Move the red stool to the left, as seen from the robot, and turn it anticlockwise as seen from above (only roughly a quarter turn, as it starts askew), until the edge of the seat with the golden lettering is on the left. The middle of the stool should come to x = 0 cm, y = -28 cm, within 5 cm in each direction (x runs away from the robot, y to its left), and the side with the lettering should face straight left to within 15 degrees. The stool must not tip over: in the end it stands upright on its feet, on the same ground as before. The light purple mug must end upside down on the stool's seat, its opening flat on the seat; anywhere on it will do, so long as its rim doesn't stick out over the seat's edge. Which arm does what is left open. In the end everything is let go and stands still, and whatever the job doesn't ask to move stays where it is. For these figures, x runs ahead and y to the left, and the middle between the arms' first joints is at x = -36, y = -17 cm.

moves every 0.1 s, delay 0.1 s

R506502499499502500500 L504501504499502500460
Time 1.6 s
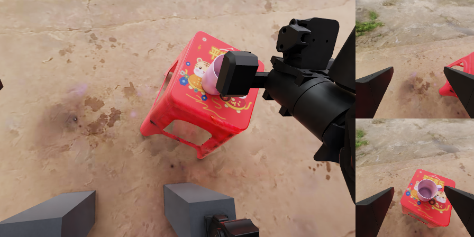C572 R552574295494565575600502506087 L438574288496566575600501505086

R511503499499504500500 L508503508498504500460
R514504499498504500500 L510503511497505500460
R514504499498504500500 L510504511497505501460
R514503498498504500500 L510504511498505501472
R513503498498504500500 L511504511498505500484
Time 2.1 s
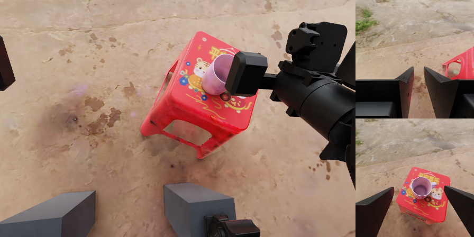C572 R559576294500568573600501499087 L443576292501569572600501498000

R514503499498505500500 L510503511497505500500
R509502500499503500500 L506501507498503500500
R509501499499503500500 L507503506498503500500
R510502497499503500500 L509505508498503501500
R513503497498504500500 L511505509498504501500
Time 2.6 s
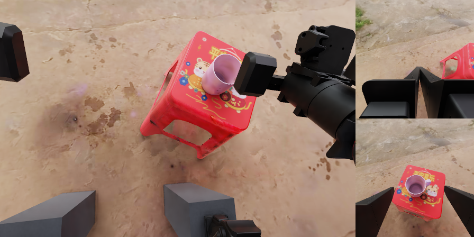C572 R565577294504570571600501493087 L447578296506572569600501491000

R513503497498504500500 L511505509498505500500
R512502497498504500500 L511504510498505500500
R512502497498504500500 L510505510498504500500
R513503497499504500500 L511505509498504500500
R511502498499503500500 L510504507498504500500
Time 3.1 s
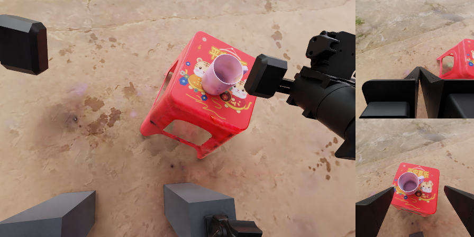C572 R571579292509573568599501485087 L453580301511574566599500483000

R510503497499503500500 L509504507498504501500
R510501496499504500500 L510505508498504501500
R511503496498504500500 L511506508498505500500
R512502496498504500500 L511507508497504500500
R512503496498504500500 L511506508498504500500
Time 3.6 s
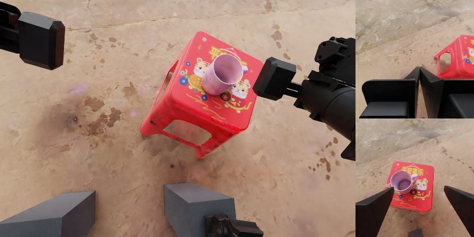C572 R577581290513575565598501479087 L458583305516577562597500476000

R512502495498504500500 L512506508498505500500
R513502495499504501500 L511506508498505501500
R511503496499504501500 L510506507498504501500
R505501498 L510506506498503500500
L511506506498504500500
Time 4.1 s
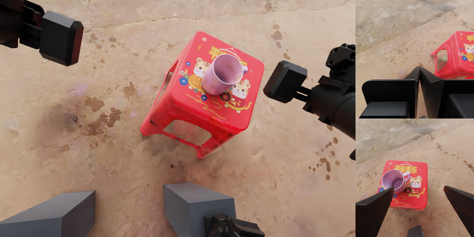C572 R582582288517576562596501473087 L464586308520579558595499469000

L511508506498504500500
L512508506498504500500
L511507507498504500500
L512507507498504501500
L512507506498504501500
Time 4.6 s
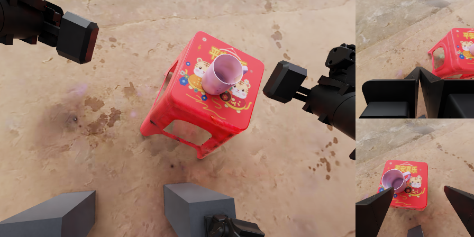C572 R582582288517576562596501473087 L469590311523581554593498463000

L510506505498504500500
L510507505498504500500
L511507505499504500500
L512508505499504501500
L512508505498504501500
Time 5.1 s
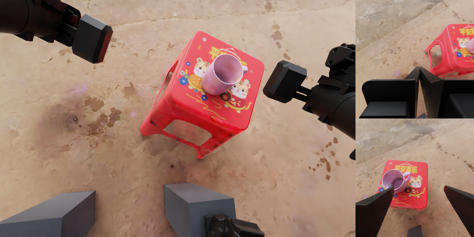C572 R582582288517576562596501473087 L474593313527582550590497456000

L511509505498504500500
L512509505498504500500
L512509504498504500500
L510506504498503500500
L509507503498503500500
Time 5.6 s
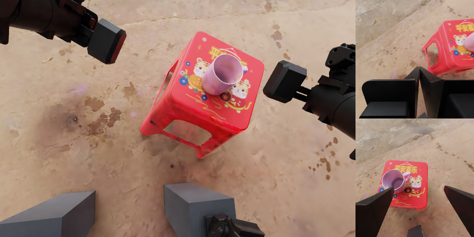C572 R582582288517576562596501473087 L480598315530584545587496451000

L511508503499504501500
L512509503499504501500
L512510504498504500500
L512510503498504500500
L512509503498504500500
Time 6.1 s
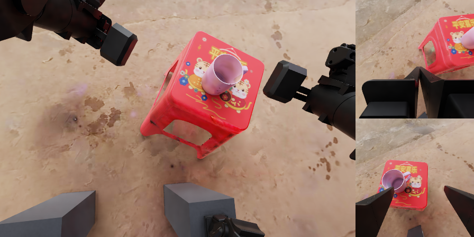C572 R582582288517576562596501473087 L485602317532585541584494445000

L512509503498504500500
L510507503499503500500
L510509502498503501500
L511509501498503501500
L512509501499504500500
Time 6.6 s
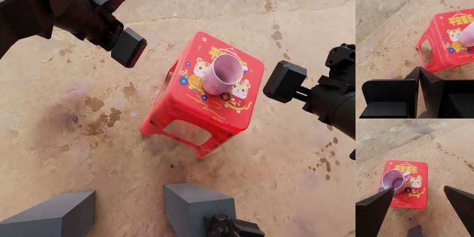C572 R582582288517576562596501473087 L491606318534587536580493441000

L511511501498504500500
L511510501498504500500
L512509502498504500500
L512509502499504500500
L510508501499503500500
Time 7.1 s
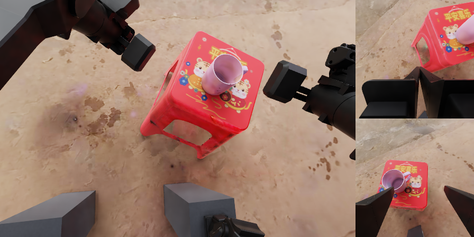C572 R582582288517576562596501473087 L496611318537588531576491436000

L509509500498503501500
L511509500498503500500
L511511500498503500500
L511512500498504500500
L512510500499504500500
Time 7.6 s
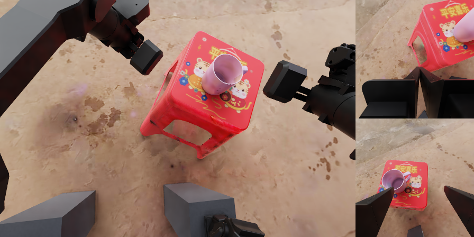C572 R582582288517576562596501473087 L502616318538588526572489432000

L511510500499504500500
L510510500498503501500
L510508500499503500500
L510508499499503500500
L510511498498503500500
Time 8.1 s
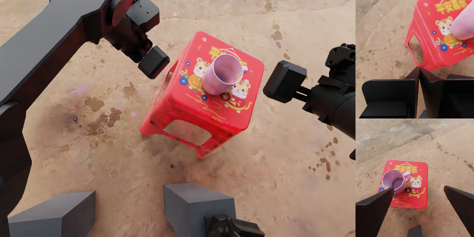C572 R582582288517576562596501473087 L507620318540589522568487428000

L511511499498503500500
L511512499498504501500
L511511499499504500500
L511512498499504500500
L510511498498503500500
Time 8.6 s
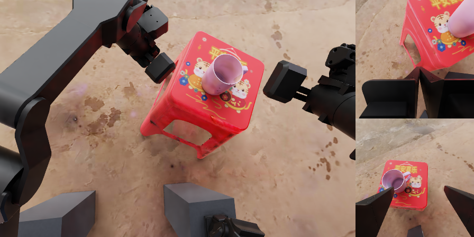C572 R582582288517576562596501473087 L512626317541590517563485424000

L509509498498503501500
L508508498
L507508498499502500500
L507508498
L506508498499502500500
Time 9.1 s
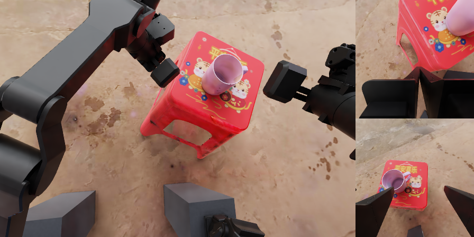C572 R582582288517576562596501473087 L516630316542590513561484422000

L505506498499502500500
L505506499499502500500
L505505499
L504504499500502500500
L503504499
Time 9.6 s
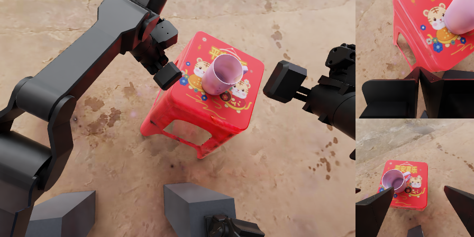C572 R582582288517576562596501473087 L518633315542590511558483421000

L504503499499502500500
L503504499
L504504498
L504503498
L503504499500501501500
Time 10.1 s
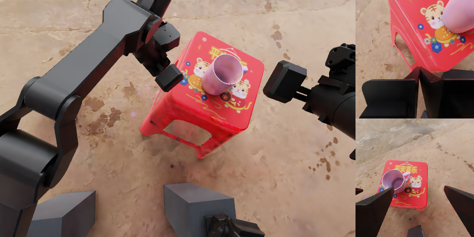C572 R582582288517576562596501473087 L520634315543590510557482420000

L503504499
L503504500499501500500
L503504499
L503504499499502500500
L502504499
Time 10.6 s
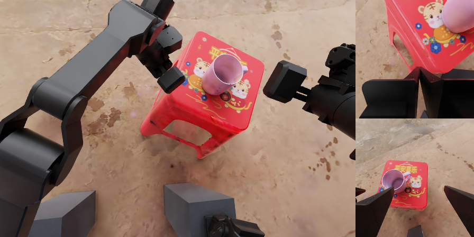C572 R582582288517576562596501473087 L521636314542590508556481419000

L502502499
hold
hold
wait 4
L503505500
L505511500
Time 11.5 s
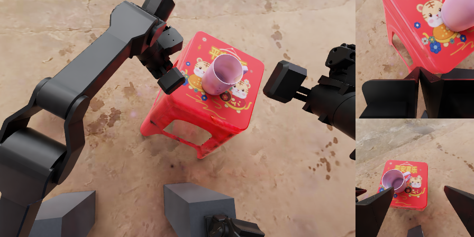C572 R582582288517576562596501473087 L522637314543590508555481418000

L506514500
L506515499
L504514499498500501500
L503515497497500501500
L502514498498499501500
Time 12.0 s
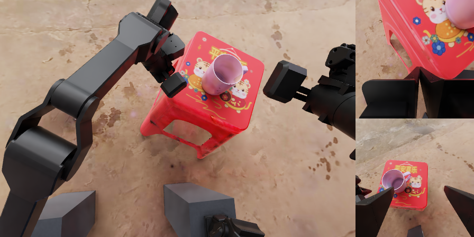C572 R582582288517576562596501473087 L524644313542591506555480419000

L502514499498499501500
L504515500
L503512500499500501500
L503506499
L504502499
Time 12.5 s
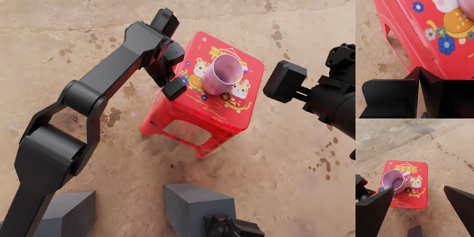C572 R582582288517576562596501473087 L526650312540591504555479419000

L504501498
L504501498
L504500497
L503500497499500500500
L503500496498499500500
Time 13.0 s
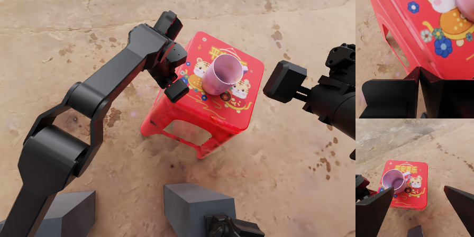C572 R582582288517576562596501473087 L527650311540592504555479419000

L503500496
R504501504499501501460 L502501496498499501500
R507502510499502502460 L502501496
R509504512498502503460 L502500497
R509504511498502503460 L502501497499499500500
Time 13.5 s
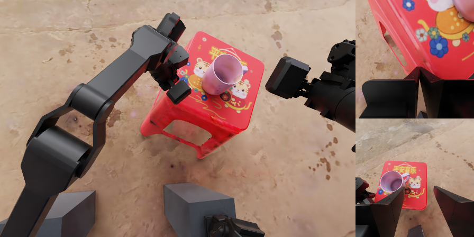C572 R585583292517578560596502470021 L528650310539592503557478421000

R509504511498502503472 L502501496
R508504512498502503486 L503500497
R508503512499502503500 L503501495498500500500
R505502508 L503500496
R506503507499502502500 L504501495
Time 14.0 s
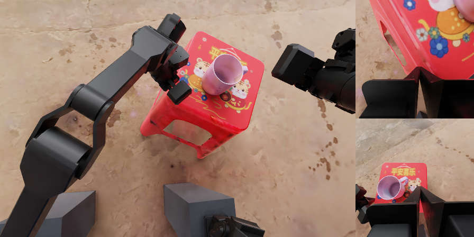C572 R589585296515580558594506467000 L528650309538592502559478422000

R508505509498502503500 L505500494498500500500
R510506510498502503500 L505501492
R509506510498502503500 L507500492498500500500
R509506510498502503500 L506501493498500500500
R509507510498502503500 L506501493498499501500
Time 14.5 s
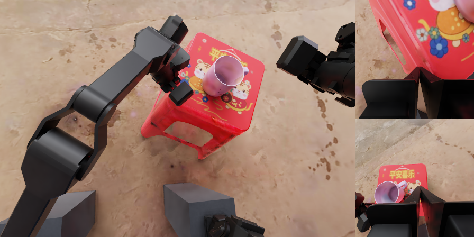C572 R593588301514582555593509464000 L529649308537593501560477423000

R509506510499502502500 L506501492
R506504507 L506502493
R506505506499502502500 L505501493498500500500
R508507507499502503500 L506502492497499500500
R510507508499502503500 L508502491497499500500
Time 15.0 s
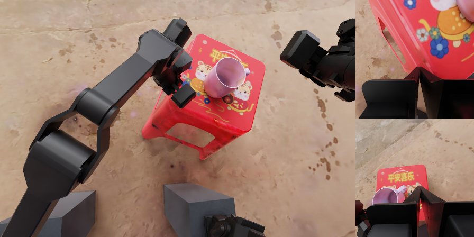C572 R597591304513584553591511460000 L530650305536593500562476425000

R509507508499502503500 L508501490497499501500
R509508509499502503500 L508500491
R509508509498502503500 L507501491498499500500
R510508509498502503500 L507502491497499500500
R506506506 L507500493
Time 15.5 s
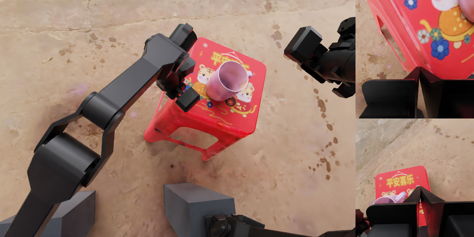C572 R602595309510586550589515456000 L532650302534594497565474428000

R507506505500502502500 L507501492498499501500
R508507505499502502500 L508501491498499501500
R509509507499502503500 L510501489498498501500
R510509506499502503500 L509501489498498500500
R510510507499502503500 L509501489497498500500
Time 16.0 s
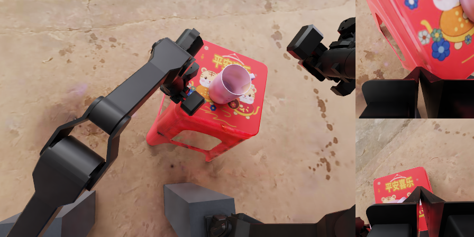C572 R606599312508587548586518453000 L535650298532595496568474431000

R509510507499502503500 L509501490497499501500
R509509507499502503500 L510500490497498501500
R500500500500500500500 L500500500500500500500
R500500500500500500500 L500500500500500500500
L498498501
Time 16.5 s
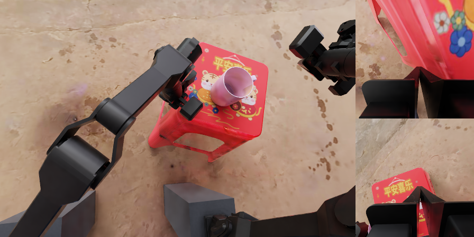C572 R608601313507588548585519451000 L536650296531595494569473432000

R502501502 L494508500
L499502500
hold
hold
hold
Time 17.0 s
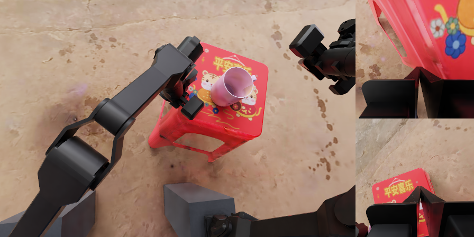C572 R609601313507588547585519451000 L534653295529595492570473434000

L501499499
L502499498
L504498497
L505497497
L506497496499498500500
L507497495
R504505501499501501500 L507497494499498500500
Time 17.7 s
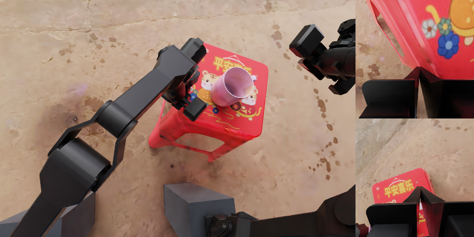C572 R609601313507588547585520451000 L535653294528596492571474435000

R508509504499502502500 L507498494
R510511505499502503500 L507498494500498499500
R510510505499502503500 L507499494
R509509505499502502500 L507500494
R509510504499502502500 L507499494499499500500
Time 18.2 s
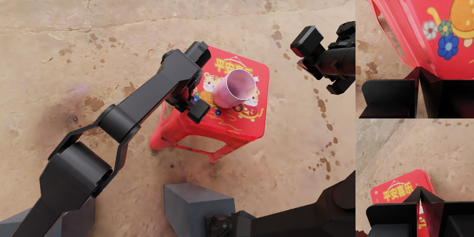C572 R613607316505589545582522448000 L538652291528596492573474437000

R509510504499502503500 L508498493
R510510504499502503500 L508498493500498499500
R510512504499503502500 L509499492
R510511504499503502500 L510500492500498499500
R510512503499502503500 L509500492500498499500
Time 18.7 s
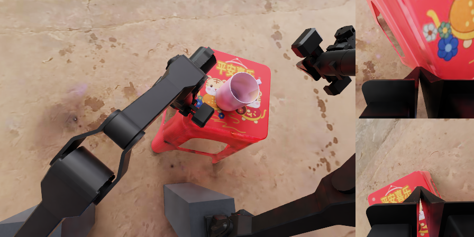C572 R617612318503590544579524444000 L540651288528596493575474439000

R510510503499502503500 L509500492501498499500
R509511503499502502500 L509500492500498499500
R509511502499502502500 L511498492500497499500
R509512502499502502500 L511499491
R510512502499502502500 L511499492500498499500
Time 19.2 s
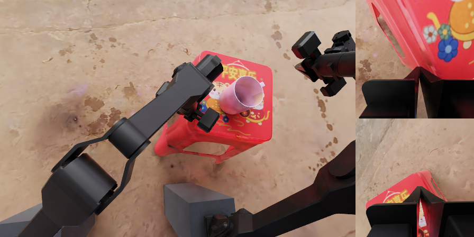C572 R623618319501591542576527441000 L544651284528596495577474442000

R509511503499502502500 L511500492500498499500
R509511502499502503500 L510499492501497499500
R500500500500500500500 L500500500500500500500
R500500500500500500500 L500500500500500500500
L501497501
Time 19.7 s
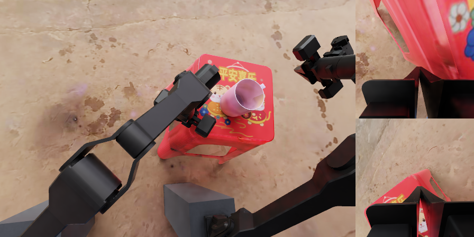C572 R624620320500591542575528440000 L544653282527596493578474444000

R503502500 L495506499
L498502499
hold
hold
hold
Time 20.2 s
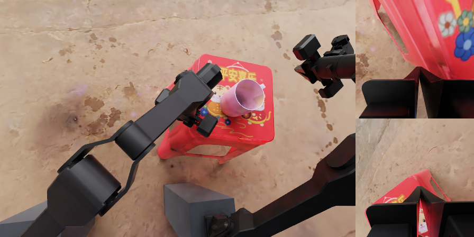C572 R625621319500591541574528439000 L542655282525597491579475445000

L506497498501499499500
L509495496502498498500
L511494494502497498500
L510494494501497499500
R502505500500501501500 L510494495501498498500
R506510500499502502500 L509493496
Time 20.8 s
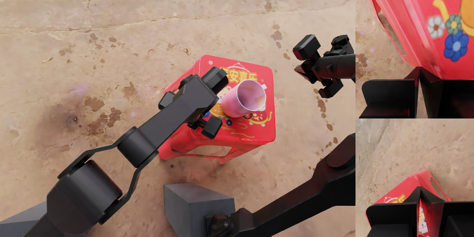C572 R625621319499591541574528439000 L546653279526596495581475447000

R508512500499502503500 L507495498502499498500
R508513501499502503500 L507494498
R508512501499502502500 L508494497502500498500
R508512501499502502500 L508494498501499498500
R505507501 L505496498
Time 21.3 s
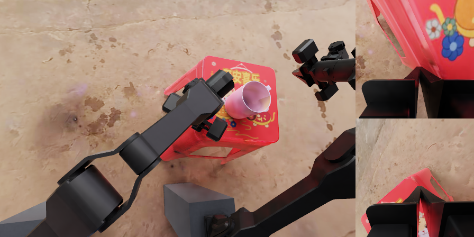C572 R629628319497592539570530436000 L549652279528596497581475447000

R506508500499502502500 L501494499
R506510500499502502500 L497493499
R507513499499502503500 L496490500
R508512499499502503500 L496491500
R508512500499502503500 L497491499
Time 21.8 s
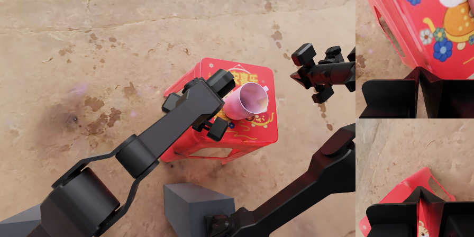C572 R632633319494592538567532433000 L547649279528596498582475448000

R507513499499502502500 L496491500
R504508500 L496495500
R502503500 L495493500
L494491499
L494490500
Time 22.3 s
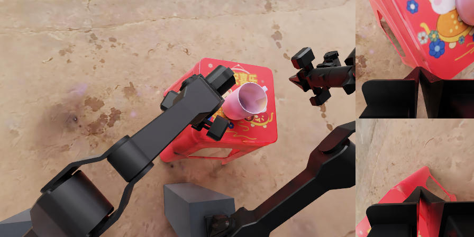C572 R634637319493593537565532431000 L546644279529596498581474448000

L495491500
L495492500
L495492500500501499500
L495493500
L495495500
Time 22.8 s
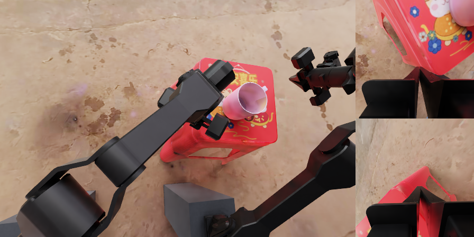C572 R634637319493593537565532431000 L543640279530595498581473447000

L497495500
L496495500
L497495500
L497496499
L497497499
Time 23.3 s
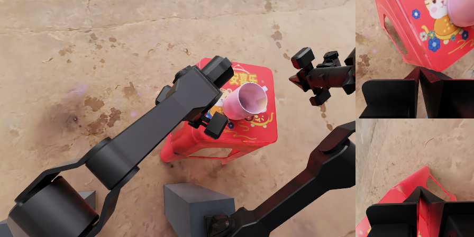C572 R634637319493593537565532431000 L542638279530595498581473447000

L497496499
L497496500
L497496500
L498496500
L498496499
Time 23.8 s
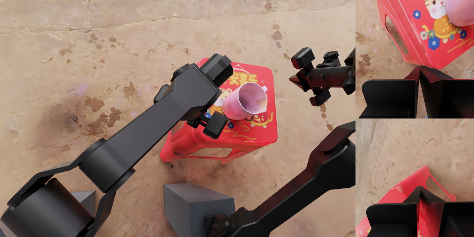C572 R634637319493593537565532431000 L541636279530595498581473447000

L498496500
L497496500
L498496500
L499498499
hold
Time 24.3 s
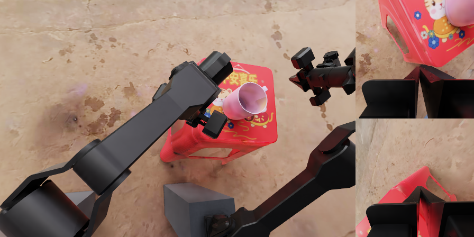C572 R634637319493593537565532431000 L540634279530595498581473447000

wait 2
R498503500499501502500 L496496503501498500500
R496506499498501502500 L492493506502497500500
R495509498498501502500 L489492508502497500500
R494509499498501503500 L489493507501497500500
R496509499498501503500 L490491507501497499500
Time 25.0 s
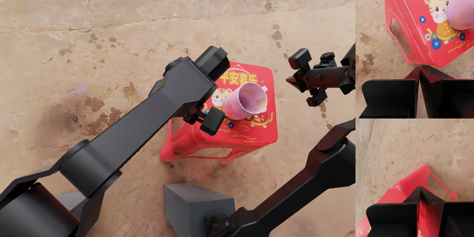C572 R632640319491593535563533430000 L536631282531595501582474450000

R495508499498501502500 L490491507502497499500
R495509499498501502500 L490493506
R495509499 L491493505502498500500
R497507499498500501500 L490492506501497500500
R498507499498500502500 L489492506502497500500
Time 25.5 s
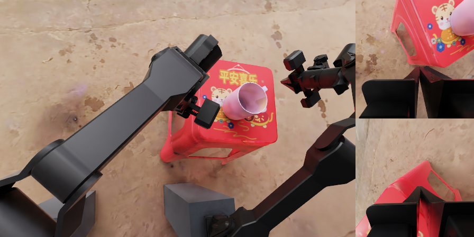C572 R630643318488594533561533428000 L532627285532595505584474452000

R497506500 L489491506502497499500
R497508499498500502500 L489492506502497500500
R496508498 L489492506501497500500
R497506499499500501500 L489493506501497500500
R498506499499500501500 L489493506502497500500
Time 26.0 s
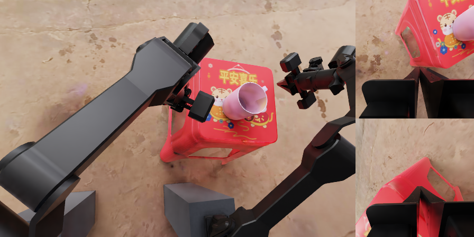C572 R628647317486594530561532427000 L526623288532594510586475456000

R499506500 L489493505502497500500
R498506501499500501500 L489492504502497499500
R498506500 L488492504502497499500
R499506500498500501500 L487493505501497500500
R499506500 L488492505501497500500
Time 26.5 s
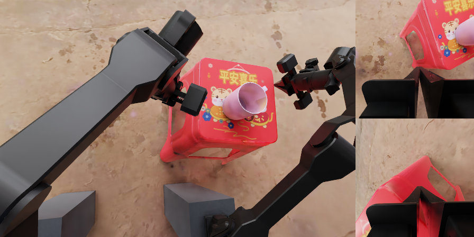C572 R628649317485595528560532427000 L521619291532594514588476460000

R499505500 L490492505502498500500
R498504500 L489493505502497500500
R498502501 L488493504502497500500
R498501500499500501500 L487493503502497500500
L488492503502498500500
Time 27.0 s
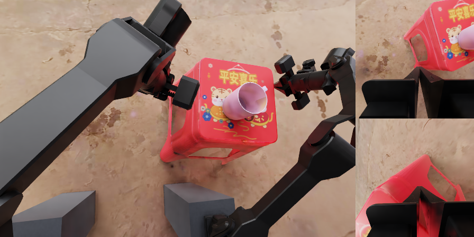C572 R627651317484595527560531426000 L515615293531593518590477463000

R499500500 L488492504501497500500
R499501500 L487493504502497499500
R498502500 L489493503502497499500
R498501500 L489494503502497500500
L488493503502497500500
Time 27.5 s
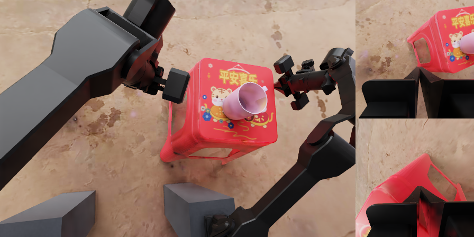C572 R626651317483595527559531426000 L509611295531592523592477467000

R498500500 L486493502502497500500
L486492502502497500500
R499499500499500501500 L487493502501497500500
R498499500 L487493503501497500500
L488494502502497500500
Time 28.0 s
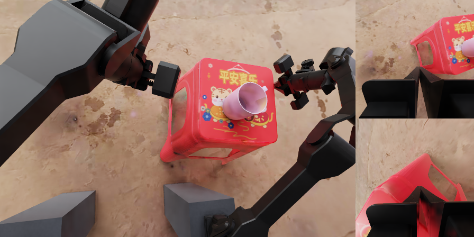C572 R626651317483595526559531425000 L503608296530592527593478471000

R499501500 L488493501502497500500
R498500500 L487494501502497500500
R497500501 L486493501502497500500
R498500501 L486494501501496500500
R498500501 L487493501502497500500
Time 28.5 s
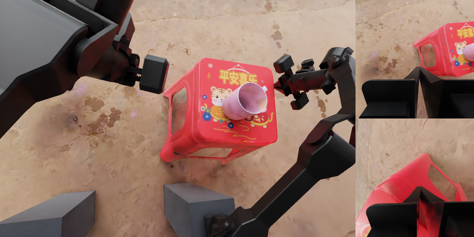C572 R626651317484595526559531425000 L496604297529590532595478476000

R497500502 L487493501502497500500
R496500502 L487495500502497501500
R497500502500499500500 L488494500502497500500
R496500502 L486494500501496500500
R497500502 L486494500502496500500
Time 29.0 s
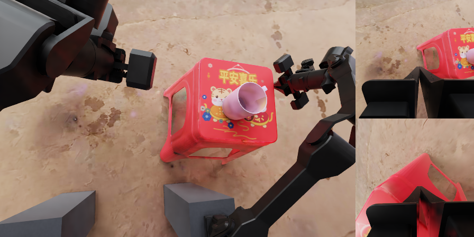C572 R626651318484595526559530425000 L489600297526589537596480481000

R496501502 L487494499502497500500
R496501502500499500500 L486494499502497500500
R496500502 L487493499502497500500
R495501502 L487494500502497501500
R496501502500499501500 L487495499501497501500
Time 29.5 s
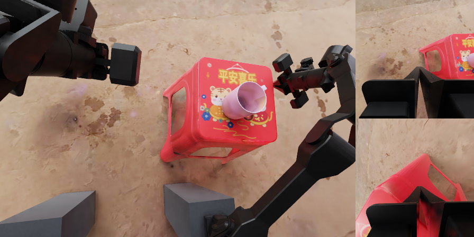C572 R625651319484595526560530426000 L483597297524588541597480485000

R496502502 L487495498502496500500
R496501503501498500500 L487495497502496500500
R495502503 L486495498502496500500
R494501502 L486494498502496500500
R494501502 L486495497501497501500
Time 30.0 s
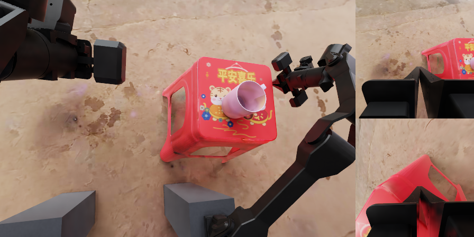C572 R625650320484595527561531427000 L476594296521586546598481490000

R495502502 L488495498501497501500
R494502503500498501500 L488495497502497500500
R493502504 L487494497502496500500
R493502504500498500500 L486495497502496500500
R493502503 L486495497502496500500
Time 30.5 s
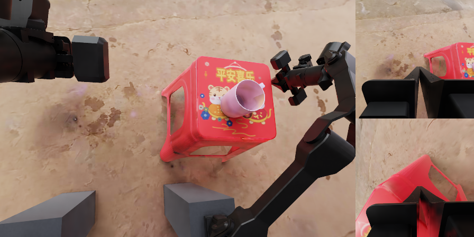C572 R623650321485595528562531428000 L469591295518585550598482496000

R492503504500498500500 L486495496502496501500
R490504503 L486495496502496501500
R500500500500500500500 L500500500500500500500
R500500500 L500500500500500500500
R501502500
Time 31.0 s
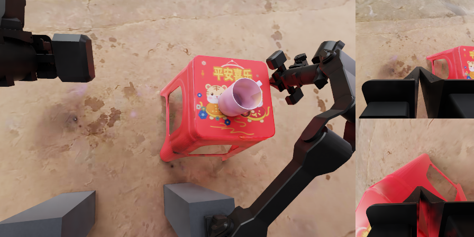C572 R623652321485595526563530428000 L467590294516584551598483498000

L497499500
R498499501
R498500501
R498500500
R496499502501499501500
R495500503
R493499504501498500500
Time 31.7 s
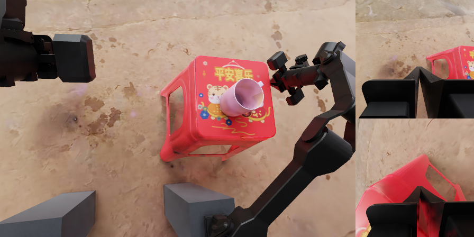C572 R622652321485595527563530429000 L466590294516584552598483499000

R492499506
R491499507501497500500
R490500507501497500500
R488500508501496500500
R486501509501496500500
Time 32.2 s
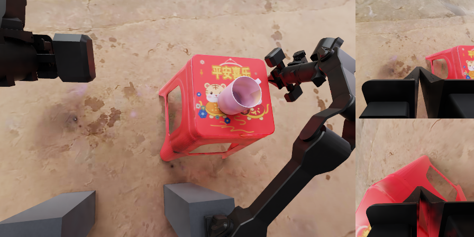C572 R619651325485595529566531432000 L466590294516584552598483499000

R487501508501496500500
R487502507501496500500
R486503507501496500500
R485503508501496500500
R484503508500495500500
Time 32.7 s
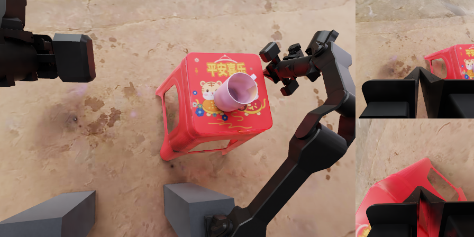C572 R614649330485594532571533438000 L466590294515584552598483499000

R484503507500495500500
R484504507500496500500
R483506506500496500500
R482505507500495500500
R500500500500500500500
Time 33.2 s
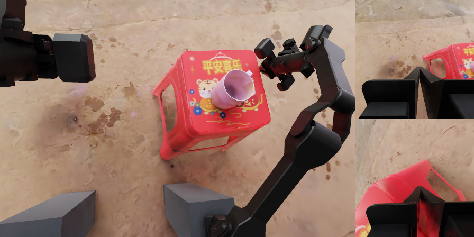C572 R612650333486593533574532440000 L466590294515584552598483499000

R500500500500500500500
R503493497
R499493499
hold
hold
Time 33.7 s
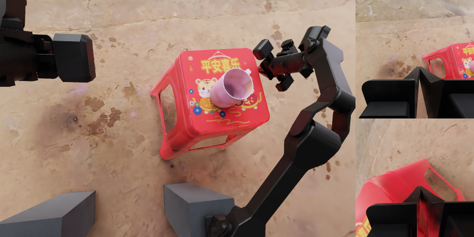C572 R611651332485594532574532441000 L466590294515584552598483499000

hold
hold
R498500502
R496499504501499499500
R494500506502498499500
R493500506502497500500
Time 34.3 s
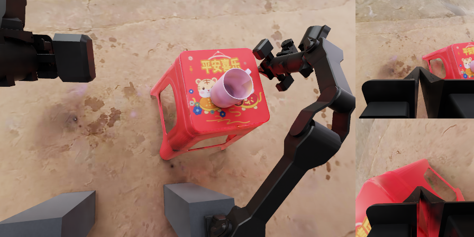C572 R611650333486593533575532442000 L466590294515584552598483499000

R490501507501497500500
R487501508501497500500
R486501509502496499500
R486503508502496499500
R486504507501496500500
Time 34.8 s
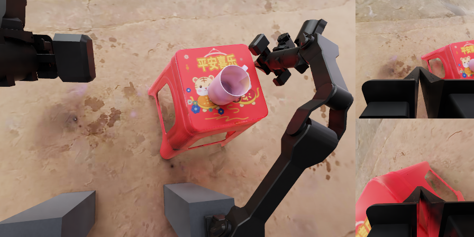C572 R606649338486592537579533448000 L466590294515584552598483499000

R484504506500496500500
R484504506500496500500
R483505506501496500500
R483505506501496500500
R500500500500500500500
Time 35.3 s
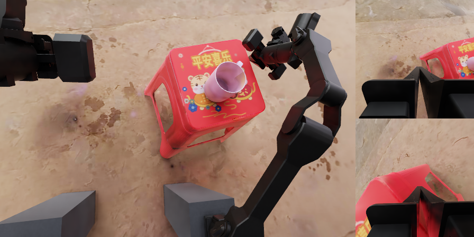C572 R602648342487591539582532453000 L466590294515584552598483499000

R500500500500500500500
R502503500
R500503500
hold
R498502500
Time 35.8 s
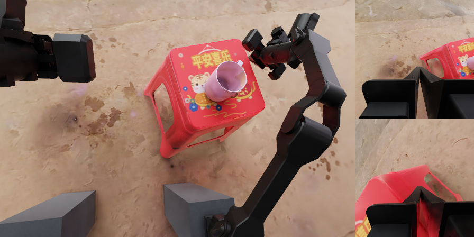C572 R603648341487591539582532452000 L466590294515584552598483499000

R496503502500499500500
R494502504501498500500
R491503506501498500500
R489504506501497500500
R488504507502496500500
R487504507502496499500
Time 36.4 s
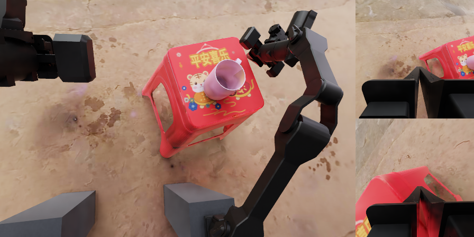C572 R600648345487590542584533457000 L466590294515584552598483499000

R484506507501496499500
R484505506501496499500
R484506505500496500500
R485506505500496500500
R483506505500496500500
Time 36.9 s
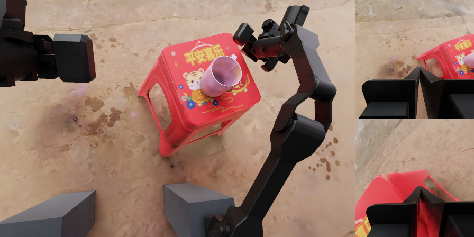C572 R594648349487589545587532462000 L466590294515584552598483499000

R481507504500495500500
R500500500500500500500 L500500500
R500500500500500500500
R497491500
R498497499
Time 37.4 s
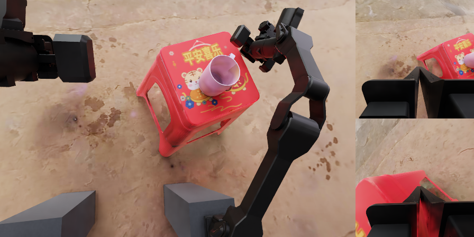C572 R595651349488589543587530461000 L466590294515584552598483499000

hold
hold
hold
hold
R505491505505500499500
R513480509510500498500
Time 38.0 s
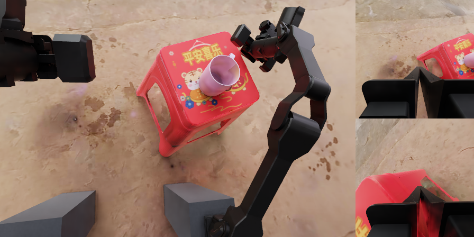C572 R596649350488588546587532462000 L466590294515584552598483499000

R522471501508500497500
R529468491504501496500
R523480486500501497500
R513491487497500498500
R508497486496500499500
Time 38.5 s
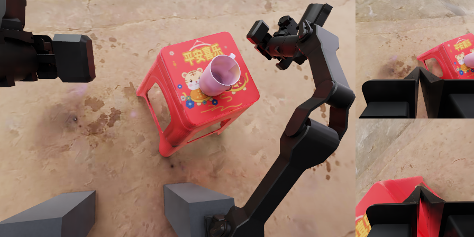C572 R604639346491587549588530464000 L466590294515584552598483499000

R508497486496500500500
R510497486496500500500
R508497486496500500500
R508496487496500499500
R507498486495500500500
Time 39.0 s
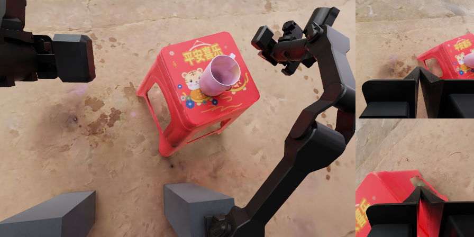C572 R607638340490590542588528462000 L466590294515584552598483499000

R506498485495500500500
R506499485495500500500
R505498485495500500500
R505498486495500501500
R505499487496500501500
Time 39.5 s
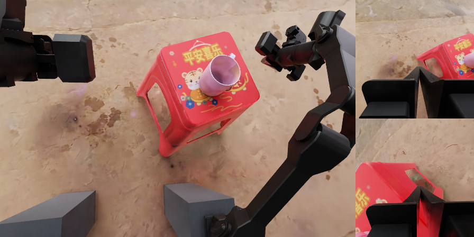C572 R609637332488593534588525461000 L466590294515584552598483499000

R505499488497500500500
R503500492
R503498493498500500500
R503498492497500500500
R503498491497501500500
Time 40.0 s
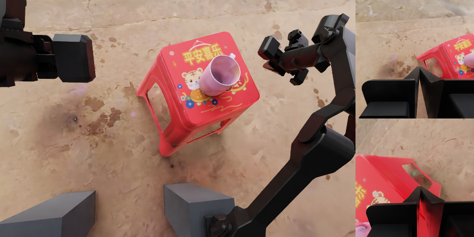C572 R610637327487595528588524460000 L466590294515584552598483499000

R503499492497501500500
R503498493498500500500
R503499494498500500500
R503499494
R503498495499500500500
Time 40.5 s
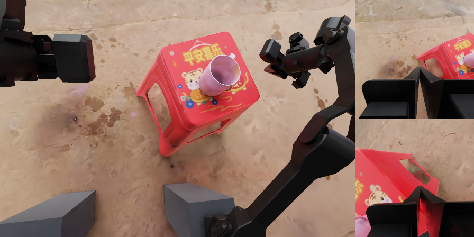C572 R610637324486596525588524459000 L466590294515584552598483499000

R502499495498500500500
R503498496498500500500
R503499495
R503499495499500500500
R503499495498501500500
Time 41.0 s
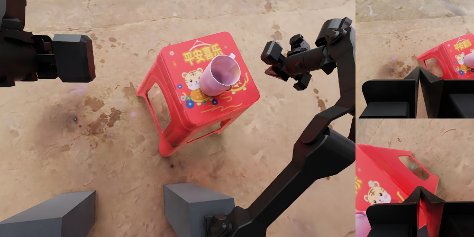C572 R610636322485596522588523459000 L466590294515584552598483499000

R502499495
R502499496499500500500
R502500495498500500500
R503498496
R503499497
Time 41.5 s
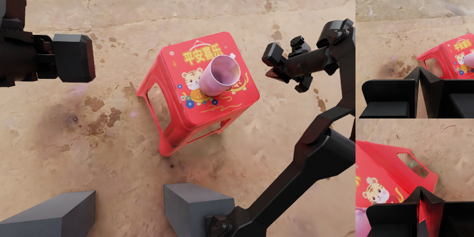C572 R610636319484597519588523458000 L466590294515584552598483499000

R502499499
R502499500
R503499500
R503499500
R503500500
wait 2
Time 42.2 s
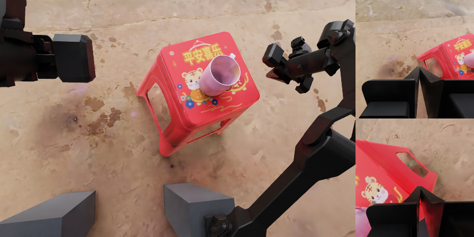C572 R611636319485597519588522458000 L466590294515584552598483499000

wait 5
R500506499499499501500
R499512498498498501500
R499515498498498500500
R499513499
R499512499498500501500
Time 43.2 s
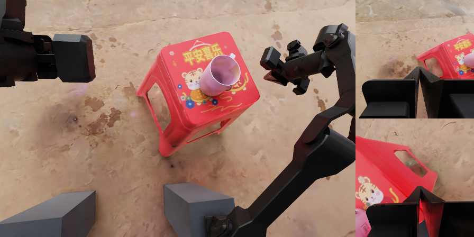C572 R611641318484597516589522459000 L466590294515584552598483499000

R498513498497500502500
R498512498497500501500
R497512499497500501500
R496513499497500502500
R497509499498500502500
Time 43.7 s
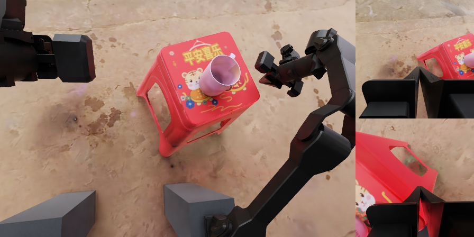C572 R609648317481598511588522459000 L466590294515584552598483499000

R496505499498500501500
R495502498
R495501498498500501500
R496500498
R497499498499500501500
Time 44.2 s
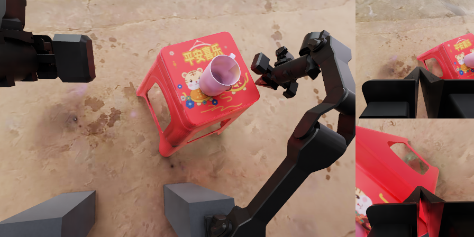C572 R607649316480598509588522458000 L466590294515584552598483499000

R497500497498501502500
R497499496498501502500
R496499495498501502500
R495500492496502503500
R495499492496502503500
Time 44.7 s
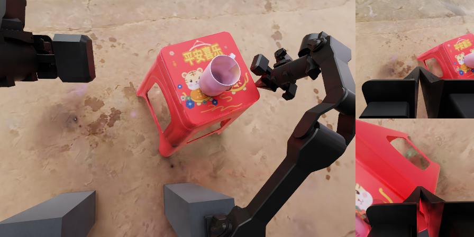C572 R606648314477597506586523455000 L466590294515584552598483499000

R493499490494503504500
R491500487493503504500
R491501488494503504500
R491501489494503504500
R489501488493503505500
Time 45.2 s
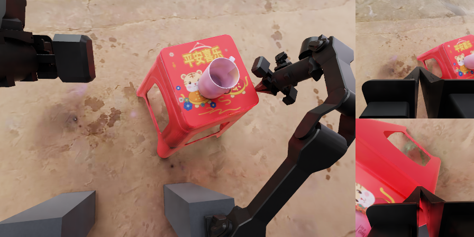C572 R604648309473596498582522448000 L466590294515584552598483499000

R488501487492503506500
R489501488493503505500
R489501489496503503500
R487502488498503502500
R487501488500503502500
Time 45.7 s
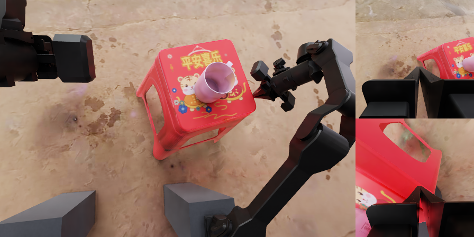C572 R601648302468595492578521442000 L466590294515584552598483499000

R488501488500503502500
R489500489500503501500
R488501488499503501500
R486501489500503502500
R486501488500503502500
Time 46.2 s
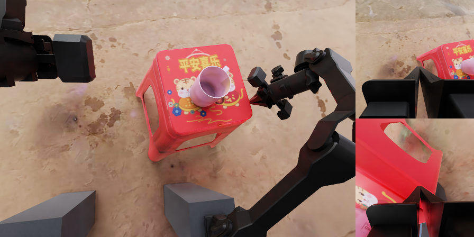C572 R597647297468594494575522438000 L466590294515584552598483499000

R486501488500504501500
R489500492500503501500
R489500492500503501500
R488501490500503502500
R487501489499503502500
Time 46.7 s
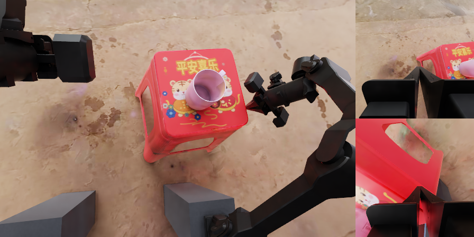C572 R593647291467594497571522433000 L466590294515584552598483499000

R496501497
R505501504500500501500
R510501507
R506499506
R503499508502500499500
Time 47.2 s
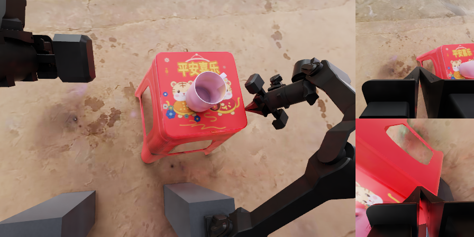C572 R594647292465594497570523432000 L466590294515584552598483499000

R504500511
R505501513502500499500
R507501514503500499500
R504500510
R503500511502500499500
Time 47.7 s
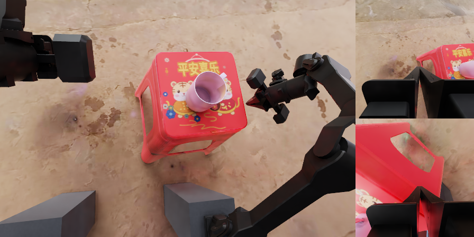C572 R597648298467595500570524433000 L466590294515584552598483499000

R503500513
R503500515502500499500
R503500515502500499500
R502501511
R500500511502500499500
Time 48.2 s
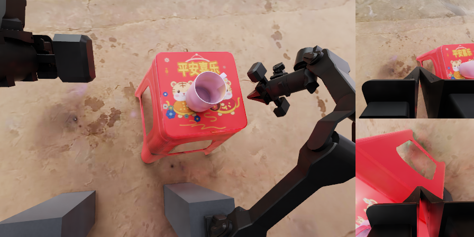C572 R598648305469595503571525434000 L466590294515584552598483499000

R498500513503500499500
R497500516
R498500516502501499500
R499499511
R497499511502500499500
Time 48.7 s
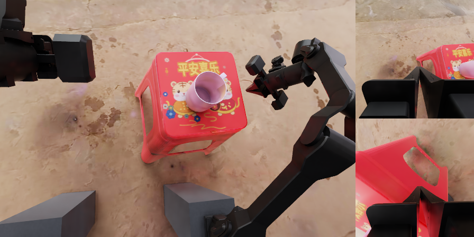C572 R597649311471595506571526434000 L466590294515584552598483499000

R496499513
R494500514502500500500
R493500514
R495500510501500500500
R495499509
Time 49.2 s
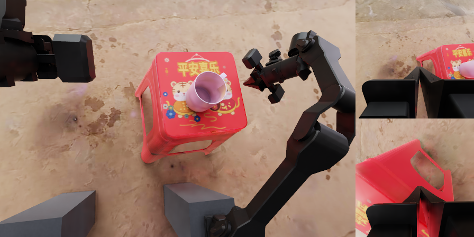C572 R595649317471595509571527435000 L466590294515584552598483499000

R493499509501500500500
R493499510
R493499509502500500500
R495499508
R495500507
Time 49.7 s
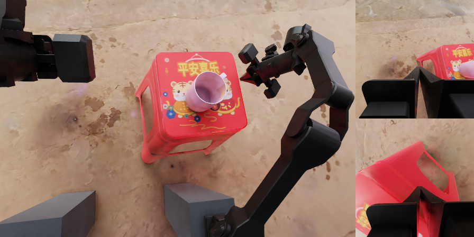C572 R592649321472595511571528436000 L466590294515584552598483499000

R496498506
R496500505
R496499505501500500500
R496499504
R495500503
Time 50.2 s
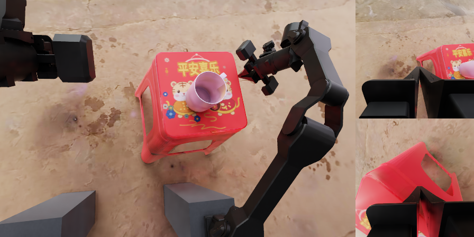C572 R591649323472595511571529436000 L466590294515584552598483499000

R497499504
R496500504
R496499504
R497499503501501500500
R496499504
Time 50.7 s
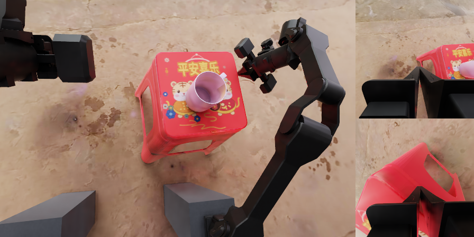C572 R590649325472595512571529436000 L466590294515584552598483499000

R495500504
R494499504
R493500504
R493499504
R494500503
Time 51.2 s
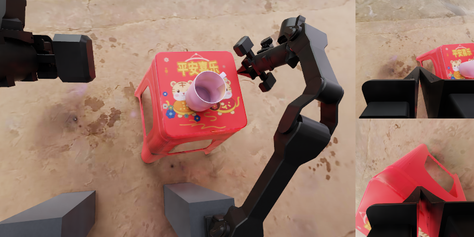C572 R589648327473595513571529435000 L466590294515584552598483499000

R495501502
R496501501
R496501500
R496501500
R496501500
R496500500
R496500500
R496501500
R496501500
R496500500
R496501500
R504490502504499500500
R513479504507499499500
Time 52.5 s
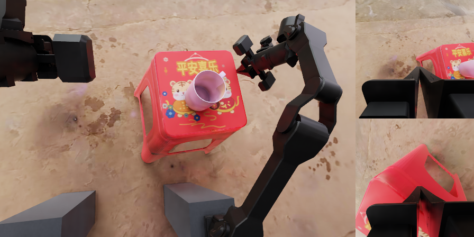C572 R589648327473595514571529435000 L466590294515584552598483499000

R517464502508500498500
R518457499508501496500
R510472498505501497500
R502491499
hold
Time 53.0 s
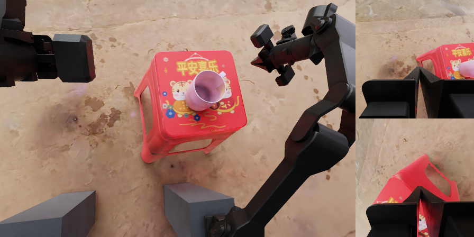C572 R595634328476594524572533439000 L466590294515584552598483499000

hold
hold
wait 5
R499506500499500501500
R498512500498500501500
R497515500
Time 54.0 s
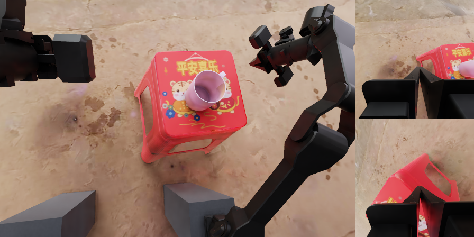C572 R594636328476594523571533438000 L466590294515584552598483499000

R497515500498500501500
R499509499
R498509499498500501500
R498512499497500501500
R496516498497500501500
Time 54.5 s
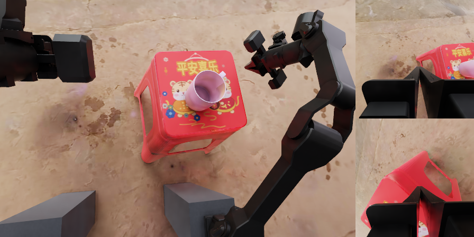C572 R593643327474595519571532437000 L466590294515584552598483499000

R497510499
R498510500498500501500
R498512500497499501500
R498512499497500501500
R496507499498500501500
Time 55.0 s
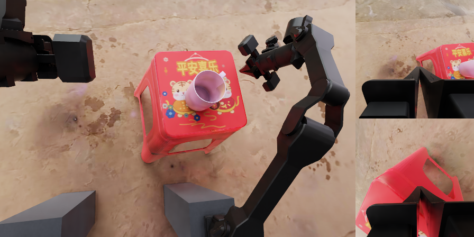C572 R591648327473595515571530436000 L466590294515584552598483499000

R495504499
R496502499499500500500
R496501499
R497500500
R496501501499499500500
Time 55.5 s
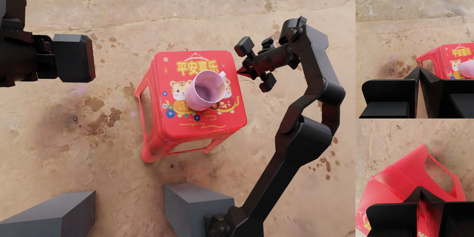C572 R589649326472595514570530436000 L466590294515584552598483499000

R496500502
R495500503500498500500
R493501504501498500500
R491500505502497500500
R487501506502496500500
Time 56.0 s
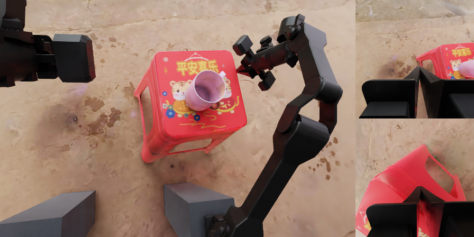C572 R588648328474595514572529437000 L466590294515584552598483499000

R484501507502496500500
R486502506501497500500
R486503505501497500500
R484503505501496500500
R481503506501495500500
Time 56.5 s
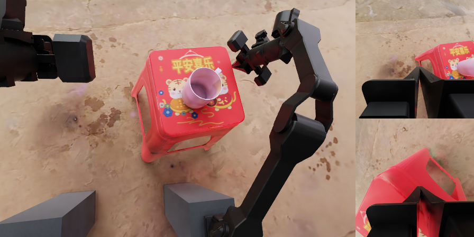C572 R584648332475595517575530442000 L466590294515584552598483499000

R500500500500500500500
R500500500500500500500
R502504498
R498503500
R498501500
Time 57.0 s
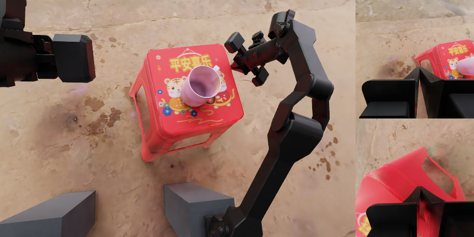C572 R584650331475595516576530442000 L466590294515584552598483499000

R498500500
R496500501
R495500502501499500500
R493499504502498500500
R491500504
R490500504501497500500
R489500506502497500500
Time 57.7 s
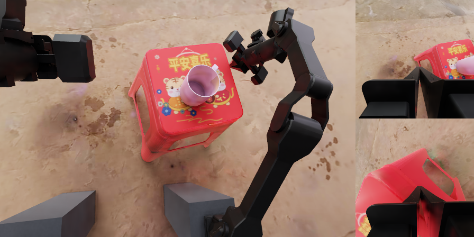C572 R582649333475595517577530444000 L466590294515584552598483499000

R487501506502496500500
R485501507502496500500
R486502505501496500500
R485502505502496500500
R484503505502496500500
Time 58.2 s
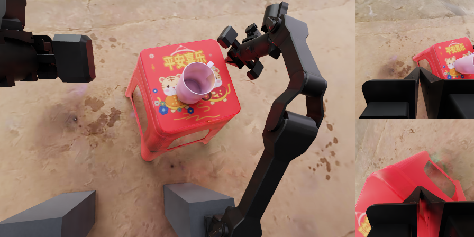C572 R577648336476595521580532449000 L466590294515584552598483499000

R482503505501495500500
R500500500500500500500
R500500500500500500500
R509496496
R506496497
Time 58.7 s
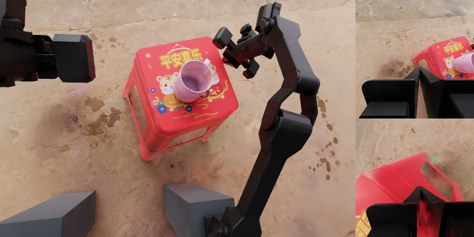C572 R577650336476595520581531450000 L466590294515584552598483499000

R501499498
hold
hold
hold
hold
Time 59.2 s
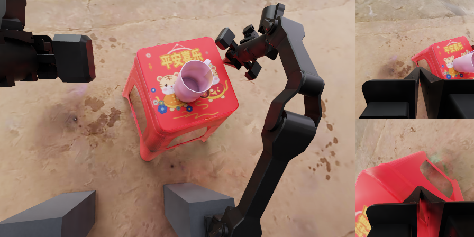C572 R577650336475595520581531450000 L466590294515584552598483499000

R498499502
R495498504502499500500
R496500503 L502502506
R497501502 L505503511500502500500
R498501501 L505503514
R497500501500499500500 L506503514500502499500
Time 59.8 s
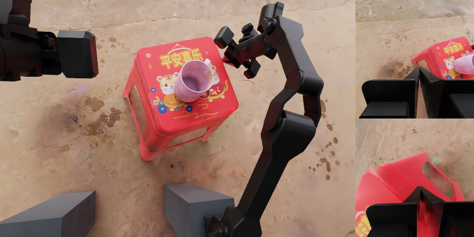C572 R576649337476595522582532452000 L467591298516584552598483498000

R497500502 L505503514
R496500501501499500500 L505503513500502500500
R495500501 L505504514
R496500501 L503502510
R495501501 L503502510500502499500
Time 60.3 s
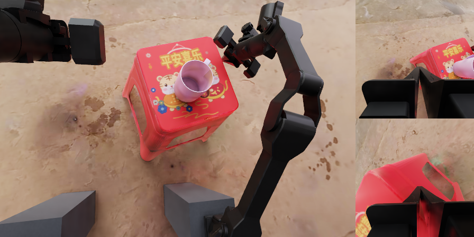C572 R576649338476595522582532452000 L470593304517584551598482495000

R494501502500498500500 L505504511
R493501502 L505505513500502500500
R493501502501498501500 L505505513
R493501501 L505505513500502500500
R493501501 L504505513
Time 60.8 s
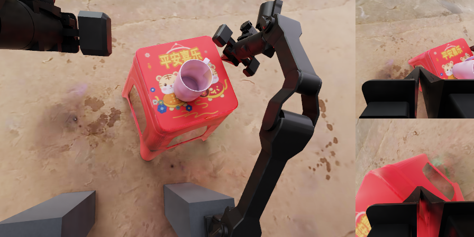C572 R575649339476594524583532454000 L472596310520584550598482493000

R492501501500498500500 L504505514500502499500
R494501501 L504504510
R493502501 L504505509
R492503501500498501500 L504506510500501500500
R490502502501498501500 L504507512500502500500
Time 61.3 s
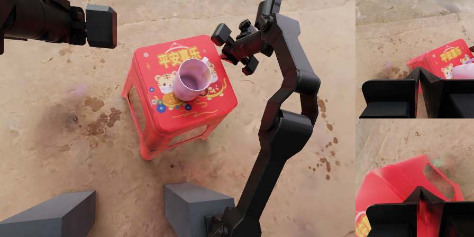C572 R573648340476594525584533456000 L474599316522584549598481490000

R490502502501498500500 L505507513
R490502501501498500500 L505507513500502499500
R489503501500497501500 L505506512
R490504500 L505507512501502500500
R491504500 L504505509
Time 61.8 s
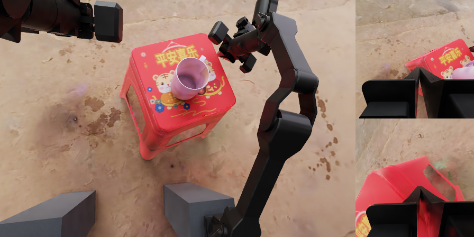C572 R571648342476593527585534459000 L476603321524584549597480487000

R491504500500498500500 L503506509500501500500
R488503501501497500500 L504507510500502499500
R486505501500497500500 L505508511
R486505501500497501500 L505509511
R486505501500496501500 L505508511500502500500
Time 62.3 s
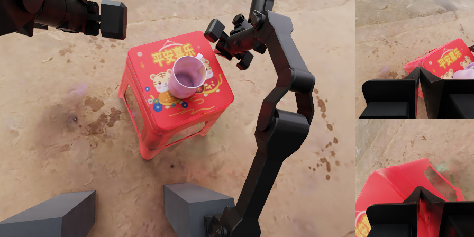C572 R567647344476593529586534462000 L478607326526584548597479485000

R487506500500497501500 L504508511
R486505500500497500500 L504508511500502499500
R488506499 L503507508
R488506499499497500500 L503507508
R487506500499496501500 L504509509500501500500
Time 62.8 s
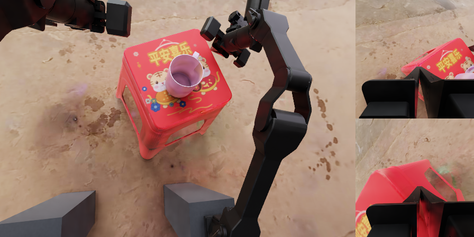C572 R565647346476592531588534466000 L480611331528584547596478482000

R483507500499496501500 L504511510500502500500
R500500500500500500500 L500500500500500500500
R500500500500500500500 L500500500
R505498497
R503498497 L500502502
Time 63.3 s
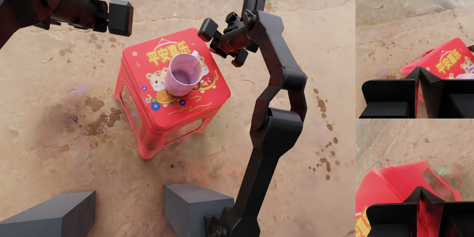C572 R565648345476592531588534467000 L481613332528584547596478481000

hold
hold
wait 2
R506490503503500500500
R511478508506500500500
R522473501505500499500
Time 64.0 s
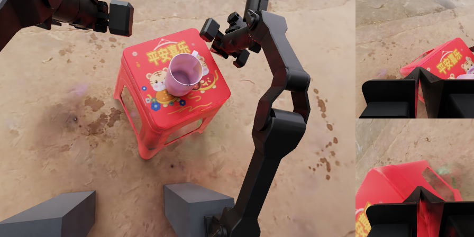C572 R567645346476591533588535468000 L481613332528584547596478482000

R528474492502500498500
R521485487498500499500
R511494487496500500500
R505499487495500500500
R506498486495500500500
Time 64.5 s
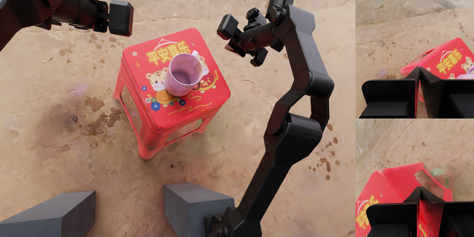C572 R575638341476592531588534467000 L481613332528584547596478482000

R508497486495500500500
R507498485494500500500
R505498488496500500500
R504499488496500500500
R504499487495500500500
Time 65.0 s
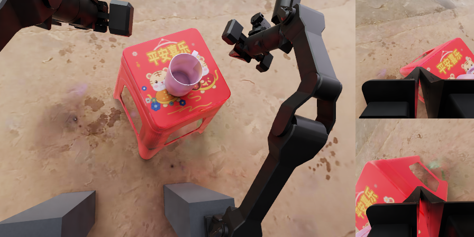C572 R578637335476594523588531465000 L481613332528584547596478482000

R505498486494500501500
R505497486495499501500
R504498486495499501500
R503499487496500500500
R502498489496500500500
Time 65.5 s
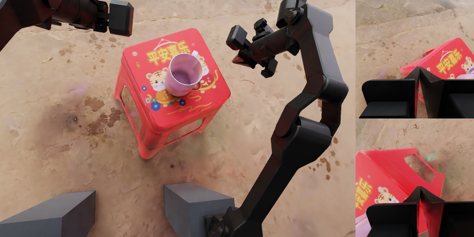C572 R580636328474596514588529462000 L481613332528584547596478482000

R502499490496500500500
R502497491497500501500
R502498491497500501500
R502498493498500500500
R501499494498499500500
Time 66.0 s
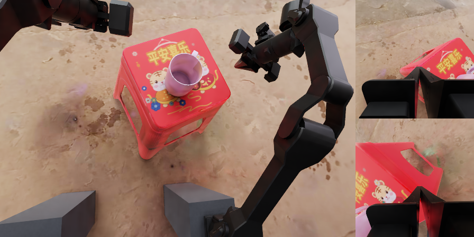C572 R581635324473596509588528461000 L481613332528584547596478482000

R501499494498499500500
R501498495498500500500
R501499495498500500500
R502499495498500500500
R502498496
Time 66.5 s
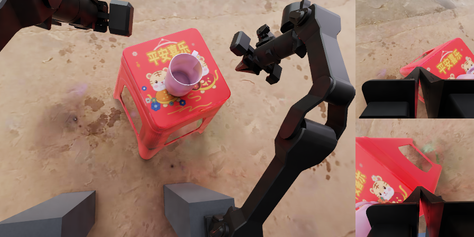C572 R581634321473596505588527460000 L481613332528584547596478482000

R502498496499500500500
R501499496498500501500
R501499495
R501499496498500500500
R501499495
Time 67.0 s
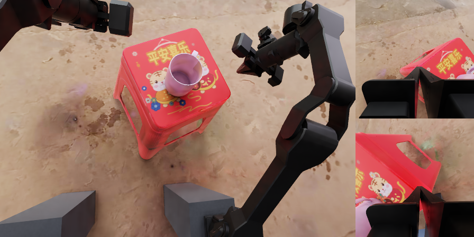C572 R582634319472596503587527459000 L481613332528584547596478482000

R501499495498500500500
R501500496
R501499498
hold
hold
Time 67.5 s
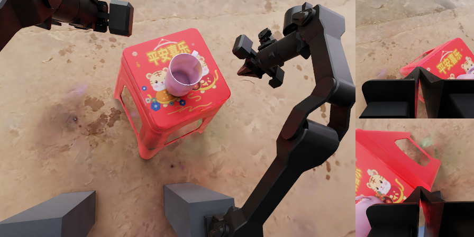C572 R582634317472596501587526459000 L481613332528584547596478482000

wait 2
R499506500499500500500
R498512499498500501500
R497515499497500501500
R497515498
R498509499
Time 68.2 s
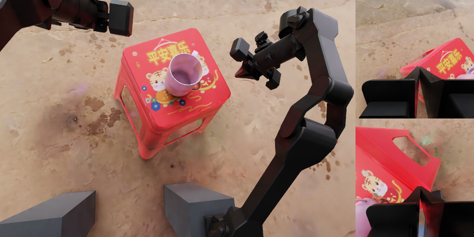C572 R581639317471596498587526459000 L481613332528584547596478482000

R498509499498500501500
R497511498497500501500
R496514498496499501500
R497510498
R497509499498500500500
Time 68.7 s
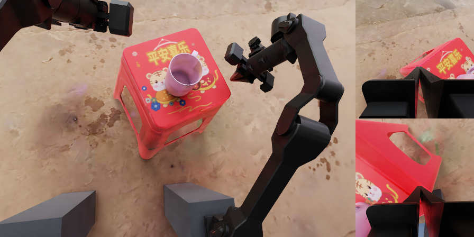C572 R580644316470595494587525458000 L481613332528584547596478482000

R498512499497501500500
R498511499497500501500
R497506499
R496503498498500501500
R495502498
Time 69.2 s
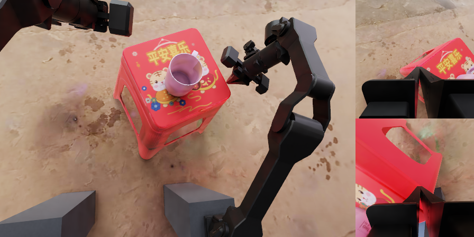C572 R578648315469595490587524457000 L481613332528584547596478482000

R496500499
R497500497498501500500
R497500496
R496500495497501501500
R495500495497501502500
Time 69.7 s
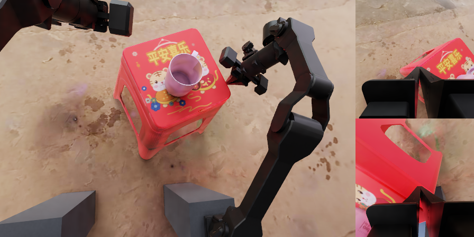C572 R578648314470595489587523456000 L481613332528584547596478482000

R494500493498501501500
R493501491499502501500
R491500489499503501500
R491501487499503501500
R491501490
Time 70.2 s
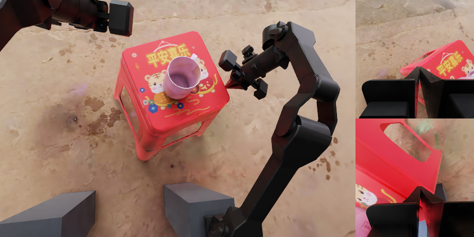C572 R576647309469594489585522452000 L481613332528584547596478482000

R491501489499502501500
R490501488499503501500
R488501486499504502500
R490501489500503501500
R490501489500503501500
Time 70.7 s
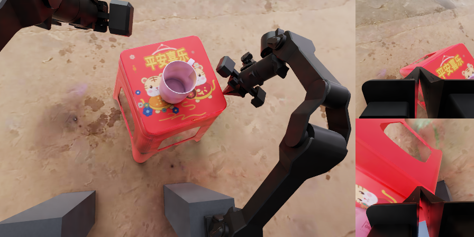C572 R573647304468594490582522447000 L481613332528584547596478482000

R489501488500503501500
R488501487499503501500
R488502487499503501500
R491500491
R500500500500500500500
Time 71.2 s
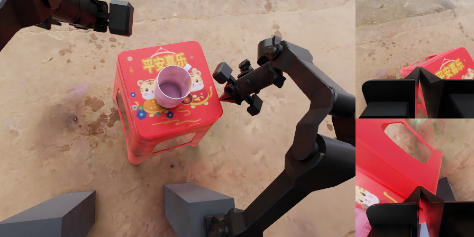C572 R571649298469595490580520444000 L481613332528584547596478482000

R500500500
R502500502
hold
hold
hold
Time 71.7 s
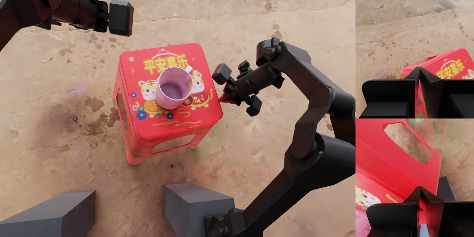C572 R571648299469594490579521443000 L481613332528584547596478482000

R507489500
R515479499498501500500
R517474513504499499500
R513477527510496498500
R507485527510495498500
R503491519506497499500
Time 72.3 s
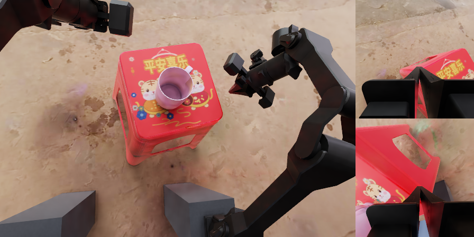C572 R577638307470595498582525448000 L481613332528584547596478482000

R501495514505497499500
R501496514505497499500
R501495514505498499500
R500494515505498499500
R500497509503498499500
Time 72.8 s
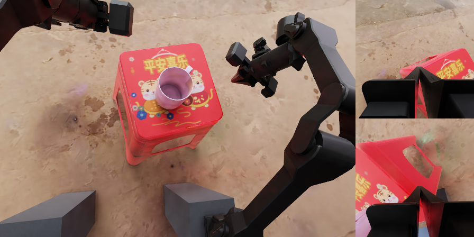C572 R577635313471596504584527454000 L481613332528584547596478482000

R499498510503498499500
R497499512504497499500
R496498515505496499500
R496497514505496499500
R496498514505497499500
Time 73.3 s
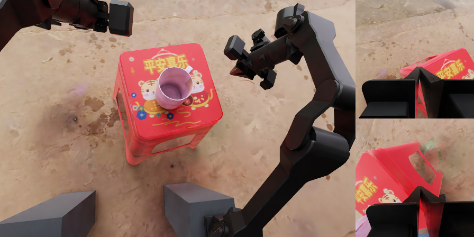C572 R575634320473596509587529461000 L481613332528584547596478482000

R498498514505497500500
R496499514505497500500
R494499513505497499500
R492499513504497499500
R493499514504496499500
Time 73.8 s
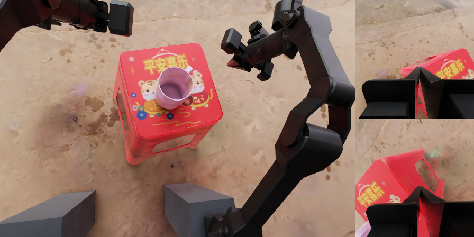C572 R573634326473595515589531467000 L481613332528584547596478482000

R494500512504497499500
R494500511504497500500
R495500509503497500500
R495500508503497500500
R495500507503498500500
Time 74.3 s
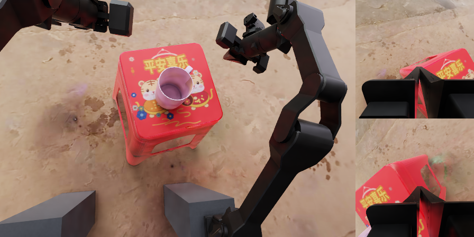C572 R570634331472594520591533474000 L481613332528584547596478482000

R495501507
R495501506502499500500
R496500506502498499500
R497500505
R497500505502499500500
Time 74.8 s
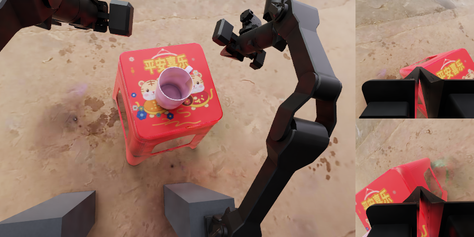C572 R567634334472593522592533478000 L481613332528584547596478482000

R498500504
R498501504501499500500
R497500504501499500500
R498501503501499500500
R497500504502499500500
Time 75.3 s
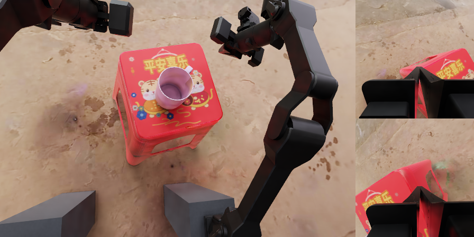C572 R566634336471593524592533480000 L481613332528584547596478482000

R498500504
R498501504501499499500
R497499504502498500500
R497501504
R497501503
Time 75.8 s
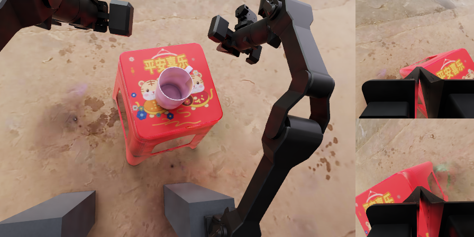C572 R565634338471592526593534483000 L481613332528584547596478482000

R498500502
hold
hold
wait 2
R500507500
R499512500499500500500
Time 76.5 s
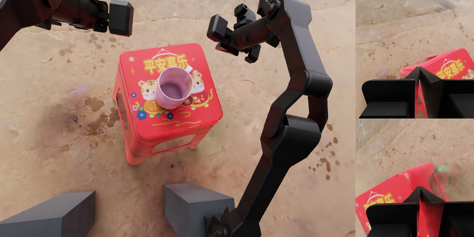C572 R564635338471592525593534483000 L481613332528584547596478482000

R498516499
R497514500498500500500
R498510500
R498509499498500500500
R498512499498499500500
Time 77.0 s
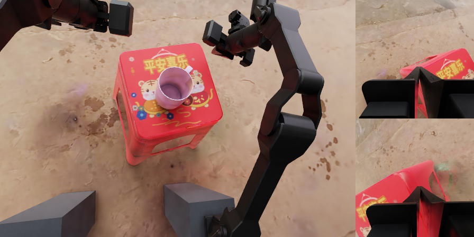C572 R563640338471593523593534483000 L481613332528584547596478482000

R498516498497500500500
R498511498
R497510499498500500500
R497512499497500501500
R498512499497500501500
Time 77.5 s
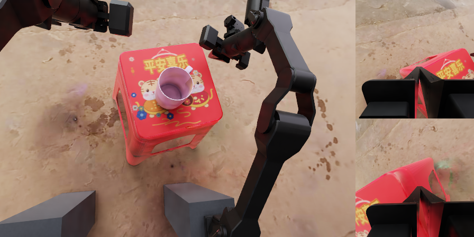C572 R562647337470594519593533481000 L481613332528584547596478482000

R497507499
R496502500499500500500
R496501499
R496500499
R496500499
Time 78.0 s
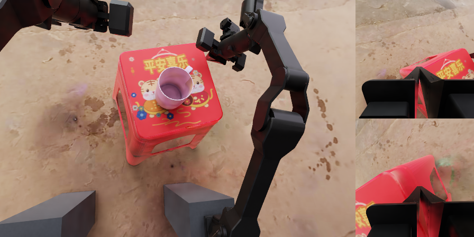C572 R561649336470594517592533480000 L481613332528584547596478482000

R495500500
R493500501500498500500
R491500502
R489501503501497501500
R488501503501497501500
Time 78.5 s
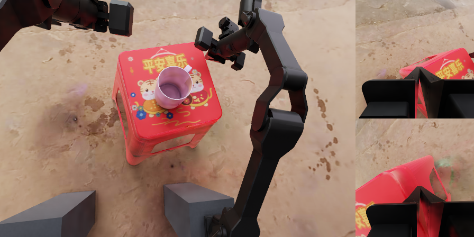C572 R559648338471594518593532481000 L481613332528584547596478482000

R486502503502496500500
R483502504503496500500
R484502503502496500500
R485502503501496500500
R483502503502496500500
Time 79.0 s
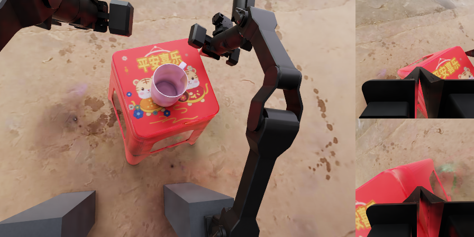C572 R554648341471593522594532488000 L481613332528584547596478482000

R482503504502496501500
R482503502502496501500
R483503502501496500500
R500500500500500500500 L500500500
R500500500500500500500
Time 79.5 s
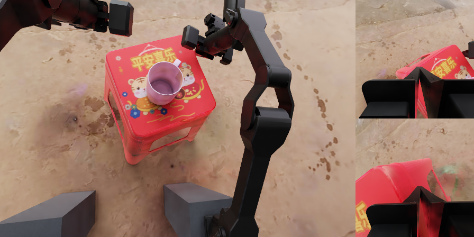C572 R549649342471593522594532492000 L481613332528584547596478482000

R502503499
R497503498
R498501500
hold
hold
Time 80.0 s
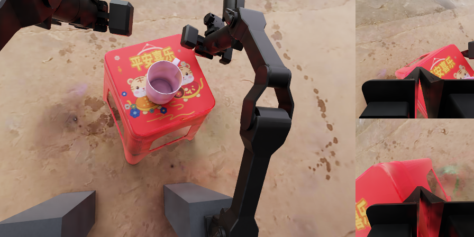C572 R550650342470593521594532492000 L481613332528584547596478482000

hold
hold
R497500501
R496499502501499500500
R494498504503498500500
R492499503503497500500
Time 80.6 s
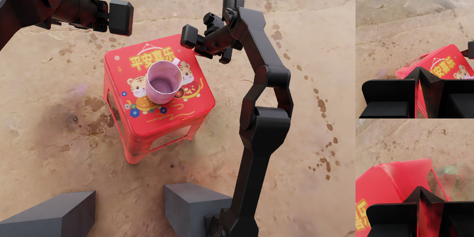C572 R549650342471593522595531492000 L481613332528584547596478482000

R490499504503497500500
R489500504502497500500
R486500505503497500500
R485500505503496500500
R486502503503496501500
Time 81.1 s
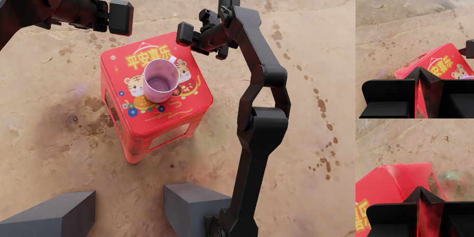C572 R544649346470591528595531500000 L481613332528584547596478482000

R486501503503496501500
R500500500500500500500
R500500500500500500500
R502501501
hold
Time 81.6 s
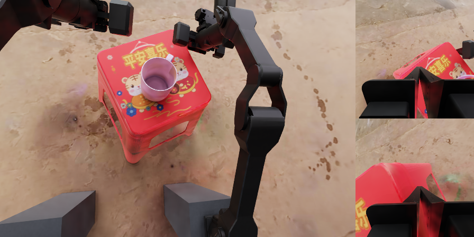C572 R544650346470591528595531501000 L481613332528584547596478482000

R498500500
hold
R497499501501499500500
R495499503
R493499504502498500500
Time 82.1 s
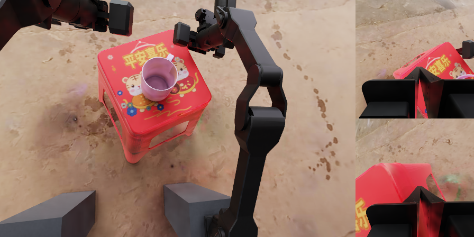C572 R543650347470591529595531502000 L481613332528584547596478482000

R492498505503498500500
R491499504503497500500
R488499504503497501500
R485499504504496500500
R483501504504496500500
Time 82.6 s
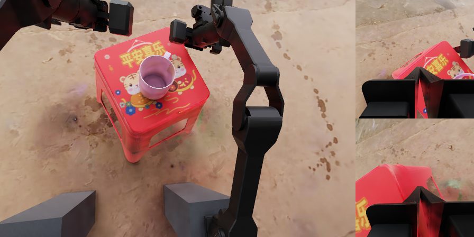C572 R539648350469589534595530508000 L481613332528584547596478482000

R487502503502497500500
R487503502502497500500
R485503502503496500500
R482503502503495500500
R484503501502496500500
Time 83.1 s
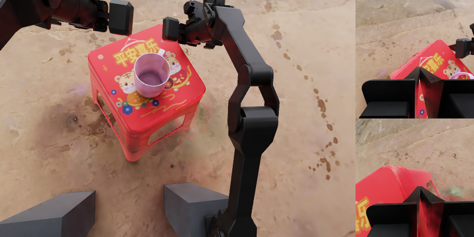C572 R533647353467586538594529515000 L481613332528584547596478482000

R485504500501496500500
R484504501502496500500
R482506501502496500500
R500500500500500500500
R500500500500500500500
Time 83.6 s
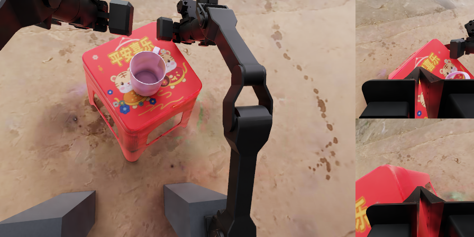C572 R531650353467587538594528517000 L481613332528584547596478482000

hold
R500502501
R499501499
hold
L497503504
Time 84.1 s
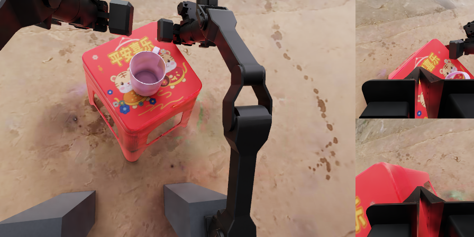C572 R531650353468586539595528517000 L481613332528584547596478482000

R500502500 L494506508499500500500
L492508511
L492508511498500501500
L493508510
L493507509
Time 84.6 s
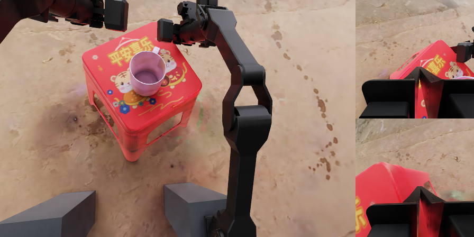C572 R531650353468586538595528517000 L477617337527585545596479483000

L494509508499501501500
L493510508
L493510507498501500500
L493512507
L493511507498501501500
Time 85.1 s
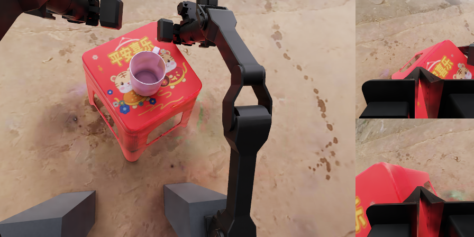C572 R531650353468586538595528517000 L474622340527586542596478482000

L494511506
L494511505499500501500
L494513504498500500500
L495513504
L494513504498500500500
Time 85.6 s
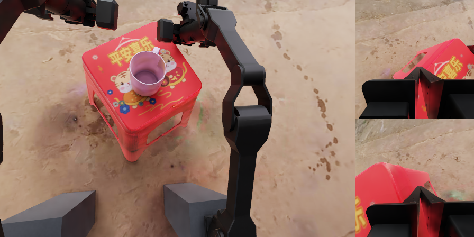C572 R531650353468586538595528517000 L471628343527588540596479482000

L494514504
L494512504498501500500
L495512503
L496513501498500500500
L497515500497500500500
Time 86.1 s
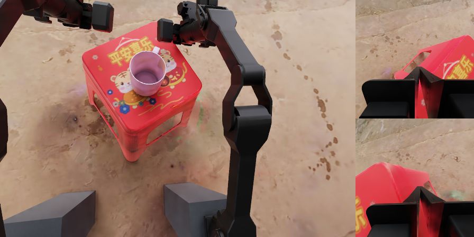C572 R531650353468586538595528517000 L468634344527589538596478483000

L498515500
L497515500498501500500
L497513501
L499512499498500500500
L501512498
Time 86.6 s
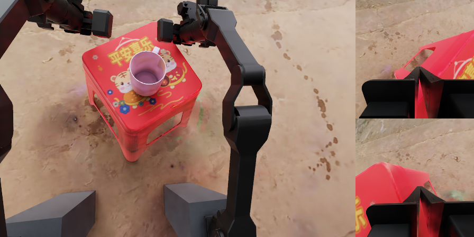C572 R531650353468586538595528517000 L467641343527590534596478483000

L503515497498500500500
L503516497
L502509498
L501511497498500500500
L501512497496500500500
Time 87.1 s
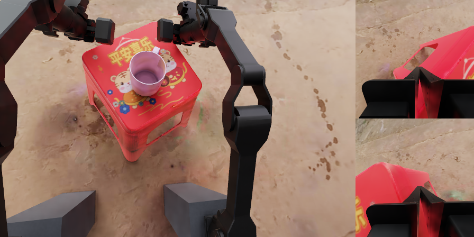C572 R531650353468586538595528517000 L468647342527591532596477483000

L501514497495500500500
L502510496496501500500
L503505496
L503502496498500500500
L503501495
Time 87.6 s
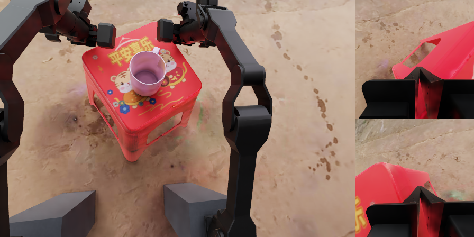C572 R531650353468586538595528517000 L469651340527593526596476484000

R503497501501500500500 L502499497
R506492504503500500500 L501500498499500500500
R508488506504500501500 L501500498
R509486507504500501500 L501499498
R510487506503501500500 L501501498499500500500
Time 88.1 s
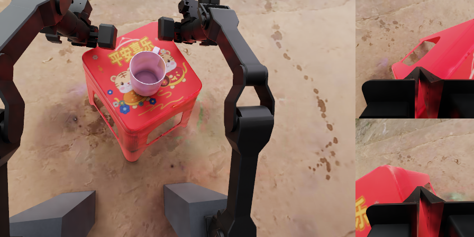C572 R532647355466584541594529519000 L469651339527593526596476485000

R510488505503501500500 L500501497
R511486504503501500500 L501500497498500500500
R512486503503501499500 L501501497
R513487502503502499500 L500501497
R512487502 L501502497498500500500
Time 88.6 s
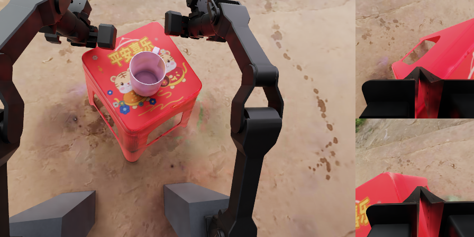C572 R536641356466583545594528519000 L469650338527593524596476486000

R512487503502502500500 L502501497
R510488503 L502501498
R511490499502501499500 L502502496498500499500
R512490496 L502501495
R513489495501502499500 L501501495498500499500
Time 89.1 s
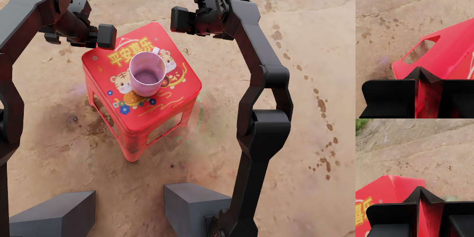C572 R540636356467582547594527519000 L469650338527594523596476487000

R513490495 L502501496498500500500
R512490494 L502502495497499500500
R512489494500502499500 L502501495
R512489495 L501501496
R512492493 L502502494497500499500
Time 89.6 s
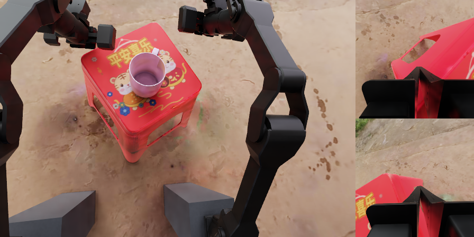C572 R545630352469582548595526517000 L469650336526594521596476489000

R511494490499502499500 L502503493496500499500
R511495488 L502501493496500499500
R511493489499502499500 L503501493497500499500
R511494489 L503502493497499499500
R511494489499502500500 L503502492496499500500
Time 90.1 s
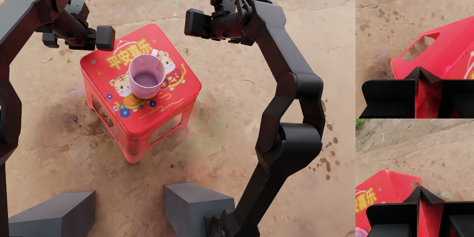C572 R548628347470583547596526514000 L468650334527595518596474491000

R511495489 L502502492496499500500
R509496488499502499500 L503502492496500499500
R508496487498502499500 L503503490495499499500
R508497487 L503502490495499499500
R509499487498502500500 L504502489495499499500
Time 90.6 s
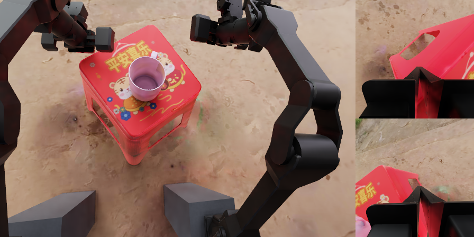C572 R552626340472585545596526511000 L468650330526596512596474496000

R509498487 L504502490495499499500
R508497487498502499500 L504502490495499499500
R508498487 L504502489494499499500
R508499487498501499500 L504503488494499499500
R507499486498501500500 L504503487494499499500
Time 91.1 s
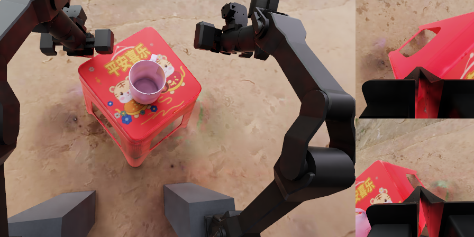C572 R554625334473586543596526509000 L468649327526596506596473501000

R506499486498502500500 L504503487493498499500
R506500486498502499500 L505502487493498499500
R506499487498501499500 L505501487493498499500
R507500486498501499500 L505503486493499499500
R507500486498502500500 L505502487494499499500
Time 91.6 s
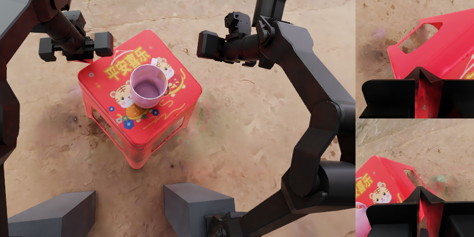C572 R556625326474588540596526507000 L468649321527596498596473507000

R506501486 L504502487493498499500
R505500487498502500500 L505502486493498499500
R505500486 L506502485492498500500
R505500489499501499500 L506502487494498500500
R505502488498501499500 L505502488494498499500
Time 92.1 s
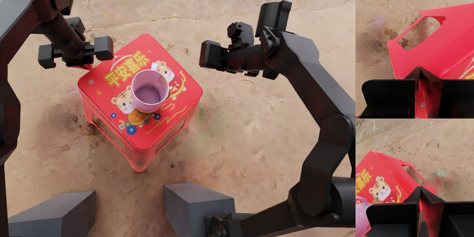C572 R557626318474589537596526504000 L468649315526596489596475515000

R504501487 L505502487493498499500
R504501486498501500500 L505502486493498499500
R505500490 L506501488494499499500
R504501489498501499500 L505501490496499499500
R503501488498501499500 L505501490497499499500
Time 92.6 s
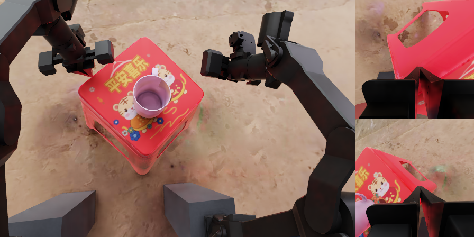C572 R558626312475591534597526503000 L469649310527595482595476520000

R504502486498502499500 L505502488497498500500
R504502486498502500500 L506501489497498499500
R504501486 L505501489497498499500
R504501486498501500500 L505501489496498499500
R504501486498501500500 L505502489496498499500
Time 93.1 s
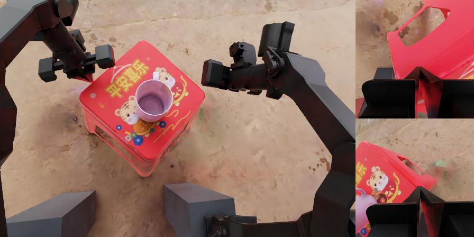C572 R558627305475592531597526501000 L470649306527594480594478524000

R503503486498501500500 L505500491
R504503487498502499500 L505500491499499499500
R503502487 L505501492
R503502487498501499500 L505501493500499500500
R503502486498501500500 L505501493
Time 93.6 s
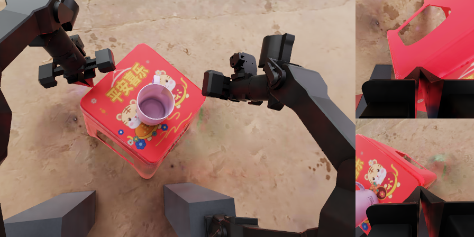C572 R558629298475593528597526499000 L470648303528594480594478527000

R504502486498502500500 L505501492499499499500
R503503486498502499500 L505502492
R502503487498501499500 L502499496
R503503486498501500500 L500496500
R502503486498501500500 L500494502
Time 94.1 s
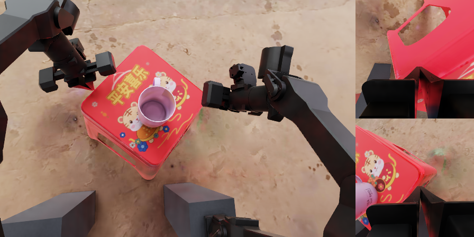C572 R559630290476594525597526496000 L471648301529593479593478529000

R503503486498501500500 L498493502
R502502486498501500500 L498494502
R502503486 L497494502
R502503487498501499500 L497493503
R503502492 L495492504
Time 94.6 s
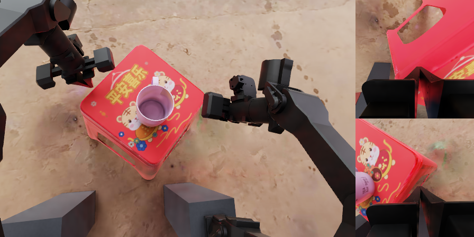C572 R559632283476595521596526494000 L470645302530593479593477529000

R503500499 L495490505
R502499501 L494490505
R502499501 L495491504
R502499502 L496492503501500500500
R503499501 L496493503
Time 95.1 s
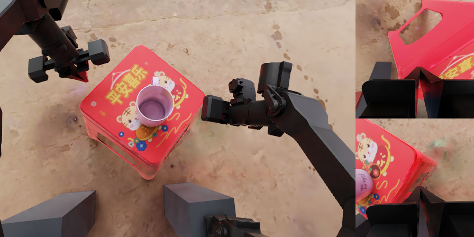C572 R559632282476595521597526494000 L467640305530593479593477529000

R502499501 L497494503
L496494503
L497494502
L498495502501500500500
L498495502
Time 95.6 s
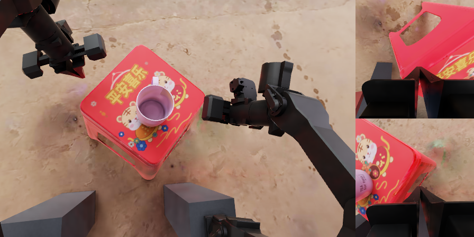C572 R559632282477595521597525494000 L466637306530593480593477529000

L498497501
L498495502
L498496501501500500500
L498496501
L498497501
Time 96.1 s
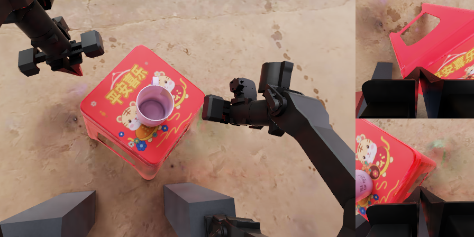C572 R559632282477595521597525494000 L465636306530593481593476529000

L498496502
L498496502
L498497501
L498497501
L498497501501500500500
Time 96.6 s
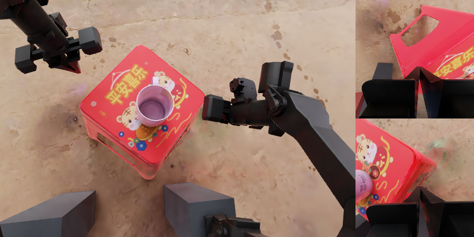C572 R559632282477595521597525494000 L464634307530594481593476529000

L499498502
hold
hold
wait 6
R499500500502493499500
R498501500503486497500
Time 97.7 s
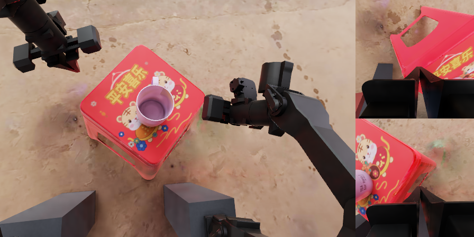C572 R559632282476595521597525496000 L464633308530594482593476528000

R498501500504483496500
R498502501504483496500
R498503500504483495500
R497504500504483495500
R497506501504483496500
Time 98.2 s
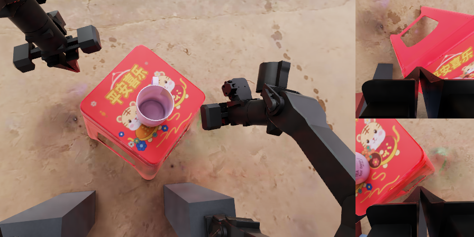C572 R558633283477595521595518527000 L464633308530594482593476528000

R497507502505483496500
R497510502504483496500
R496511502504483496500
R496513502503488497500
R496514502502492498500
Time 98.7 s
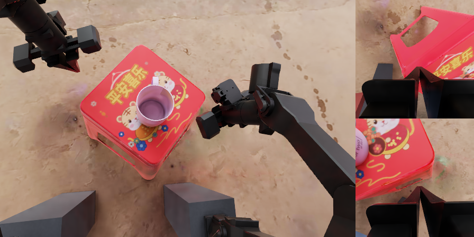C572 R556638284476595521584510553000 L464633308530594482593476528000

R496514502501495499500
R497510502501496499500
R498511501
R498513501
R498513501
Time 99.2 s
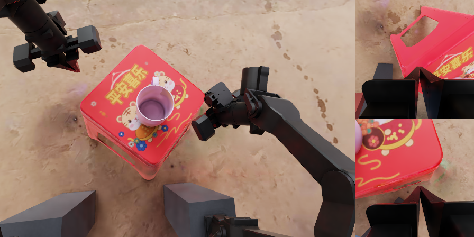C572 R555644284476595521581508558000 L464633308530594482593476528000

R497508502
R496505502
R496502502
R498500503
R498499504
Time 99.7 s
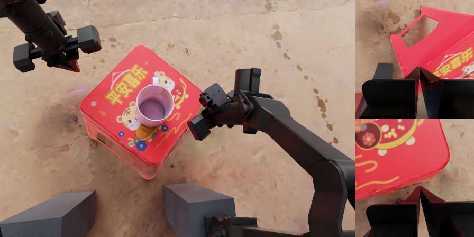C572 R553646286476595521581508558000 L464633308530594482593476528000

R498500504
R498500505
R498500506500499500500
R498500508500498500500
R497500509500497500500
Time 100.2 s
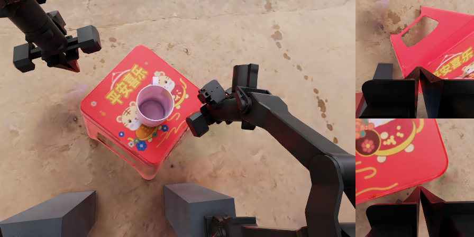C572 R553646288476595519581508558000 L464633308530594482593476528000

R496499512500497500500
R500500500500500500500
R500500500500500500500 L500500500
R499504496
R500503499
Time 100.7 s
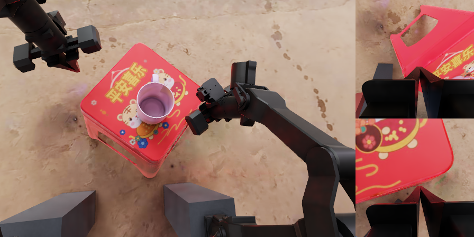C572 R552647288476595518580509560000 L464633308530594482593476528000

hold
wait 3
R499500502
R499500503
R499499505501499500500
R499499506
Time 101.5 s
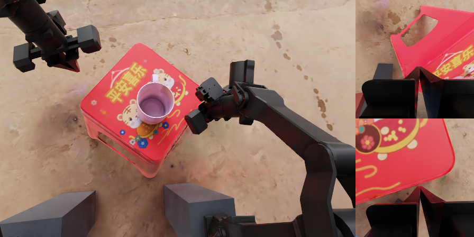C572 R552648289476595518580509559000 L464633308530594482593476528000

R499500508500498500500
R497500510501497501500
R496499513501497501500
R494500514501496501500
R494499512501497501500
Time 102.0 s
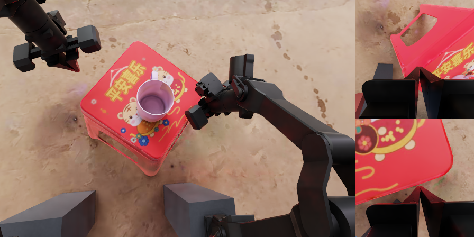C572 R552648295476595518577508563000 L464633308530594482593476528000

R494500510500497501500
R494501512500496501500
R492500514500495501500
R493500511500496501500
R500500500500500500500
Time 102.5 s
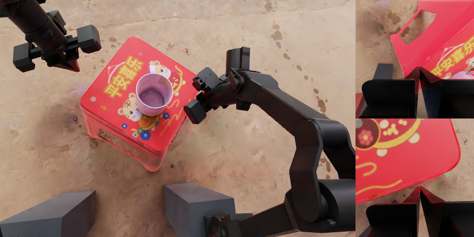C572 R550649298475596515575509566000 L464633308530594482593476528000

R500500500500500500500
R500506495
R498499503
hold
hold
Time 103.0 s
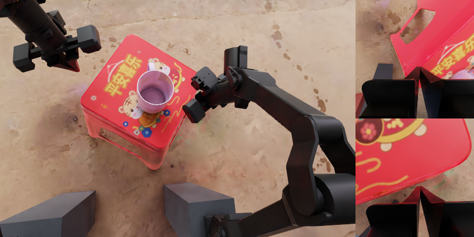C572 R550650297475596514575510565000 L464633308530594482593476528000

hold
R499499504501499500500
R499498508501498501500
R499497512501497501500
R498498513501497501500
R497498514502497500500
R494499515501497501500
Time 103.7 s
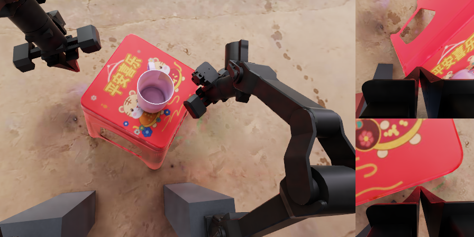C572 R550649303474595515572509569000 L464633308530594482593476528000

R493499515501496501500
R493499514501496501500
R493499513500496501500
R494500508500497501500
R494500509501497501500
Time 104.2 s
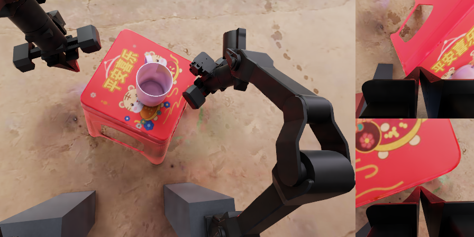C572 R548649310473595514569509572000 L464633308530594482593476528000

R493500511500496501500
R492498515501495501500
R492499511501496501500
R498496504 L494502500502502499500
R502493499 L489504499504504498500
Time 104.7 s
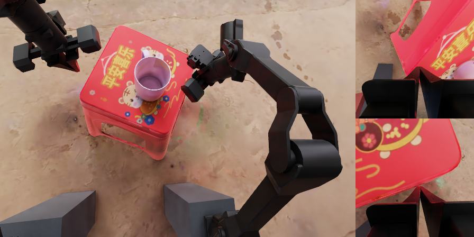C572 R547648314472595514565508575000 L463633307530594482593475528000

R505491497 L486505499505505497500
R507489497 L486504500505505497500
R505492498 L490503499504504498500
R505492498 L495501499502502499500
R506491497
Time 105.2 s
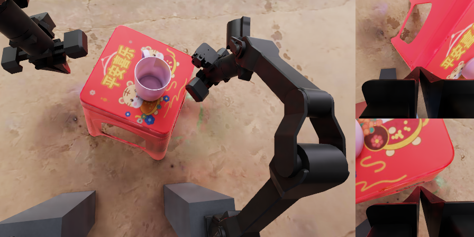C572 R549643313471595514564509576000 L457635307533593487593470519000

R507490497
R507491498
R505492498
R505492498
R504493498
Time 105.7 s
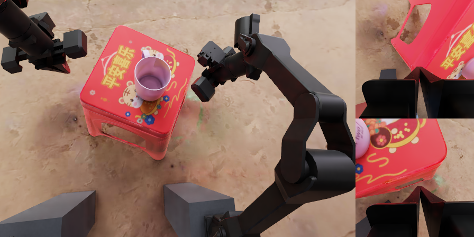C572 R552639312470595514564509576000 L457635307533593487593469519000

R504493499
R503494499
R503495499
R503495499
R502496499
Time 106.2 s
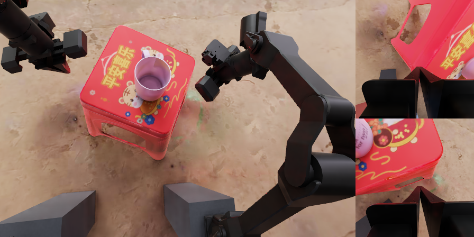C572 R553637311470595514564509576000 L457635307533593487593469519000

R502496499
R502496499
R502496499
R502496499
R502495500
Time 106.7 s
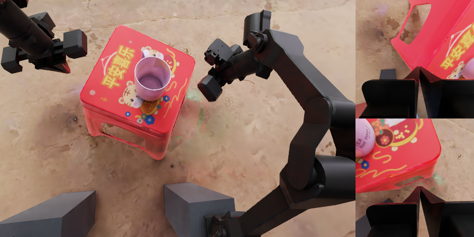C572 R554635311470595514564509576000 L457635307533593487593469519000

R503496500
R502496499
R503496499
R502496499
R501498500
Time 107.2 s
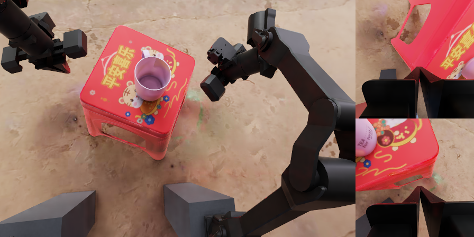C572 R556633311470595514564509576000 L457635307533593487593469519000

hold
hold
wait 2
L503506502
L505510503
L506513503
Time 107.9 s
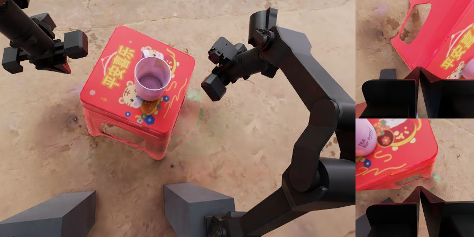C572 R556633311470595514564509576000 L459638308533593486593470519000

L506513504
L504509502
L504510502
L505512503
L506514503501501500500
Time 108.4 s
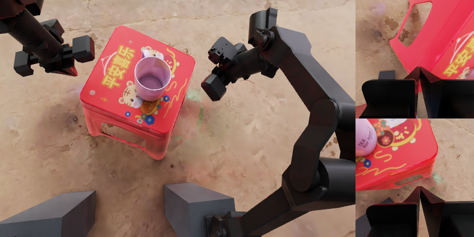C572 R556633311470595514564509576000 L461643309533593486593470519000

L504510502
L502511500
L503512498
L502512497
L503507498
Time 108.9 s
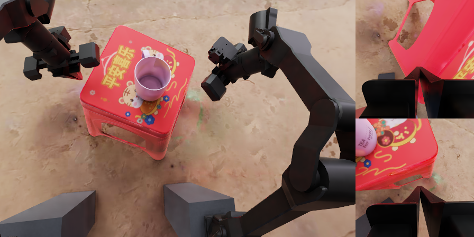C572 R556633311470595514564509576000 L462649308533594487594470518000

L504503499
L505501499
L504500499
R502495499501501499500 L503499499
R505489498503501498500 L502499499
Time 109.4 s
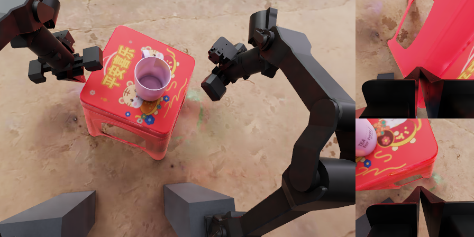C572 R556632311471595515565508576000 L464650307533594487594470518000

R507487497503502497500
R508487498504502497500
R508488498504501498500 L501500500500499500500
R508487498504501498500 L501500499
R507488498503502497500
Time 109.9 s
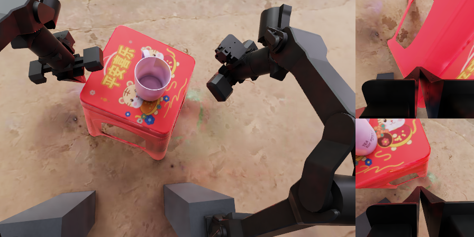C572 R560626310475594521566501575000 L464650307533594487593470519000

R507487498503502497500 L501500499
R507488497503502497500 L501499499
R507487496504502498500 L502499499
R507488496503502497500 L502500498
R507488496503502497500 L502500498
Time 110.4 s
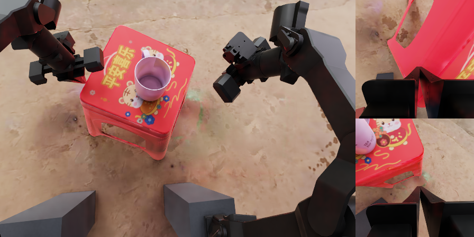C572 R563619309480594528568493573000 L464650307533594487594470519000

R508488496503502497500 L502500498
R507489495503501498500 L503500498
R507488496504502498500 L503500498500499500500
R507488496504502497500 L503501497
R507488495503502497500 L503500496
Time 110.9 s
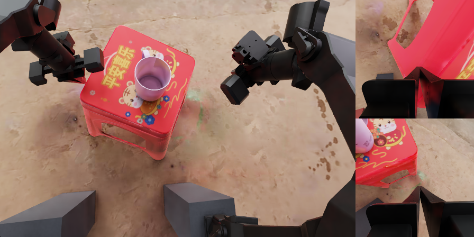C572 R566613307485593534570486570000 L464650306532594489593471520000

R506488495503502497500 L503500496
R506488494503502498500 L504501496
R507488495504502497500 L504501496
R507488495504502497500 L504501496499499499500
R507488494504502497500 L505501496
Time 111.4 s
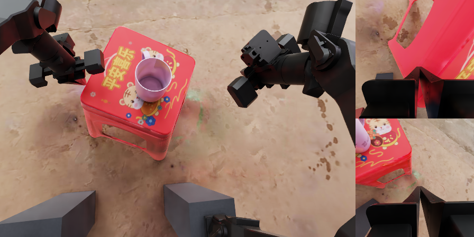C572 R569606305490591540571478567000 L465650305532594489593471520000

R507488494503502498500 L505501495
R507489493503502497500 L506500495500499500500
R506489493503502497500 L506500494
R507488493504503497500 L506501495
R507488493504503497500 L505501495500499499500
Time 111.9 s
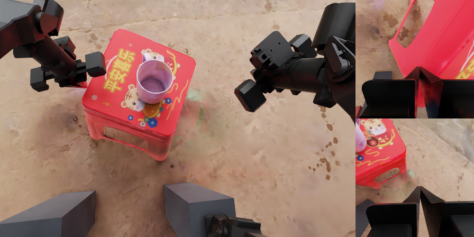C572 R573600301497588547572470562000 L466649302532594489593472523000

R507489493503502497500 L506500495
R506489493503502498500 L506500494
R506490492503502498500 L507500494500499499500
R506489492504503497500 L508501493
R506489492504503497500 L508500493500498499500
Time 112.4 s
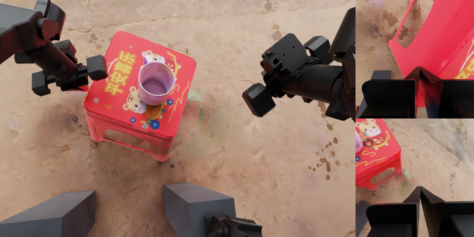C572 R575594298501586552573464558000 L467649300532594490592471525000

R506489492503503497500 L508500493
R507489492503503497500 L507501493499498499500
R506490492503502497500 L506500493
R506491491503502497500 L508500493500498499500
R506490490504503497500 L509501492
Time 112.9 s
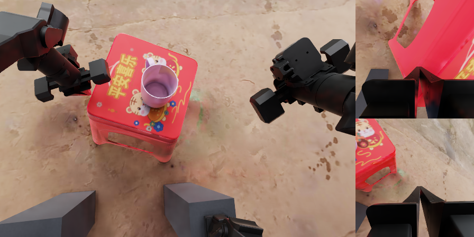C572 R578589294508582556573457552000 L469649297532594491592471528000

R506490490504503497500 L509500491500498500500
R506491490503503497500 L508500492
R506490491503503497500 L509500491500498499500
R506489491504503497500 L508501491500498499500
R505491490504503497500 L508501491500498499500
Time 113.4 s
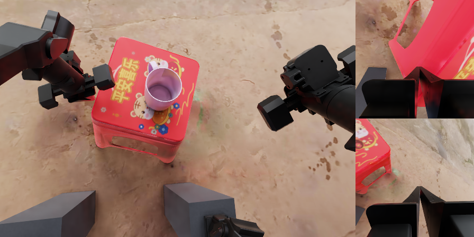C572 R581583289516577562573449545000 L472649293532594493590472532000

R504495494502502499500 L510501489499497499500
R501499498 L512501488500497499500
L513501487500497499500
L500500500500500500500
R500500500 L500500500500500500500
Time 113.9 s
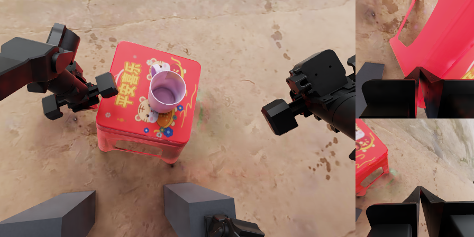C572 R582582288517576563573448544000 L475650288532595493589473537000

hold
L502501497
hold
hold
hold
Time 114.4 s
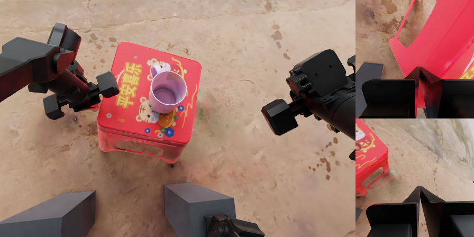C572 R582582288517576562573448544000 L475650288533594493589472537000

L501500499
L503498498501499500500
L504499496
L506499495500498500500
L508499493
L508499492500498499500
L510500490500497499500
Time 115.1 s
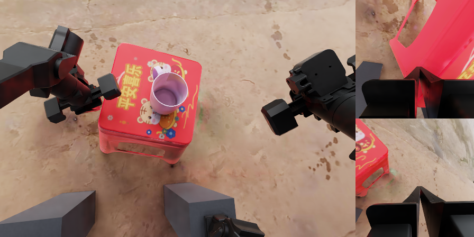C572 R582582288517576562573448544000 L476650286532595495588473540000

L512499489501496499500
L510499492
L510499492500498499500
L511499491500497499500
L513500489500497499500
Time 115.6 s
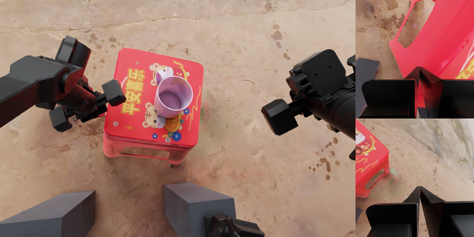C572 R582582288517576562573448544000 L480649281532595497585473544000

L512500489500496499500
L513499489500497499500
L513499489500497499500
L511499491500497500500
L500491496
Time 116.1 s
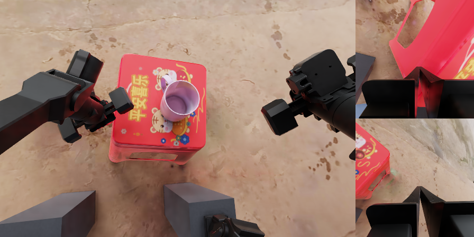C572 R582582288517576562573448544000 L485648276532595499582473550000

L490482500
L484475502
L482474501
L481472500
L481470501501500500500
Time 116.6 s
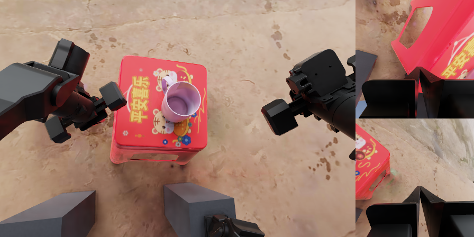C572 R582582288517576562573448544000 L478636277533594500582472550000

L489482500
L496494500
hold
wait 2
R496503503498499501540 L502500506502495498540
R492505505496498502540 L503498513505489497540
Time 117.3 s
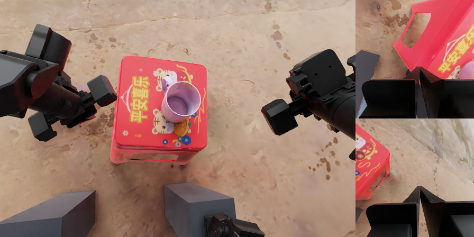C572 R582582289516577562573448544008 L476633278533594501581470550008

R491505505496498502532 L502497512505488497540
R491505505496498502510 L502496512505488496520
R490506506496497502500 L502496513506488495500
R492504505496498501500 L502497512505489496500
R492505505496498501500 L502496512504489495500
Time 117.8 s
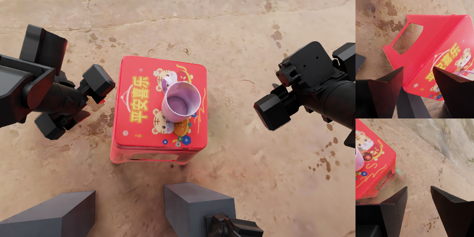C572 R577585291511582556573455552039 L478631285538591519565459564049

R491506505495498502500 L502496513505487494500
R492506504495498502500 L503496511504489495500
R490505504495498501500 L503496512504489494500
R489506505495498501500 L502495513505488493500
R491505504496498501500 L501495511504490493500
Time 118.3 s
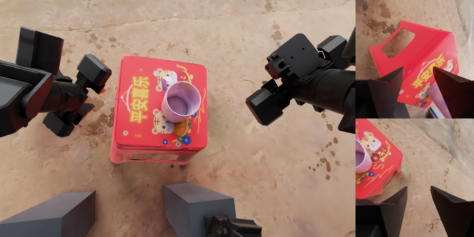C572 R572588293507586550572461557039 L479629291540585533548449571049

R491505504496498502500 L502494510504490493500
R490506504495498502500 L502493511505489491500
R491505503496498501500 L502495509504490492500
R490506503496498501500 L502495509503491492500
R489506504495498501500 L501494510504490491500
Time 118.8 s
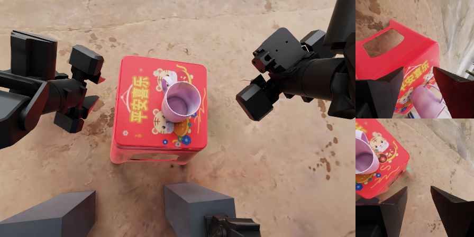C572 R568590295504590544571466562039 L480627296544577546529440574049

R490506503496498501500 L501495508504491492500
R491506503496498501500 L501495508503491491500
R490507503495498501500 L501494509503491490500
R490505503495498500500 L501495507503492491500
R490505502495498500500 L501495506503492490500
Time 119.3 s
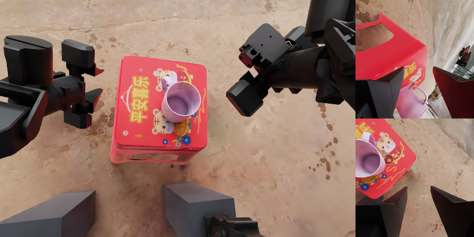C572 R562594297501593536569473568039 L481624300546567558506432574049

R489506502495498501500 L501494506504491489500
R491507502496498501500 L501495505503492490500
R490506502496498501500 L501495504503493490500
R488507502495498500500 L500493504503493488500
R490506501495498500500 L499494503502494489500
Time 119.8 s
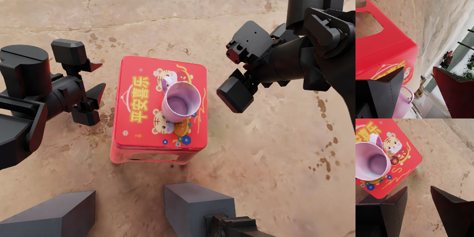C572 R557597298500596528566479572039 L481621303549554569481430568049

R490505501495498500500 L500493502503494489500
R489506501495498500500 L500492502503493488500
R490506501496498500500 L500492501503494489500
R490506501496498500500 L499492500503495488500
R489507501495498500500 L499491498503495487500
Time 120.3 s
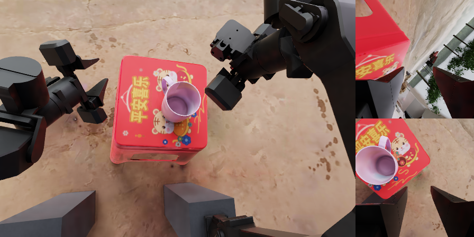C572 R552600298499598520563485576039 L481617304550540577461432561049

R489507500495499500500 L500492498503496488500
R490507500495499500500 L499491497503497488500
R489506500495498500500 L498489496504496487500
R490506500496498500500 L498491496503496488500
R490505499496498499500 L499491495503497488500
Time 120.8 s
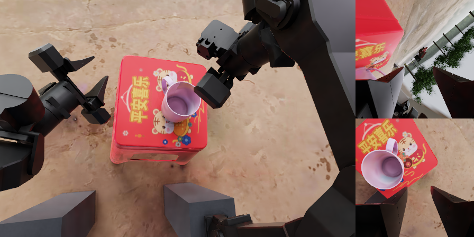C572 R547603298499599512561491579039 L481613303552526582444438555049

R490506499495498499500 L498491494503498488500
R489507499495498499500 L498491492503498488500
R494504500 L499495495501499493500
R495503499498499500500 L499496495501500494500
R495503499498499500500 L499495495501500493500
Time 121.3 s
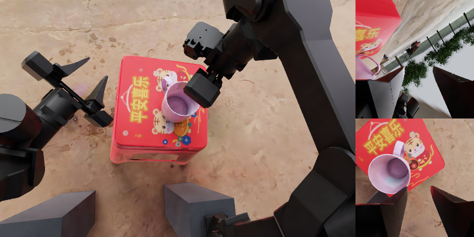C572 R542605297500600506559495581039 L480609300552513584432447551049

R494504499497499500500 L499493494502499492500
R495503500 L499494494501499493500
R495503499498499500500 L499496494501500494500
R496503499 L498497496501500495500
R496502500498499499500 L499497496501500496500
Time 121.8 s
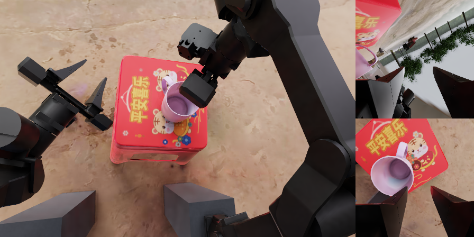C572 R540607297500600503557498582039 L480606298552506585426453548049

R496502500 L499497496501500497500
R498502499 L499498496501500497500
R497502500499500500500 L500498496500500496500
R497502499 L499498496500500496500
R497502499498499500500 L499497496501500497500
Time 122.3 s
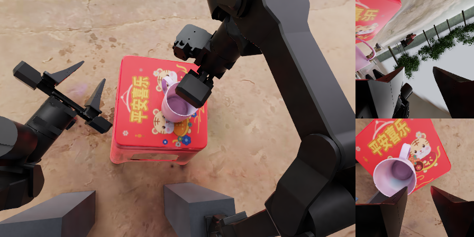C572 R539608297501600500557499582039 L479604296552502585424457548049

R497502500 L499497496501500497500
R498501500 L499497497501500497500
R497502500499500500500 L499498497500500497500
R497502499 L499498497500500497500
R497501499499499499500 L499498496501500496500
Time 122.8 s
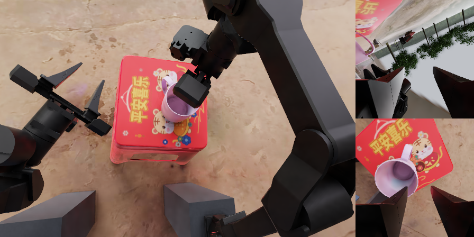C572 R537609296501600498556501583039 L479603294552498585421461547049

R498501499 L499497497501500497500
L500499498
hold
hold
hold
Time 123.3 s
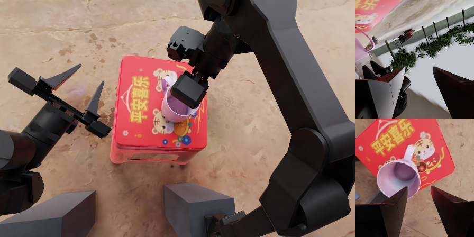C572 R537609296502600498555501583039 L479602294552496585420462547049

hold
R502498500500507501500
R504495500501514501500
R504495500501517501500
R504497498501517500500
R504501496500517500500
R505506493499517500500
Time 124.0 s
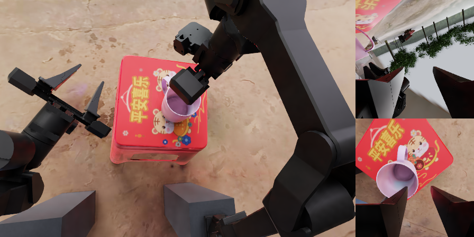C572 R539608295501600498577500563039 L479602294552496585420462547049

R503511495499511500500
R501513497499504500500
R500514498
R500513498500501500500
R500514499
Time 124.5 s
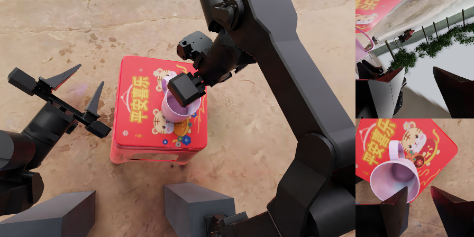C572 R540614293502600497582501558039 L479602293552496585420462547049

R500514500
R499515501
R500510500
R500507500
R500507500
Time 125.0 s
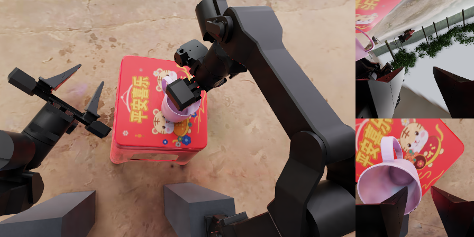C572 R540621293502600497582501557039 L479602293552496585420462547049

R499505500
R500503500
R500499501501500500461
R500500500500500501461
R499500500500500501476
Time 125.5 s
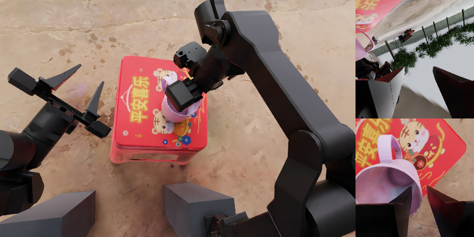C572 R540622293501600497582500557004 L479602293552496585420462547049

hold
hold
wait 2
R500494500
R500487500
R500485500
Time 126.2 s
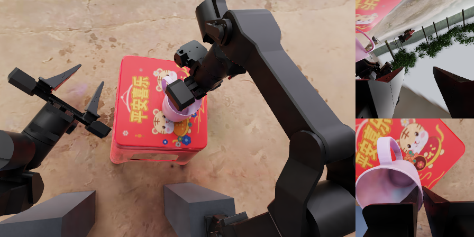C572 R540619294501600498582501557004 L479602293552496585420462547049

R500485500
R500489500
R498489499501493501497
R497488499502486502497
R496487499503482503497
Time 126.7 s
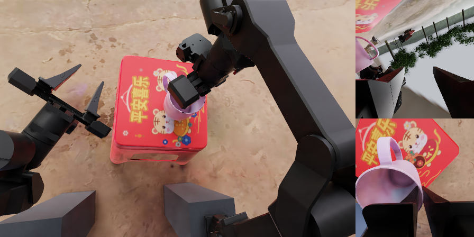C572 R540613293500600499577501564004 L479602293552496585420462547049

R495490500503481504497
R495491500504480504497
R495491500504480504497
R495492500505481503497
R495492500505481503497
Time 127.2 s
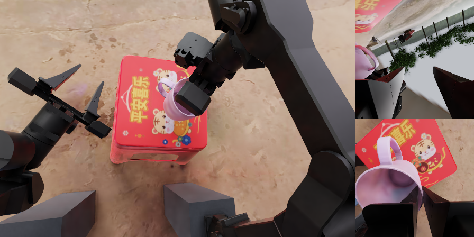C572 R537609293493600503551501586004 L479602293552496585420462547049

R496492499505480503497
R495492500505480503497
R495492500505481503497
R494492500505481502497
R495492500506481502497
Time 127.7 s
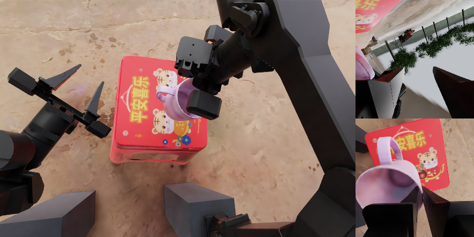C572 R535604293485599508517494598004 L479602293552496585420462547049

R495492500507481502497
R496494500505485502497 L505500498500502500500
R498497500503490501497 L511500495500504500500
R498497500503493501497 L514499494500505500500
R498497500503494500497 L514499494500504500500
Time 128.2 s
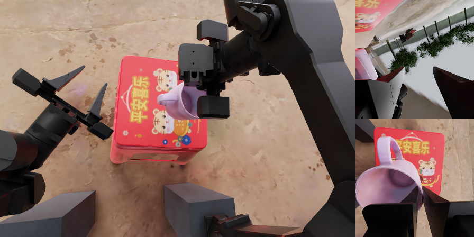C572 R533602294481597512496487599004 L483602292556496583423462551049

R498497501503493500497 L514500494500504500500
R499498500502494501497 L512500495500504500500
R498497500502494501497 L512500495500504500500
R498497500502494501497 L512500494501504500500
R498497500503493500497 L514500493500504500500
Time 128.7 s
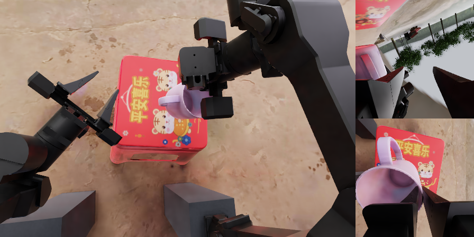C572 R533601294479597514486483598004 L489602289562496579426462556049

R499497500503493500497 L514500493500504500500
R499497500503494501497 L514500493500504500500
R498498500502495501497 L511500494500504500500
R498498500502494500497 L511500494500504500500
R498497500503494500497 L512500493500504500500
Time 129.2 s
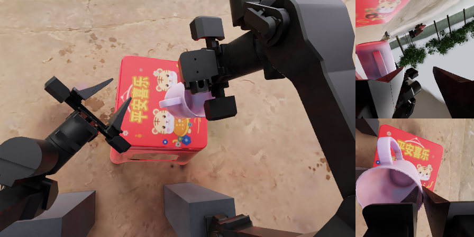C572 R532600294477596515477479595004 L495602286566496575430462560049

R498497500503493500497 L513500492500504500500
R498497500503493501497 L513500492500504500500
R498497500503493501497 L513500492500504500500
R499497500503495500497 L511500493500504500500
R499498500502495500497 L510500493500504500500
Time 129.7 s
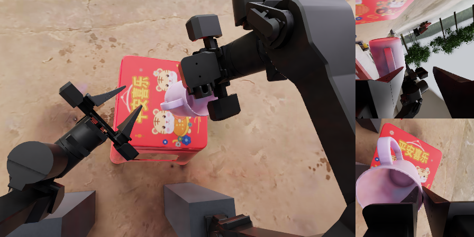C572 R531598294474595517466474590004 L502602282572496569435462565049

R499498499502494500497 L511500492500504500500
R498497500503493500497 L512500491500504500500
R498497500503494500497 L512500491500504500500
R498498500503494501497 L510500493500504500500
R498498500502495501497 L509500493500503500500
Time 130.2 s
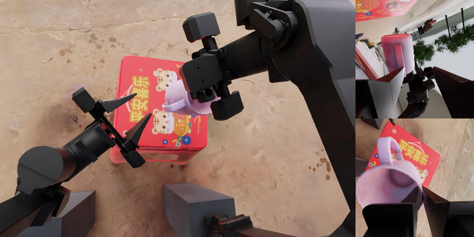C572 R530597294472594519457470585004 L507602278576496565439462569049

R499499500502496500497 L507500495500502500500
R499498500502497500497 L506500495500502500500
R499498499502496500497 L505500495500502500500
R499499500501496500497 L506500495
R499499500501497500497 L505500496500502500500
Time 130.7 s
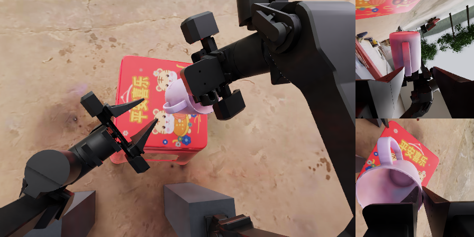C572 R530597294471594520452468581004 L510602275578496562442462572049

R499499500501498500497 L504500496
R499499500501498500497 L504500496500502500500
R499499500501498500497 L504500496
R499499500501498500497 L503499497
R499498500502497500497 L504500497500502500500
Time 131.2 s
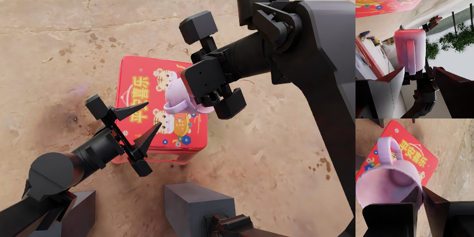C572 R530596294470593520449467579004 L512602274580496560444462573049

R500499500502497500497 L503500497
R500499500 L503500497
R499499500501498501497 L504500497500502500500
L504500497
R499499500501497500497 L504500497
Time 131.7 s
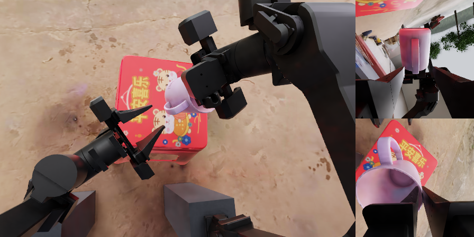C572 R529596294469593521446465577004 L514602272582496557446462575049

L504500496500502500500
R500499500501498500497 L503500497
L502500498
hold
hold
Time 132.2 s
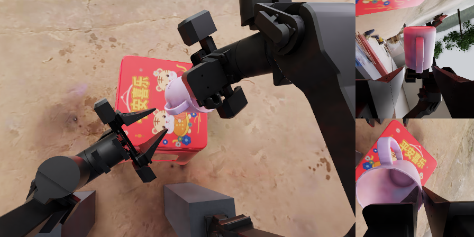C572 R529596294469593521445465575004 L515602271583496556447462576049

hold
L503499503
L507498505
L509498506
L508498506
L507498505
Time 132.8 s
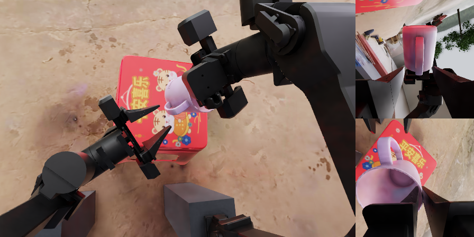C572 R529595294469593521445464575004 L518602273583496556447462576049

L505499503
L505500503
L505499503
L505499504
L505499503
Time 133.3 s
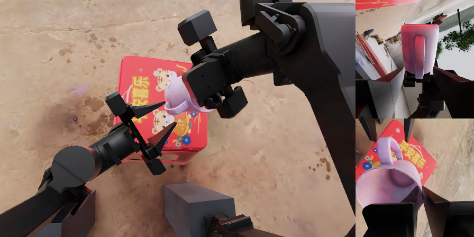C572 R529595294469593521445464575004 L520601275583496556447462576049

L505499503
L504499502
L504499502
L504499503
L504499503
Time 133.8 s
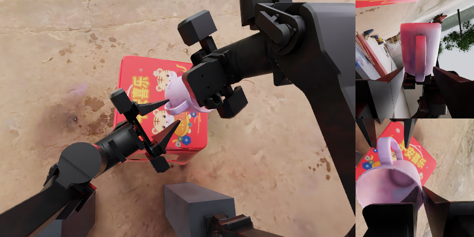C572 R529595294469593521445464575003 L522601276583496556447462576049

L504500502
L504500502
L504500502
L504500502
L504500503
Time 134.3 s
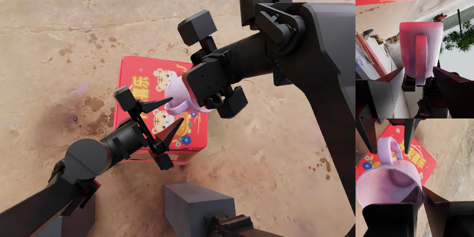C572 R529595294469593521445464575003 L524601277583496556447462576049

L503499502
hold
hold
L500500500499500500460
L500500500500500500460
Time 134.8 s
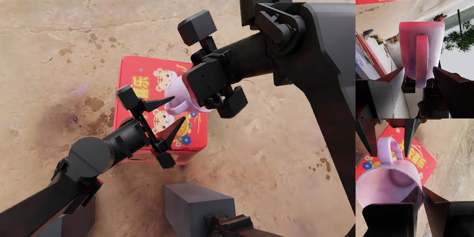C572 R529595294469593521445464575004 L525601278582497556447462576025

L500500500500500500465
L500500500500500500486
L500500500500500500490
L500500500500500500490
L500500500500500500490
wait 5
R500499500501500500531
R499499500500500500531
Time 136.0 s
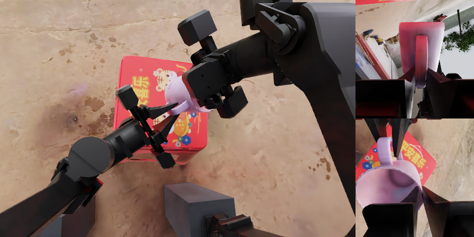C572 R529595294469593521444464575009 L525601278582497556447462576011

R500500500500500500525
hold
hold
hold
hold
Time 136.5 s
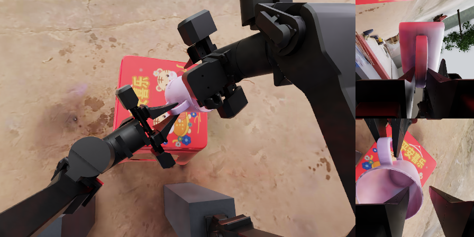C572 R529595294469593521444464575034 L525601278582497556447462576011

hold
R501495498
R503489497
R503485497
R503485496500499500500
R503487496
R506489498501500500527
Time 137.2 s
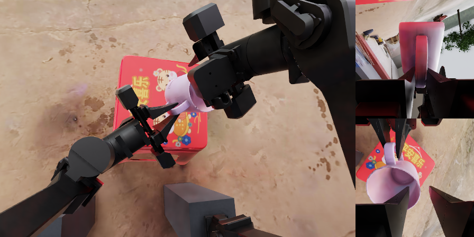C572 R530589292468593521444464574034 L525601278582497556447462576011

R510491499502502500527
R512491499502503500514
R512491499502503499500
R512491499502503499500
R509493500
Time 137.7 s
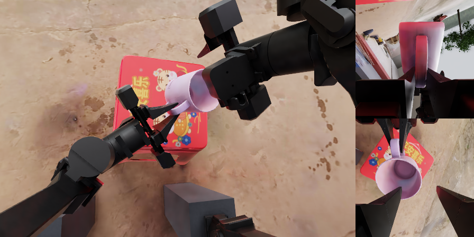C572 R536584292470592525447462576060 L525601278582497556447462576011

R509494498503502499500 L500500500502500501490
R511493498505503499500 L500500500504500503490
R512492498506504498500 L500501500506499504490
R513492498506504498500 L500501500506499504490
R513492498506504498500 L500500500506499504490
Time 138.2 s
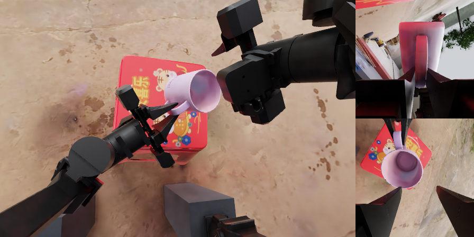C572 R541581291474590534449457575060 L525601278582496557448455573011

R511493499504503499500 L500500500505500504490
R511495498505503498500 L500501500506500504490
R512494497506504498500 L500500500506499505490
R514494497507505498500 L499500501507499505490
R513494498507504498500 L500501500507499505490
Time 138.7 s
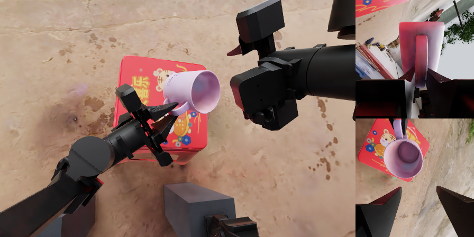C572 R548577290480587545453451573060 L524602278582497557452443567011

R510495498506503498500 L500501500506499504490
R511496498506504497500 L500501500506499505490
R514498498507505497500 L500501500507499506490
R515497498508505497500 L500501501508499506490
R515497497507505497500 L500500500509499506490
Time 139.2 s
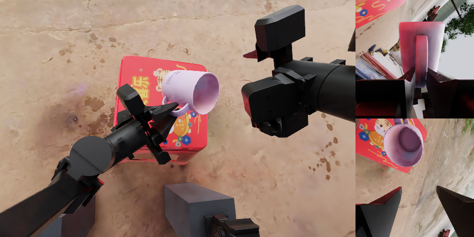C572 R554575289487581557456444570060 L525602278582498557457431559011

R509499498504503498500 L500502501512498508490
R503500500 L500503502514498511490
L499504502515498513490
L499503502515498513490
L499504502516497512490
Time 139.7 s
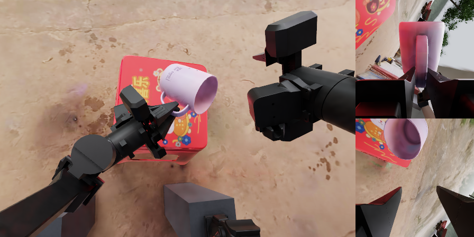C572 R556575288490580559457443570060 L524604279581500558472412539011

L499504503516497512490
L499504503515498512490
L500505502515498513490
L499505503515497513490
L499506502515498513490
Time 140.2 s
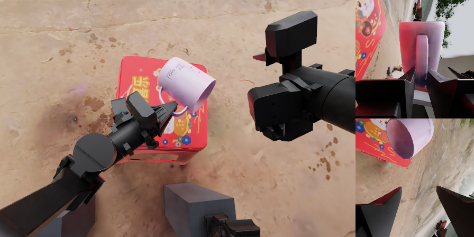C572 R556575288490580559457443570060 L524606280579501561491401513011

L499505503515498513490
L499505504515498514490
L500505503515497514490
L499506503514497514490
L499506503514498513490
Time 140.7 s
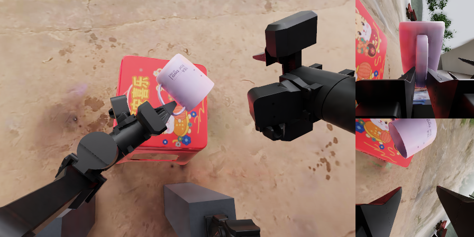C572 R556575288490580559457443570060 L523609282577504563515402488011

L499506503514498514490
L499506503514498514490
L499506503515498514490
L498506503514498514490
L499506503514498514490
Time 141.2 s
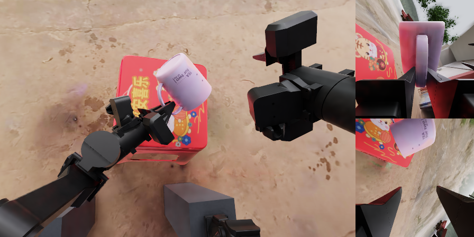C572 R556575288490580559457443570060 L523612283575507566538414466011

L499507503514499515490
L498508503513499515490
L498509504513498515490
L498510504513498515490
L498511504513498515490
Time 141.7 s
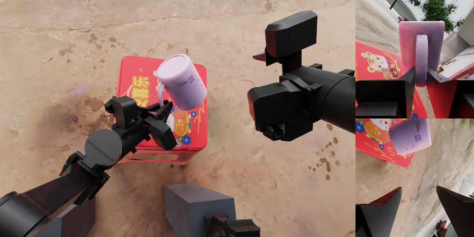C572 R556575288490580559457443570060 L521617285572511569558437449011

L497510504512498516490
L498510503511498515490
L498510504510498513490
L498507503508499510490
L498506503506499509490
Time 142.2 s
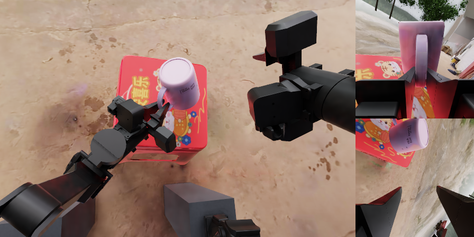C572 R556575288490580559457443570060 L520621286569514571570459441011

L498506503506499509490
L498507502506499509490
L498506501505500508490
L498505502505500507490
L499505501504500506490
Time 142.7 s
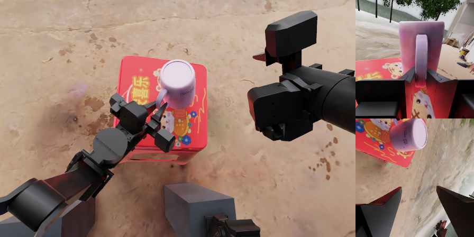C572 R556575288490580559457443570060 L519624287566517573575474438011

L498505501504499506490
L499504501504499506490
L499504501504500506490
L499503502504500505490
L499504501503500505490
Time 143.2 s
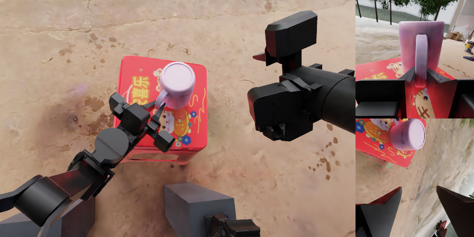C572 R556575288490580559457443570060 L519626288564519574577486437011

L499504501503500505490
L499504501503500505490
L499505501503500506490
L499504501504499506490
L499503501504499505490
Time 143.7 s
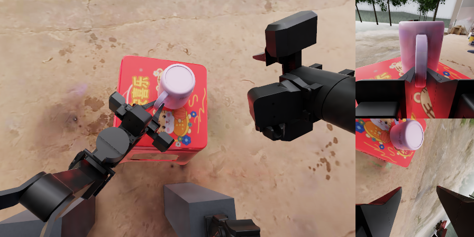C572 R556575288490580559457443570060 L518629288562521575577497437011

L499503501502500504490
hold
hold
hold
hold
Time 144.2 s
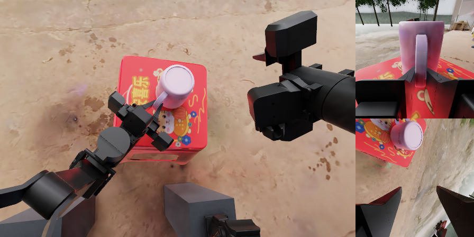C572 R556575288490580559457443570060 L518629289562521576577500437011

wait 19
L500502500
L500504500
L500506500
L500505499
L500505499
L500504500
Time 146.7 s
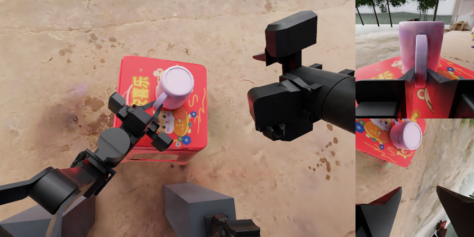C572 R556575288490580559457443570060 L518631289562521576577500437011

L499506501
L499505501
L500503501
L500504500
L500505500
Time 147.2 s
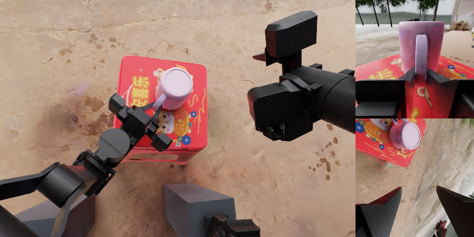C572 R556575288490580559457443570060 L518633289562521576577500437011

L500505500
L500505500
L500500500
L500500500
L500502500
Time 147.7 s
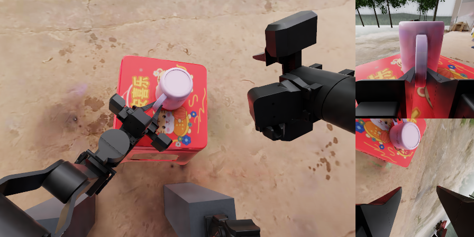C572 R556575288490580559457443570060 L518633289562521576577500437011

hold
L500502499500500500540
L500502499500500500540
L499502500500500500534
L499501500500500500513
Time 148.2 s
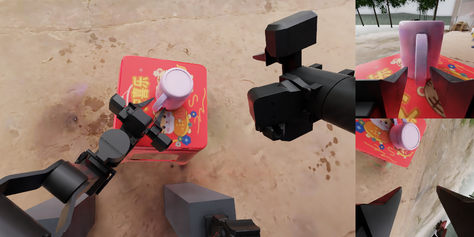C572 R556575288490580559457443570060 L518634289562520576577500437052

hold
hold
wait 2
L496499496
L493497491
L490497489
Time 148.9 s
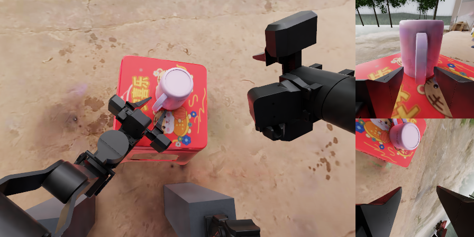C572 R556575288490580559457443570060 L516633287562520576577500437051

L491497490
L487489485
L484480480
L485469482
L489462486
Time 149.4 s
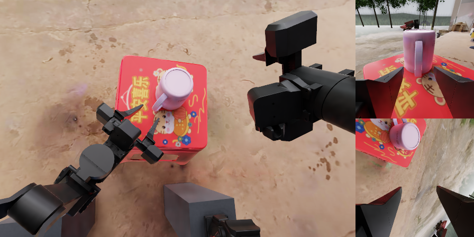C572 R556575288490580559457443570060 L510625279562520576577500437051

L492464491
L495470494
L497484498
L499495500
hold
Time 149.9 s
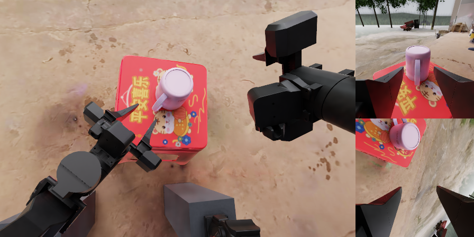C572 R556575288490580559457443570060 L508613277562520576577500437051

hold
hold
hold
hold
hold
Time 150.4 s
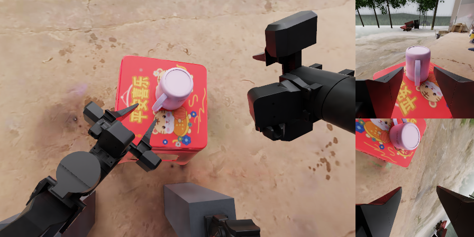C572 R556575288490580559457443570060 L508613277562520576577500437051

hold
hold
hold
hold
hold
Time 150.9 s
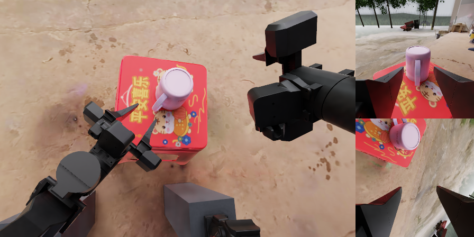C572 R556575288490580559457443570060 L508613277562520576577500437051

hold
hold
hold
hold
hold
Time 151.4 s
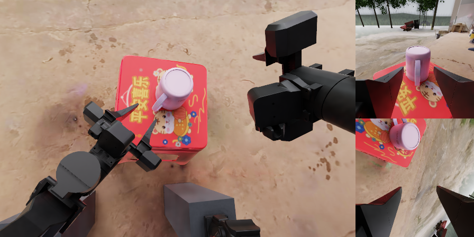C572 R556575288490580559457443570060 L508613277562520576577500437051

done
